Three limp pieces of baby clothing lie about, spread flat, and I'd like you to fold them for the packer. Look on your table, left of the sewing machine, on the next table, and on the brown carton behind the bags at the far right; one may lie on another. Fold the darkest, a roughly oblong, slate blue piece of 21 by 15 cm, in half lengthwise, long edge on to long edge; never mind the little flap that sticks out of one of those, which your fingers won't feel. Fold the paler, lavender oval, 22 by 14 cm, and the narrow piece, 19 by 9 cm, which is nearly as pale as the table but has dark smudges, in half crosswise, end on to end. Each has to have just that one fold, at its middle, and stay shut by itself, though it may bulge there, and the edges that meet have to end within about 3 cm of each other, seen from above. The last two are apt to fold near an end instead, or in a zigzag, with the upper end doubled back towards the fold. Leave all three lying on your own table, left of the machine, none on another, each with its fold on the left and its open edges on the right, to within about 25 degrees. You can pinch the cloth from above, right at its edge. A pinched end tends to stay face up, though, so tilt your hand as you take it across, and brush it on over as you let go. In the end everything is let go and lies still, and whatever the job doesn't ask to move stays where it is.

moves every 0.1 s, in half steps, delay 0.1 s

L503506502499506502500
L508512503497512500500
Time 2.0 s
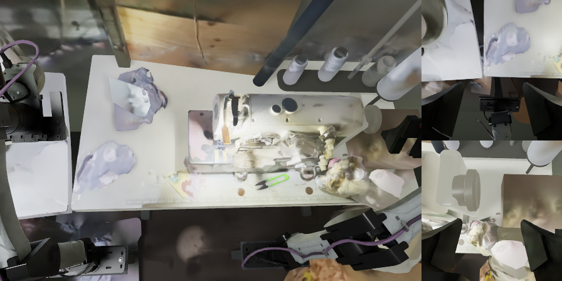C568 R639658327494557582600501507087 L417659315498587549600497509087

L514524508496528502500
L523534513495542504500
L531540519495554504493
L533540523496560502493
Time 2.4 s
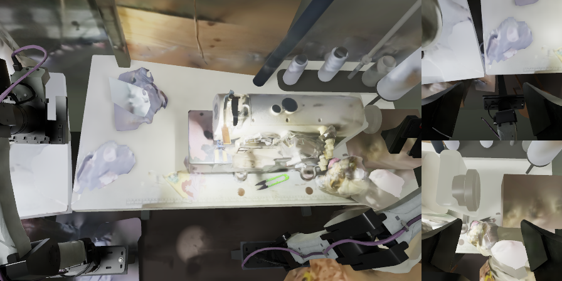C568 R639658327494557582600501507087 L418664315503590544600499496085

L533540526496562502492
L533542526497562500500
L536544525497562500494
L537544524497562500500
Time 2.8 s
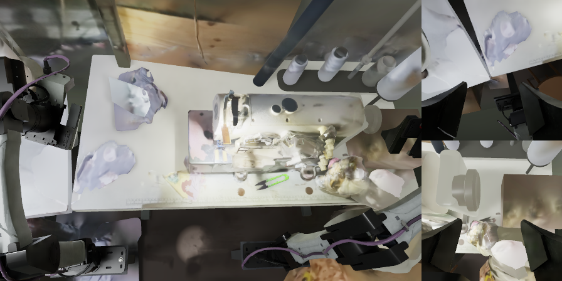C568 R639658327494557582600501507087 L422671318513591538595500469077

L537542524497564500494
L537544524494564501500
L537546521494564501494
L537546518494562501500
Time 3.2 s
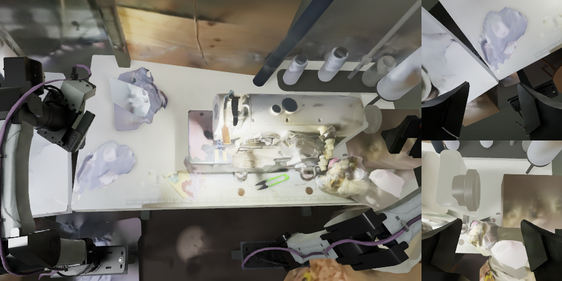C568 R639658327494557582600501507087 L426676321520593531585500447071

L536546515493562500495
L536546515494562498500
L536548515493562500494
L539548512491562498500
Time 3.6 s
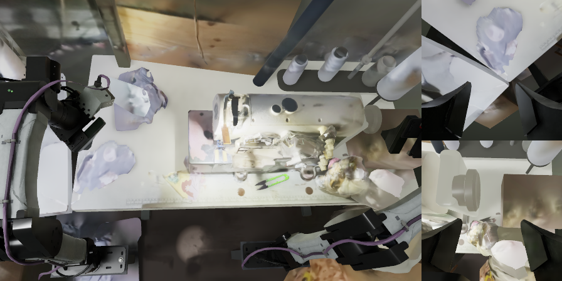C568 R639658327494557582600501507087 L430684325526595520564499423064

L539548512491562498494
L537548511491562498500
L535548507490562497495
L536548505488562499500
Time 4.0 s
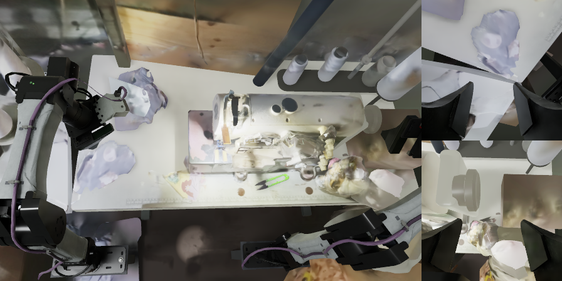C568 R639658327494557582600501507087 L435690328528595510543497410059

L536550505488562499494
L538548504487562497500
L533546503486560499494
L530544500487560500500
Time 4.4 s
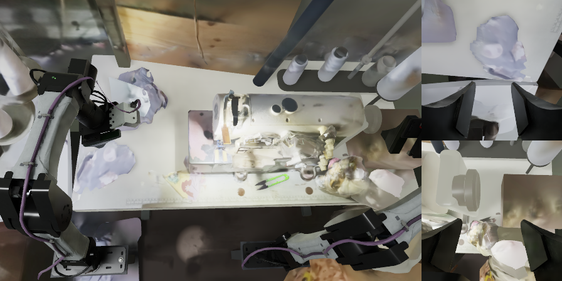C568 R639658327494557582600501507087 L440699331528596497513493401052

L530540500486560502495
L527536501488560503500
L524536501486560505494
L521536499486560505500
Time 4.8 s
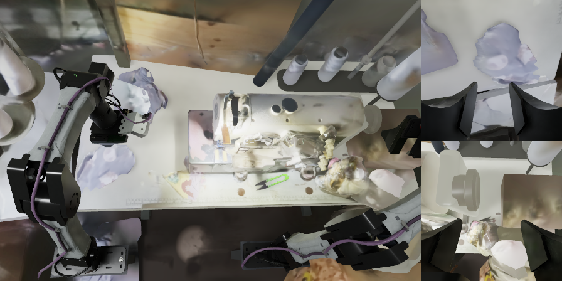C568 R639658327494557582600501507087 L445706334526596487488490401047

L521534496485560506494
L518530493485556506500
L513520490485546506500
L508514486484540505500
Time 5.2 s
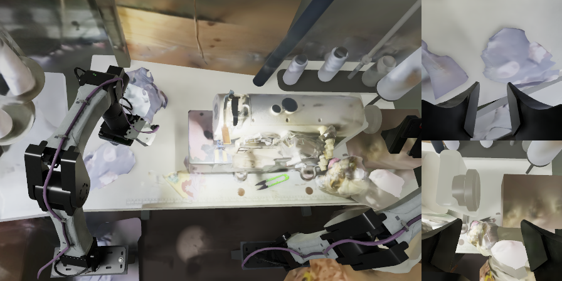C568 R639658327494557582600501507087 L450713336519596479463487408041

L505510484484534505500
L506510482484530505500
L506510479484528505500
L504508478484524505500
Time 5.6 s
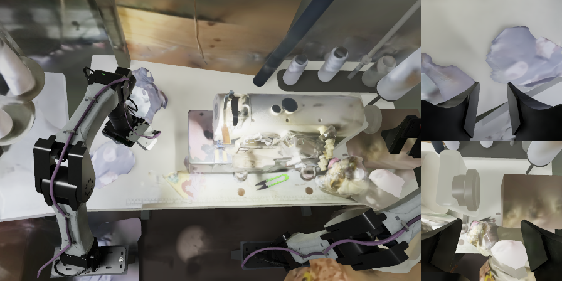C568 R639658327494557582600501507087 L452716338515596476450486414041

L504506478484524505495
L504506478484524505495
L503504477484522505500
L501500476484516505500
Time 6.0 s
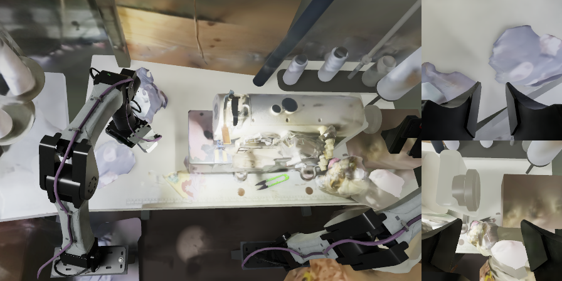C568 R639658327494557582600501507087 L453718338512596474443485419036

L497498475484510505500
L497494475484508505500
L496494472484506505500
L496494472484506505500
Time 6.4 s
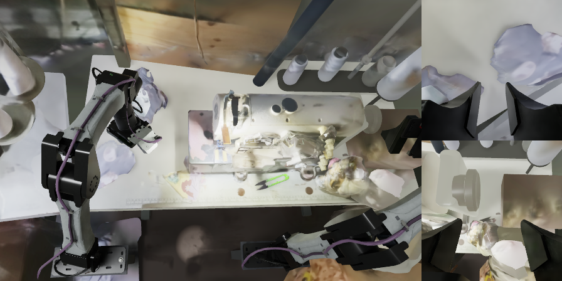C568 R639658327494557582600501507087 L454719339511596473440485421036

L498496470484506505500
L496496472485504503500
L497496475488502503500
L495496481492502501500
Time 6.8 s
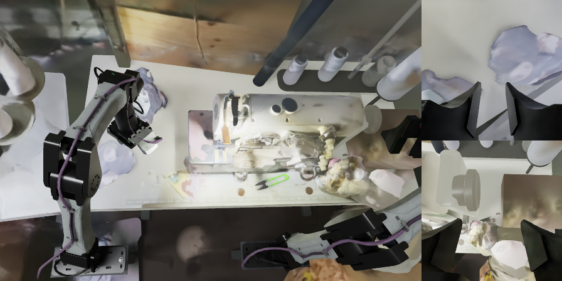C568 R639658327494557582600501507087 L454719337509595469439480423036

L497496488
L499498494
hold
hold
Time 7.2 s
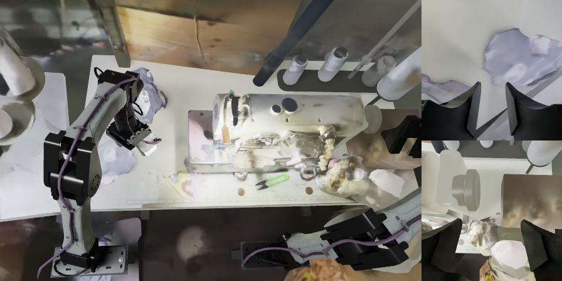C568 R639658327494557582600501507087 L453718335508594466438478424036

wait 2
L502510501497500500500
L503520502
L505542504493502500500
L506554505490504500500
L507550508493504500500
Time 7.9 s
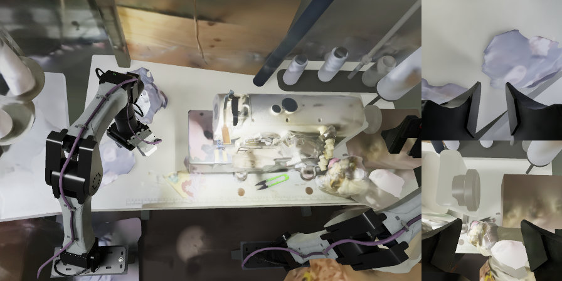C568 R639658327494557582600501507087 L453721335507593463438475425036

L507546510
L507538513
L506536515505500496500
L505540509
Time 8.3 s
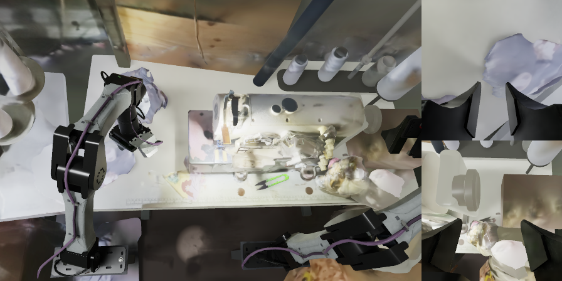C568 R639658327494557582600501507087 L454726335507592461437473427036

L506542505
L505542504
L505538504
L505536504
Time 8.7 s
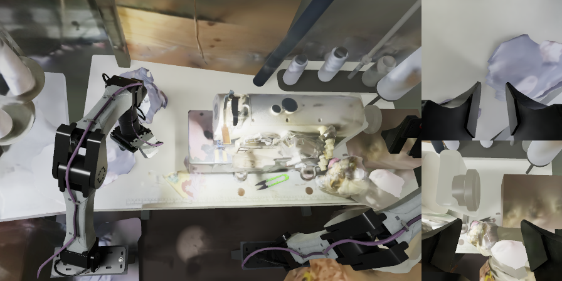C568 R639658327494557582600501507087 L454729335507592460437473427036

L505536504
L504532501
L504528501
L504526501
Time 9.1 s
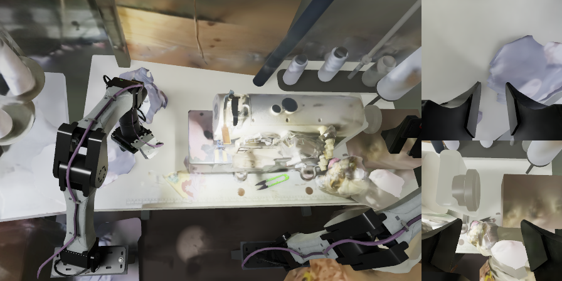C568 R639658327494557582600501507087 L454731336507592460437473427036

L503524502
L504524501500500497465
L504524501500500497465
L504520501500500497482
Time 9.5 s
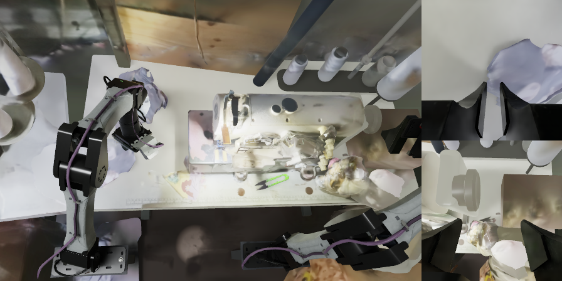C568 R639658327494557582600501507087 L454732335507592460437473427015

L504516501501500498491
L504512501501500498492
L504510501501500498492
L504510501
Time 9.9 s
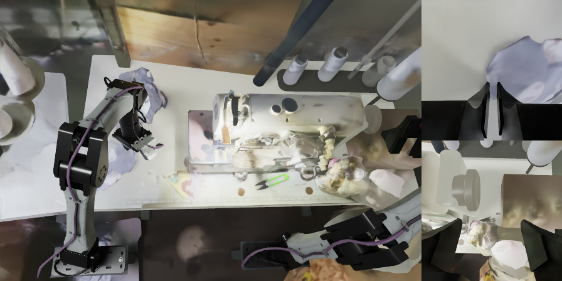C568 R639658327494557582600501507087 L454733335507592460437473427010

L503510502
L503510502
L503510502
L503510502
L503510502
L504510501
L504510501
L503510502
L503510502
L503510502
L503510502
L503510502
L503502502505496494492
L502492501510494490492
L496472502522486481492
L496452502529480472492
L491432505536474467492
L487414513542472464492
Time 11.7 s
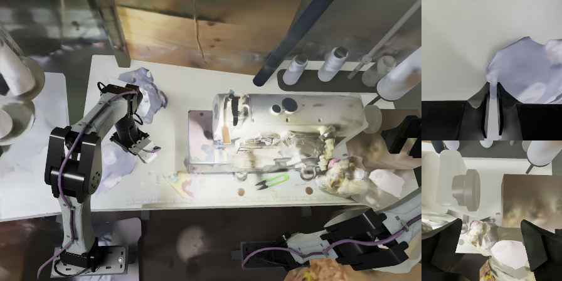C568 R639658327494557582600501507087 L453732333514593467439482423010

L481396521551472466492
L477386520556472467492
L473388519557472468492
L469392517556472470492
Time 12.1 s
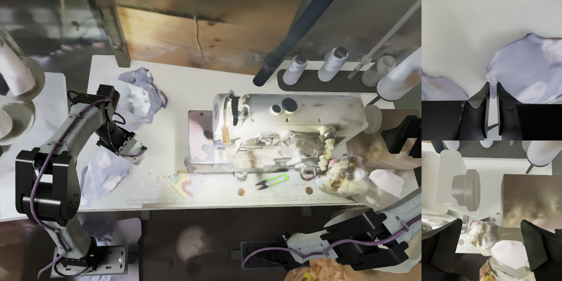C568 R639658327494557582600501507087 L448722332531594487449505414010

L470406522552468475492
L471416525547462478492
L473432532538454484492
L472444534531446489492
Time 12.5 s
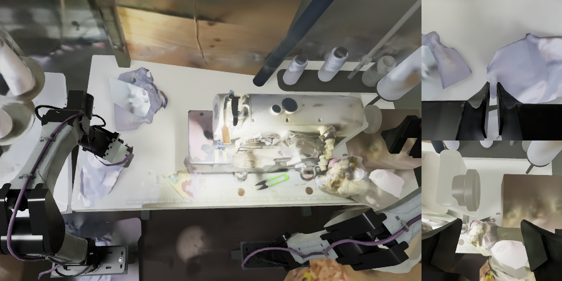C568 R639658327494557582600501507087 L441713331540591513466528410010

L469450534529440492492
L463452532526436495492
L454450533527432498492
L447448533527430501492
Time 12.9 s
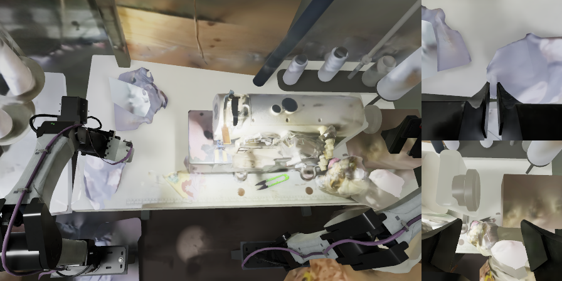C568 R639658327494557582600501507087 L439713332538589524486532406010

L444448530529430502492
L441446528529430502492
L439444527529430505492
L439442524529428505492
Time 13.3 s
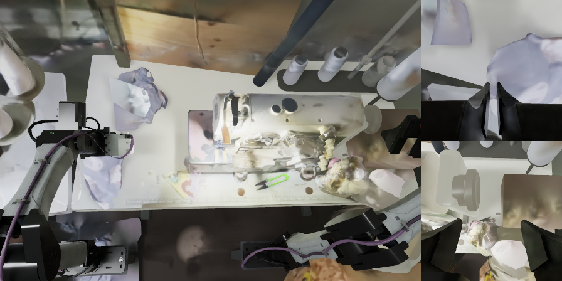C568 R639658327494557582600501507087 L432713332526589538514535407010

L439442521531428506492
L440440519532428507492
L441440518531428509492
L442438516531428509492
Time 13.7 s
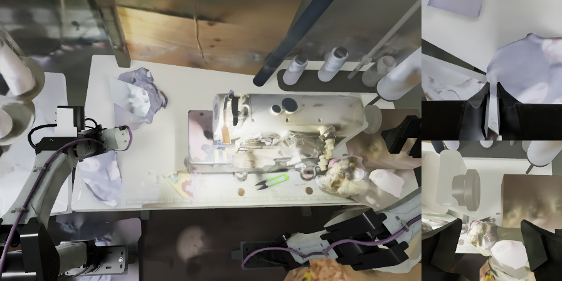C568 R639658327494557582600501507087 L425713331509588546538539416010

L446438514533430510492
L449438511533430510492
L450436507533430510492
L450434507533430510492
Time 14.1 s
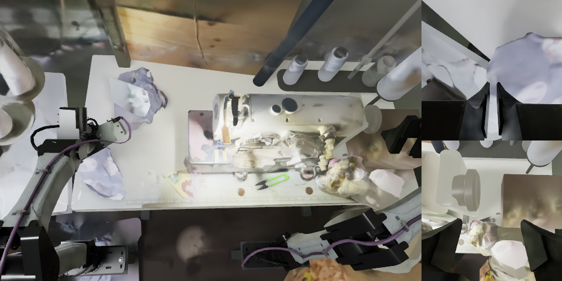C568 R639658327494557582600501507087 L420712329494587548555543429010

L451434505530430510492
L450434502530428510492
L450436502528428509492
L453436502524428508492
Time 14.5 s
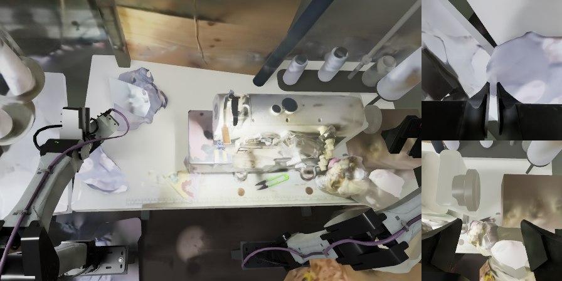C568 R639658327494557582600501507087 L414710326473584546572549451010

L454438500522428507492
L456440494520430507492
L457442490520430507492
L459446488518434509492
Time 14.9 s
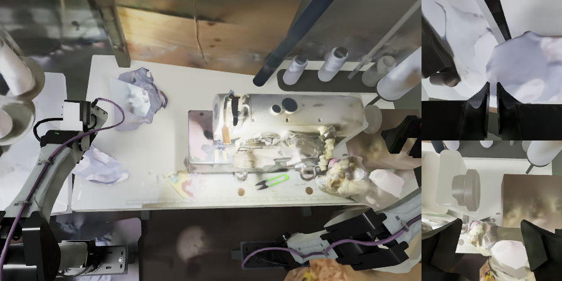C568 R639658327494557582600501507087 L410708324460583538582552474010

L465448490517444508492
L467450490517450508492
L466448492515452509492
L463448492515450509492
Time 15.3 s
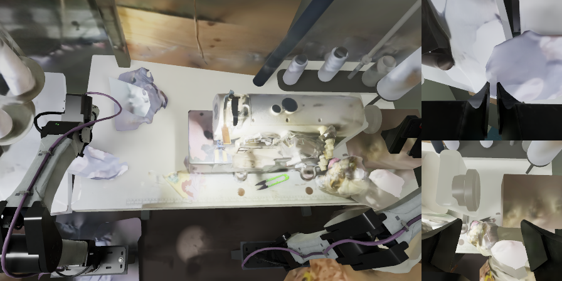C568 R639658327494557582600501507087 L408707322453583530584552488010

L465452496515458509492
L469452494517462511492
L470454492515464509492
L471452498515470509492
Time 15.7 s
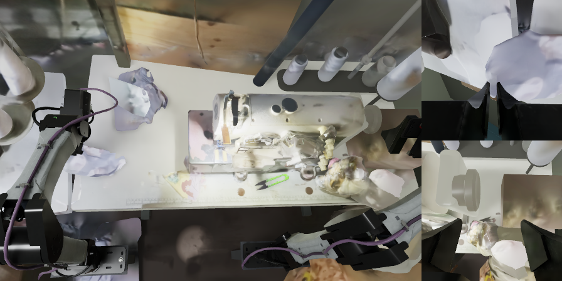C568 R639658327494557582600501507087 L406706320448582523585553501010

L473454502515476509492
L476456505514482511492
L478456506514486511492
L478456509514486511492
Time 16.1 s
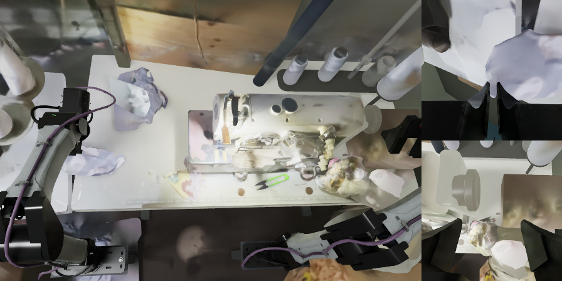C568 R639658327494557582600501507087 L406706319447582520585553506010

L478456509514488511492
L481462508514490508492
L486474502510492507492
L493482500506496505492
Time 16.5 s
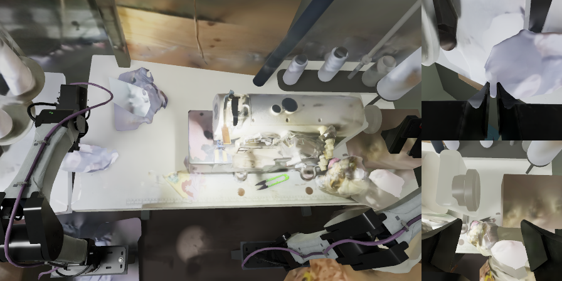C568 R639658327494557582600501507087 L404702320443580520582556512010

L497486500
L502488501
L502490501
L502492501
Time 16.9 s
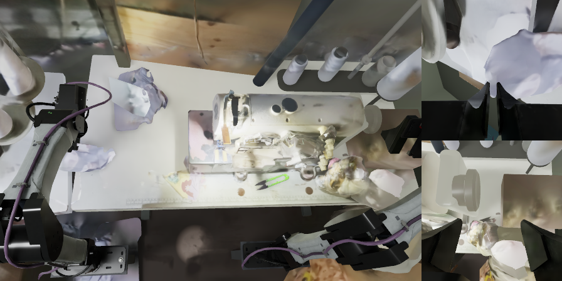C568 R639658327494557582600501507087 L403701320441578520581557514010

L502496501
hold
hold
hold
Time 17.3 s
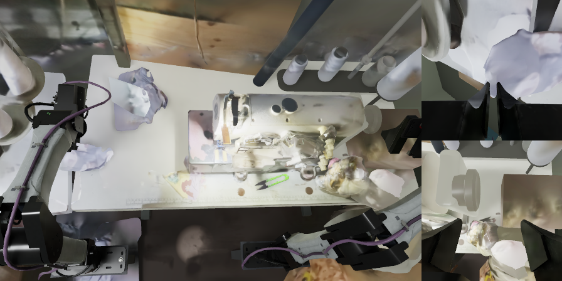C568 R639658327494557582600501507087 L403700320441578521581557515009

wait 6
L512502504497502500492
L521504506495502504492
L541506509489502511492
L560512511483502519492
L570526508479500524492
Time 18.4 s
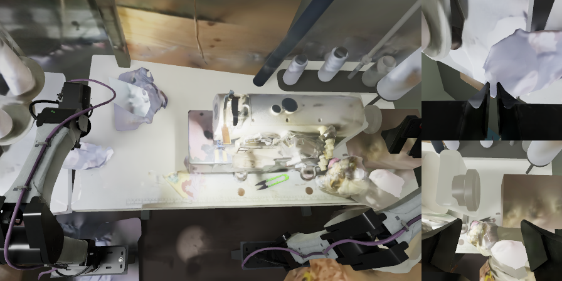C568 R639658327494557582600501507087 L408698323439576523579560512009

L570536501477498527492
L563542493480494530492
L559542492483494532492
L553544490486494535492
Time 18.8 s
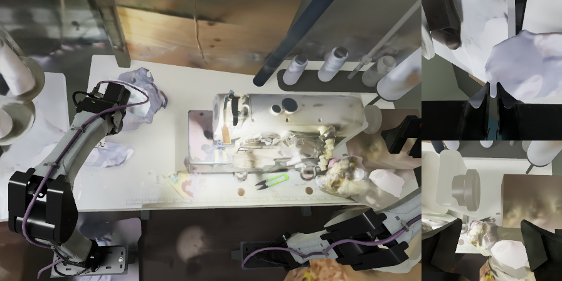C568 R639658327494557582600501507087 L420702326433571520573568505009

L546542490489494537492
L527532488491494531492
L517528488492496534492
L513524487491498538492
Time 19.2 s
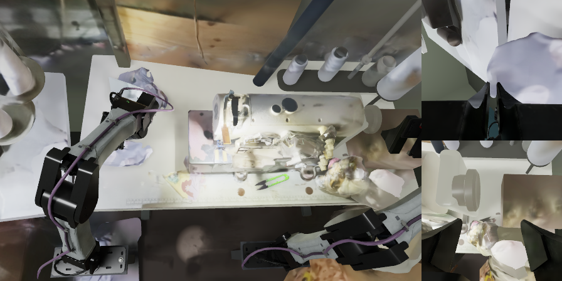C568 R639658327494557582600501507087 L429707327424563518564577504009

L511522489489500537492
L511524486488502539492
L505518486489500534492
L503514487489500534492
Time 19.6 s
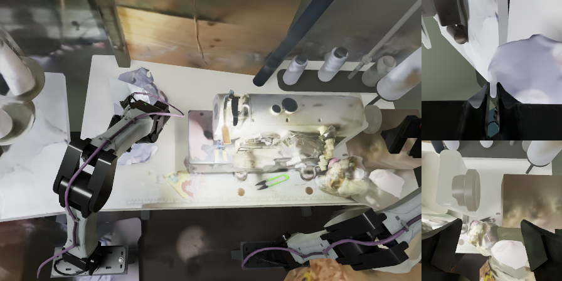C568 R639658327494557582600501507087 L433710327417552518554584504009

L503514487487502533492
L499510484485502529492
L501510486485504529492
L501510486485504529492
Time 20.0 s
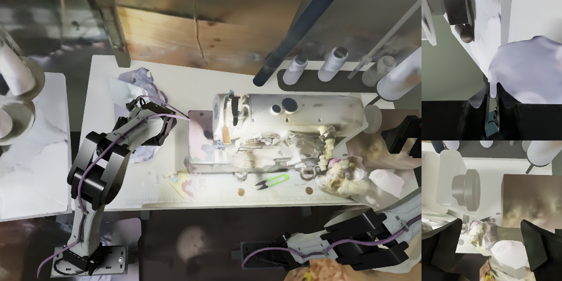C568 R639658327494557582600501507087 L435711327412544518546589504009

L499510484485504526492
L497508485484502521492
L492504484484502518492
L493504487485502516492
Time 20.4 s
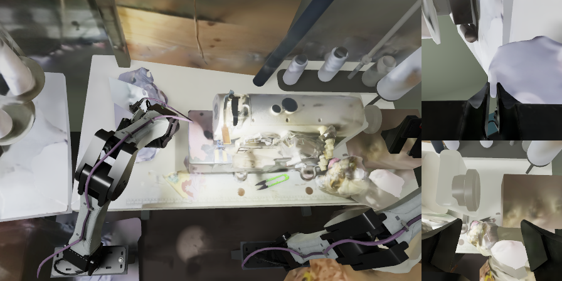C568 R639658327494557582600501507087 L436712327410539519541591504009

L492506484483502515492
L492506484483502515492
L494506485485502513492
L496500489488502509492
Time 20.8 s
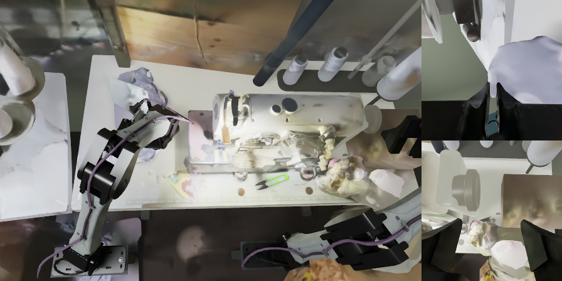C568 R639658327494557582600501507087 L436713327409536518537593502009

L496498492494502505492
L496498495
L498500496
L498502496
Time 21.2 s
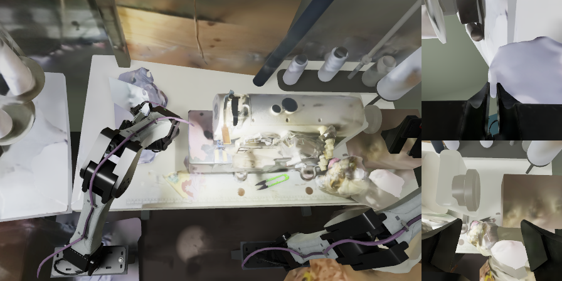C568 R639658327494557582600501507087 L436712326408534518535594498009

L498502496
L498502496
hold
hold
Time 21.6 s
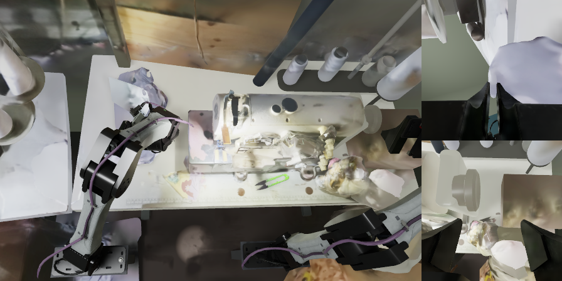C568 R639658327494557582600501507087 L435713326408534518534594498009

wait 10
L506488499502502494492
L510476497505502491492
L519446492511506483492
L529418489517508475492
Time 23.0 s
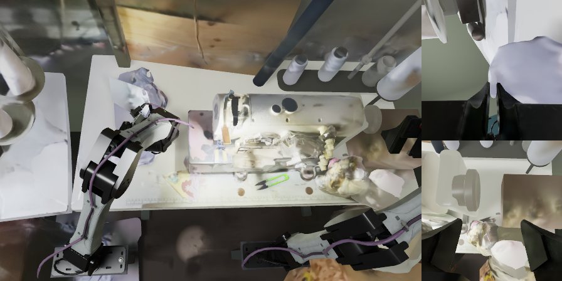C568 R639658327494557582600501507087 L436712325408534518534594496009

L536402480518510466492
L538400474518510461492
L538414464513510457492
L538426456508510453492
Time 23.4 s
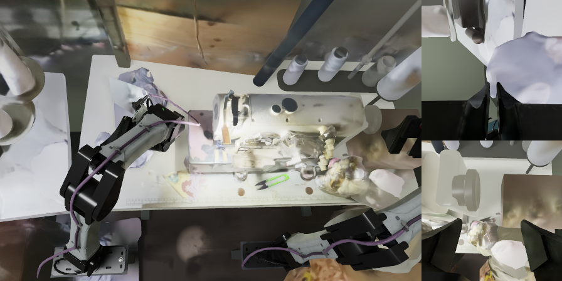C568 R639658327494557582600501507087 L441694322417546530550586505009

L533446460503508460492
L528462466500506467492
L519482479499502479492
L511492489495500486492
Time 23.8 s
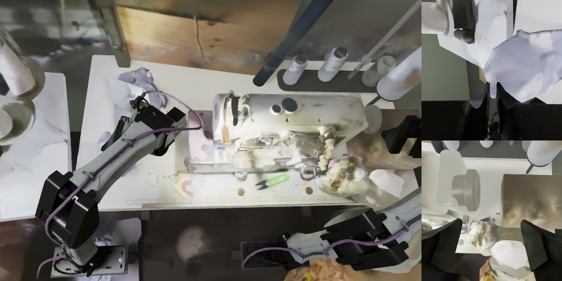C568 R639658327494557582600501507087 L444687318426557535562578506009

L508492493497500490492
L504490495499500492492
L504488495500500493492
L502488497500500493492
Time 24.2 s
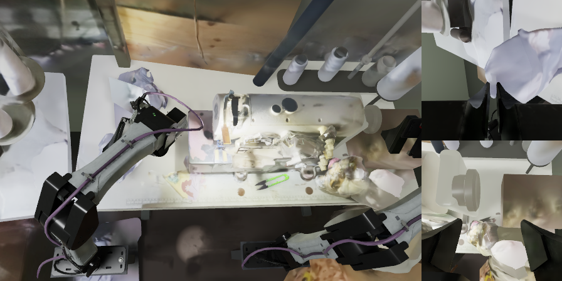C568 R639658327494557582600501507087 L445688317427559534564577505009

L502488497502500494492
L503488500
L502490501
L503494502
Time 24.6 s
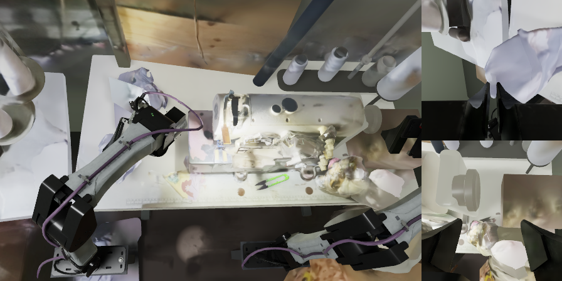C568 R639658327494557582600501507087 L445687316428561534566575505009

hold
hold
hold
hold
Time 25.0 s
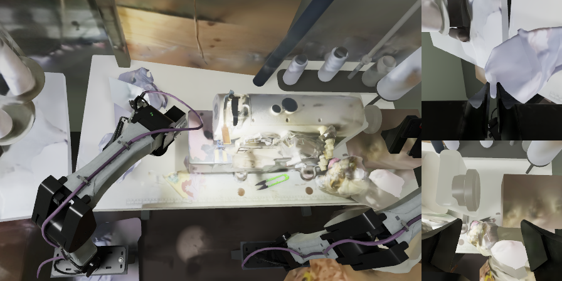C568 R639658327494557582600501507087 L445686316429561534566575505009

L490504503499498502492
L480506503498496503492
L457512507494492508492
L436520508490490513492
L419526511488486516492
L413532511488488519492
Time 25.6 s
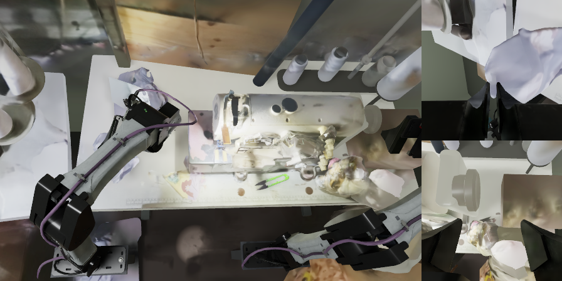C568 R639658327494557582600501507087 L438687316425561527564577504009

L415534518493490520492
L417540519494494521492
L419546521498498519492
L420550522501500516492
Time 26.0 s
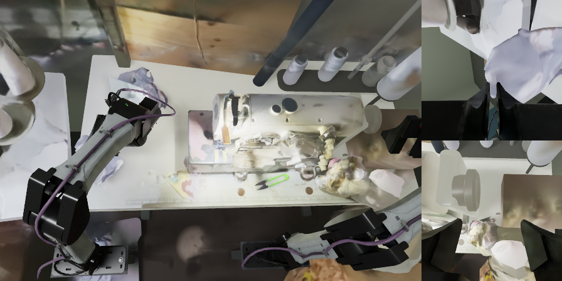C568 R639658327494557582600501507087 L426692317420557519558581503009

L423548524505502514492
L432542526509504512492
L447532527510504510492
L455528526510504510492
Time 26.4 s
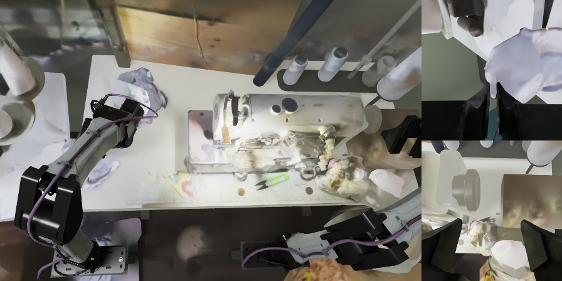C568 R639658327494557582600501507087 L417698317418555517556583501009

L459524524511504509492
L459522517510502510492
L463516515510500510492
L469514514510500510492
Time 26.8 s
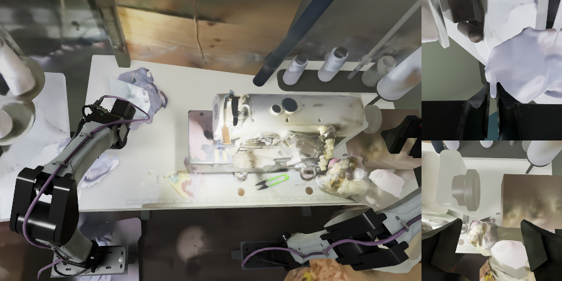C568 R639658327494557582600500507087 L412702319418554519555584500009

L473510512510500507492
L474512508508500509492
L472510506510498507492
L471512505508498509492
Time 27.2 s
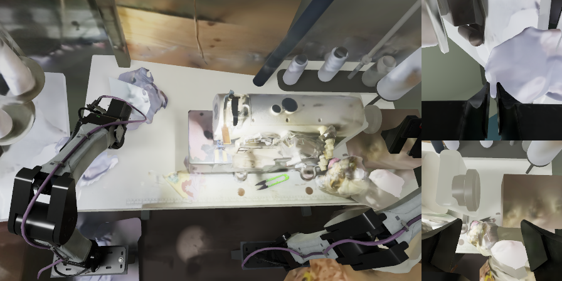C568 R639658327494557582600500507087 L410703320418553520554584500009

L472510506508498509492
L478506506508498509492
L484502505510498507492
L485502503510496507492
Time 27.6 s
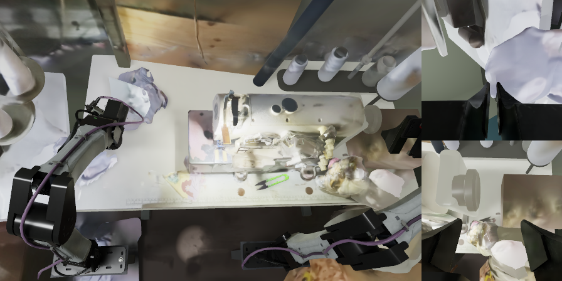C568 R639658327494557582600500507087 L409704321417552520553585499009

L484502501508496506492
L484502501508496506492
L487502500506496505492
L493500502506498505492
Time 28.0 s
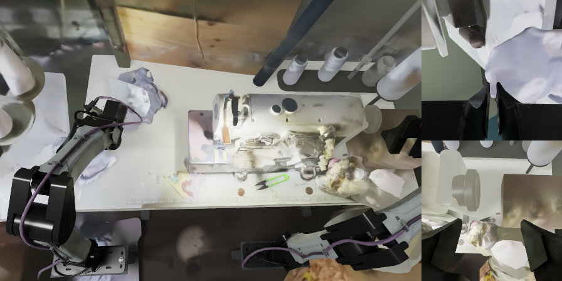C568 R639658327494557582600500507087 L407705321416551520552585501009

L498500503
hold
hold
hold
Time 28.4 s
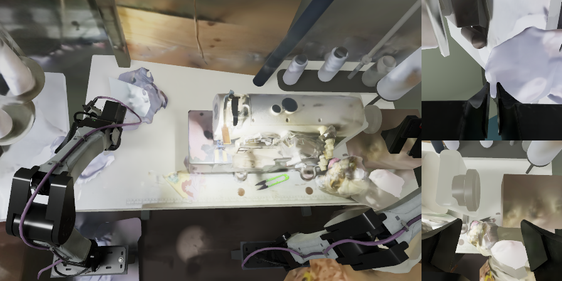C568 R639658327494557582600500507087 L407705321415549521550586503009

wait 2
L508500499499500504492
L517500501499500512492
L539502502497500523492
L559506502496502535492
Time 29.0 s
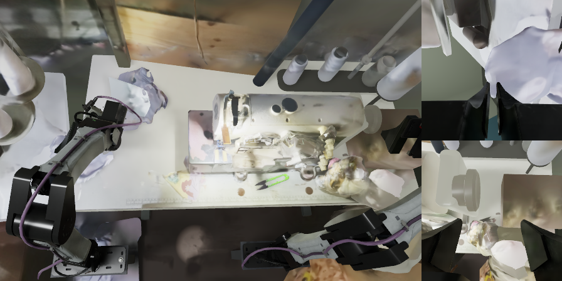C568 R639658327494557582600500507087 L407704321414546521548588505009

L572514505492500537492
L573514500494498534492
L569512495497496523492
L563510490496496515492
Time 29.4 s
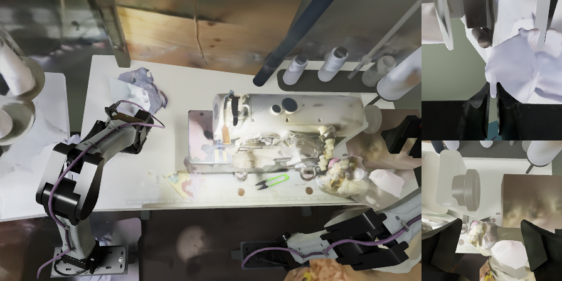C568 R639658327494557582600500507087 L421708324408532523534594503009

L548506487495496509492
L540508488492494507492
L534514486489494504492
L533520487488494503492
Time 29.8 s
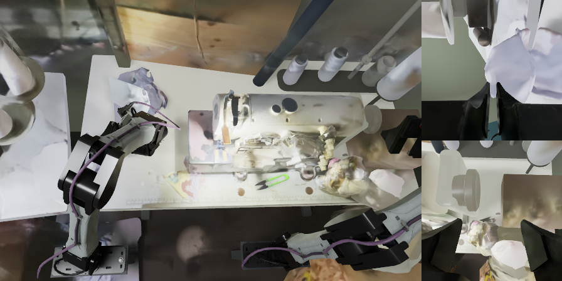C568 R639658327494557582600500507087 L427708324408529525532595507009

L531522483486494502492
L528520484484494501492
L523518483484494501492
L521518483483494502492
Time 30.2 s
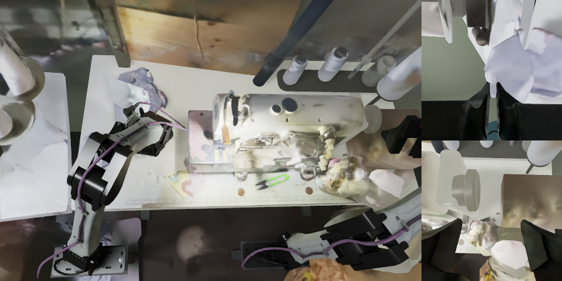C568 R639658327494557582600500507087 L431709325408529525532594509009

L521520483483494502492
L523522483482494501492
L522522481482494501492
L519520482484494501492
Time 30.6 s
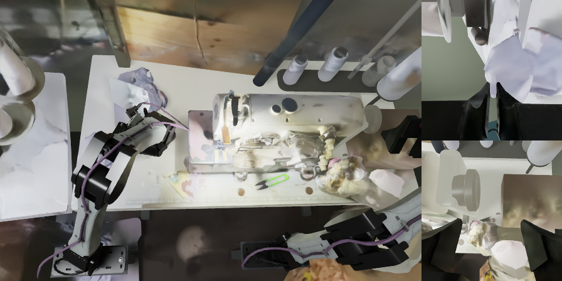C568 R639658327494557582600500507087 L433710325408529525532594508009

L513518483484494501492
L511518483484494501492
L511518483484494501492
L511518483484494501492
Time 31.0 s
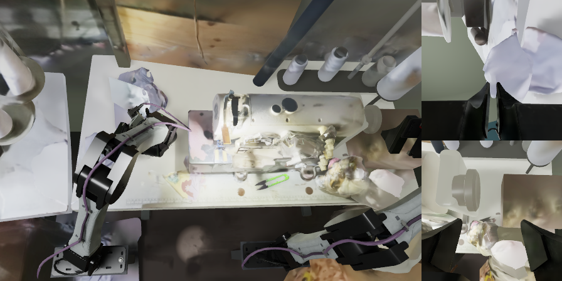C568 R639658327494557582600500507087 L433710325408529525532595508009

L508516483486494502492
L505512484490494500492
L501510486494494498492
L500508490
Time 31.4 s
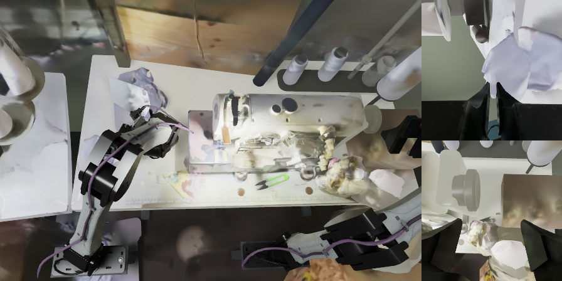C568 R639658327494557582600500507087 L435711324407529523530595503009

L501506496
L500506497
L500504500
hold
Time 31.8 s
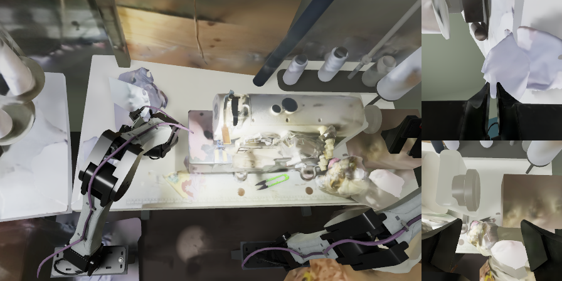C568 R639658327494557582600500507087 L435712323407529521531595502009

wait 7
L503506502
L506510502
L513518503
L520524503502500497492
L520526503504500495492
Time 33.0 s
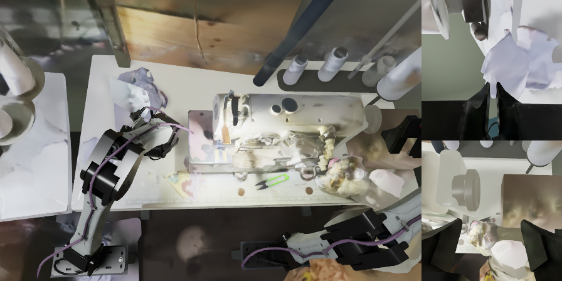C568 R639658327494557582600500507087 L435713323407529521529596500009

L519526502508498493492
L513522503509496492514
L508508506508500493500
L507496510506502495515
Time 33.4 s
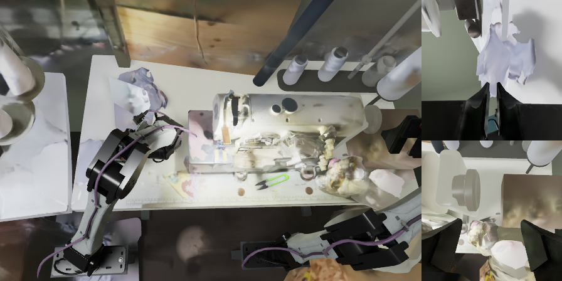C568 R639658327494557582600500507087 L437717322407532519533594501015

L504488511504504498505
L504484511504506495517
L504482511503506490515
L504482511504506478516
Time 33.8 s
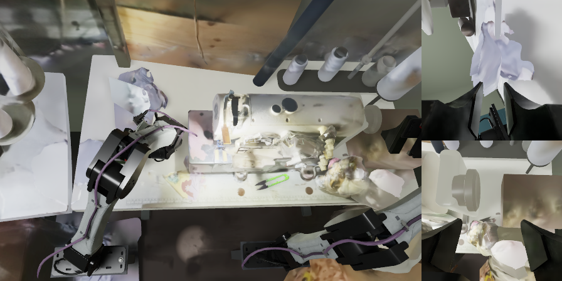C568 R639658327494557582600500507087 L438720322408536518537593503039

L501478508506506466508
L500472507507506458510
L500474510508506450506
L496482512506506449507
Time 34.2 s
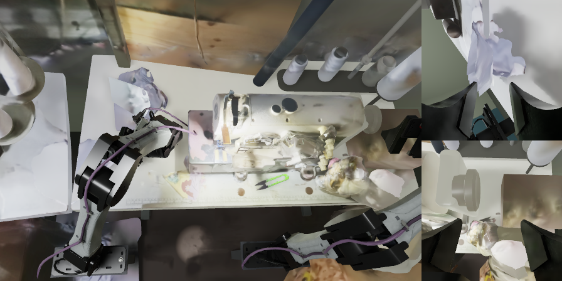C568 R639658327494557582600500507087 L439720321416550519552585505049

L497490510506506449500
L499494512506506449500
L503496512506506449500
L505498514509508449500
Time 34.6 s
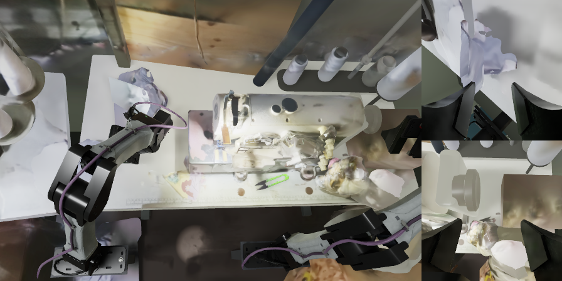C568 R639658327494557582600500507087 L439721321431570519572569507054

L506498512510508447500
L509496512512508449500
L515492517513506447500
L528488519513506450500
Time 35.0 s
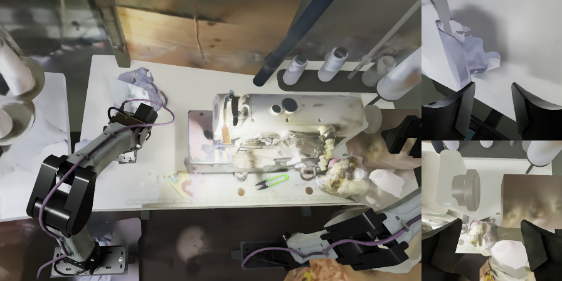C568 R639658327494557582600500507087 L439723321451585519587548509054

L540484520514508453500
L539460518514508458500
L532438514515506461500
L505404519517508468505
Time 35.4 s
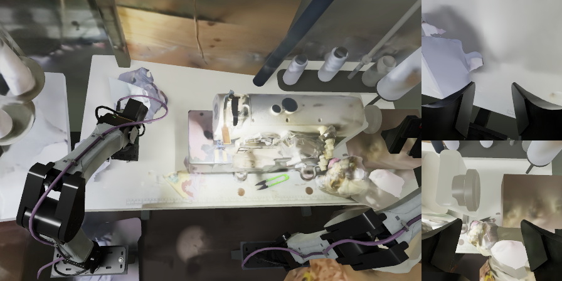C568 R639658327494557582600500507087 L445723321474595520597524509054

L486376525518510473505
L465362536520518477511
L452362536521526483509
L453390525517526488509
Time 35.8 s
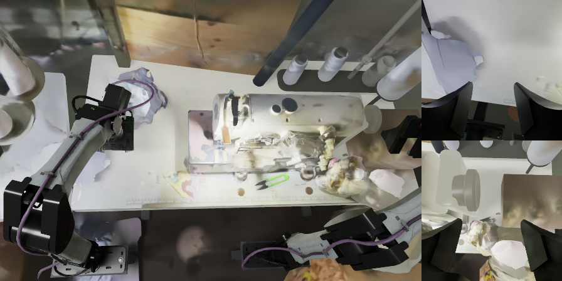C568 R639658327494557582600500507087 L442710327487595527599511509064

L463412515513526493500
L481438505510522497500
L489452501510516500500
L492460501510512500500
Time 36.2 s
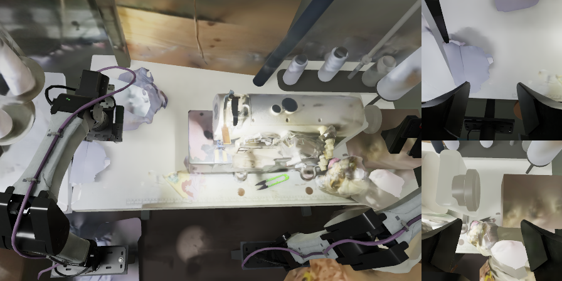C568 R639658327494557582600500507087 L437702329494595530600506502070

L490464503512508501500
L491462505512506501500
L490462507514504501500
L490464507514502501500
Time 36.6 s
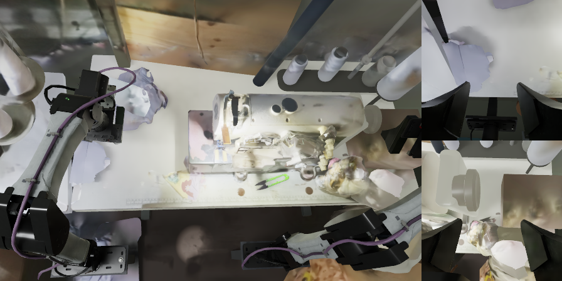C568 R639658327494557582600500507087 L437701329495595529600506499070

L494472505512502501500
L498486506506502502500
hold
L499506502
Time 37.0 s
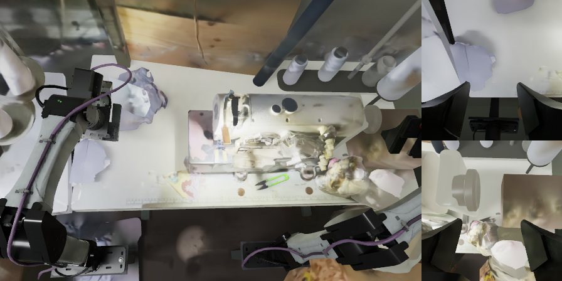C568 R639658327494557582600500507087 L436697329495594535600506498070

L500506500
L500506500
L500506500
L500506500
L502506501
L502506501
L502506501
L500506500
L494510498497506500500
L488514496494512501500
L478520493492526504500
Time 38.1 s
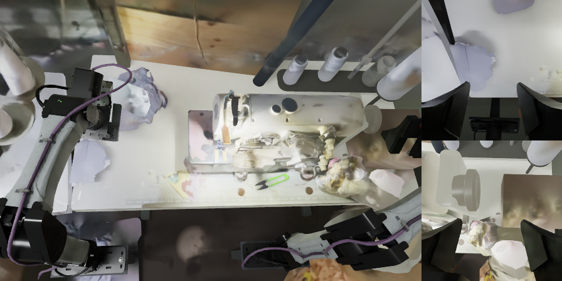C568 R639658327494557582600500507087 L436697329495594535600507496070

L466530489488538506500
L461538482485548506500
L461544478482554507500
L463548476482558507500
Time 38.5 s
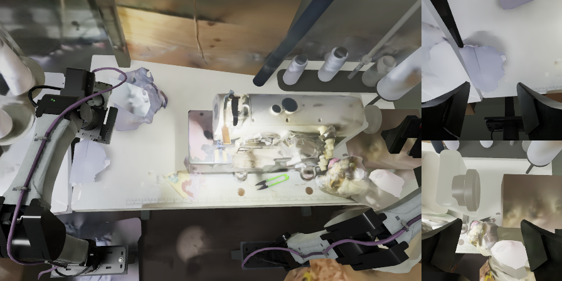C568 R639658327494557582600500507087 L430698329497595532598510481070

L463548476482562507500
L463548476482562507500
L461548478484562505500
L463548479484562505500
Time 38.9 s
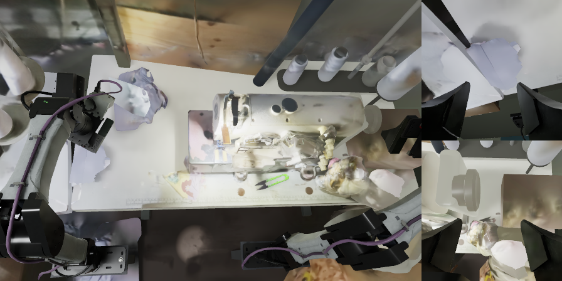C568 R639658327494557582600500507087 L424703328500597525589512455070

L461548478484562505500
L463546479484562505500
L464546478484562505500
L463546476482562504500
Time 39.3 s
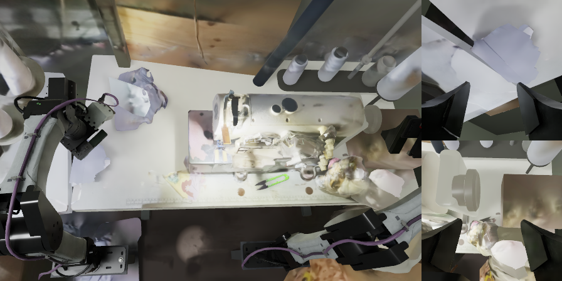C568 R639658327494557582600500507087 L417708326502598518572511432070

L463548476482562504500
L463548476482562504500
L464548475482562504500
L464546475484562505500
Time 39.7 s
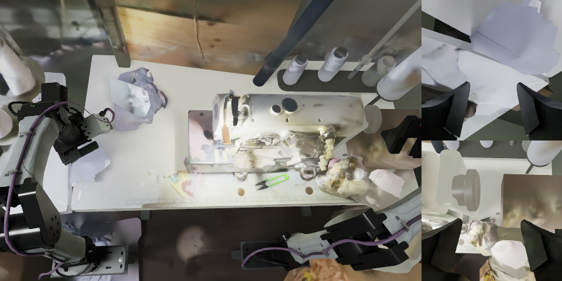C568 R639658327494557582600500507087 L411712325502599511551508414070

L461546475482562507500
L458548476484560508500
L457548477484558508500
L465556480487548507500
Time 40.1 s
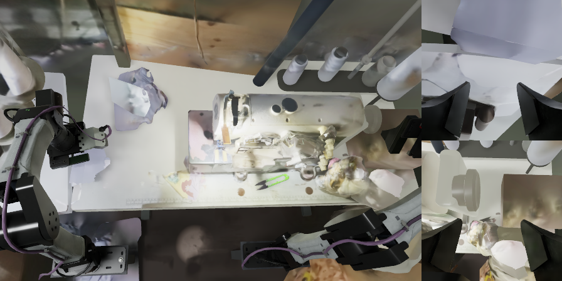C568 R639658327494557582600500507087 L406718323502600504525503403070

L472562484490538507500
L485570486492524504500
L493574490495514504500
L503562492498508503500
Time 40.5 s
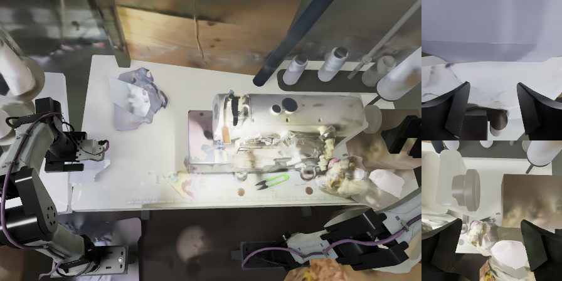C568 R639658327494557582600500507087 L404726322501600499508499400070

L512550494
L522534494
L532526494
L539522489
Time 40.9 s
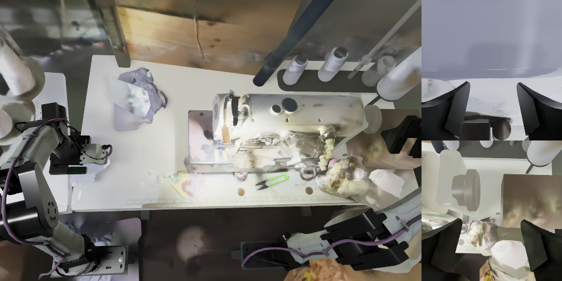C568 R639658327494557582600500507087 L406731323500600500504500400070

L537518485494496501500
L526516482494494501500
L523516480494494501500
L521516479494494501500
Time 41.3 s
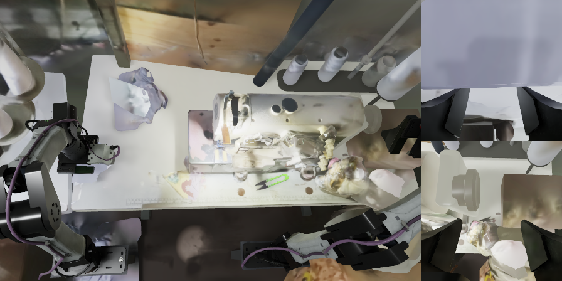C568 R639658327494557582600500507087 L410732323500600501503501400070

L523516480494494501500
L523516480494494501500
L521514479494494501500
L520516477494494501500
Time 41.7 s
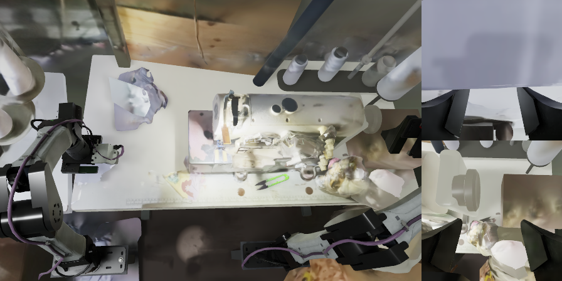C568 R639658327494557582600500507087 L413732324500600500503500400070

L514514478494496501500
L510514477494496501500
L507512478494496501500
L506512479494496501500
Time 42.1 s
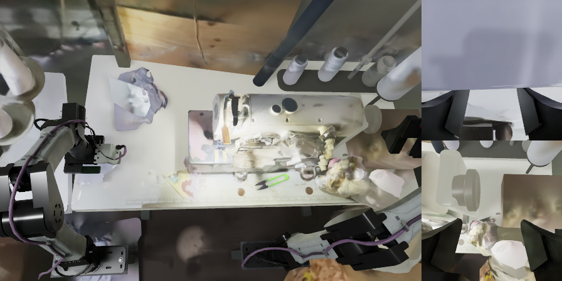C568 R639658327494557582600500507087 L414732324500600500504500400070

L506512479494496501500
L506514479494496501500
L505512481
L504506488
L501502496
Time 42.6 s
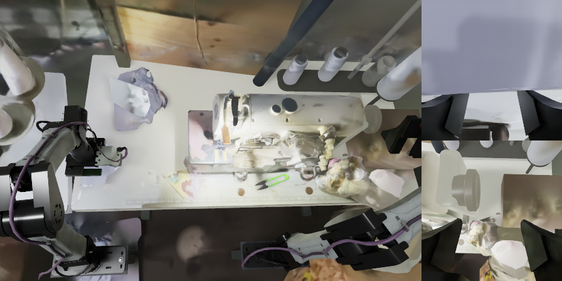C568 R639658327494557582600500507087 L415734321500600498505498400070

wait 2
L496488499
L493478500
L489450504503496500500
L486422509505494496500
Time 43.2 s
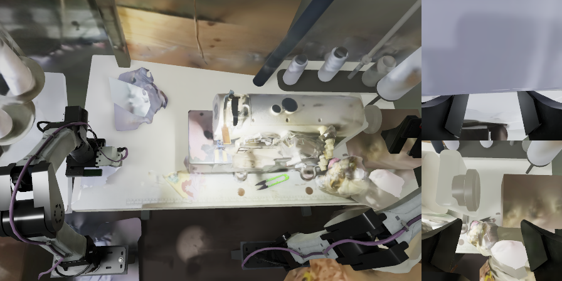C568 R639658327494557582600500507087 L415734321500600497506497400070

L493394525513484493500
L501380538523472487500
L523394545525464484500
L545416547525458481500
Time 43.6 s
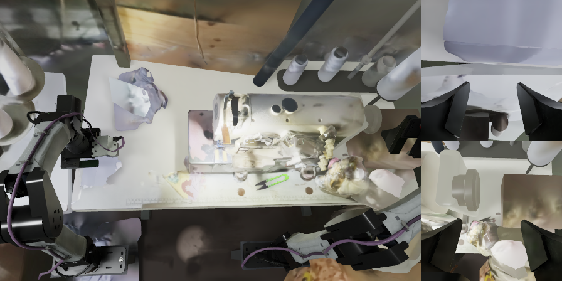C568 R639658327494557582600500507087 L414722326500600505513505401070

L541446532516468482500
L554462539516470482493
L562472547518468483493
L561474555519470485495
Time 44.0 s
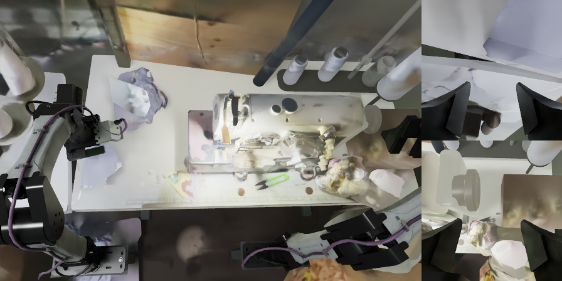C568 R639658327494557582600500507087 L419716332503599514531512406064

L566480568524466485494
L564486577527462485494
L559488578525466487500
L559484583527464488494
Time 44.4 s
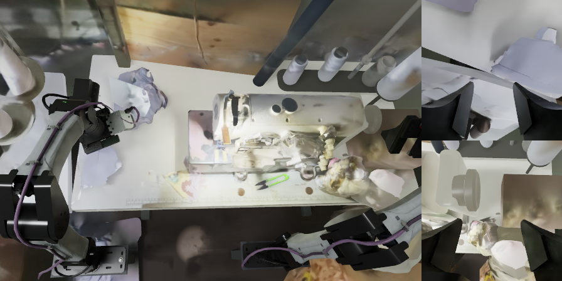C568 R639658327494557582600500507087 L429715337505598520545516412058

L560482589529462489494
L553482586527464491500
L556482588530464490494
L555480590532462492495
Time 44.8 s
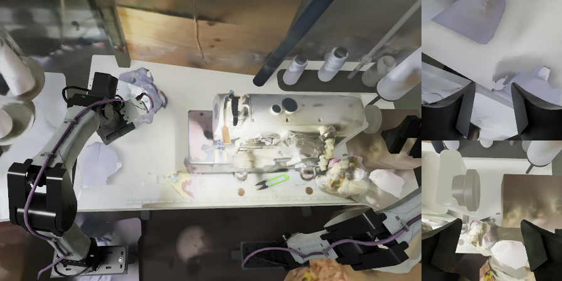C568 R639658327494557582600500507087 L438716345505596529558521421051

L550480586529464492500
L556478591532464492494
L555478593532462492494
L551478587529464492500
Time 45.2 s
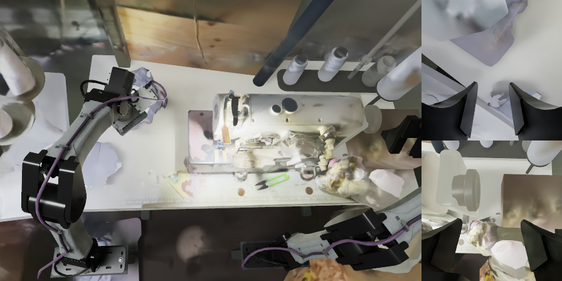C568 R639658327494557582600500507087 L446716352502593536568525432045

L548478582529466492495
L538478575526470492495
L533478568526472492500
L531478564525476494500
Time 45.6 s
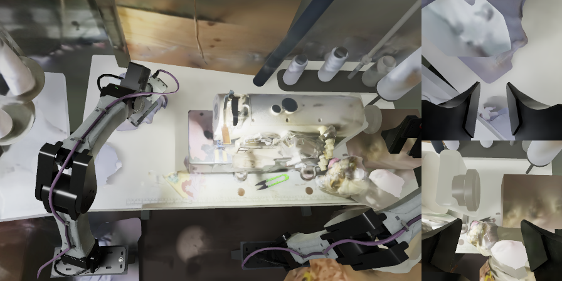C568 R639658327494557582600500507087 L454716360498590544579529445039

L526480558522480494500
L520480553519486495500
L517480551518488496500
L516480548518490496500
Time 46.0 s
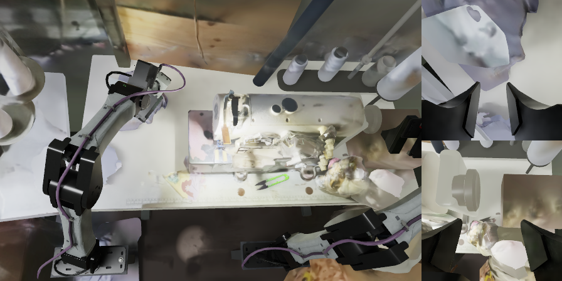C568 R639658327494557582600500507087 L456716363495588547583530453039

L519478547518490496500
L521480549518490496500
L519480547518490496500
L513482543515492497500
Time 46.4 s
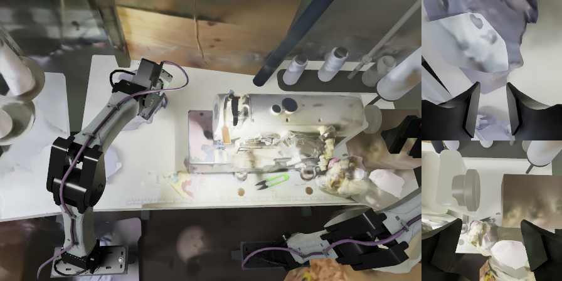C568 R639658327494557582600500507087 L458716365494587549584531456039

L509482537514496498500
L508480536514496498500
L506480535514498498500
L506480535514498498500
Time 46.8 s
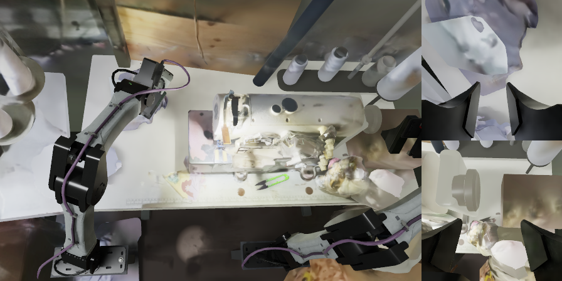C568 R639658327494557582600500507087 L459716365493587549585531458039

L506480535512500497500
L507484530511500499500
L504490521508500499500
L500496510
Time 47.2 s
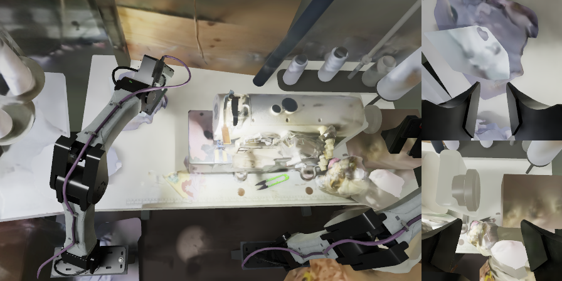C568 R639658327494557582600500507087 L460713369493584553586532460039

hold
hold
hold
hold
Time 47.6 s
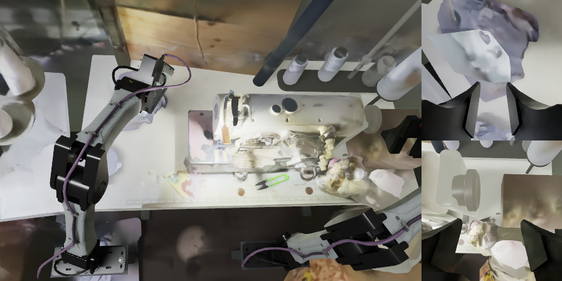C568 R639658327494557582600500507087 L460713370493584555586532461039

L502510497498498499500
L505518494
L510534490498492499500
L514546485497490498500
L512548481496492499500
L506554479494494498500
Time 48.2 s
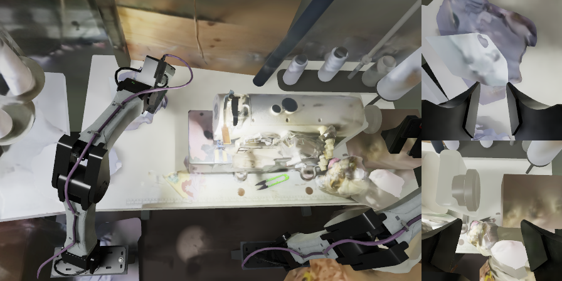C568 R639658327494557582600500507087 L462715370493583556587532463039

L501548483496494499500
L498542486496494499500
L497540488496496499500
L498538486
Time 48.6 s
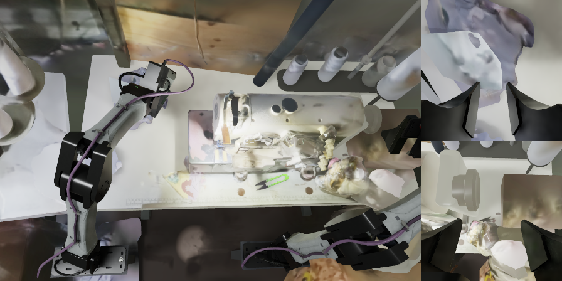C568 R639658327494557582600500507087 L462720370492583555588532464039

L498538483
L497536485
L498534483
L497534485
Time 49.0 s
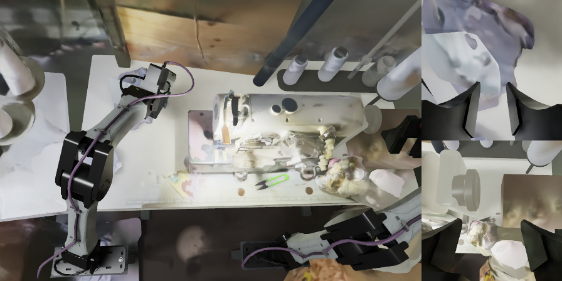C568 R639658327494557582600500507087 L462723370493583555588532465039

L498532483494498501500
L498528483494498501500
L496528482494498501500
L496528482494498501500
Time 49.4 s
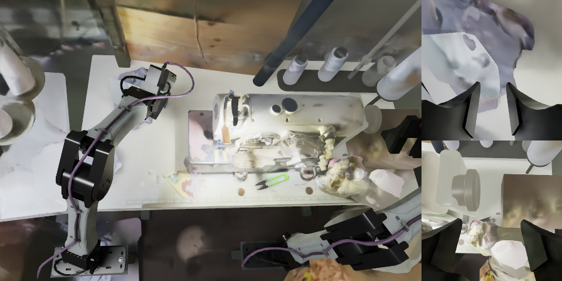C568 R639658327494557582600500507087 L462724370493583556588532465039

L496528482494498501462
L496526482493498500462
L497526480493498500480
L496526479493498500492
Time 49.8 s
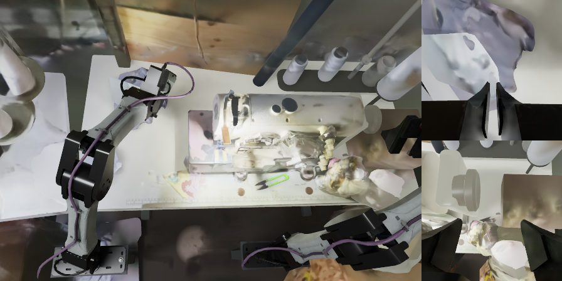C568 R639658327494557582600500507087 L462724370492582556588532465009

L496526479493498500492
L496522479492498501492
L497520480492498501492
L495518481490500500492
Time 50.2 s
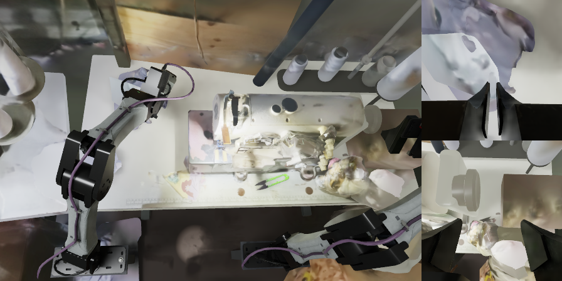C568 R639658327494557582600500507087 L463725370492582557588532466009

L496516482490500500492
L496516482492500501492
L496514482492500501492
L497512485492500501492
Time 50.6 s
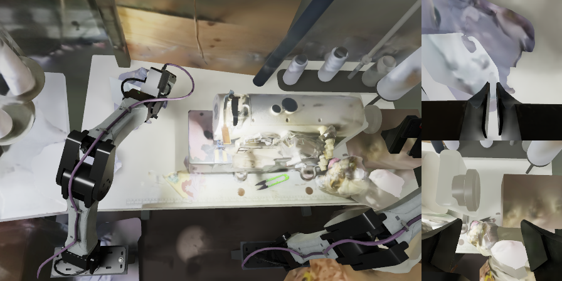C568 R639658327494557582600500507087 L463725370492582557589532466009

L497512485492500501492
L495510484492500501492
L495510484492500501492
L494510485493500502492
L495510486493500502492
L495510486493500502492
L495510486493500502492
L495510486493500502492
L495508486493500502492
L495508486493500502492
L495508486493500502492
L495508486493500502492
L495508486493500502492
L496508489493500502492
L496508489493500502492
L496508489493500502492
L496508489493500502492
L496508489493500502492
L496508489493500502492
L492494491495500506492
L489480494497500510492
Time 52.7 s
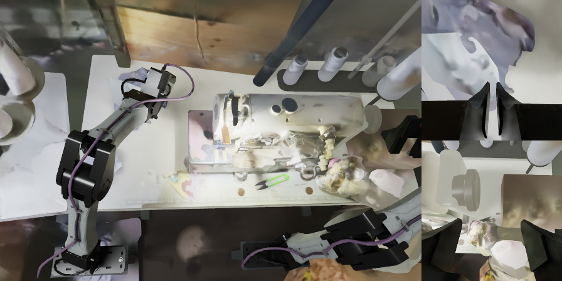C568 R639658327494557582600500507087 L462725370492582557589532467009

L480448500499500517492
L475416506503502525492
L469384514508500532492
L470354532517502533492
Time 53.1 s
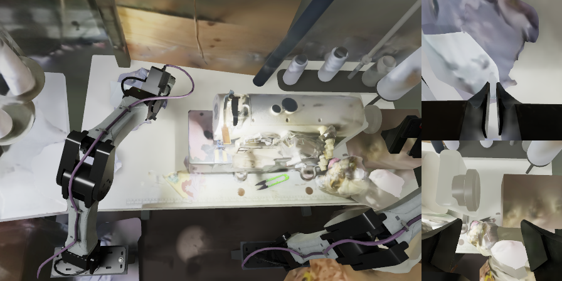C568 R639658327494557582600500507087 L460724366487585550587534465009

L484360553527504523492
L492342570536504522492
L497372566535504517492
L498350569537504518492
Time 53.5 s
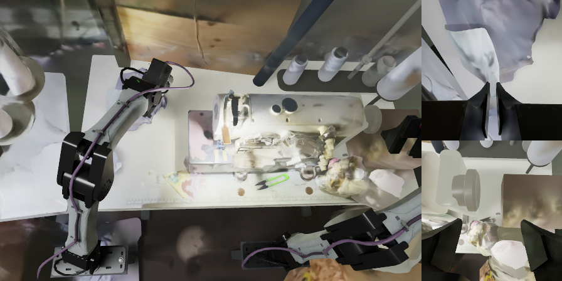C568 R639658327494557582600500507087 L456713364476586545582543463009

L497342556534504518492
L503360555535504514492
L501354541533502513492
L506356515527502508492
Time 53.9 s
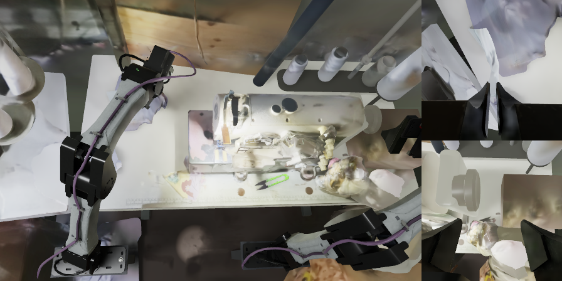C568 R639658327494557582600500507087 L455701365469583546579549464009

L510340497525500504492
L512354494527500501492
L512376497526498499492
L507410510526498499492
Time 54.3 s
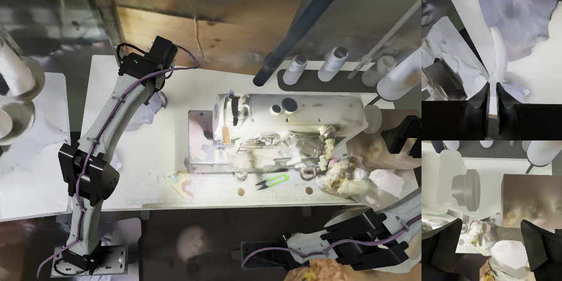C568 R639658327494557582600500507087 L456688360467584544577551461009

L505420529532498497492
L507436540534498498492
L507438546535500497492
L509436550538500496492
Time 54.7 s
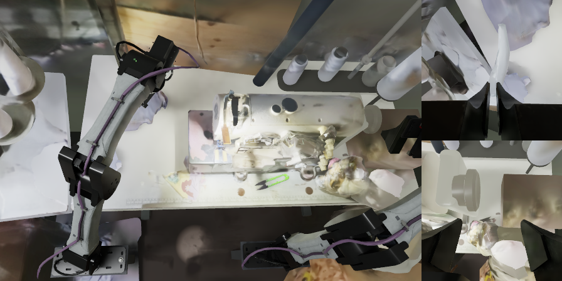C568 R639658327494557582600500507087 L455685356465585540577550460009

L513436553539500495492
L514440551538500494492
L514452544532502494492
L514466538526502492492
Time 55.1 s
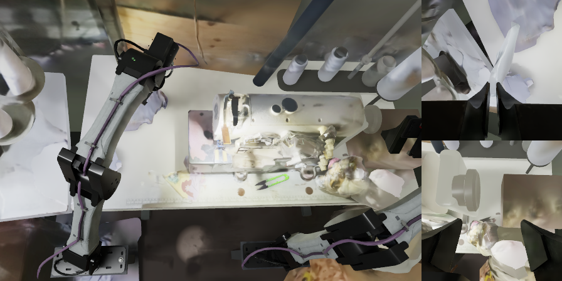C568 R639658327494557582600500507087 L455680358464581546576554465009

L511474531520502493492
L509478524518502493492
L507480518512502494492
L504482511508502496492
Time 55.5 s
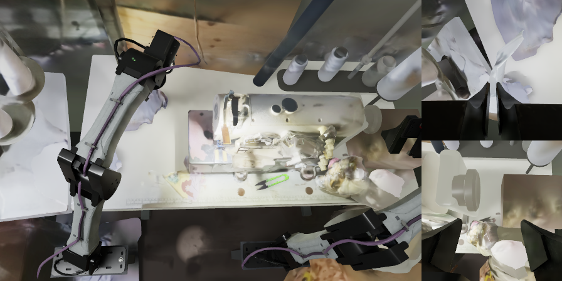C568 R639658327494557582600500507087 L456679361465579551577555468009

L502486501
L500488500
L500494497
L498494496
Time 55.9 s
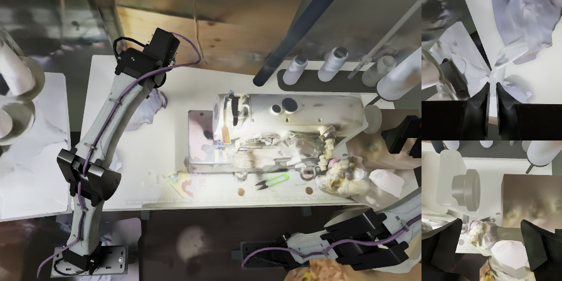C568 R639658327494557582600500507087 L456678362466578553578555469009

L498496496
L500496497
hold
hold
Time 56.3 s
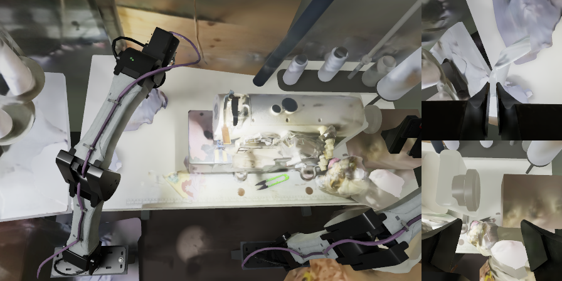C568 R639658327494557582600500507087 L456677362467577554578555469009

L500506497
L498506496
L498508496
L498506496
L498506496
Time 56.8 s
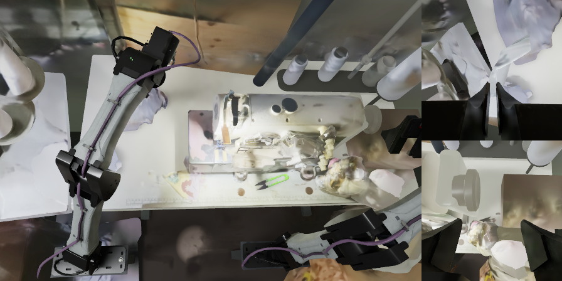C568 R639658327494557582600500507087 L456677362467577554578555469009

L506506482
L514506468496498499492
L528504444492498497492
L542502426492496494493
L538504424491494495492
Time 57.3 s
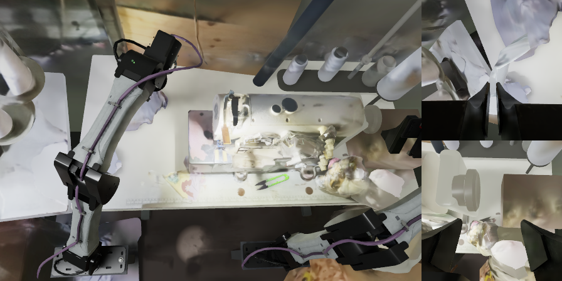C568 R639658327494557582600500507087 L459676357468578553578554467009

L538506418491492495493
L535510416489490494492
L532514419488488496492
L535514416488488493492
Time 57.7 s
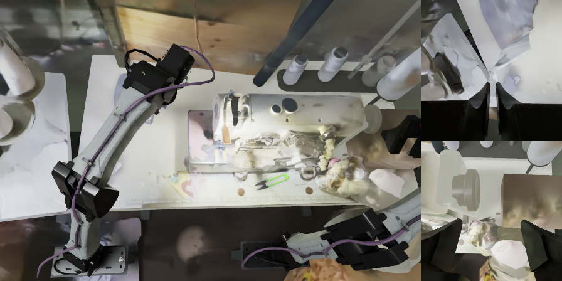C568 R639658327494557582600500507087 L465675347470580551579551466009

L535518411487486490492
L529520419487488490492
L532520416488486486492
L536522414488486483492
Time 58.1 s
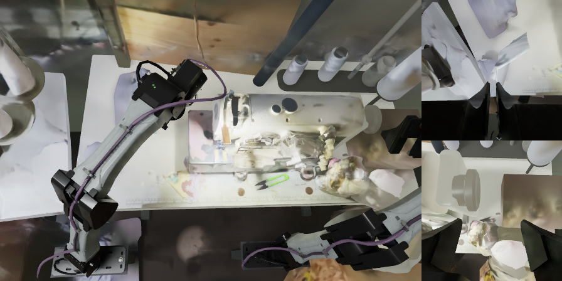C568 R639658327494557582600500507087 L471675337472583548582547466009

L531524423489486484492
L536524420488486483493
L538526418487486480492
L533526427487488485492
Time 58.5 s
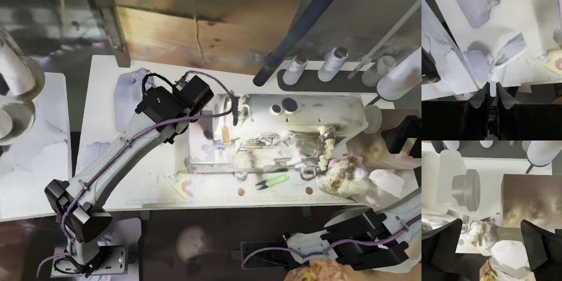C568 R639658327494557582600500507087 L477677326478587545586539468009

L535524421488486483492
L538526418488484483492
L530526425488486486492
L523526424488482486492
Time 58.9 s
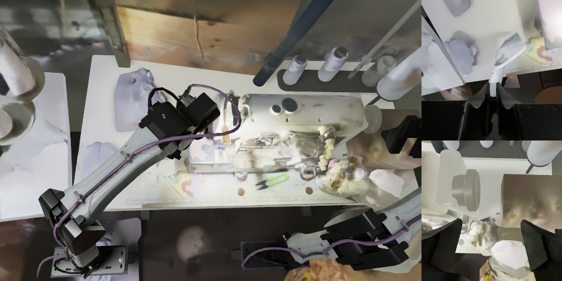C568 R639658327494557582600500507087 L482679315484590541590530469009

L512528421490476487492
L494536422492468494492
L481540430496464499492
L458548450498460509492
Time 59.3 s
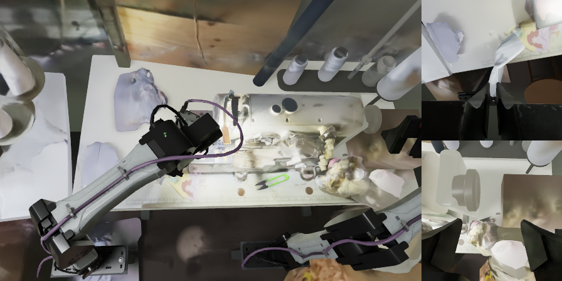C568 R639658327494557582600500507087 L483681304485592537594525476009

L439554468502458517492
L425556486508462526492
L418554498512468530492
L416552508517474531492
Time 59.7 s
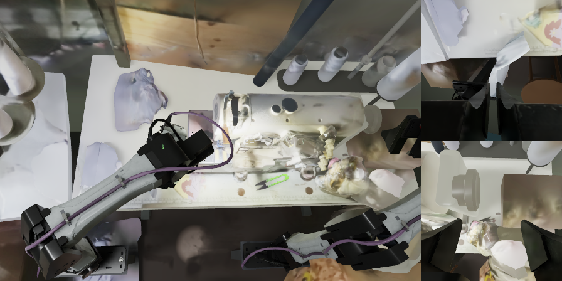C568 R639658327494557582600500507087 L475688297473590533594532490009

L412552516518478532492
L415554518519482527492
L415554518520488523492
L419554516521492516492
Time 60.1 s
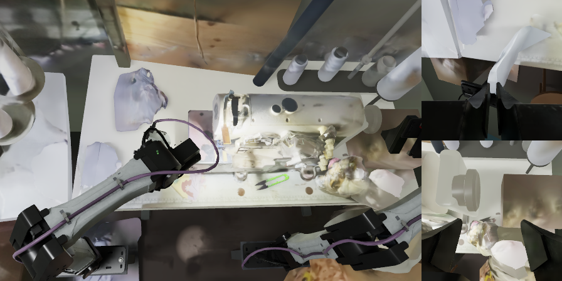C568 R639658327494557582600500507087 L461697297457583535589546500009

L428550518520498510492
L448540518514500508492
L458536518512504507492
L462534516510504507492
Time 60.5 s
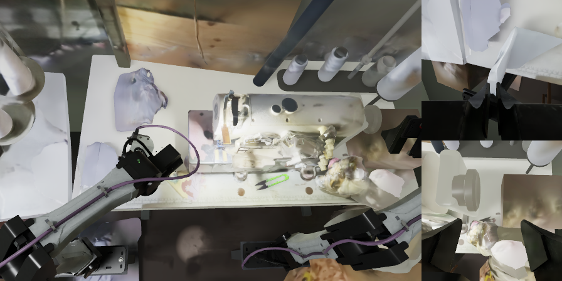C568 R639658327494557582600500507087 L452703297456580540588546505009

L460532510508504509492
L464526510505504509492
L470522510505502509492
L474518508503502510492
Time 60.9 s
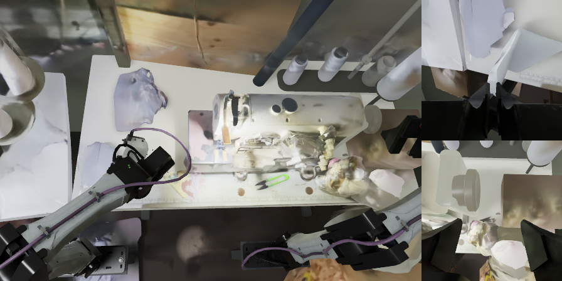C568 R639658327494557582600500507087 L449707298456579542589546505009

L474518505503500510492
L472518504503500510492
L469520501503500510492
L469520501503500510492
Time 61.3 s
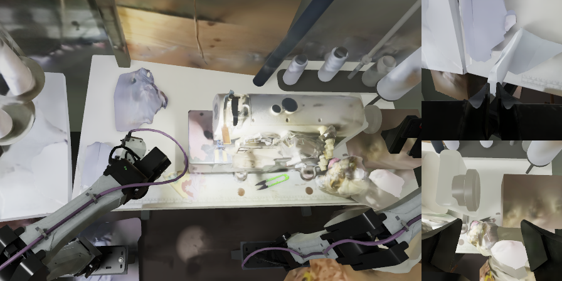C568 R639658327494557582600500507087 L447709298457579544589546505009

L475516503503500510492
L480512503501500508492
L483510502501500508492
L482508501500498510492
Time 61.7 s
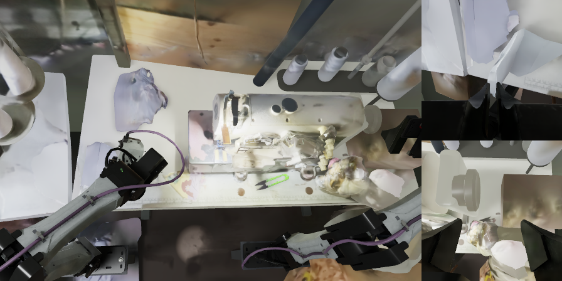C568 R639658327494557582600500507087 L445710298457578545589546504009

L481510498500498510492
L481510498500498510492
L484508498500498507492
L490504500
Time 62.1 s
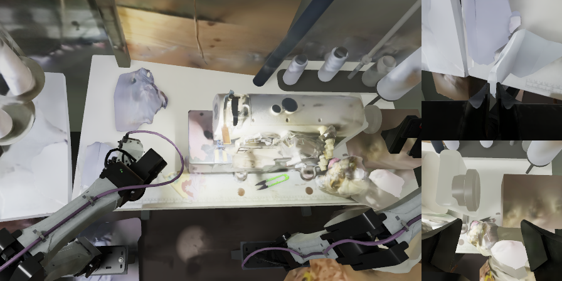C568 R639658327494557582600500507087 L444710298456577545588548505009

L494504501
hold
hold
hold
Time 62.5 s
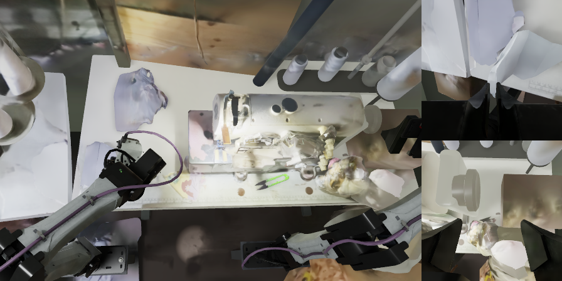C568 R639658327494557582600500507087 L443710299454576545587549506009

hold
L513500500498498499492
L526498499499496494492
L553498500501492486492
L580492504503488477492
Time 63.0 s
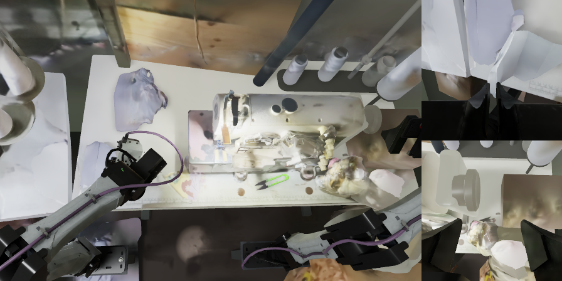C568 R639658327494557582600500507087 L444712299453577544587549506009

L600498504503486470492
L605510498501484466492
L599526493498484466492
L594530492498486466492
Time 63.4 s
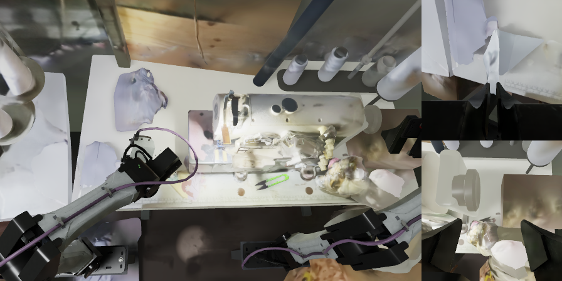C568 R639658327494557582600500507087 L456713300459579545591541510009

L581524496500488470492
L577520501504490472492
L573516503504492475492
L570516504501494478492
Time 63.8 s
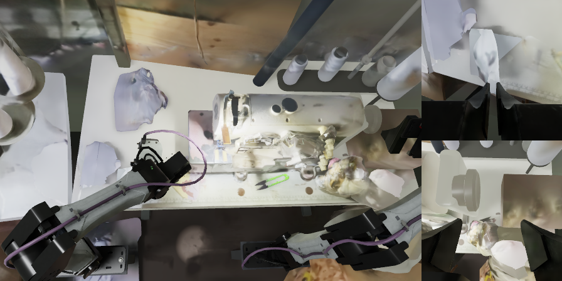C568 R639658327494557582600500507087 L463718300463582543593534514009

L565514504500496480492
L559510505500496480492
L552504502501496483492
L552502502501496483492
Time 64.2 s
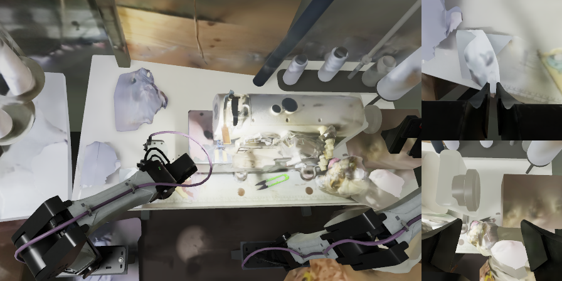C568 R639658327494557582600500507087 L467721300465583543594531515009

L552502502499498484492
L550506501499498484492
L550506501500498487492
L546504500500498487492
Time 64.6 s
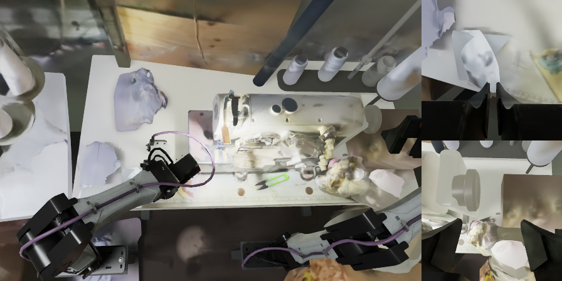C568 R639658327494557582600500507087 L470722301466583544594530516009

L541500499500498487492
L536496500500498487492
L534494498500498487492
L534494498500498487492
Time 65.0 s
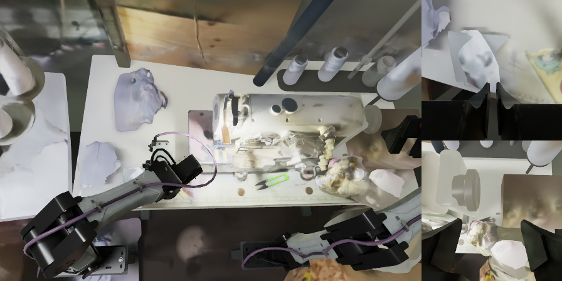C568 R639658327494557582600500507087 L471723301467583544594529516009

L534494498499498489492
L528496496499498489492
L516500495498498493492
L505502494
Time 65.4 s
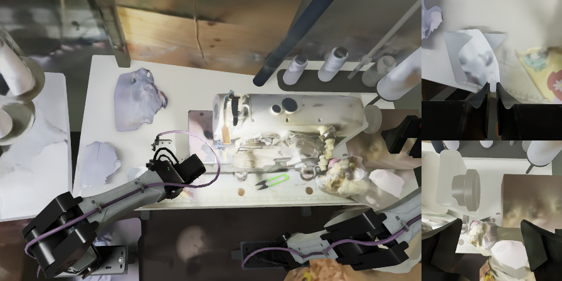C568 R639658327494557582600500507087 L475722301470585544596525516009

hold
hold
hold
hold
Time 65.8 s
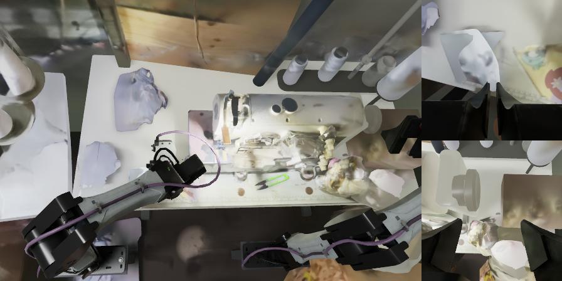C568 R639658327494557582600500507087 L476722300471585544596523517009

hold
L500500500499504502492
L503502500499508502492
L510504497499516502492
L516506495499524502492
L519510495499530502492
L519512495500532500492
L514512495499528502492
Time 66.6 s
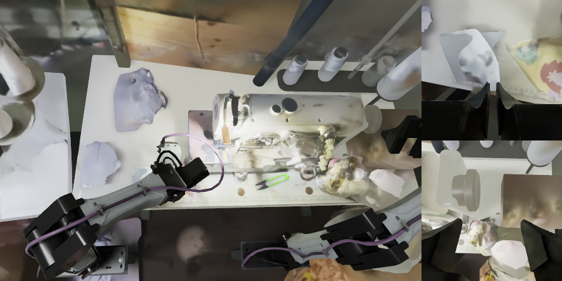C568 R639658327494557582600500507087 L479723300476585546597523507009

L506512495500524503492
L501508496500518503508
L497510498500512503500
L495508496499508502514
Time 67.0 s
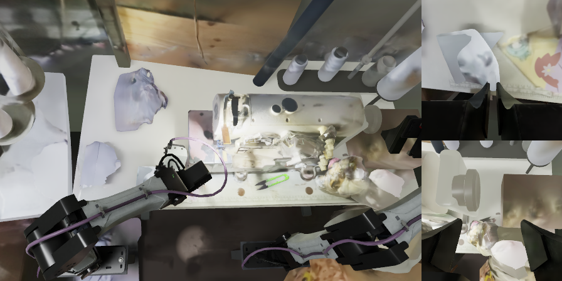C568 R639658327494557582600500507087 L481723300479586547597524499009

L495506496500506500512
L494498495500504500518
L492488497500504500510
L490466497500502497508
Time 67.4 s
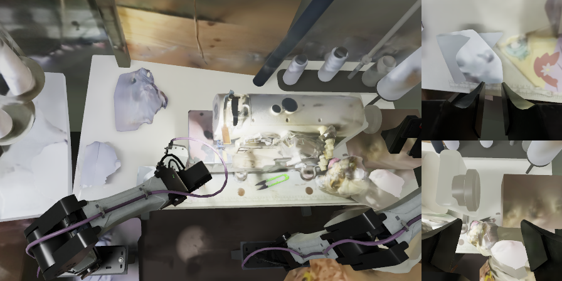C568 R639658327494557582600500507087 L481723300480586548597524499027

L490442497501500496500
L481416505502498491500
L472398514501494488500
L451394525501492486500
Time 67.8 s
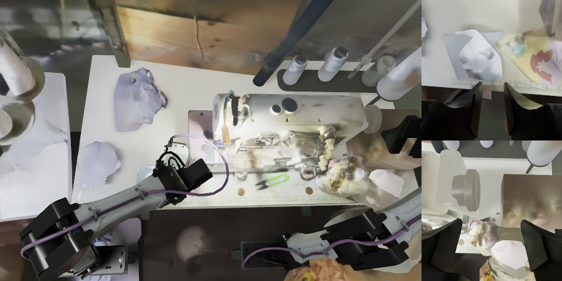C568 R639658327494557582600500507087 L482715301483586548598519500031

L433398532498492486500
L436420524497496488500
L449438517497500490500
L470462502496506495500
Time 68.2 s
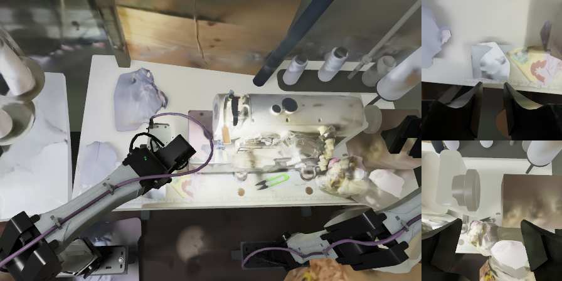C568 R639658327494557582600500507087 L474702307487587548599511508031

L482478497497508498500
L486482495498506499500
L490482497
L488482499
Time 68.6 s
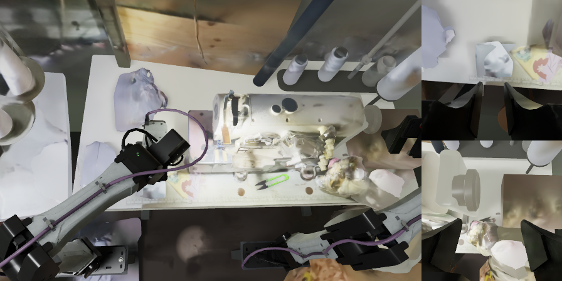C568 R639658327494557582600500507087 L473702306487588546599511506031

L489482501
L492484501
L494488501
L497494500
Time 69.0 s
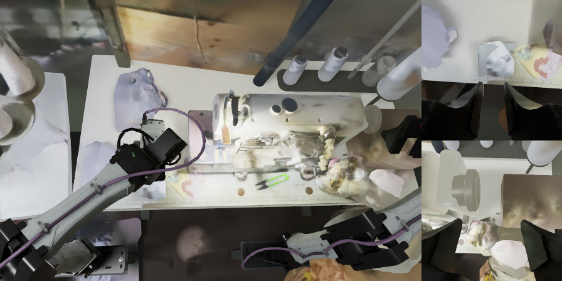C568 R639658327494557582600500507087 L472700306489588546599510505031

hold
hold
hold
hold
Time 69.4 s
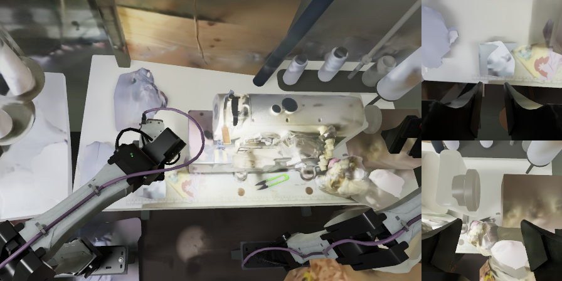C568 R639658327494557582600500507087 L471700306489588547599510505031

L491504518502500497500
L482508534502498494500
L467514556502498491500
L466520570504498488500
L468526578507502485500
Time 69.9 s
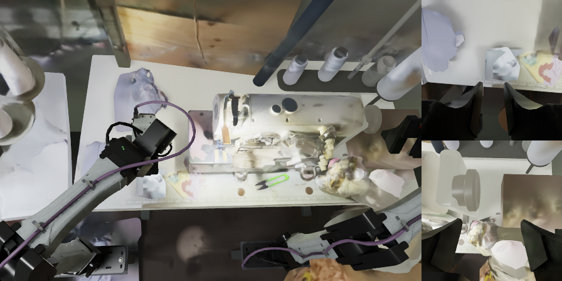C568 R639658327494557582600500507087 L465700312489588546599508509031

L485526556504504488500
L486534557503506490500
L483542562500506490500
L472548576500504487500
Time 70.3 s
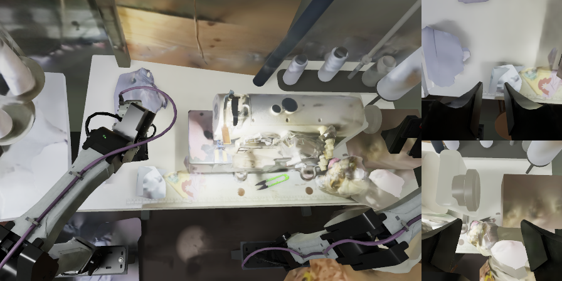C568 R639658327494557582600500507087 L460699320493587548599502511031

L478546564500504490500
L485540569501506488505
L486536575505506486505
L475536589505502484500
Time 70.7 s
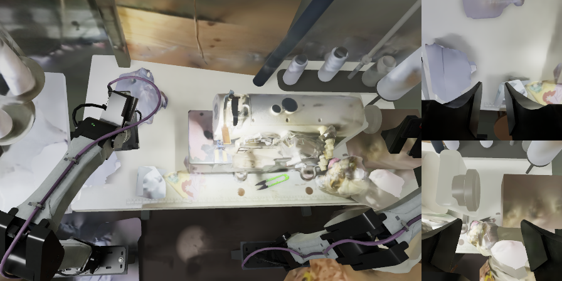C568 R639658327494557582600500507087 L453704328496588547599498513034

L483526578507502488500
L487520583510504487500
L485522585509506485500
L474528596508504483500
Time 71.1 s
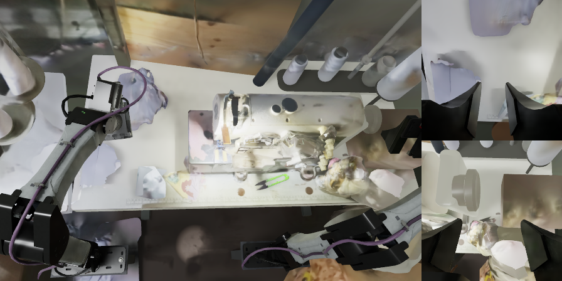C568 R639658327494557582600500507087 L447707337500588547599492515036

L479528580507502488500
L483528578508502486500
L484528581508504486500
L474530596508502483500
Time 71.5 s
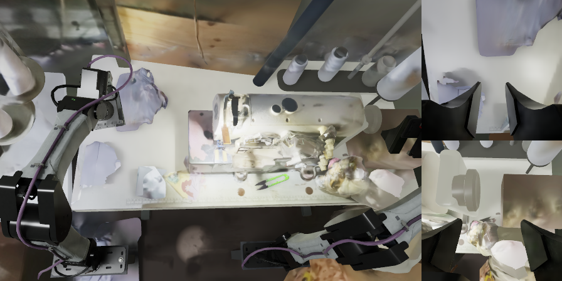C568 R639658327494557582600500507087 L442709347504588548598487517036

L476530580508502486500
L480532573507502488500
L487530566505504486500
L485528572507504488500
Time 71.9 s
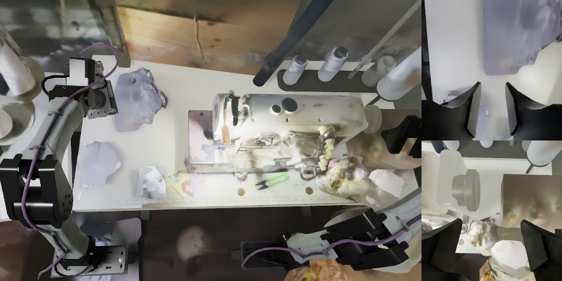C568 R639658327494557582600500507087 L436711357507586550596481518036

L484532563504502488500
L489534550503502490500
L497530540503504490500
L500530533502504491505
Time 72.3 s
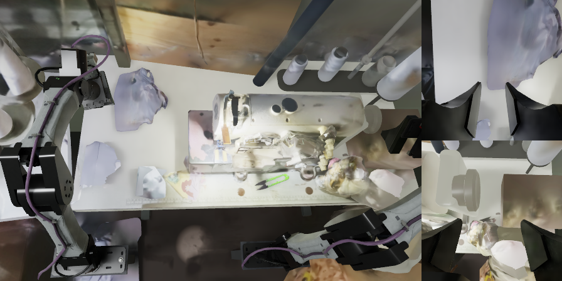C568 R639658327494557582600500507087 L432712365511585552595476519036

L500530533503504492505
L498532532500502493500
L498534532500502493500
L498534532500502493500
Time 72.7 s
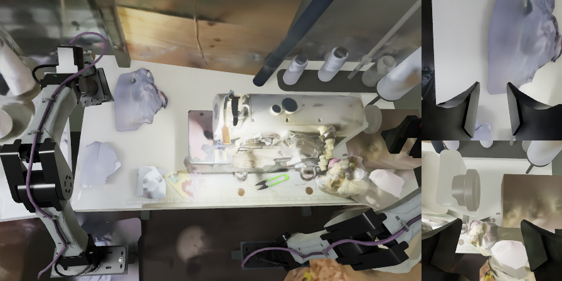C568 R639658327494557582600500507087 L431712368512584553595474519040

L499536527499502494500
L500534523499502494500
L504534518
L505532514
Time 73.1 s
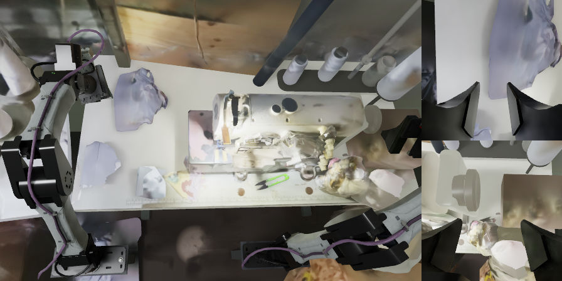C568 R639658327494557582600500507087 L429713370513583554594473519040

L506532512
L506532512
L506532512
L504530511
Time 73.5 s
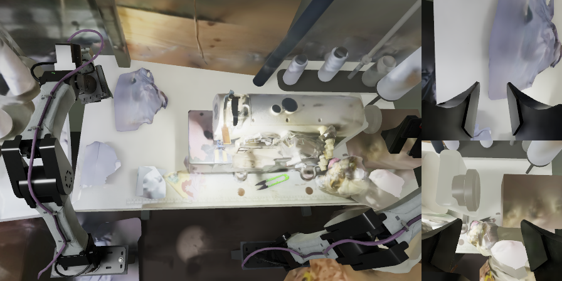C568 R639658327494557582600500507087 L430714370514584553594473519040

L503516512
L501502511
L501496508
L499496504
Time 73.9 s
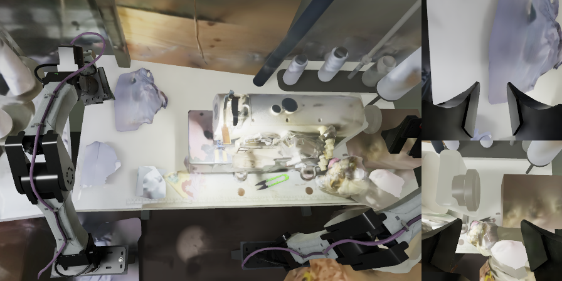C568 R639658327494557582600500507087 L430717371515584552594472518040

hold
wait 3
L501510498
L502522497
L505544496500504500500
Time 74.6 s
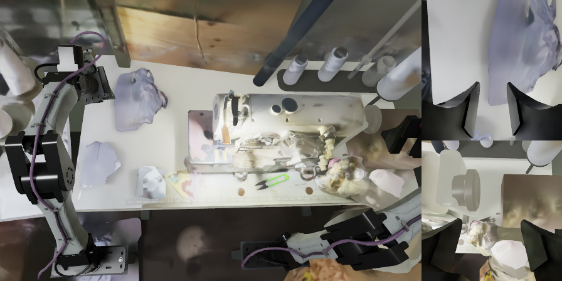C568 R639658327494557582600500507087 L430717373515583554594471518040

L508566493
L507568488494504501500
L509566489493504500500
L507558490
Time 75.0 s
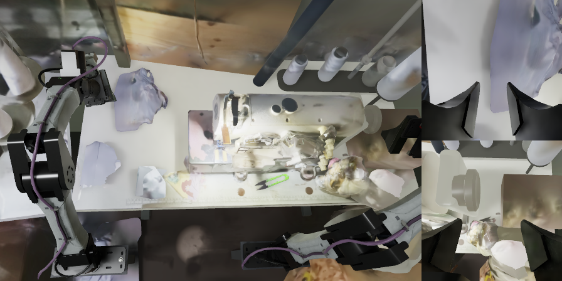C568 R639658327494557582600500507087 L430723373515583554594471517040

L509552492
L510552487
L508548486
L508546486
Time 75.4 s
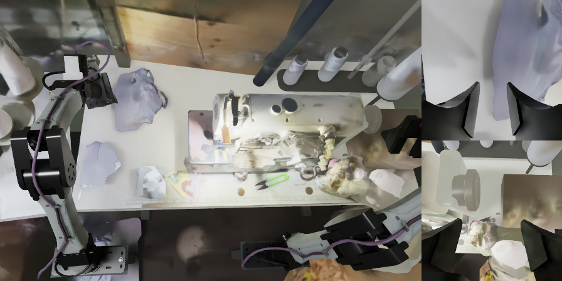C568 R639658327494557582600500507087 L430728373516582554595472516040

L508542486
L509542485
L509544482494502498500
L509540482493502500500
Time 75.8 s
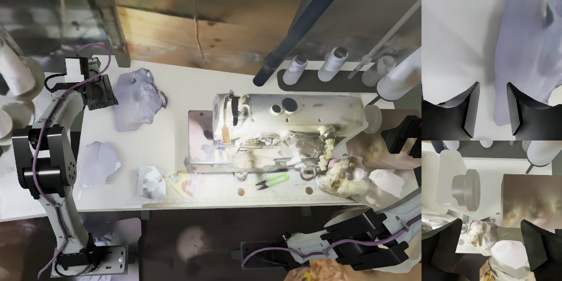C568 R639658327494557582600500507087 L430730374516582555595471516040

L508536483493502500500
L508530483493502500500
L508528483493502500500
L508528483493502500461
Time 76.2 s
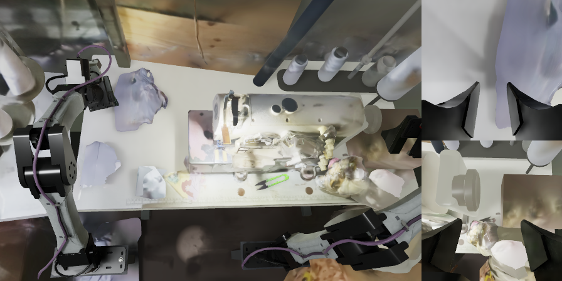C568 R639658327494557582600500507087 L430731374516582555595471515040

L508528483493500500461
L508526483493500500478
L499526482492498504492
L496524482492498504492
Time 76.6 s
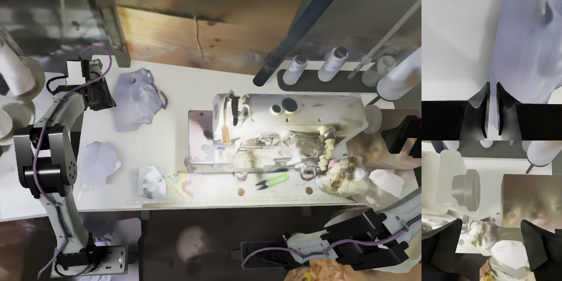C568 R639658327494557582600500507087 L431732374518581555594470514009

L496522482492498501492
L496522482492498501492
L499522482490498503492
L499520482490498503492
L499520482490498503492
L496520482490498503492
L496520482492498501492
L496520482492498501492
L499520482490498503492
L499520482490498503492
L499520482490498503492
L496520482490498503492
L499520482490498503492
L496520482490498503492
L498510483490498503492
L499500484489498504492
L503478487487498510492
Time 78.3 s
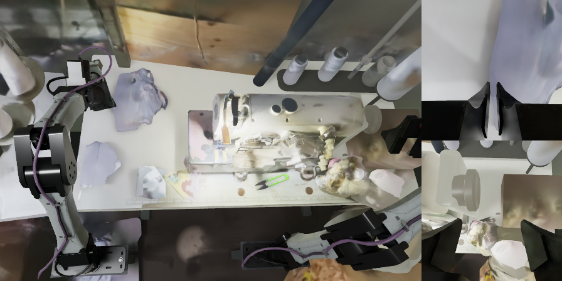C568 R639658327494557582600500507087 L431732374518581556594470514009

L506456492485496513492
L500440493484498518492
L497432498487502520492
L474438501494510528492
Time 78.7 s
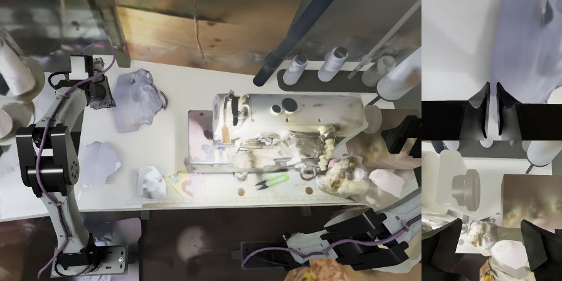C568 R639658327494557582600500507087 L431729373513586550596476516009

L456450499496518538492
L437466497499524544492
L427470500499528547492
L417472499501530551492
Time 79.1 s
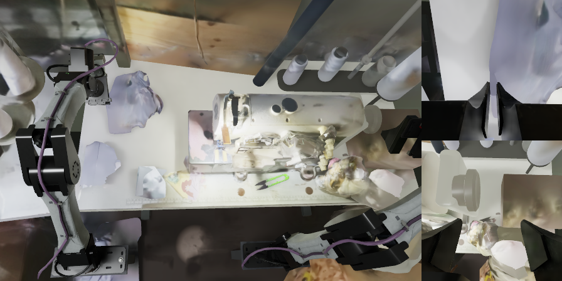C568 R639658327494557582600500507087 L427725373504588548599491508009

L407472499500530556492
L406472498499526560492
L407470497501522561492
L437466500504514561492
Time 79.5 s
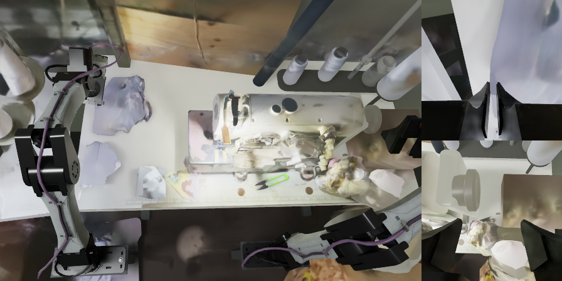C568 R639658327494557582600500507087 L418725372492588546599514491009

L464454510510510563492
L481438521517506563492
L499428527520506563492
L503424525520502563492
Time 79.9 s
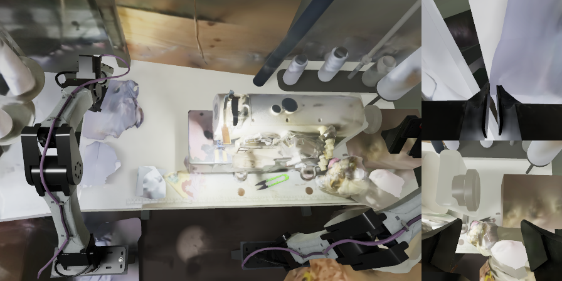C568 R639658327494557582600500507087 L413727370470585544590540483009

L503426522521502561492
L513426520519500560492
L518428519519500560492
L532428514518498559492
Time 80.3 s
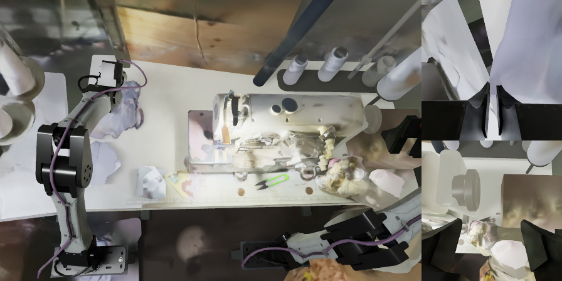C568 R639658327494557582600500507087 L416723371448571548573565482009

L540432513517496561492
L544440511518494559492
L547444508516492558492
L552446507517490546492
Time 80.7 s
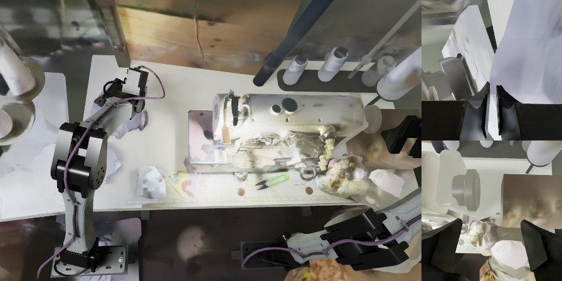C568 R639658327494557582600500507087 L424719371432553551551584481009

L560450508518490536492
L573458510516492522492
L580464508515494514492
L576472503515492504492
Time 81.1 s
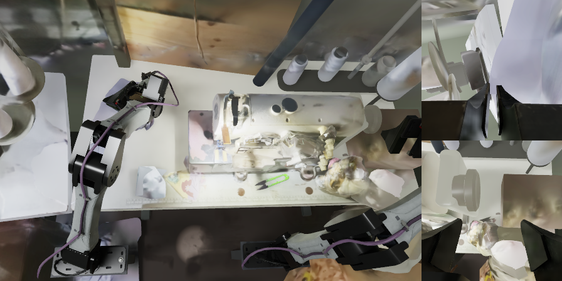C568 R639658327494557582600500507087 L435716372422537551533593484009

L568478497514490498492
L560486493513488490493
L554490491512488484493
L546492490511490483492
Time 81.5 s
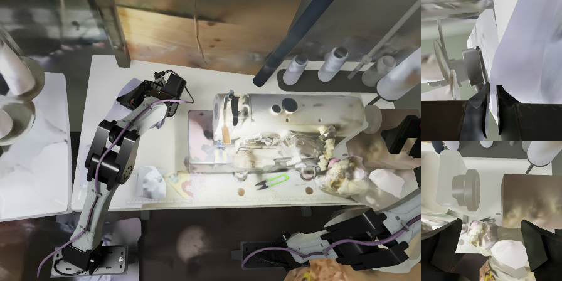C568 R639658327494557582600500507087 L443717373421536550534593488009

L541496489509492479492
L536498490507494478492
L536500492508496476492
L538502494507498475492
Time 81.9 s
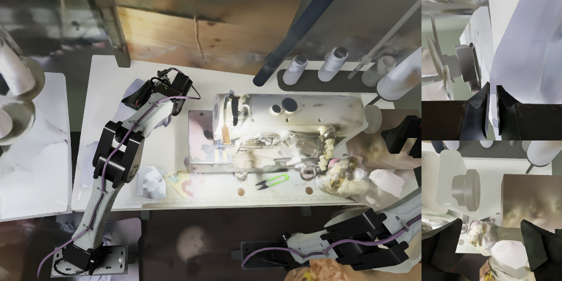C568 R639658327494557582600500507087 L446717372421539547541591492009

L540502498507498478492
L541506499505500476492
L544508498505500474492
L541508499504500475492
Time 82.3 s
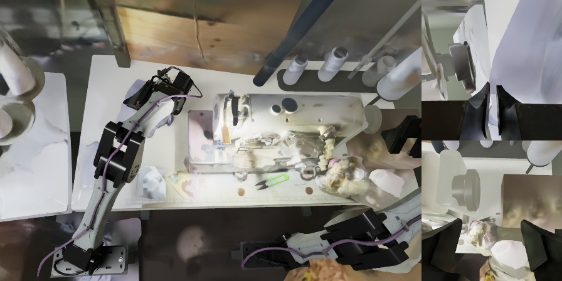C568 R639658327494557582600500507087 L447718371422542546544589494009

L540506500504500478492
L537506501505502481492
L536506500505502484492
L533504500504502485492
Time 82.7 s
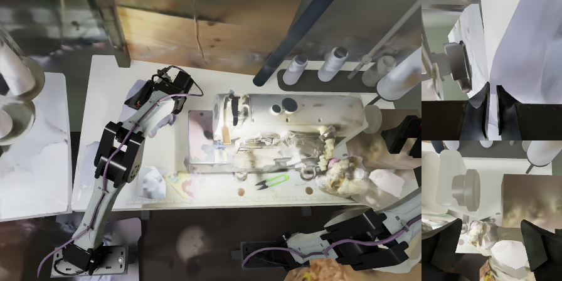C568 R639658327494557582600500507087 L448718371423545546548588495009

L533504500504502485492
L533504500504502485492
L532502502503502487492
L524500501502502491492
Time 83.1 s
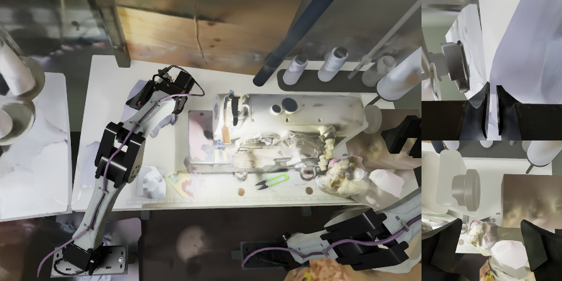C568 R639658327494557582600500507087 L451719371426548547552585496009

L510500500
L493498500
L487496500
L487496500
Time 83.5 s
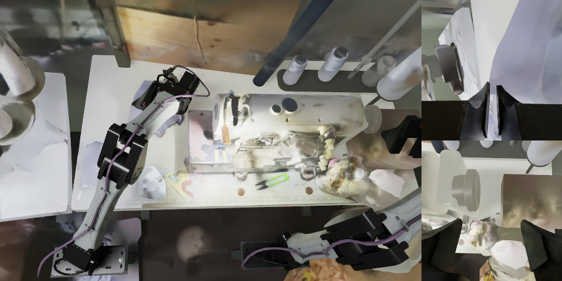C568 R639658327494557582600500507087 L454719371428550548555584496009

L487496500
L487496500
L490496500
L493496500
L493496500
L493496500
L483500499498502499492
L473506502498502493492
L448516503496506482492
L428522502494510472492
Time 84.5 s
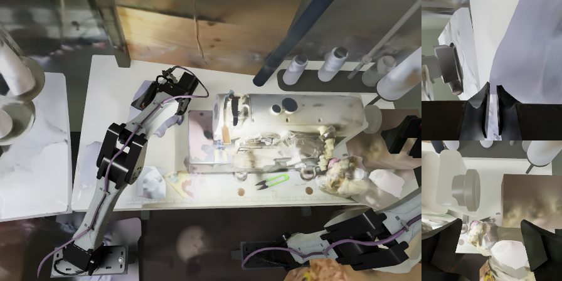C568 R639658327494557582600500507087 L453721371429551549556583496009

L407528507490512467492
L402532513490514464492
L424522510491512478492
L418520505492508484492
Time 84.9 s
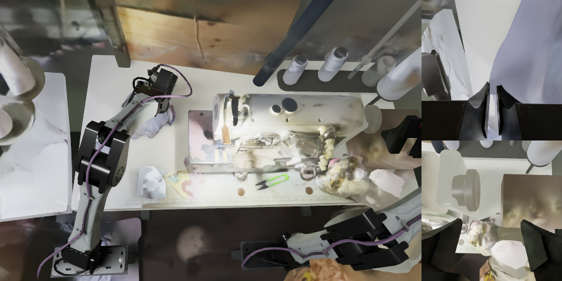C568 R639658327494557582600500507087 L443725372441563550570571492010

L409518501493506490492
L391516497493502492492
L375512495494498495492
L369510490493496500492
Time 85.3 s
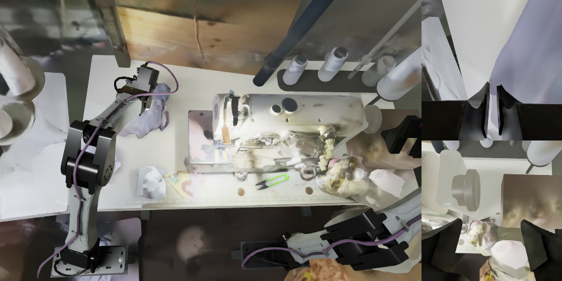C568 R639658327494557582600500507087 L435728375453571552578561487010

L369512487492494501492
L387514486493494502492
L404514484495494504492
L422510480496494512492
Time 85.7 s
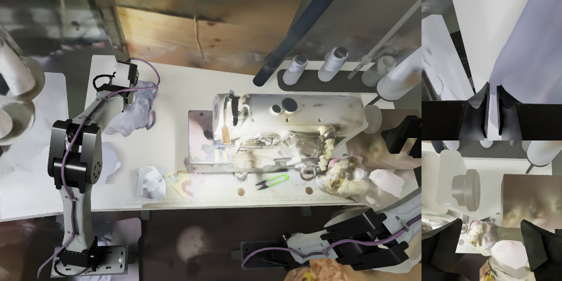C568 R639658327494557582600500507087 L424728376456574552581557486010

L433502479496494522492
L434488477496494538492
L434474477498494552492
L437462477501494564492
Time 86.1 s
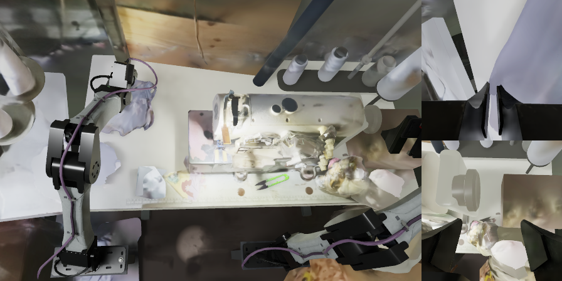C568 R639658327494557582600500507087 L424728377455572553579560485010

L441450475502492572492
L451442472502492577492
L459434471502490577492
L475428473502492577492
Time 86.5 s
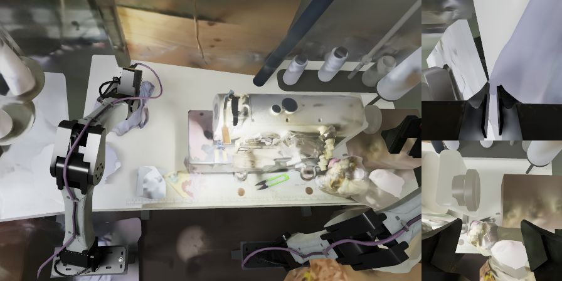C568 R639658327494557582600500507087 L422724376440557556560578485010

L496424482507494573492
L519420492512498570492
L534416498516500565492
L548412497519500560492
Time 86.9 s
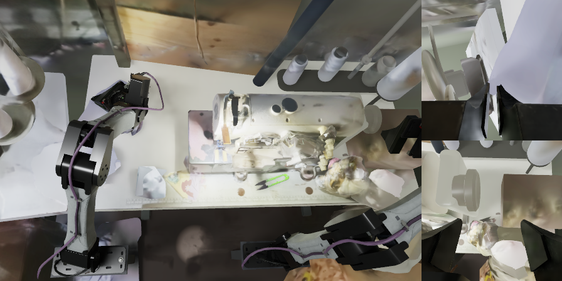C568 R639658327494557582600500507087 L423718374424533556527594480010

L555408494521498554492
L553414490523496543492
L545422487521494531492
L525438484521494519492
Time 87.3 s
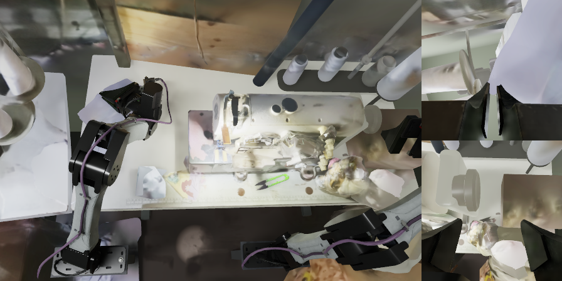C568 R639658327494557582600500507087 L431711375422514560504598482010

L511452483518492509492
L502464484515494504492
L502474484513494500492
L502480484513496500492
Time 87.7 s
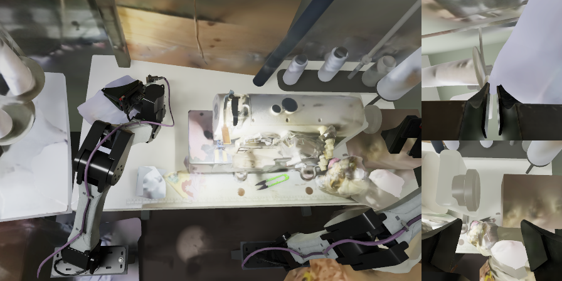C568 R639658327494557582600500507087 L433707375420507560497599485009

L504480485513496500492
L504482488512496497492
L505484494512498497492
L502486497510500497492
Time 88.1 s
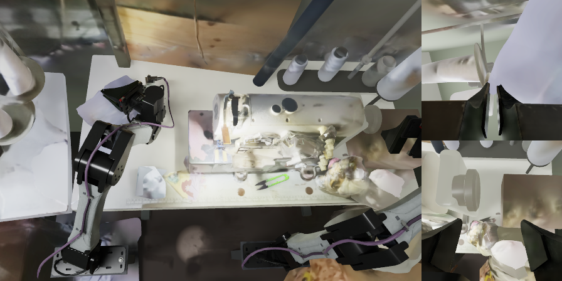C568 R639658327494557582600500507087 L433706373419505559496599486009

L501488498508500496492
L500492500
L502492501
L500492503
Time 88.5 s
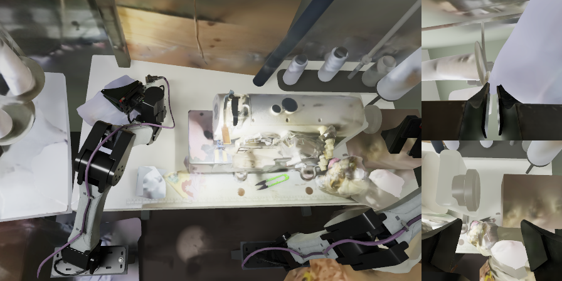C568 R639658327494557582600500507087 L433705373419504558497599489009

L500492503
L500492503
L500492503
L500492503
L500492503
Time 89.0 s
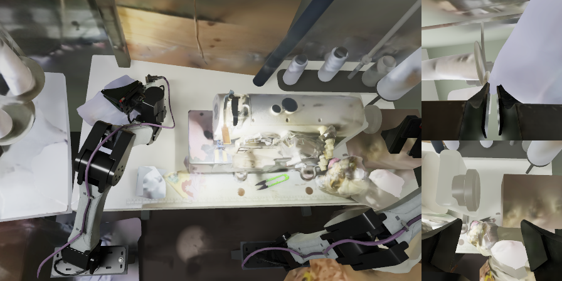C568 R639658327494557582600500507087 L433706373419504558498599490009

L500490503
L500490503
L500490503
L500490503
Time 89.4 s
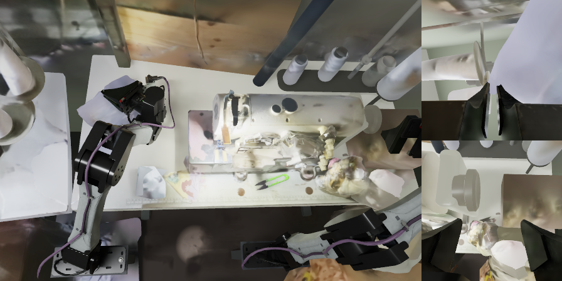C568 R639658327494557582600500507087 L433706373419505558498599489009

L500492503
L500494503
L500496503
hold
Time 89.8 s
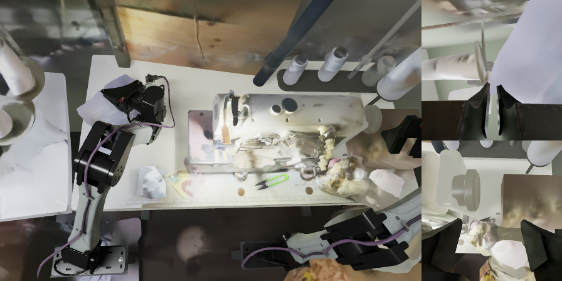C568 R639658327494557582600500507087 L433705373419505558498599489009

hold
L510498497502502501492
L520498493
L542506482500504500492
L559514469498504499492
L568528461493502490492
L560544458488500483492
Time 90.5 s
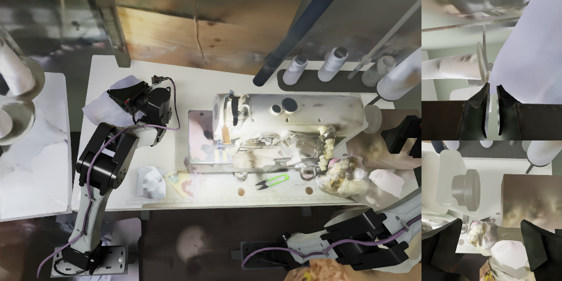C568 R639658327494557582600500507087 L440704372421505561499600490009

L539548462487496485492
L524552463482492484492
L512556461478490483492
L511556463476490482492
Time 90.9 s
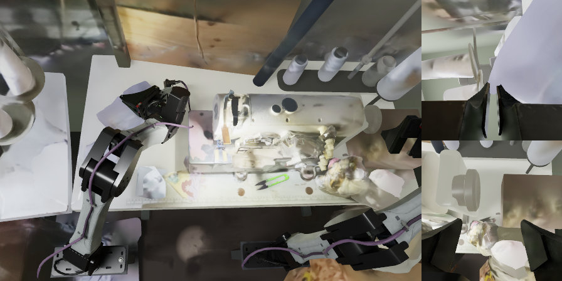C568 R639658327494557582600500507087 L448706369423515562510599488009

L505558464479494489492
L504570462472494491492
L501578463470494492492
L506574472470494490492
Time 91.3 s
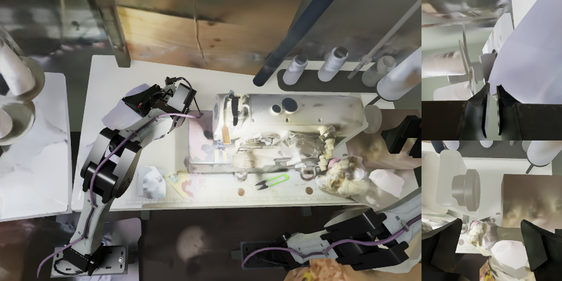C568 R639658327494557582600500507087 L450706367423526559522597486009

L506576472472494491492
L504576472471496495492
L502576471470496497492
L504576472471498495492
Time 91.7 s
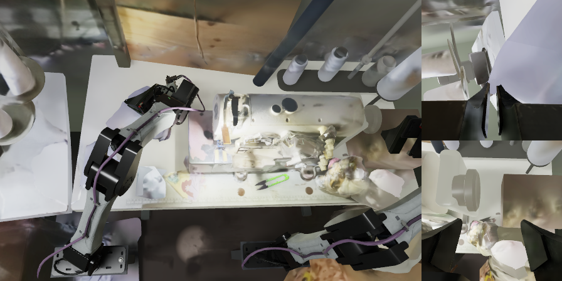C568 R639658327494557582600500507087 L451708366425535556531593483009

L504568478476498499492
L500564480478498503492
L499558482480498507492
L498556483480500510492
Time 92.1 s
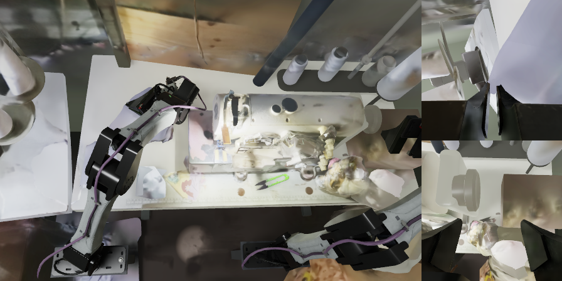C568 R639658327494557582600500507087 L452710365427541554537591480009

L497556485481500511492
L497554485481500511492
L495548486484500511492
L496532489490500507492
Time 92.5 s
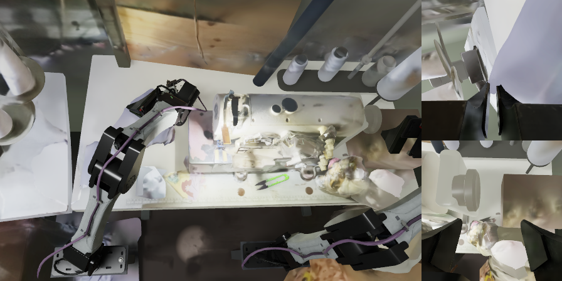C568 R639658327494557582600500507087 L452716364425543551534590474009

L496512495495500504492
hold
hold
hold
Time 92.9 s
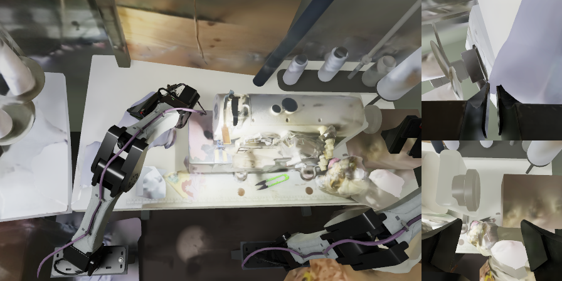C568 R639658327494557582600500507087 L452717363425543550534590473009

hold
R494482501506504499485 L494500501500498497492
R490466500510508500485 L490498503499494492492
R483438499518516499460 L484496508499490482492
R473410499525522497464 L479494514498486473492
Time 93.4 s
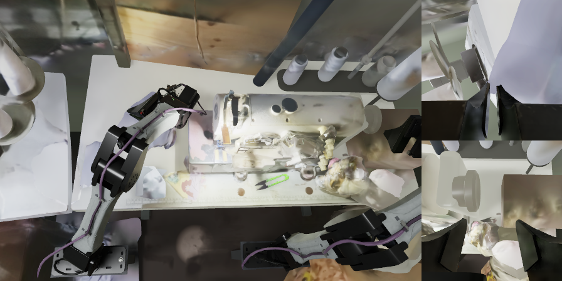C568 R639657327495556582600502505067 L452717363425544550535590472009

R471398498529524495475 L475494516499484469492
R470392502530526493468 L468498516497480468492
R470400510529528495471 L467502513496480466492
R473412512527528498483 L473504512497482468492
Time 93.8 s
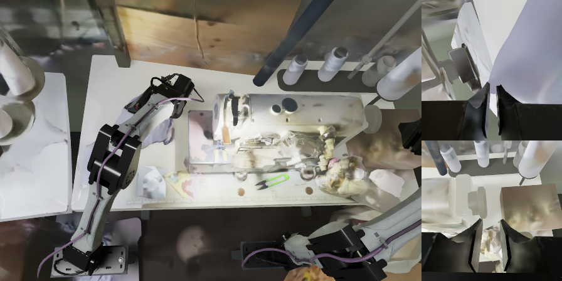C568 R633643326505545589600500495016 L449715366429554545548584475009

R464426518524532498493 L473504509500482467492
R454434520524534495494 L473504509502480468492
R446440524522534494500 L471502511503478467492
R449438521523536493500 L471502511506476469492
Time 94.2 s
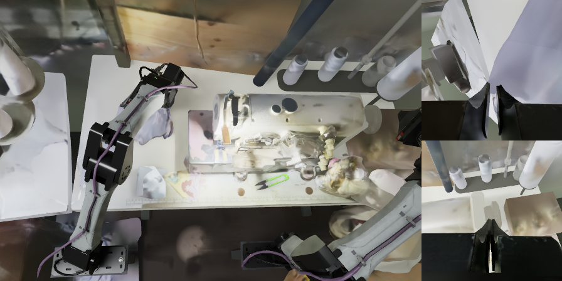C568 R621634330513536592599501486000 L445715367434565538564575481009

R453440522523540493500 L470504510508476470492
R456446522523542493500 L470506507509476472492
R482456514519538495500 L478506506507482478492
R484460508516530495500 L478504509509482479492
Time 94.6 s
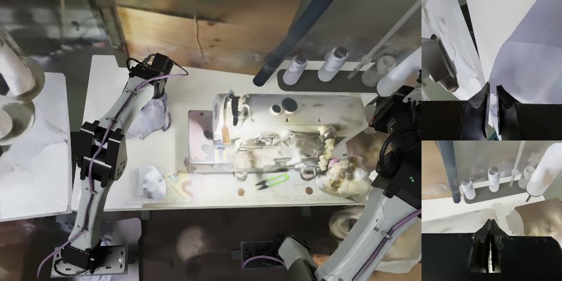C568 R606629334520530593598499479000 L440715368438572532573567491009

R478462506516522495500 L477498513511480476492
R449462511516512495500 L474496518514476473492
R462462504516510495500 L476498515511480479492
R463462499518504496500 L475502513510480480492
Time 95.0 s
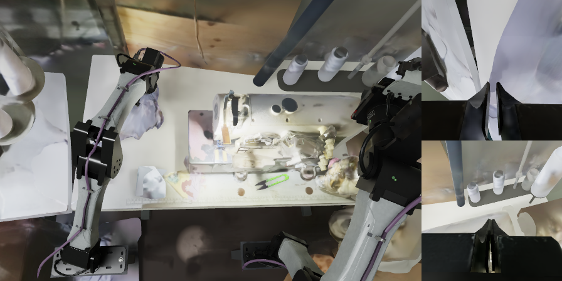C568 R598628337522529593597499478000 L437715369442576531579561499009

R457466500515496497500 L477504510509480479492
R435468506514486498500 L476502515511478476492
R451470505513490500500 L477500513511482479492
R450470502513490500500 L481500511509484482492
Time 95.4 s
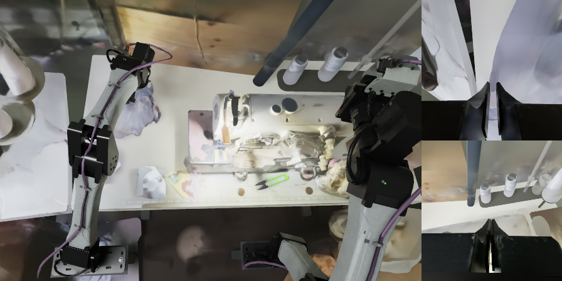C568 R588627338514528595599499486000 L434715369446579528583554508009

R443470502513488500500 L487500510508488483492
R424468504513480500500 L490496513509488485492
R447468500513488500500 L490496513507490488492
R451468495512490501500 L490496513507492490492
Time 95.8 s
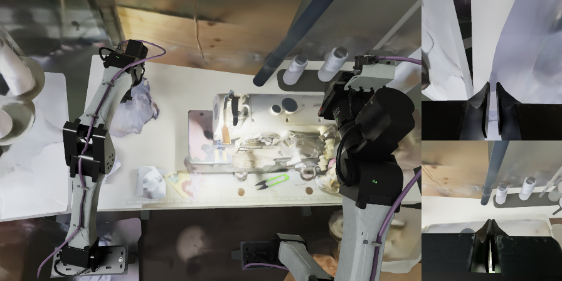C568 R575627339500528596600499501000 L432715369449582526586549515009

R443468492513488503500 L491500511506494492492
R426468488513482503500 L491502508505496494492
R450468489513490503500 L491502508504496495492
R453470482513490503500 L491502508504496495492
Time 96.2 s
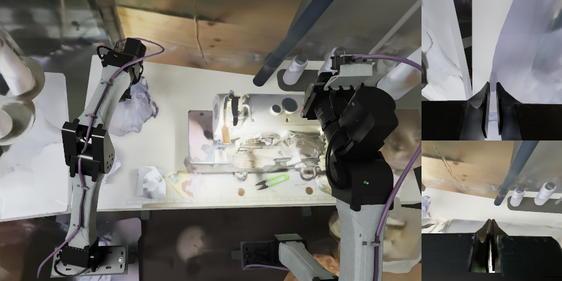C568 R563626339487528595599499514000 L432715370449582526586548516009

R449472478512490504500 L494500508504498495492
R429474471510484503500 L497500508
R451478478509490505500 L500498507
R456482479508492503500 L502498507
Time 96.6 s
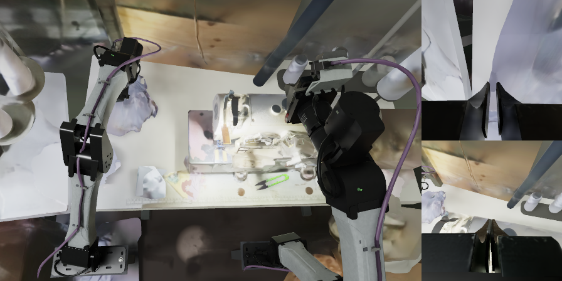C568 R552625335476526594597498525000 L431715369450583526587547517009

R451486478508492503500 L502498507
R434486472508486503500 L501498506
R453486479506492505500 L501498506
R458486483506494505500 L501498506
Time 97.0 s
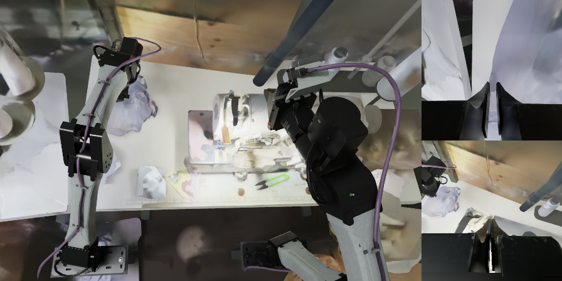C568 R539625331464526590592498538000 L431715370451583526587546517009

R452488481506492505500 L501498506
R433488476506486505500 L502498504
R453488486506492505500 L500498503
R454494487505494506500
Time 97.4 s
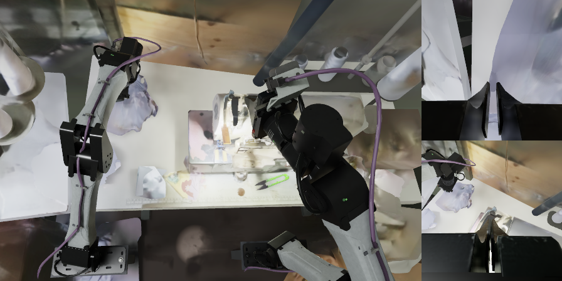C568 R529625326454526585587498549000 L431715370451583526587546517009

R448500485505494506500
R430506476505488506500
R451496488507496508500
R456492489507498508500
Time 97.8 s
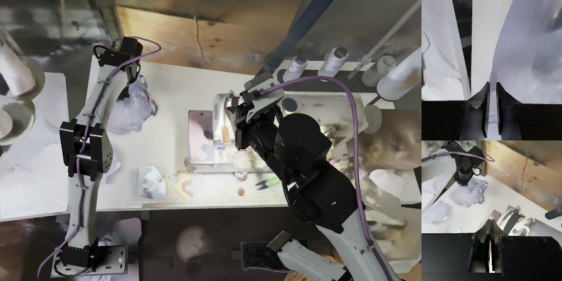C568 R519629320445528579581498558000 L431715370451583527587546518009

R451494485508498509500
R434504474507492508500
R453504486504498508500
R454498487505498509500
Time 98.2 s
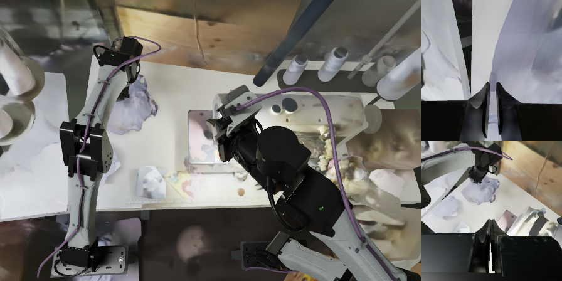C568 R511632315439529574577497564000 L431715370451583527587546518009

R445498486505498509500
R428508475504492508500
R447504487504498508500
R450516502503502510500
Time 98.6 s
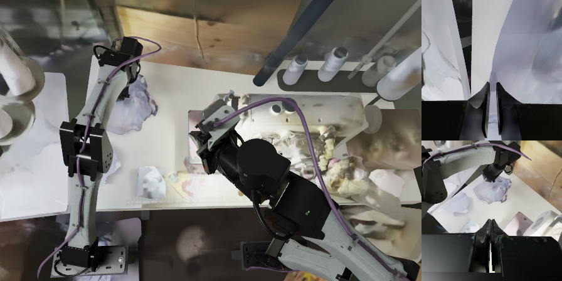C568 R500635308432530567570497572000 L431715370451583527587546518009

R450526509504506511500
R444530510503506510500
R448540525503510510500
R457540540504516511500
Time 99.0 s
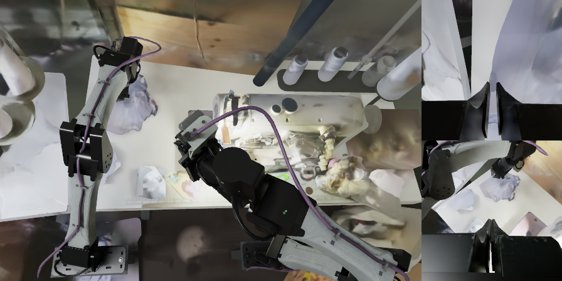C568 R494642307432532565568497573000 L431715370451583527587546517009

R462548549505518514500
R471526541505516514500
R472526544506518515500
R469524547506518515500
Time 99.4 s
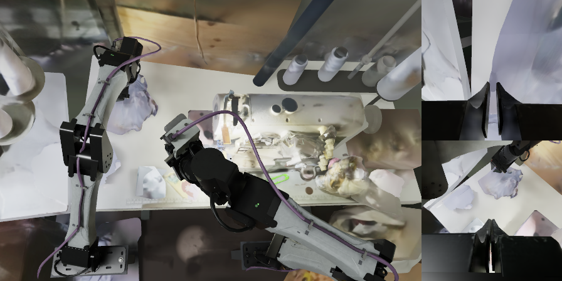C568 R488654311434534567570497571000 L431715370451583527587546517009

R466542554507520513500
R472534546504518511500
R476536547506520512500
R475532552506522515500
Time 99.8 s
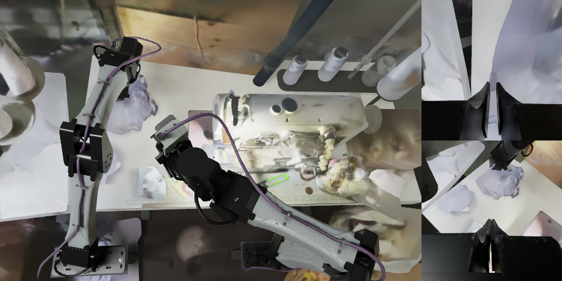C568 R483664315437536569573496569000 L431715370451583527587546517009

R472544556507522513500
R479536550504520511500
R482538549504522511500
R481536551506522515500
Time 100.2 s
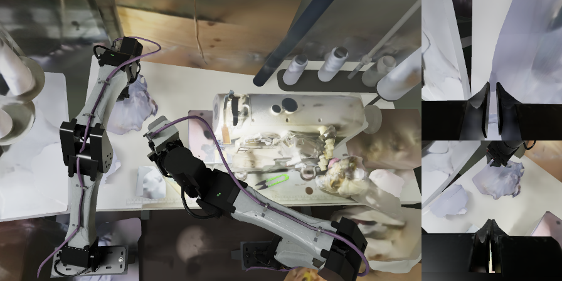C568 R480673319440536571575496566000 L431715370451583527587546517009

R479552554506524512500
R487544546505522509500
R490544545505522509500
R491540548507524513500
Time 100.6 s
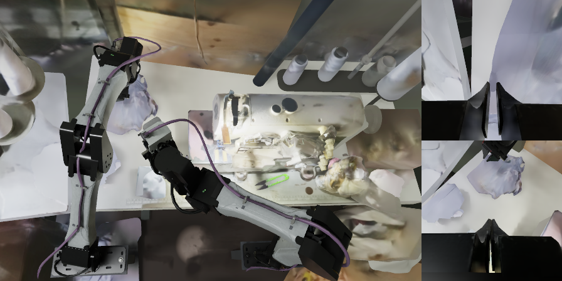C568 R476683323444538573578496562000 L431715370451583527587546517009

R488556551507526513500
R494550544504524511500
R496550542504524511500
R493544545507526513500
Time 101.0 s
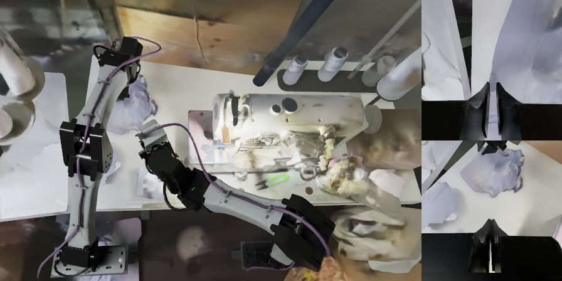C568 R473694327448538576581496558000 L431715370451583527587546517009

R489560550506528512500
R496550542505524509500
R496548542505524509500
R492540547507524513500
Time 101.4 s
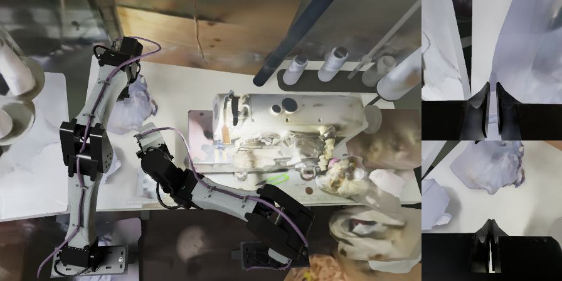C568 R471705330453539579585495553000 L431715370451583527587546517009

R488554551507526513500
R484556563509528512500
R478538571511526516500
R478512571512524517500
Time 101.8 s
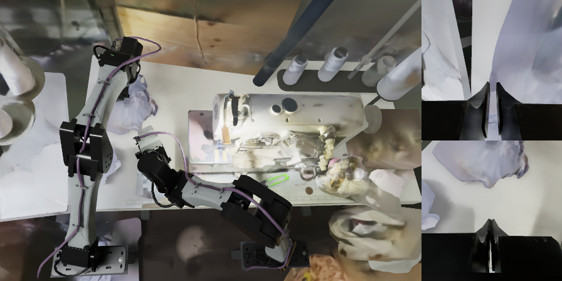C568 R469719334459541581588494548000 L431715370451583527587546517009

R482500567512522517500
R487498560511520516500
R489500554510520513500
R493504548509518512500
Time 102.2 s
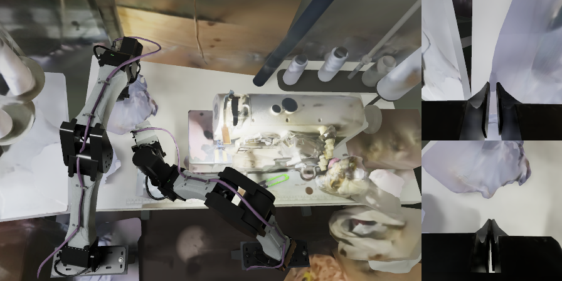C568 R466723341462539584590496543000 L431715370451583527587546517009

R496502545509518512500
R499498537507516510500
R499496537507516510500
R499496537508516509500
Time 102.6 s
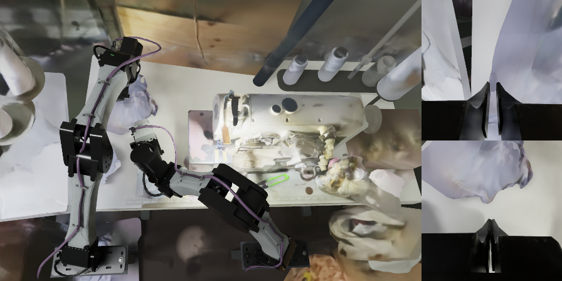C568 R464725344463538585591496541000 L431715370451583527587546517009

R499500537508516509500
R502504537507516508500
R504502534507514508500
R505496529508514509500
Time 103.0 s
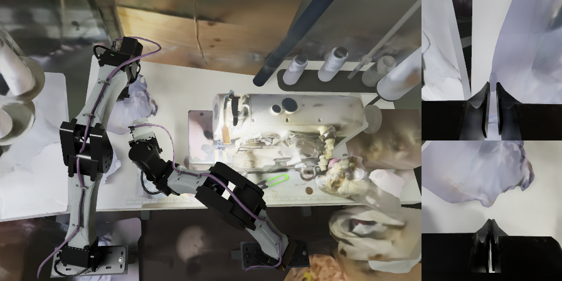C568 R463727346464538585592496540000 L431715370451583527587546517009

R505492526508514509500
R505490524508512509500
R505492524507512508500
R505492524507512508500
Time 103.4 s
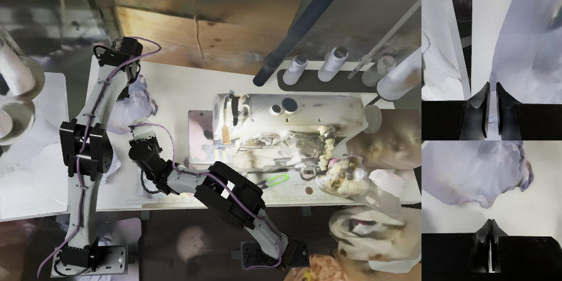C568 R463727347465537586592497539000 L431715370451583527587546517009

R505494519505510506500
R505494514504508505500
R502494507502504504500
R500496503
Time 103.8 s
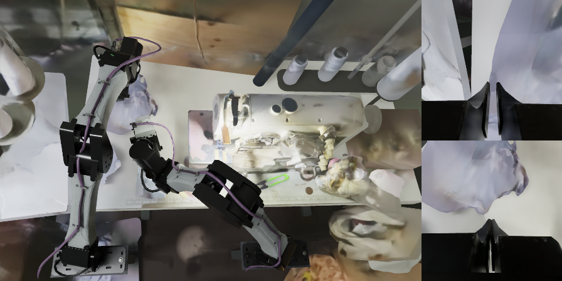C568 R464726349468534588594498535000 L431715370451583527587546517009

hold
hold
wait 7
R496504502501500498514 L502500501500502500492
R494504508501500498506 L502498501500506500492
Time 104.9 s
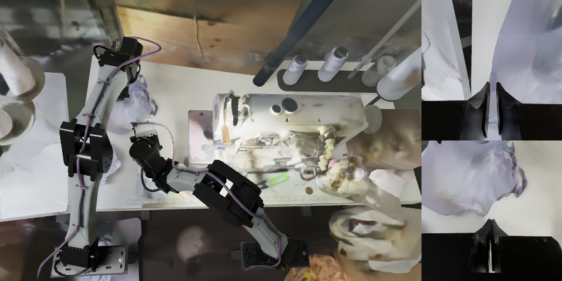C568 R464725350468533589594499534001 L431716370451583527587546517009

R487506517501500498506 L504500505500512500492
R479504527 L505494509500520500492
R477504533503498500507 L509492512498526499492
R480508530502496497505 L510492513500528497492
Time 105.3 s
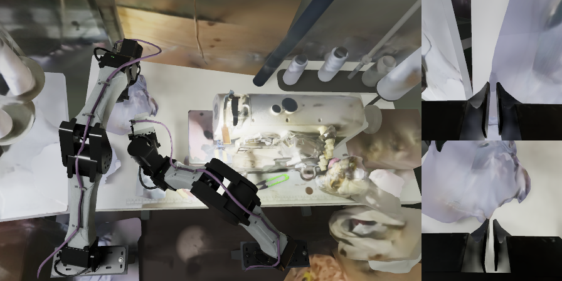C568 R461725354468531590594501533008 L430716370451583528587548511009

R485514519499496494500 L513494513500524497492
R483514515499494494505 L513494513499522494492
R481510511500494493505 L513494513499520494492
R483512509499494492500 L516496512500518493492
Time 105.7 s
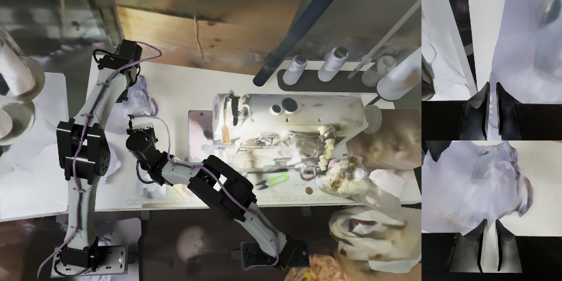C568 R460726357468530590595502532014 L430716371453583531587549504009

R486514512499494492500 L516496512500518493492
R492514507497494490500 L515496509500514493492
R492516507499494489500 L517498511500518493492
R491518505499494489500 L519498512499524492492
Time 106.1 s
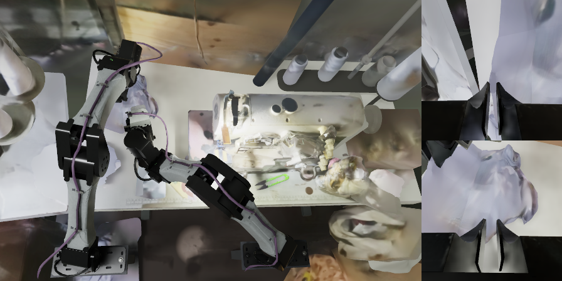C568 R458725359468528590595503532015 L430716371454583533587549498009

R490518503499494489500 L519498512499524492492
R494516501497494490500 L520500510499522492492
R496512499497494490500 L517502508498518493492
R498512499497494490500 L515502507498514493492
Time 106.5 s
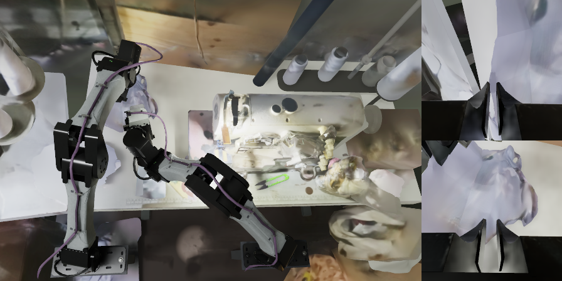C568 R457726360468528590594502533015 L431716372457583536587548492009

R498512499497494490500 L514502505498510493492
R498512499497494490500 L515502504498508493492
R500512500497496490500 L513502503498508493492
R500510500498496493500 L512502504499508494492
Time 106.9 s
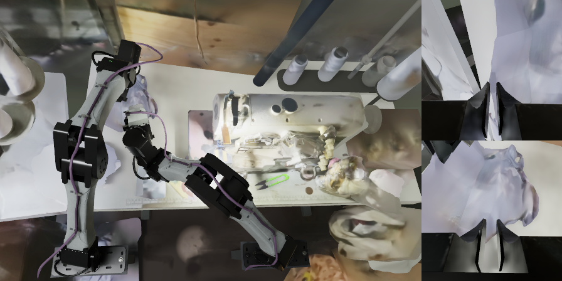C568 R456726360467530590594500534015 L431715373458583536587548490009

R502508501 L510500503499506494492
R503506500 L508502503
R504504501 L504502501
R504504501 L503502502
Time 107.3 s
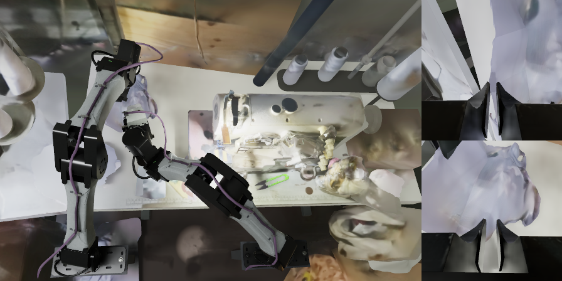C568 R456727360466531589593499536015 L432715373461584537588546487009

R504504501
R504504501
R504504501
R504504501
R504504501
R504504501
R504502501
R504504501
R503502500
R503504500
R504502501
R504502501
R503502500
hold
R500506503
R496508505500498500500 L502502501
R488514509502496501506 L502502501502498501492
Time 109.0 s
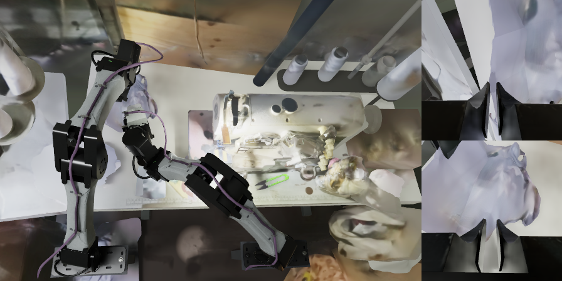C568 R456727360466531589593499536015 L432715373461585537588546487009

R483516512503492500506 L502504501
R483516512503492500500 L502504501
R484520511501492498500 L503506500500496500492
R486524509500492500500 L504506498
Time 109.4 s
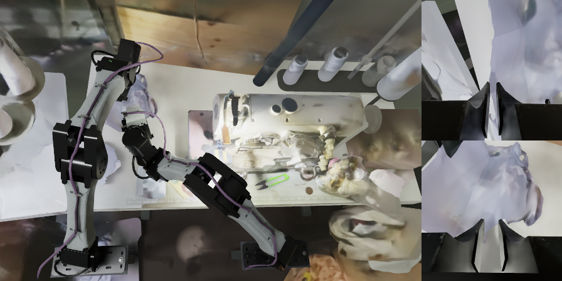C568 R455728360465530589593498537021 L432715374462584538588546487009

R486524509499492502500 L502508497
R490530507497492500500 L502510494498494503492
R490534503496494499500 L502512494498494503492
R492536501496494499500 L500512493498494503492
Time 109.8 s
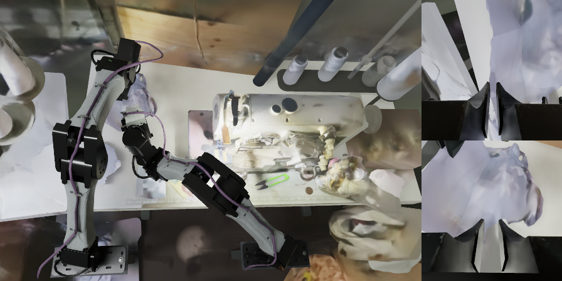C568 R455728361465528590593498537021 L433715374463584539589545489009

R492538501494494498500 L502514491496494505492
R493540500494492498500 L502514491496494505492
R493540500494492498500 L502514491496496505492
R494540498492492497500 L502514491495496504492
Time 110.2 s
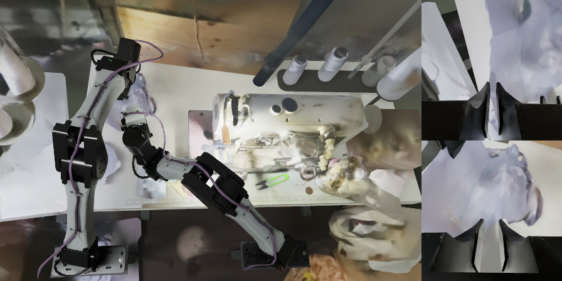C568 R454728362465526590593498537021 L433715374463584539589544490009

R494540498492492497500 L502516491495498504492
R494538498492492497500 L499516492495498504492
R495538496492492497500 L500514493
R495538496492492497500 L500514493
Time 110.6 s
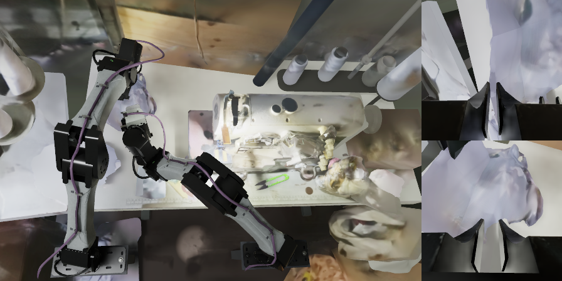C568 R454729362465526590593499537021 L433715374461583539588546491009

R495538496492492497500 L502512494
R495540496491492495500 L502510494
R495538496491492495500 L502508494
R495540496491492495500 L502508494
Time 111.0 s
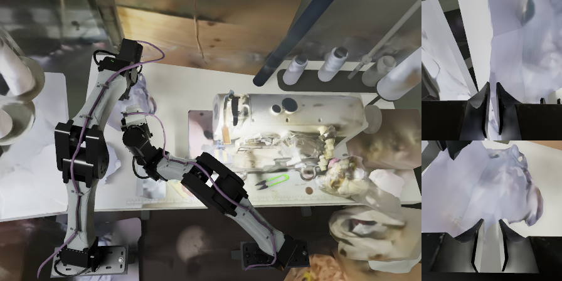C568 R454729362465526590593499537021 L433715374459583539588547492009

R495538496491492495500 L502508494
R495540496491492495500 L502508494
R495538496491492495500 L502508494
R495538496491492495500 L502508494
R495538496491492495500 L502506494
R495540496491492495500 L502506494
R495538496491492495500 L502506494
R495538496491492495500 L502506494
R495538496491492495500 L502506494
R495538496491492495500 L502506494
R495538496491492495500 L502506494
R495538496491492495500 L501504496
R495538496491494495500 L501504496
R495538496491494495500 L502504494
R495538496491494495500 L501504496
R495538496491492495500 L501504496
R495538496491494495500 L501504496
R497536498492494497500 L508504496
R497534498492494497500 L517502498
R497528498494496498500 L533504500497498500492
R497524498497498498500 L550504501
R497522498 L563510503499496502492
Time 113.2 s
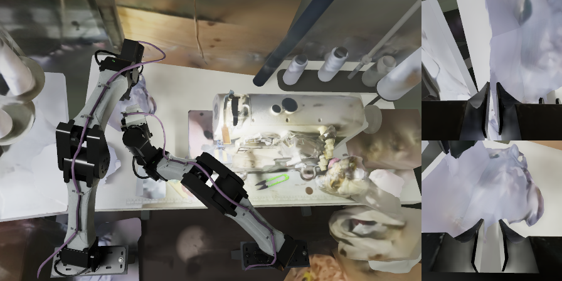C568 R454729362465526590593499537021 L434715374458583538587548491009

R497520498 L573516503501494498492
R497520498 L562518502502492494492
R497520498 L562528505505492491492
R497520498 L558536504505490491492
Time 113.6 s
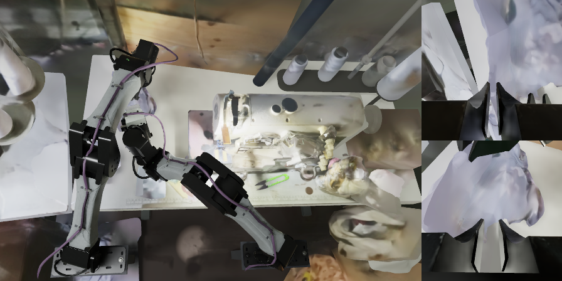C568 R454729362465526590593499537021 L441714375454580538584553489009

R497520498 L549540505505490491492
R497520498 L542544504503490492492
R497520498 L530546503502490494492
R497520498 L517544501501488496492
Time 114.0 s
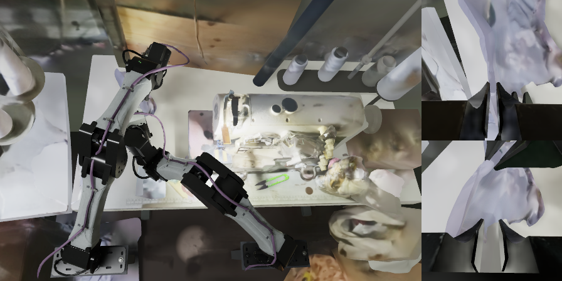C568 R454729362465526590593499537021 L448715375455580540584553490009

R497520498 L507542500500488497492
R497520498 L496538499498488499492
R497520498 L494536498497490500492
R497520498 L492536497498490503492
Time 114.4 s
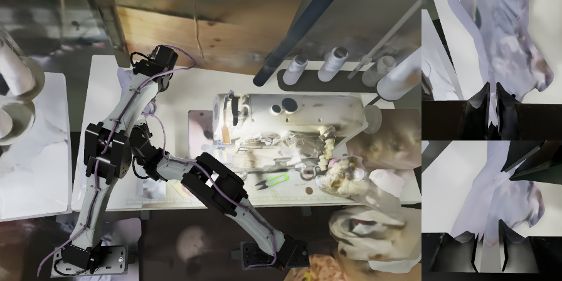C568 R454729362465526590593499537021 L453718376456580541585552492009

R497520498 L490532497496490502492
R497520498 L485530496495490504492
R497520498 L484526495496492502492
R497520498 L480522493495492504492
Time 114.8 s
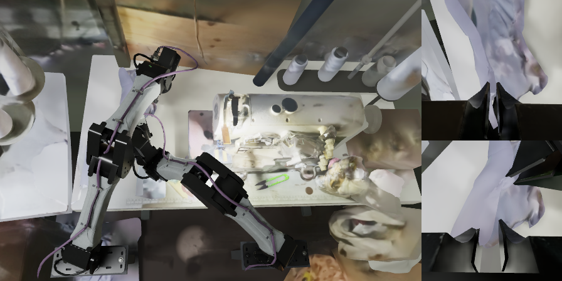C568 R454729362465526590593499537021 L454720376455579542585552493009

R497520498 L479520491495492504492
R497520498 L478518493493492502492
R497520498 L478518493493492502492
R497520498 L478518493493492502492
R497520498 L476516492493492502492
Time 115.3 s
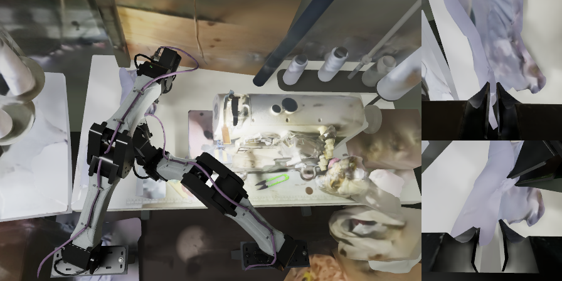C568 R454729362465526590593499537021 L455720376455579542585552494009

R497520498 L476516492493492502492
R497520498 L476516492493492502492
R497520498 L476516492493492502492
R497520498 L476516492493492502492
R498516496 L479514491495494504492
R500512497 L479514491494494505492
R505502494 L482512494494494505492
R509494492 L484510495494494508492
R520490480496494499500 L488508496494496508492
R532486472495492496500 L490506497494496511492
R546486457492492494500 L492506497496498512492
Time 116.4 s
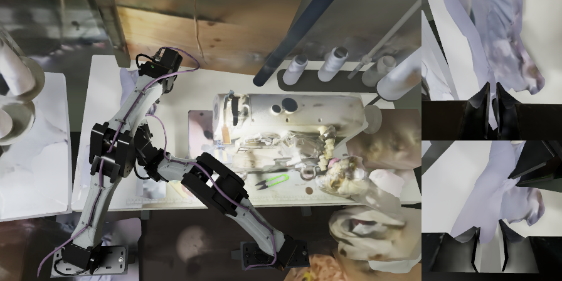C568 R454728361462525589592500539021 L455721376455579541585553493009

R552484452492496491500 L490508497499500514492
R549486462493500492500 L483504499501498511492
R526456469 L484504501501498511492
R514454465500496503500 L484502501500498510492
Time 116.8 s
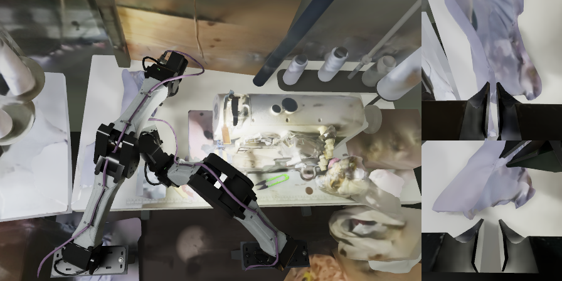C568 R463731355462531587591497541021 L457722376451576542581558491009

R510454460500494503500 L483504502500500510492
R504452462501494506500 L484504501501500511492
R497452465501494506500 L486506502501500511492
R493450467502492507500 L485506503501500508492
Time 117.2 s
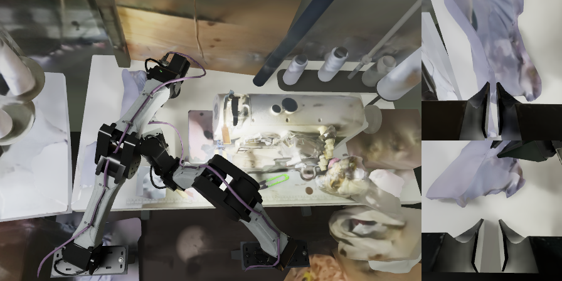C568 R468731352463534586591496541021 L457722376448574543579561491009

R490450467502492507500 L486508505501502508492
R490448467502492507500 L488508503501502508492
R486448469503492510500 L488510506501502508492
R482448474503492510500 L490510507500502507492
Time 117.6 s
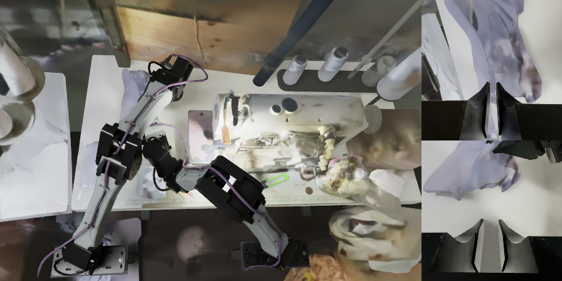C568 R470731350463535586591495541021 L458722375445571545576565491009

R479448479503494510500 L490512507501504506492
R475448481504494511500 L490512507
R475448481504494511500 L490512507
R475448481504494511500 L490510507
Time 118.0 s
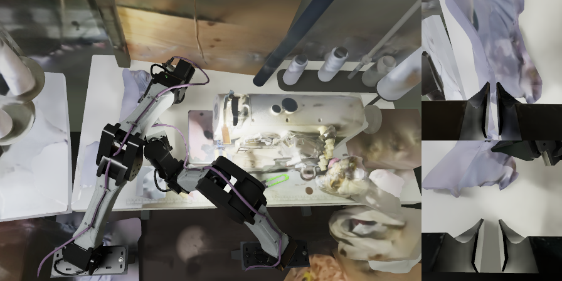C568 R471731350463535586591495541021 L458722375443568546573567490009

R475448483504494511500 L490510507
R479454489504496511500 L490510507
R488470496502498507500 L490510507
R496492499 L490510507
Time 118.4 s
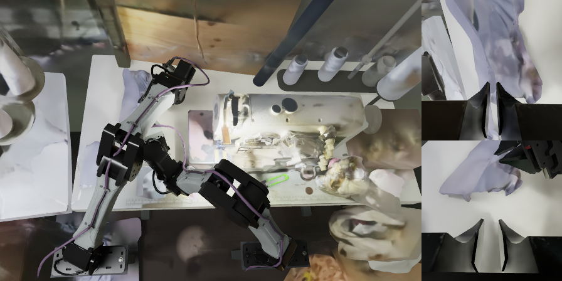C568 R468725348460532586590498543021 L458722375443568546573568490009

R499504502 L490510507
R499504502 L490510507
R499504502 L490510507
R499504502 L490510507
L490510507
L490510507
L490510507
L490510507
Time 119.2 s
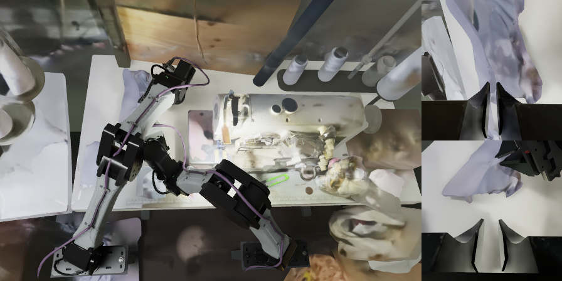C568 R468725347460532586590498543021 L458722375443568546573568490009

L491510505498498496514
L492510507
L496508505498498496515
L490496507
L488486509505494504510
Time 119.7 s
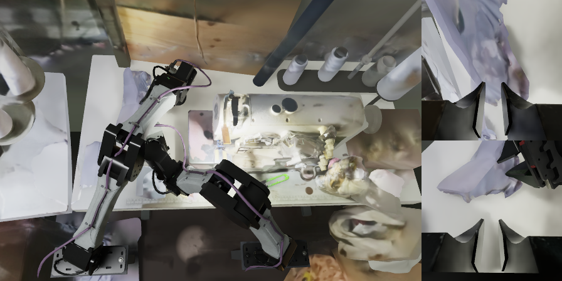C568 R468725347460532586590498543021 L461727374448573543575564484025

L485470516511494506508
L489458521516492499505
L492452527518490496500
L497432533522488481500
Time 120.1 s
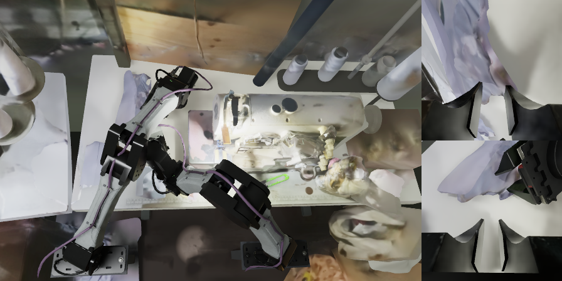C568 R468724348459532586590498543021 L462730371448576539575563479032

R501504498 L502422537523486470500
R501506498 L488404539523484460500
R501506498 L476386545525482451500
R503504500 L455372552527480445494
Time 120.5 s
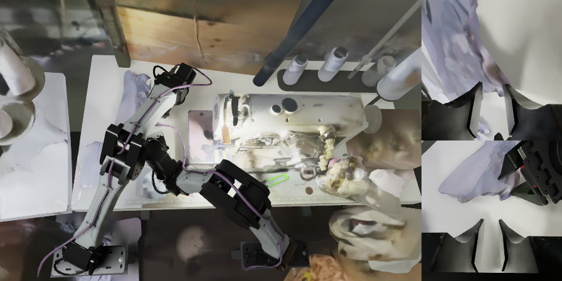C568 R468724348459532586590498543021 L463731370458584534583551478032

R501504498 L460372552532482459494
R503504500 L471372554536486472500
R501504498 L471366554538488471500
R500504500 L467370556537488468491
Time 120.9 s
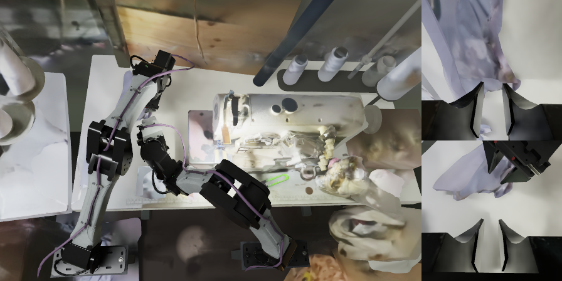C568 R468724348459532586590498543021 L458729371472592528593533484027

R500504500 L456370557537486468491
R502504501 L452376556539486479494
R502504501 L455382556538488484500
R501504498 L466388554538490486500
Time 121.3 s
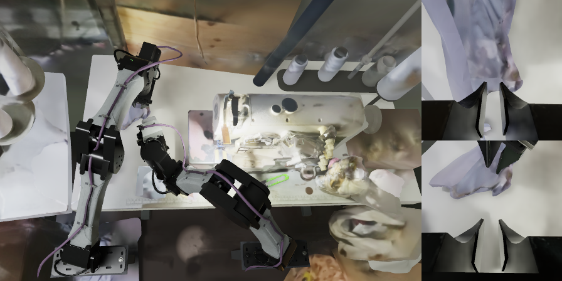C568 R468724348459532586590498543021 L454726372484595527597520488019

R501504498 L469388554538490486500
R500504500 L469388554540490490500
R502504501 L461384558539490492495
R502504501 L459382560542490492495
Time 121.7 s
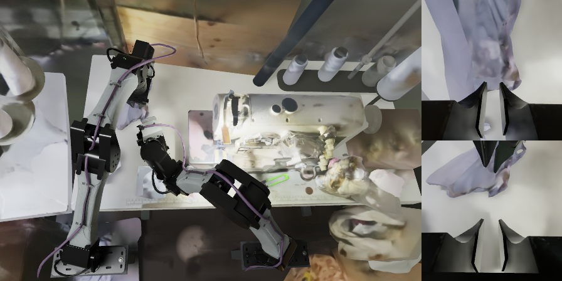C568 R468724348459532586590498543021 L453726372491596525599512490018

L458380564542490492500
L457380563543490493500
L461380564544490496500
L467378563543492500500
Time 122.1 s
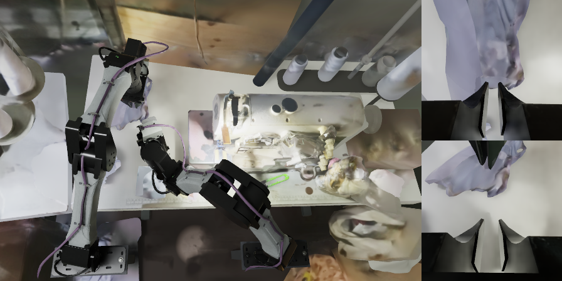C568 R468725348459532586590498543021 L451726372496597524599507492014

L471380561543492503500
L474380561545494504500
L472384559542494504500
L472386556542494504500
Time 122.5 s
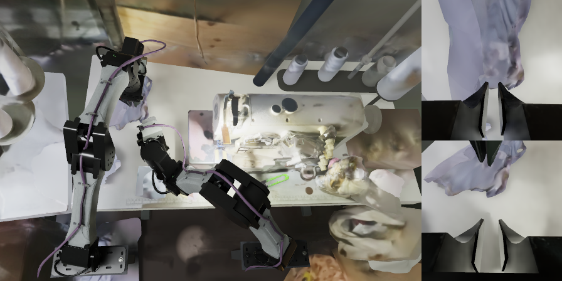C568 R468725348459532586590498543021 L450725373497597525600505493014

L473390555540494503500
L477408546535494504500
L483436532524496505500
L492474517512498504500
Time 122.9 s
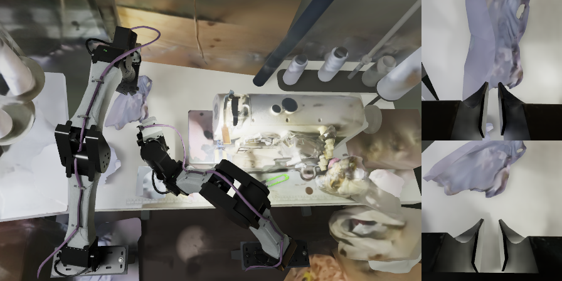C568 R468725348459532586590498543021 L448713379497592539600506496014

L499504504
L501516496
L502518494
L503518492
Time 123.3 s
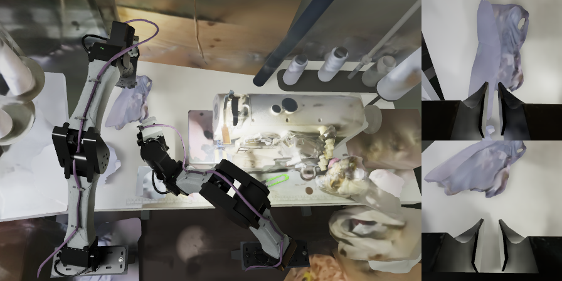C568 R468725348459532586590498543021 L447709381495590544600507497014

L503518492
L503516492
L504512495
L502508497
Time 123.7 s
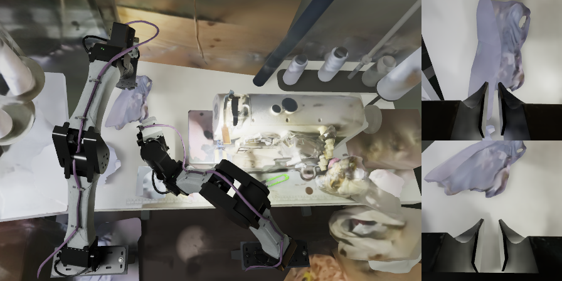C568 R468725348459532586590498543021 L447710380495590543600507497014

L501508498
L501506498
hold
hold
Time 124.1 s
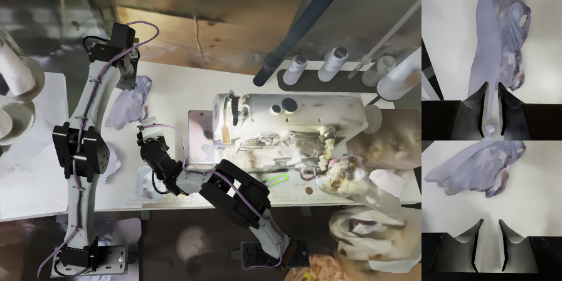C568 R468725348459532586590498543021 L447711380495590543600508497014

L499512504500504500500
L497520508500508500500
L494542518498518499500
L493552522498522499500
L492548524500520497500
L493564520497516498500
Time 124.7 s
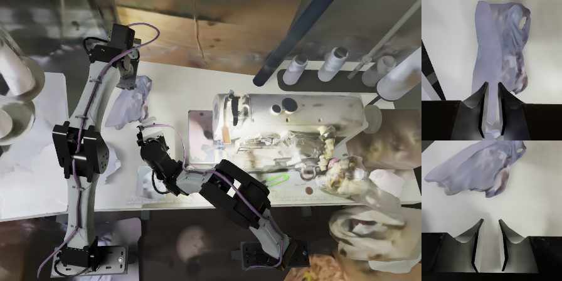C568 R468725348459532586590498543021 L446713382496589545599509489014

L497572513495514496500
L500568510495510496500
L504562508495508496500
L503552510496504495500
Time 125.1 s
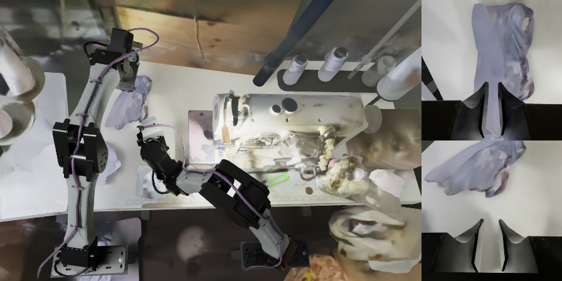C568 R468725348459532586590498543021 L445718383498590544598510484014

L502550507496502495500
L502548504495502496500
L503552500494502495500
L503556500494502495500
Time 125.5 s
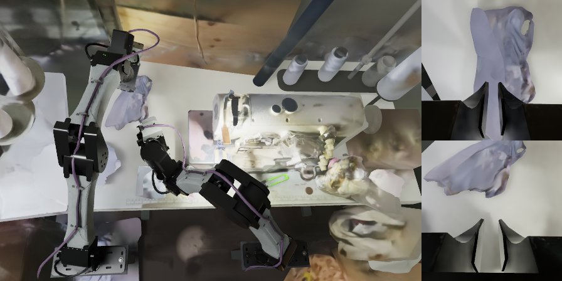C568 R468725348459532586590498543021 L445719385499589545598510484014

L502558497494502495500
L502558494491500495500
L503560492491500495500
L503558492491500495500
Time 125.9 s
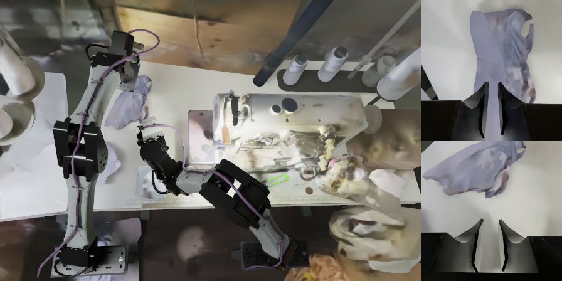C568 R468725348459532586590498543021 L445720385499588547598510483014

L503558492491500495500
L502558491488500496500
L502556491488500496500
L502556491488500496500
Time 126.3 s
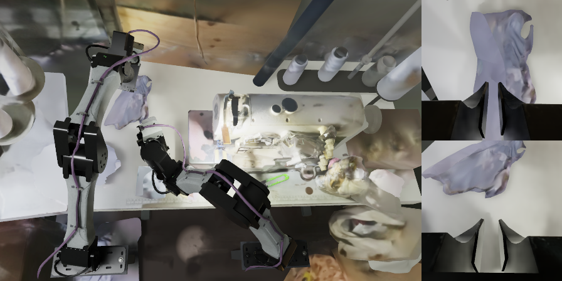C568 R468725348459532586590498543021 L445720385499588547598510483014

L502556491488500496500
L502556491488500496500
L503556490488500496500
L503556490488500496500
L502556491488500496500
L503556490488500496500
L503554490490500497500
L503554490490500497500
L502554491490500497500
L501552488490500497500
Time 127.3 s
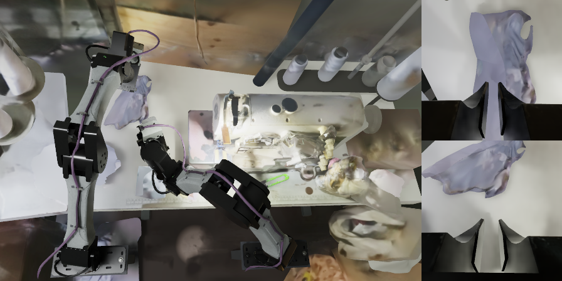C568 R468725348459532586590498543021 L445721386499588547598510483014

L501552488490500497500
L501552488490500497500
L501550488490500497500
L501550488488500499500
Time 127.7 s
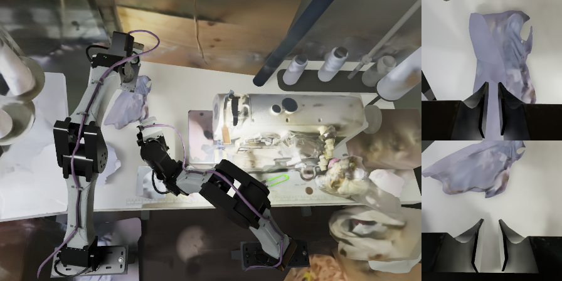C568 R468725348459532586590498543021 L445721386500588548598510483014

L501550488487500497500
L501550488487500497500
L501550488488500499500
L501550488488500499500
L500550487487500497500
L500500500500500500500
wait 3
L501496498497500500500
L504490495496500499500
L510484490491500498500
L516478482487500497500
L524482478487500497500
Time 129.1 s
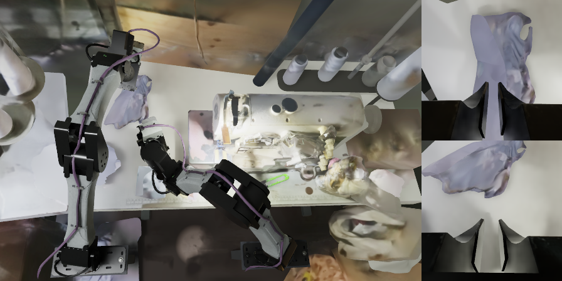C568 R468725348459532586590498543021 L446720387499588547598509483014

L526486472490500497500
L528496474492500497500
L529504475494498498500
L528504476494498498500
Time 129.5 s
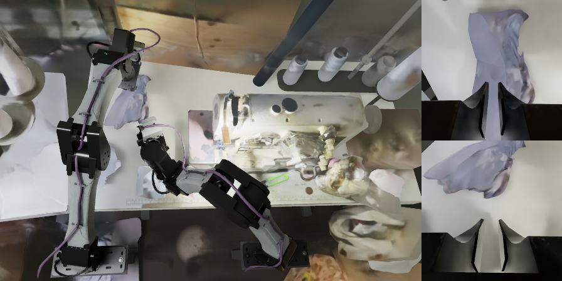C568 R468725348459532586590498543021 L446721386499589545598509483014

L527508475494498498500
L527512475492498497500
L527516475492498497500
L528520476492498497500
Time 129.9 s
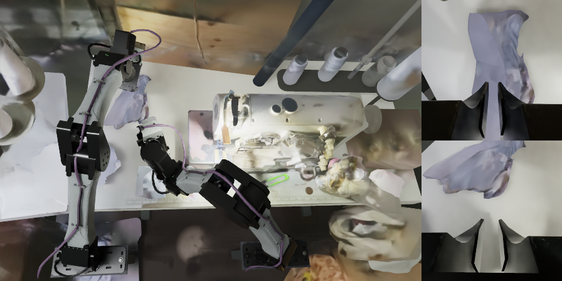C568 R468725348459532586590498543021 L446721386499589546598510483014

L528526476492500497500
L528526476491500495500
L528528476490500497500
L528530476490500497500
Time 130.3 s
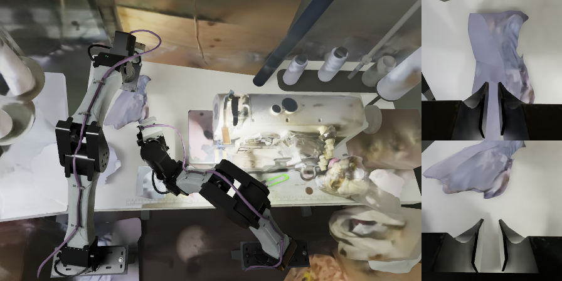C568 R468725348459532586590498543021 L446721386499588547598510483014

L528530476490500497500
L528530476488500496500
L528530476488500496500
L528530476488500496500
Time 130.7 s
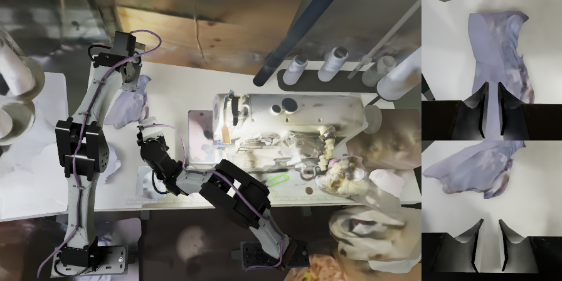C568 R468725348459532586590498543021 L446721386499588548598510483014

L528530476488500496500
L528530476488500496500
L528530476488500496500
L528530476488500496500
L528530476488500496500
L528530476488500496500
L528530476488500496500
L528530476488500496500
L528530476488500496500
L500500500500500500500
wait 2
L504502498
L504502498
L505492496
L505482494
L503462487501500496500
L497442480500498493500
L479434461496496489500
L458426443491492483500
L439428428487490480500
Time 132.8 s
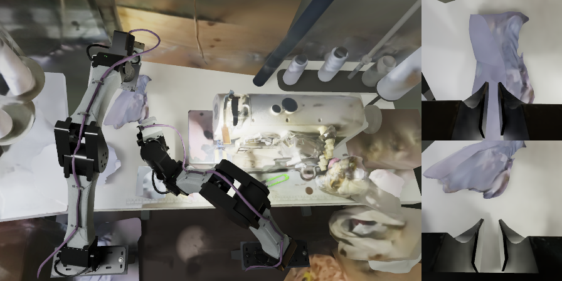C568 R468725348459532586590498543021 L445720385501588547598508483014

L427432421487490480500
L446434439493492482500
L455444443496496482500
L460454447497500480500
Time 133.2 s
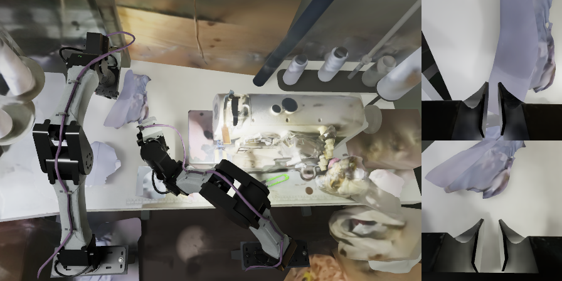C568 R468725348459532586590498543021 L432720375505593537600498492014

L466458449498502483500
L462456458502502484500
L467452467504502485500
L476448472505504486500
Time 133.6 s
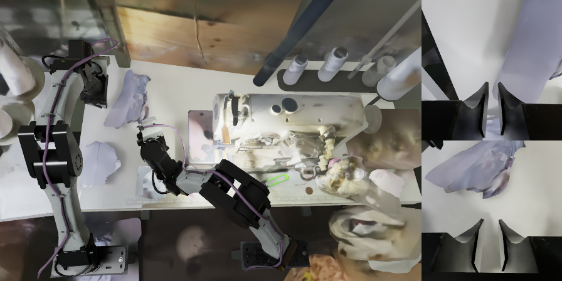C568 R468725348459532586590498543021 L425724367512595530599490494014

L480446480509504489500
L486446479507504490500
L492444484509504492500
L494442488510504493500
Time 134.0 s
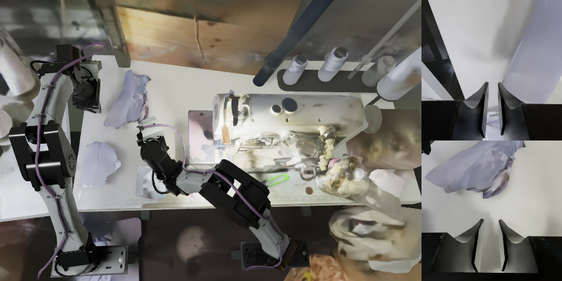C568 R468725348459532586590498543021 L421725364515595529599485495014

L495442486509504495500
L494442488509502495500
L490442490509502495500
L490444487509502495500
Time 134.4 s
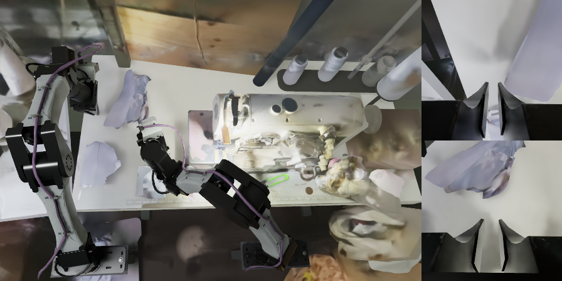C568 R468725348459532586590498543021 L419726363518594528598483495014

L493442490509502495500
L499442492510502497500
L505440496511502499500
L508440496511502499500
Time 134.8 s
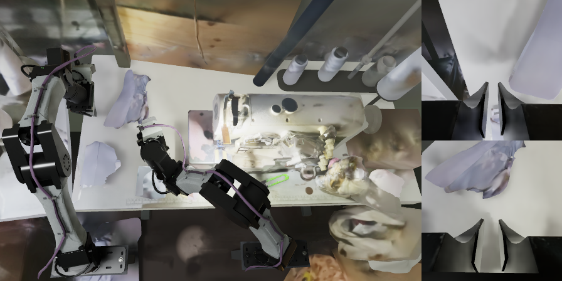C568 R468725348459532586590498543021 L418726362519594527598482495014

L507438498511502499500
L506438502511502499500
L504442501511502499500
L503458500507502500500
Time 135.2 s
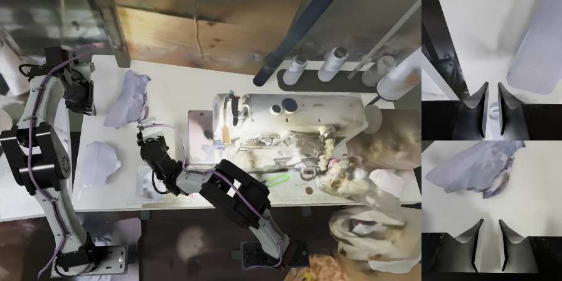C568 R468725348459532586590498543021 L418723362519593530598481494014

L501476498
L501496496
L501504496
hold
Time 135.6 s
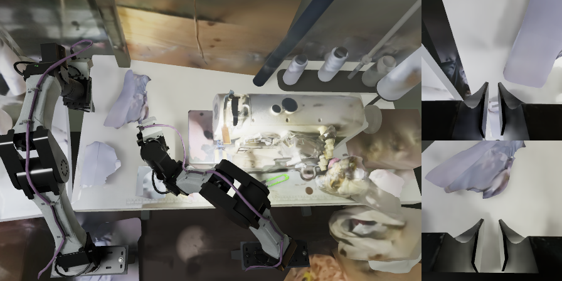C568 R468725348459532586590498543021 L418718362520592533598482493014

hold
L500502503
L499502504
L499502504
L499502504
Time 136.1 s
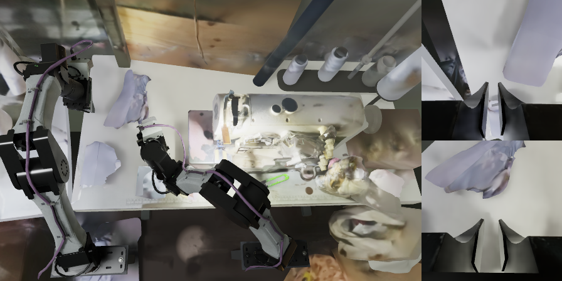C568 R468725348459532586590498543021 L418718361520593532598482493014

L500504503
L499506502
L500508500
L500508500
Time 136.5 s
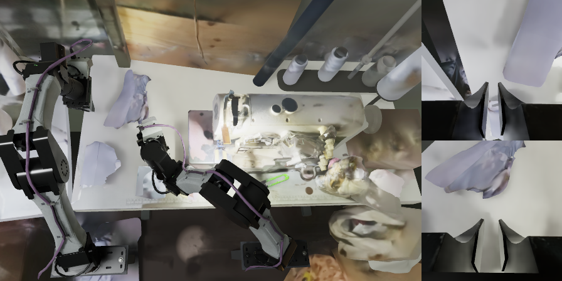C568 R468725348459532586590498543021 L418718362520592533598482493014

L500508500
L498518499
L498528499
L499550494
L500574490
L501590488
L502588497
L508570506
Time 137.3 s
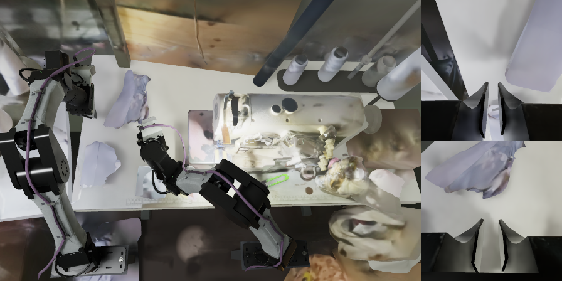C568 R468725348459532586590498543021 L419726359520593530598481494014

L517558508
L524544505
L533534503
L540526500
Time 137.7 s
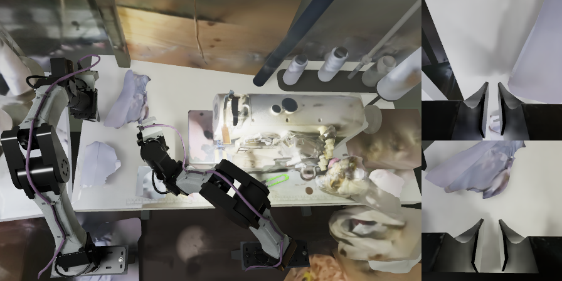C568 R468725348459532586590498543021 L420731359520593531598481492014

L540522498
L535518497
L531512496500492500500
L524506498502492501500
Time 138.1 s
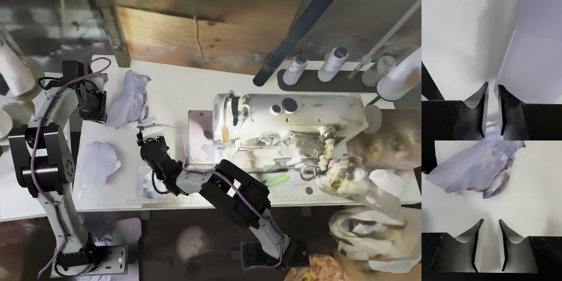C568 R468725348459532586590498543021 L426734359522593530598480491014

L520504497503492502500
L507498498503494502500
L497490500503494502500
L487472500503494502500
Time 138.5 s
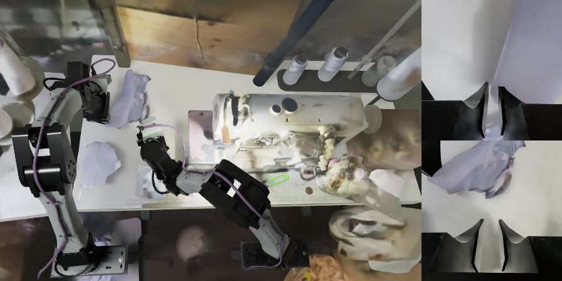C568 R468725348459532586590498543021 L428734359521593530598480491014

L479456501503494502500
L481424505504494501500
L481398508506494502500
L490382507512492507510
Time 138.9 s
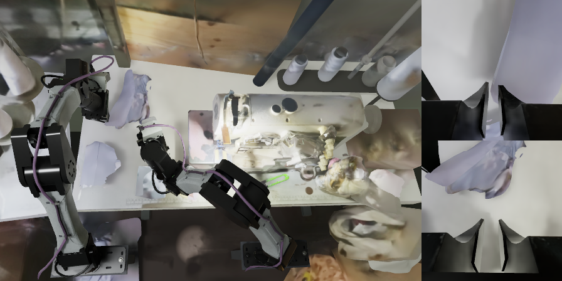C568 R468725348459532586590498543021 L428731360521593530598480492014

L500378500517490508510
L508376499526484515534
L515378507535478520528
L523386510541476522540
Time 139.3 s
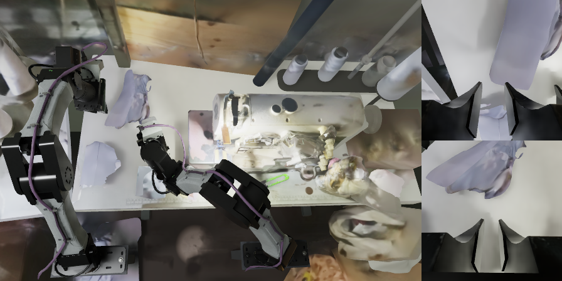C568 R468725348459532586590498543021 L427713361515590540599486494049

L523398513543474523528
L511422519538474519529
L500438523533476516514
L493460520525480509507
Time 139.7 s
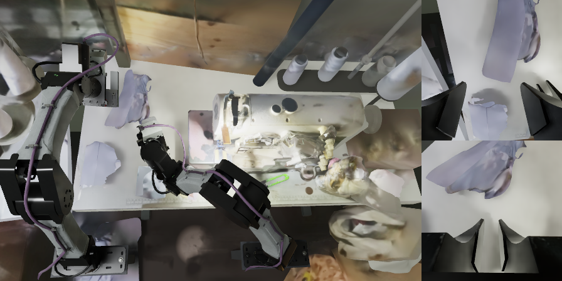C568 R468725348459532586590498543021 L433700361505584554600496498086

L491474515518484506500
L493478512515488504500
L495478509515490504500
L497478510514490501500
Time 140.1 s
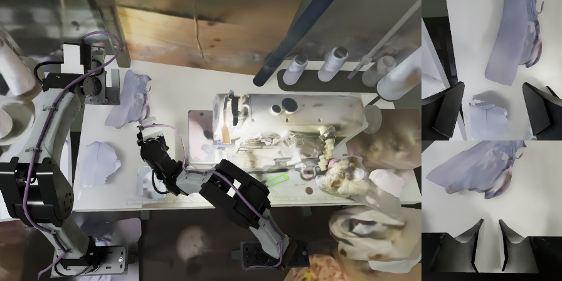C568 R468725348459532586590498543021 L432700362501583556600498501087

L498478509514492501500
L500478510512494501500
L500482507510496500500
L500490507507498500500
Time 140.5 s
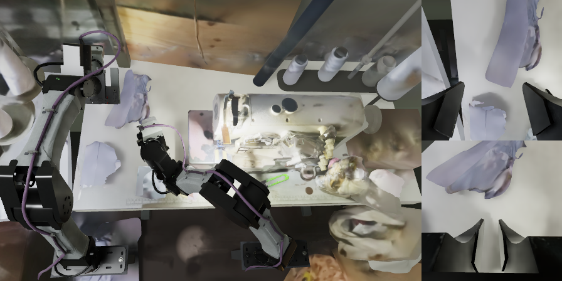C568 R468725348459532586590498543021 L432697363499580560600498504087

hold
hold
L500504497
L500504497
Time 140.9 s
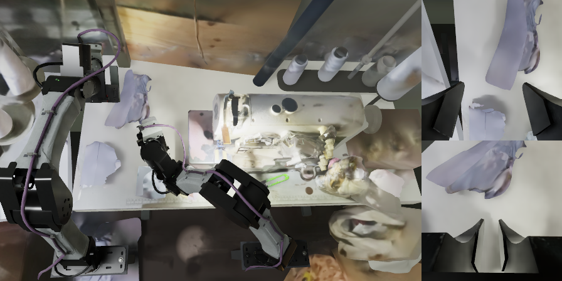C568 R468725348459532586590498543021 L432697363499579561600498505087

L500504497
hold
hold
L494514498494502498490
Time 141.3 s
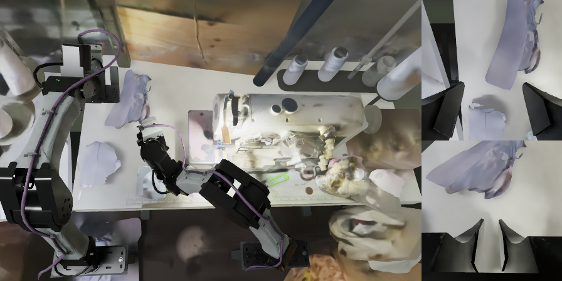C568 R468725348459532586590498543021 L432697363499579561600498505087

L490528497488506496490
L479554494477510490467
L469582491468514486473
L469586491467516484484
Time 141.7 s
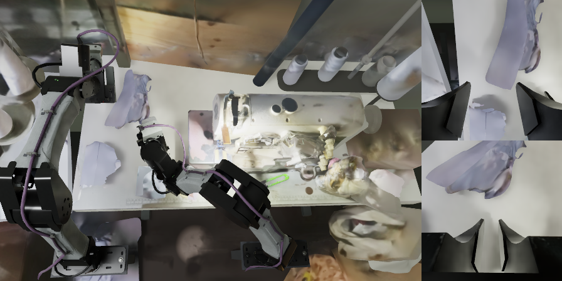C568 R468725348459532586590498543021 L430698363500580560600497504060

L471598488461520482472
L478594486460524480473
L483580489466522482483
L483592479466520482485
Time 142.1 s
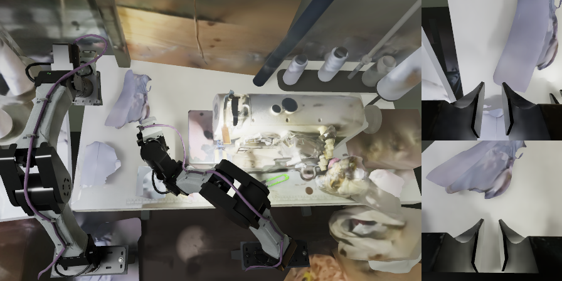C568 R468725348459532586590498543021 L424710364508588548600491500025

L488600473466520482485
L496580479474518485491
L502580481480514487500
L509580482486510489500
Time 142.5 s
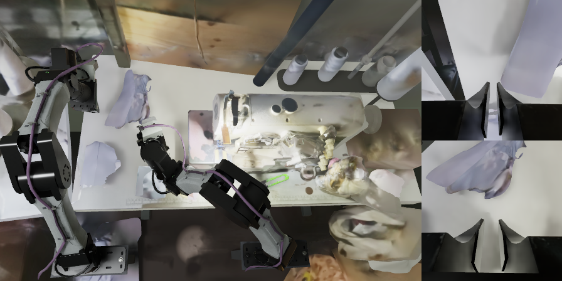C568 R468725348459532586590498543021 L421721362514592537599486496010

L521578483490508490500
L530586480489506491500
L538570486489506491500
L546552493492506491500
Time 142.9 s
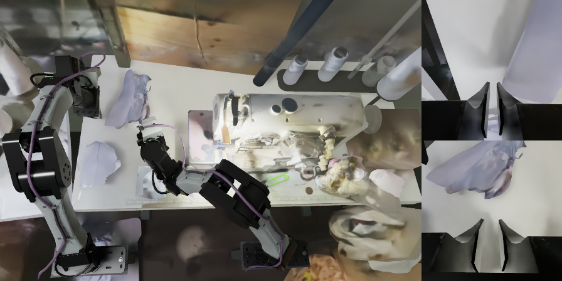C568 R468725348459532586590498543021 L422728360516592535599485495010

L550542493493504492500
L545542487490502493500
L535536484489500491500
L526528489490500493500
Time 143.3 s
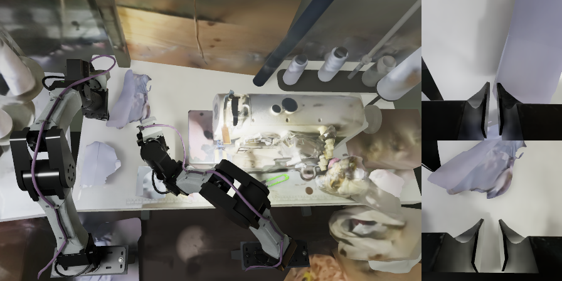C568 R468725348459532586590498543021 L429731360518592535598484492010

L523526490492498494500
L527526488491500495500
L528526486491500495500
L526522489491500495500
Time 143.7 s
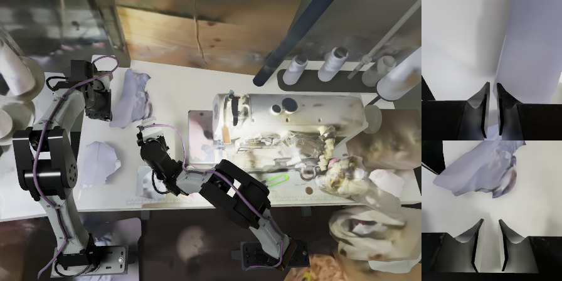C568 R468725348459532586590498543021 L431731360518592535598483493010

L521522489491500495500
L514522488492500497500
L511522489492500497500
L509520489492500497500
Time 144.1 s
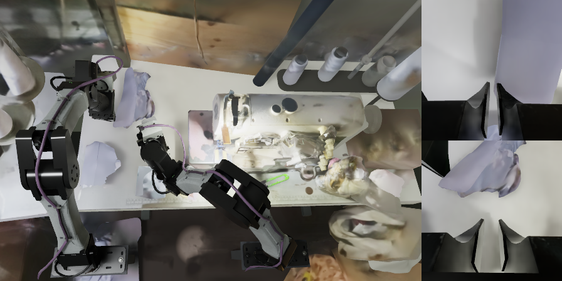C568 R468725348459532586590498543021 L433731360519592535598483493010

L506518489492500497500
L506518489492500497500
L506518489492500497500
L506518489492500497500
L506518489492500497500
L506518489492500497500
L506516489494500498500
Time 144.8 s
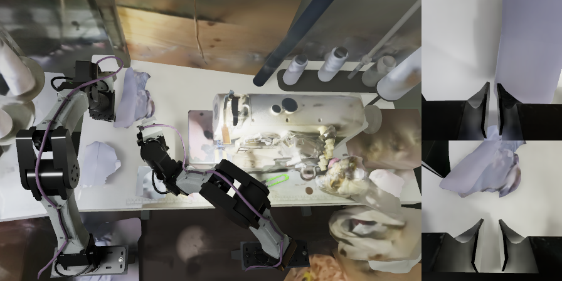C568 R468725348459532586590498543021 L433732360519592535598483493010

L505516491494500498500
L506512492
L504506495
L502502497
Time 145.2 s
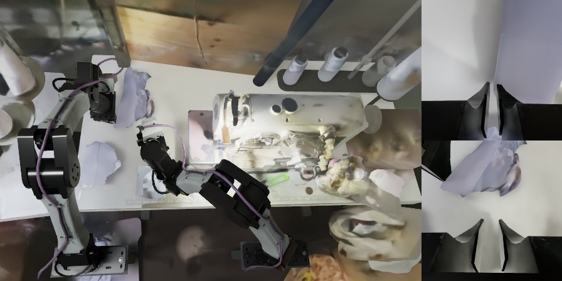C568 R468725348459532586590498543021 L434734359519593533598482494010

L502500497
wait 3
R500492493 L494496498
R504482485496500499500 L487492497
R509460472492502497500 L473478499
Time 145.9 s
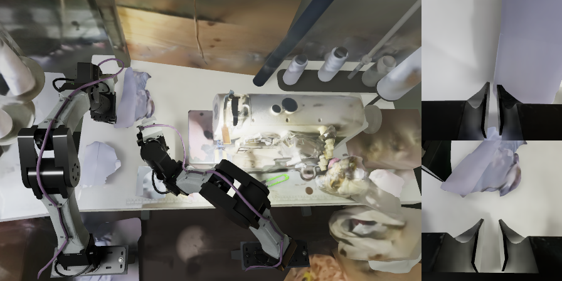C568 R468725348459532586590498543021 L434734359520593532598481494010

R513438457488502496500 L458464503
R517412438485496493500 L456434509
R526402427482494491500 L454404517506502502500
R539412414475484483500 L467386520514502505506
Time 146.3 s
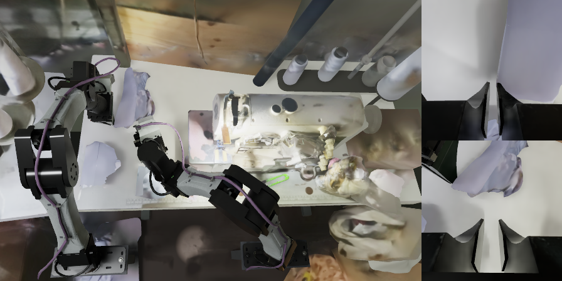C568 R467715343458535584589499545021 L432731358521593530598480495010

R544432403467476477500 L482382514518500506506
R547446393462468471500 L500388507530496510520
R548450385460462470500 L509374514545492514516
R543454384463458469516 L516368522559488518527
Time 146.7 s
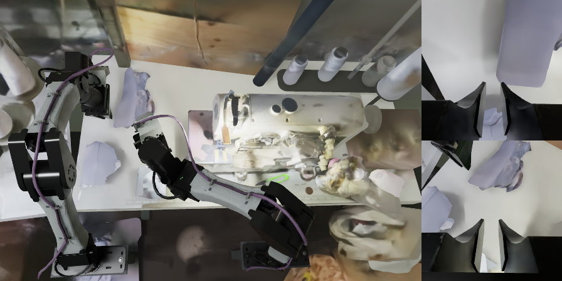C568 R471700332452546575584499555021 L431722358520593532598480495026

R542450386466456472516 L519372537570484521518
R544456387472454471532 L516382548573482520528
R546466394475456471522 L507388553568478520517
R543478412479462474514 L497396556562480517510
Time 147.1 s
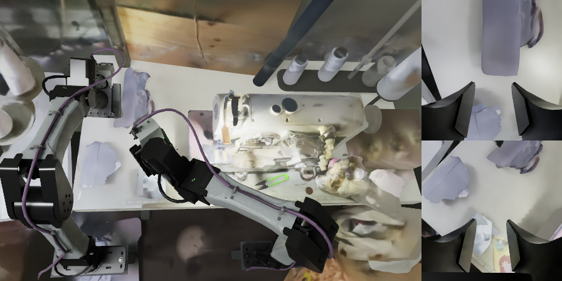C568 R474691317444561555570500571058 L439710356514584553599488494064

R540482425484468478521 L491398554559480515517
R538482434487472480520 L489402547555480514517
R533476440489474484513 L490404543551482512511
R529470446491476488500 L490404540548484509500
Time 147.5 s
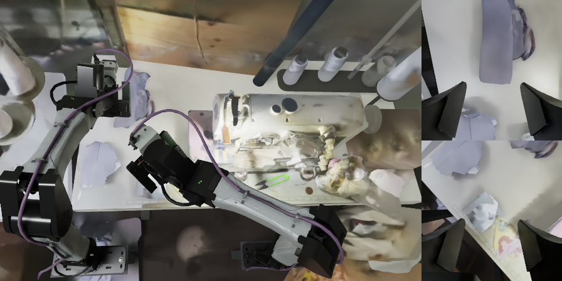C568 R477691310444570544561499579079 L441706358508577564600493497080

R525468454493480492500 L486406537545484510500
R523472460495484494500 L483412535541486509500
R524474463496484495508 L486412532540486508507
R522472464496486495508 L487414530538488506507
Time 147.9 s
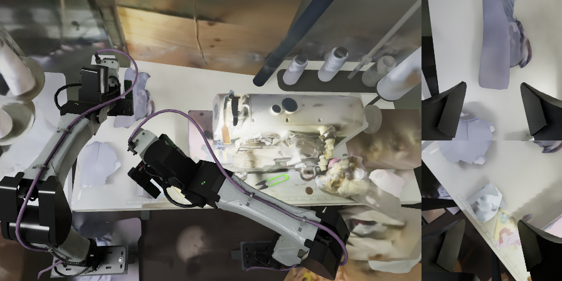C568 R479689306444573539556499583080 L442703360504571570600495499082

R522470464496486495506 L488412529538488506505
R521468466496486495500 L488410529541488506500
R520472470498488496500 L486414527536488505500
R519476475500490497500 L483418525534488506500
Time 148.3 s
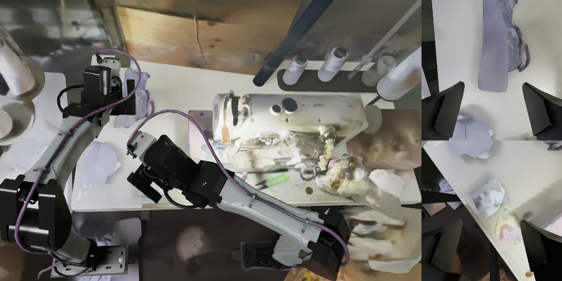C568 R480688303444575535552500585087 L443702361502568573600497500087

R517478478498492499500 L482420524532490504500
R516478479500494500500 L482422524530490503500
R516478482500494500500 L483424522530490503500
R516476482 L483424522529490502500
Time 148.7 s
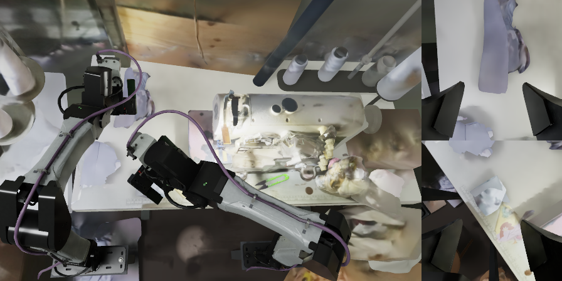C568 R480688303444576534551500586087 L443701361501566575600498500087

R514480485 L485432519526492502500
R507488490 L489452517519494502500
R504498495 L493478512509496502500
R501504498 L497498508
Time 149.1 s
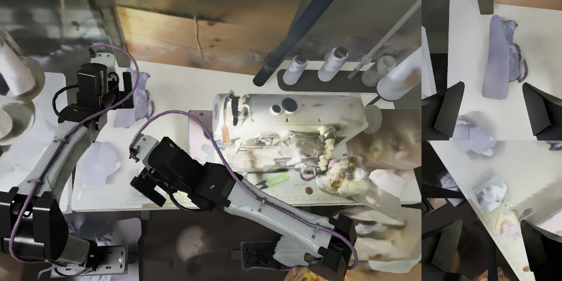C568 R482685301443575533549499587087 L442692363498557582600499504087

L499502504
L500502503
L500504503
L500504503
L500502503
L500502503
L500502503
L500502503
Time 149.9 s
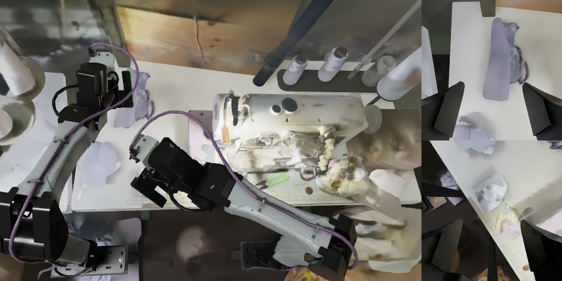C568 R482685300443575533549499587087 L441691364497556583600499505087

L502506501
L501508498
L501510498
L501508498
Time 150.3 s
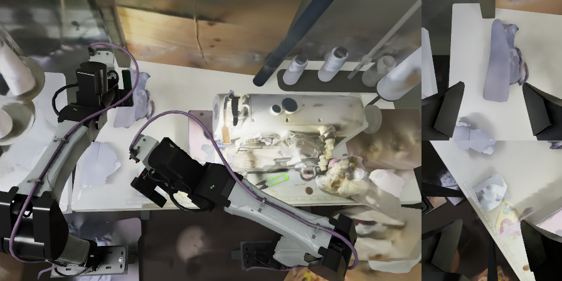C568 R482685300443575533549499587087 L441691364497556583600499505087

L501506498
hold
hold
hold
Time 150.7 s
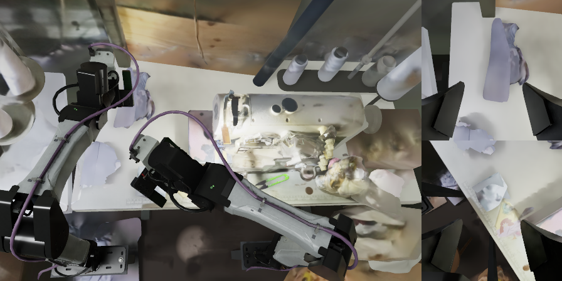C568 R482685300443575533549499587087 L441692364497557582600499505087

hold
hold
hold
hold
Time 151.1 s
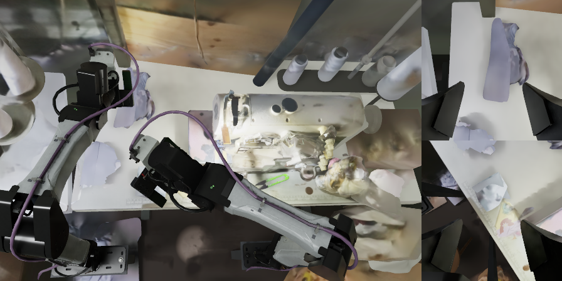C568 R482685300443575533549499587087 L441692364497557582600499505087

hold
hold
hold
hold
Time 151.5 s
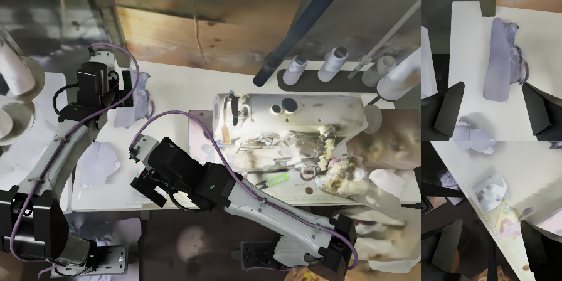C568 R482685300443575533549499587087 L441692364497557582600499505087

hold
hold
hold
hold
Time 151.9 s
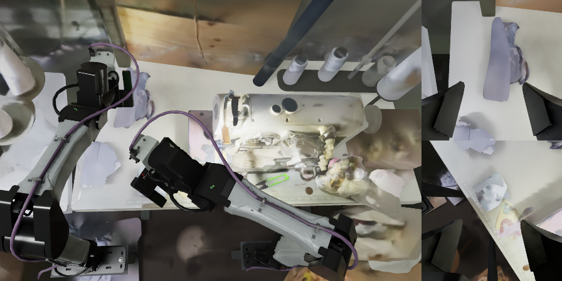C568 R482685300443575533549499587087 L441692364497557582600499505087

done
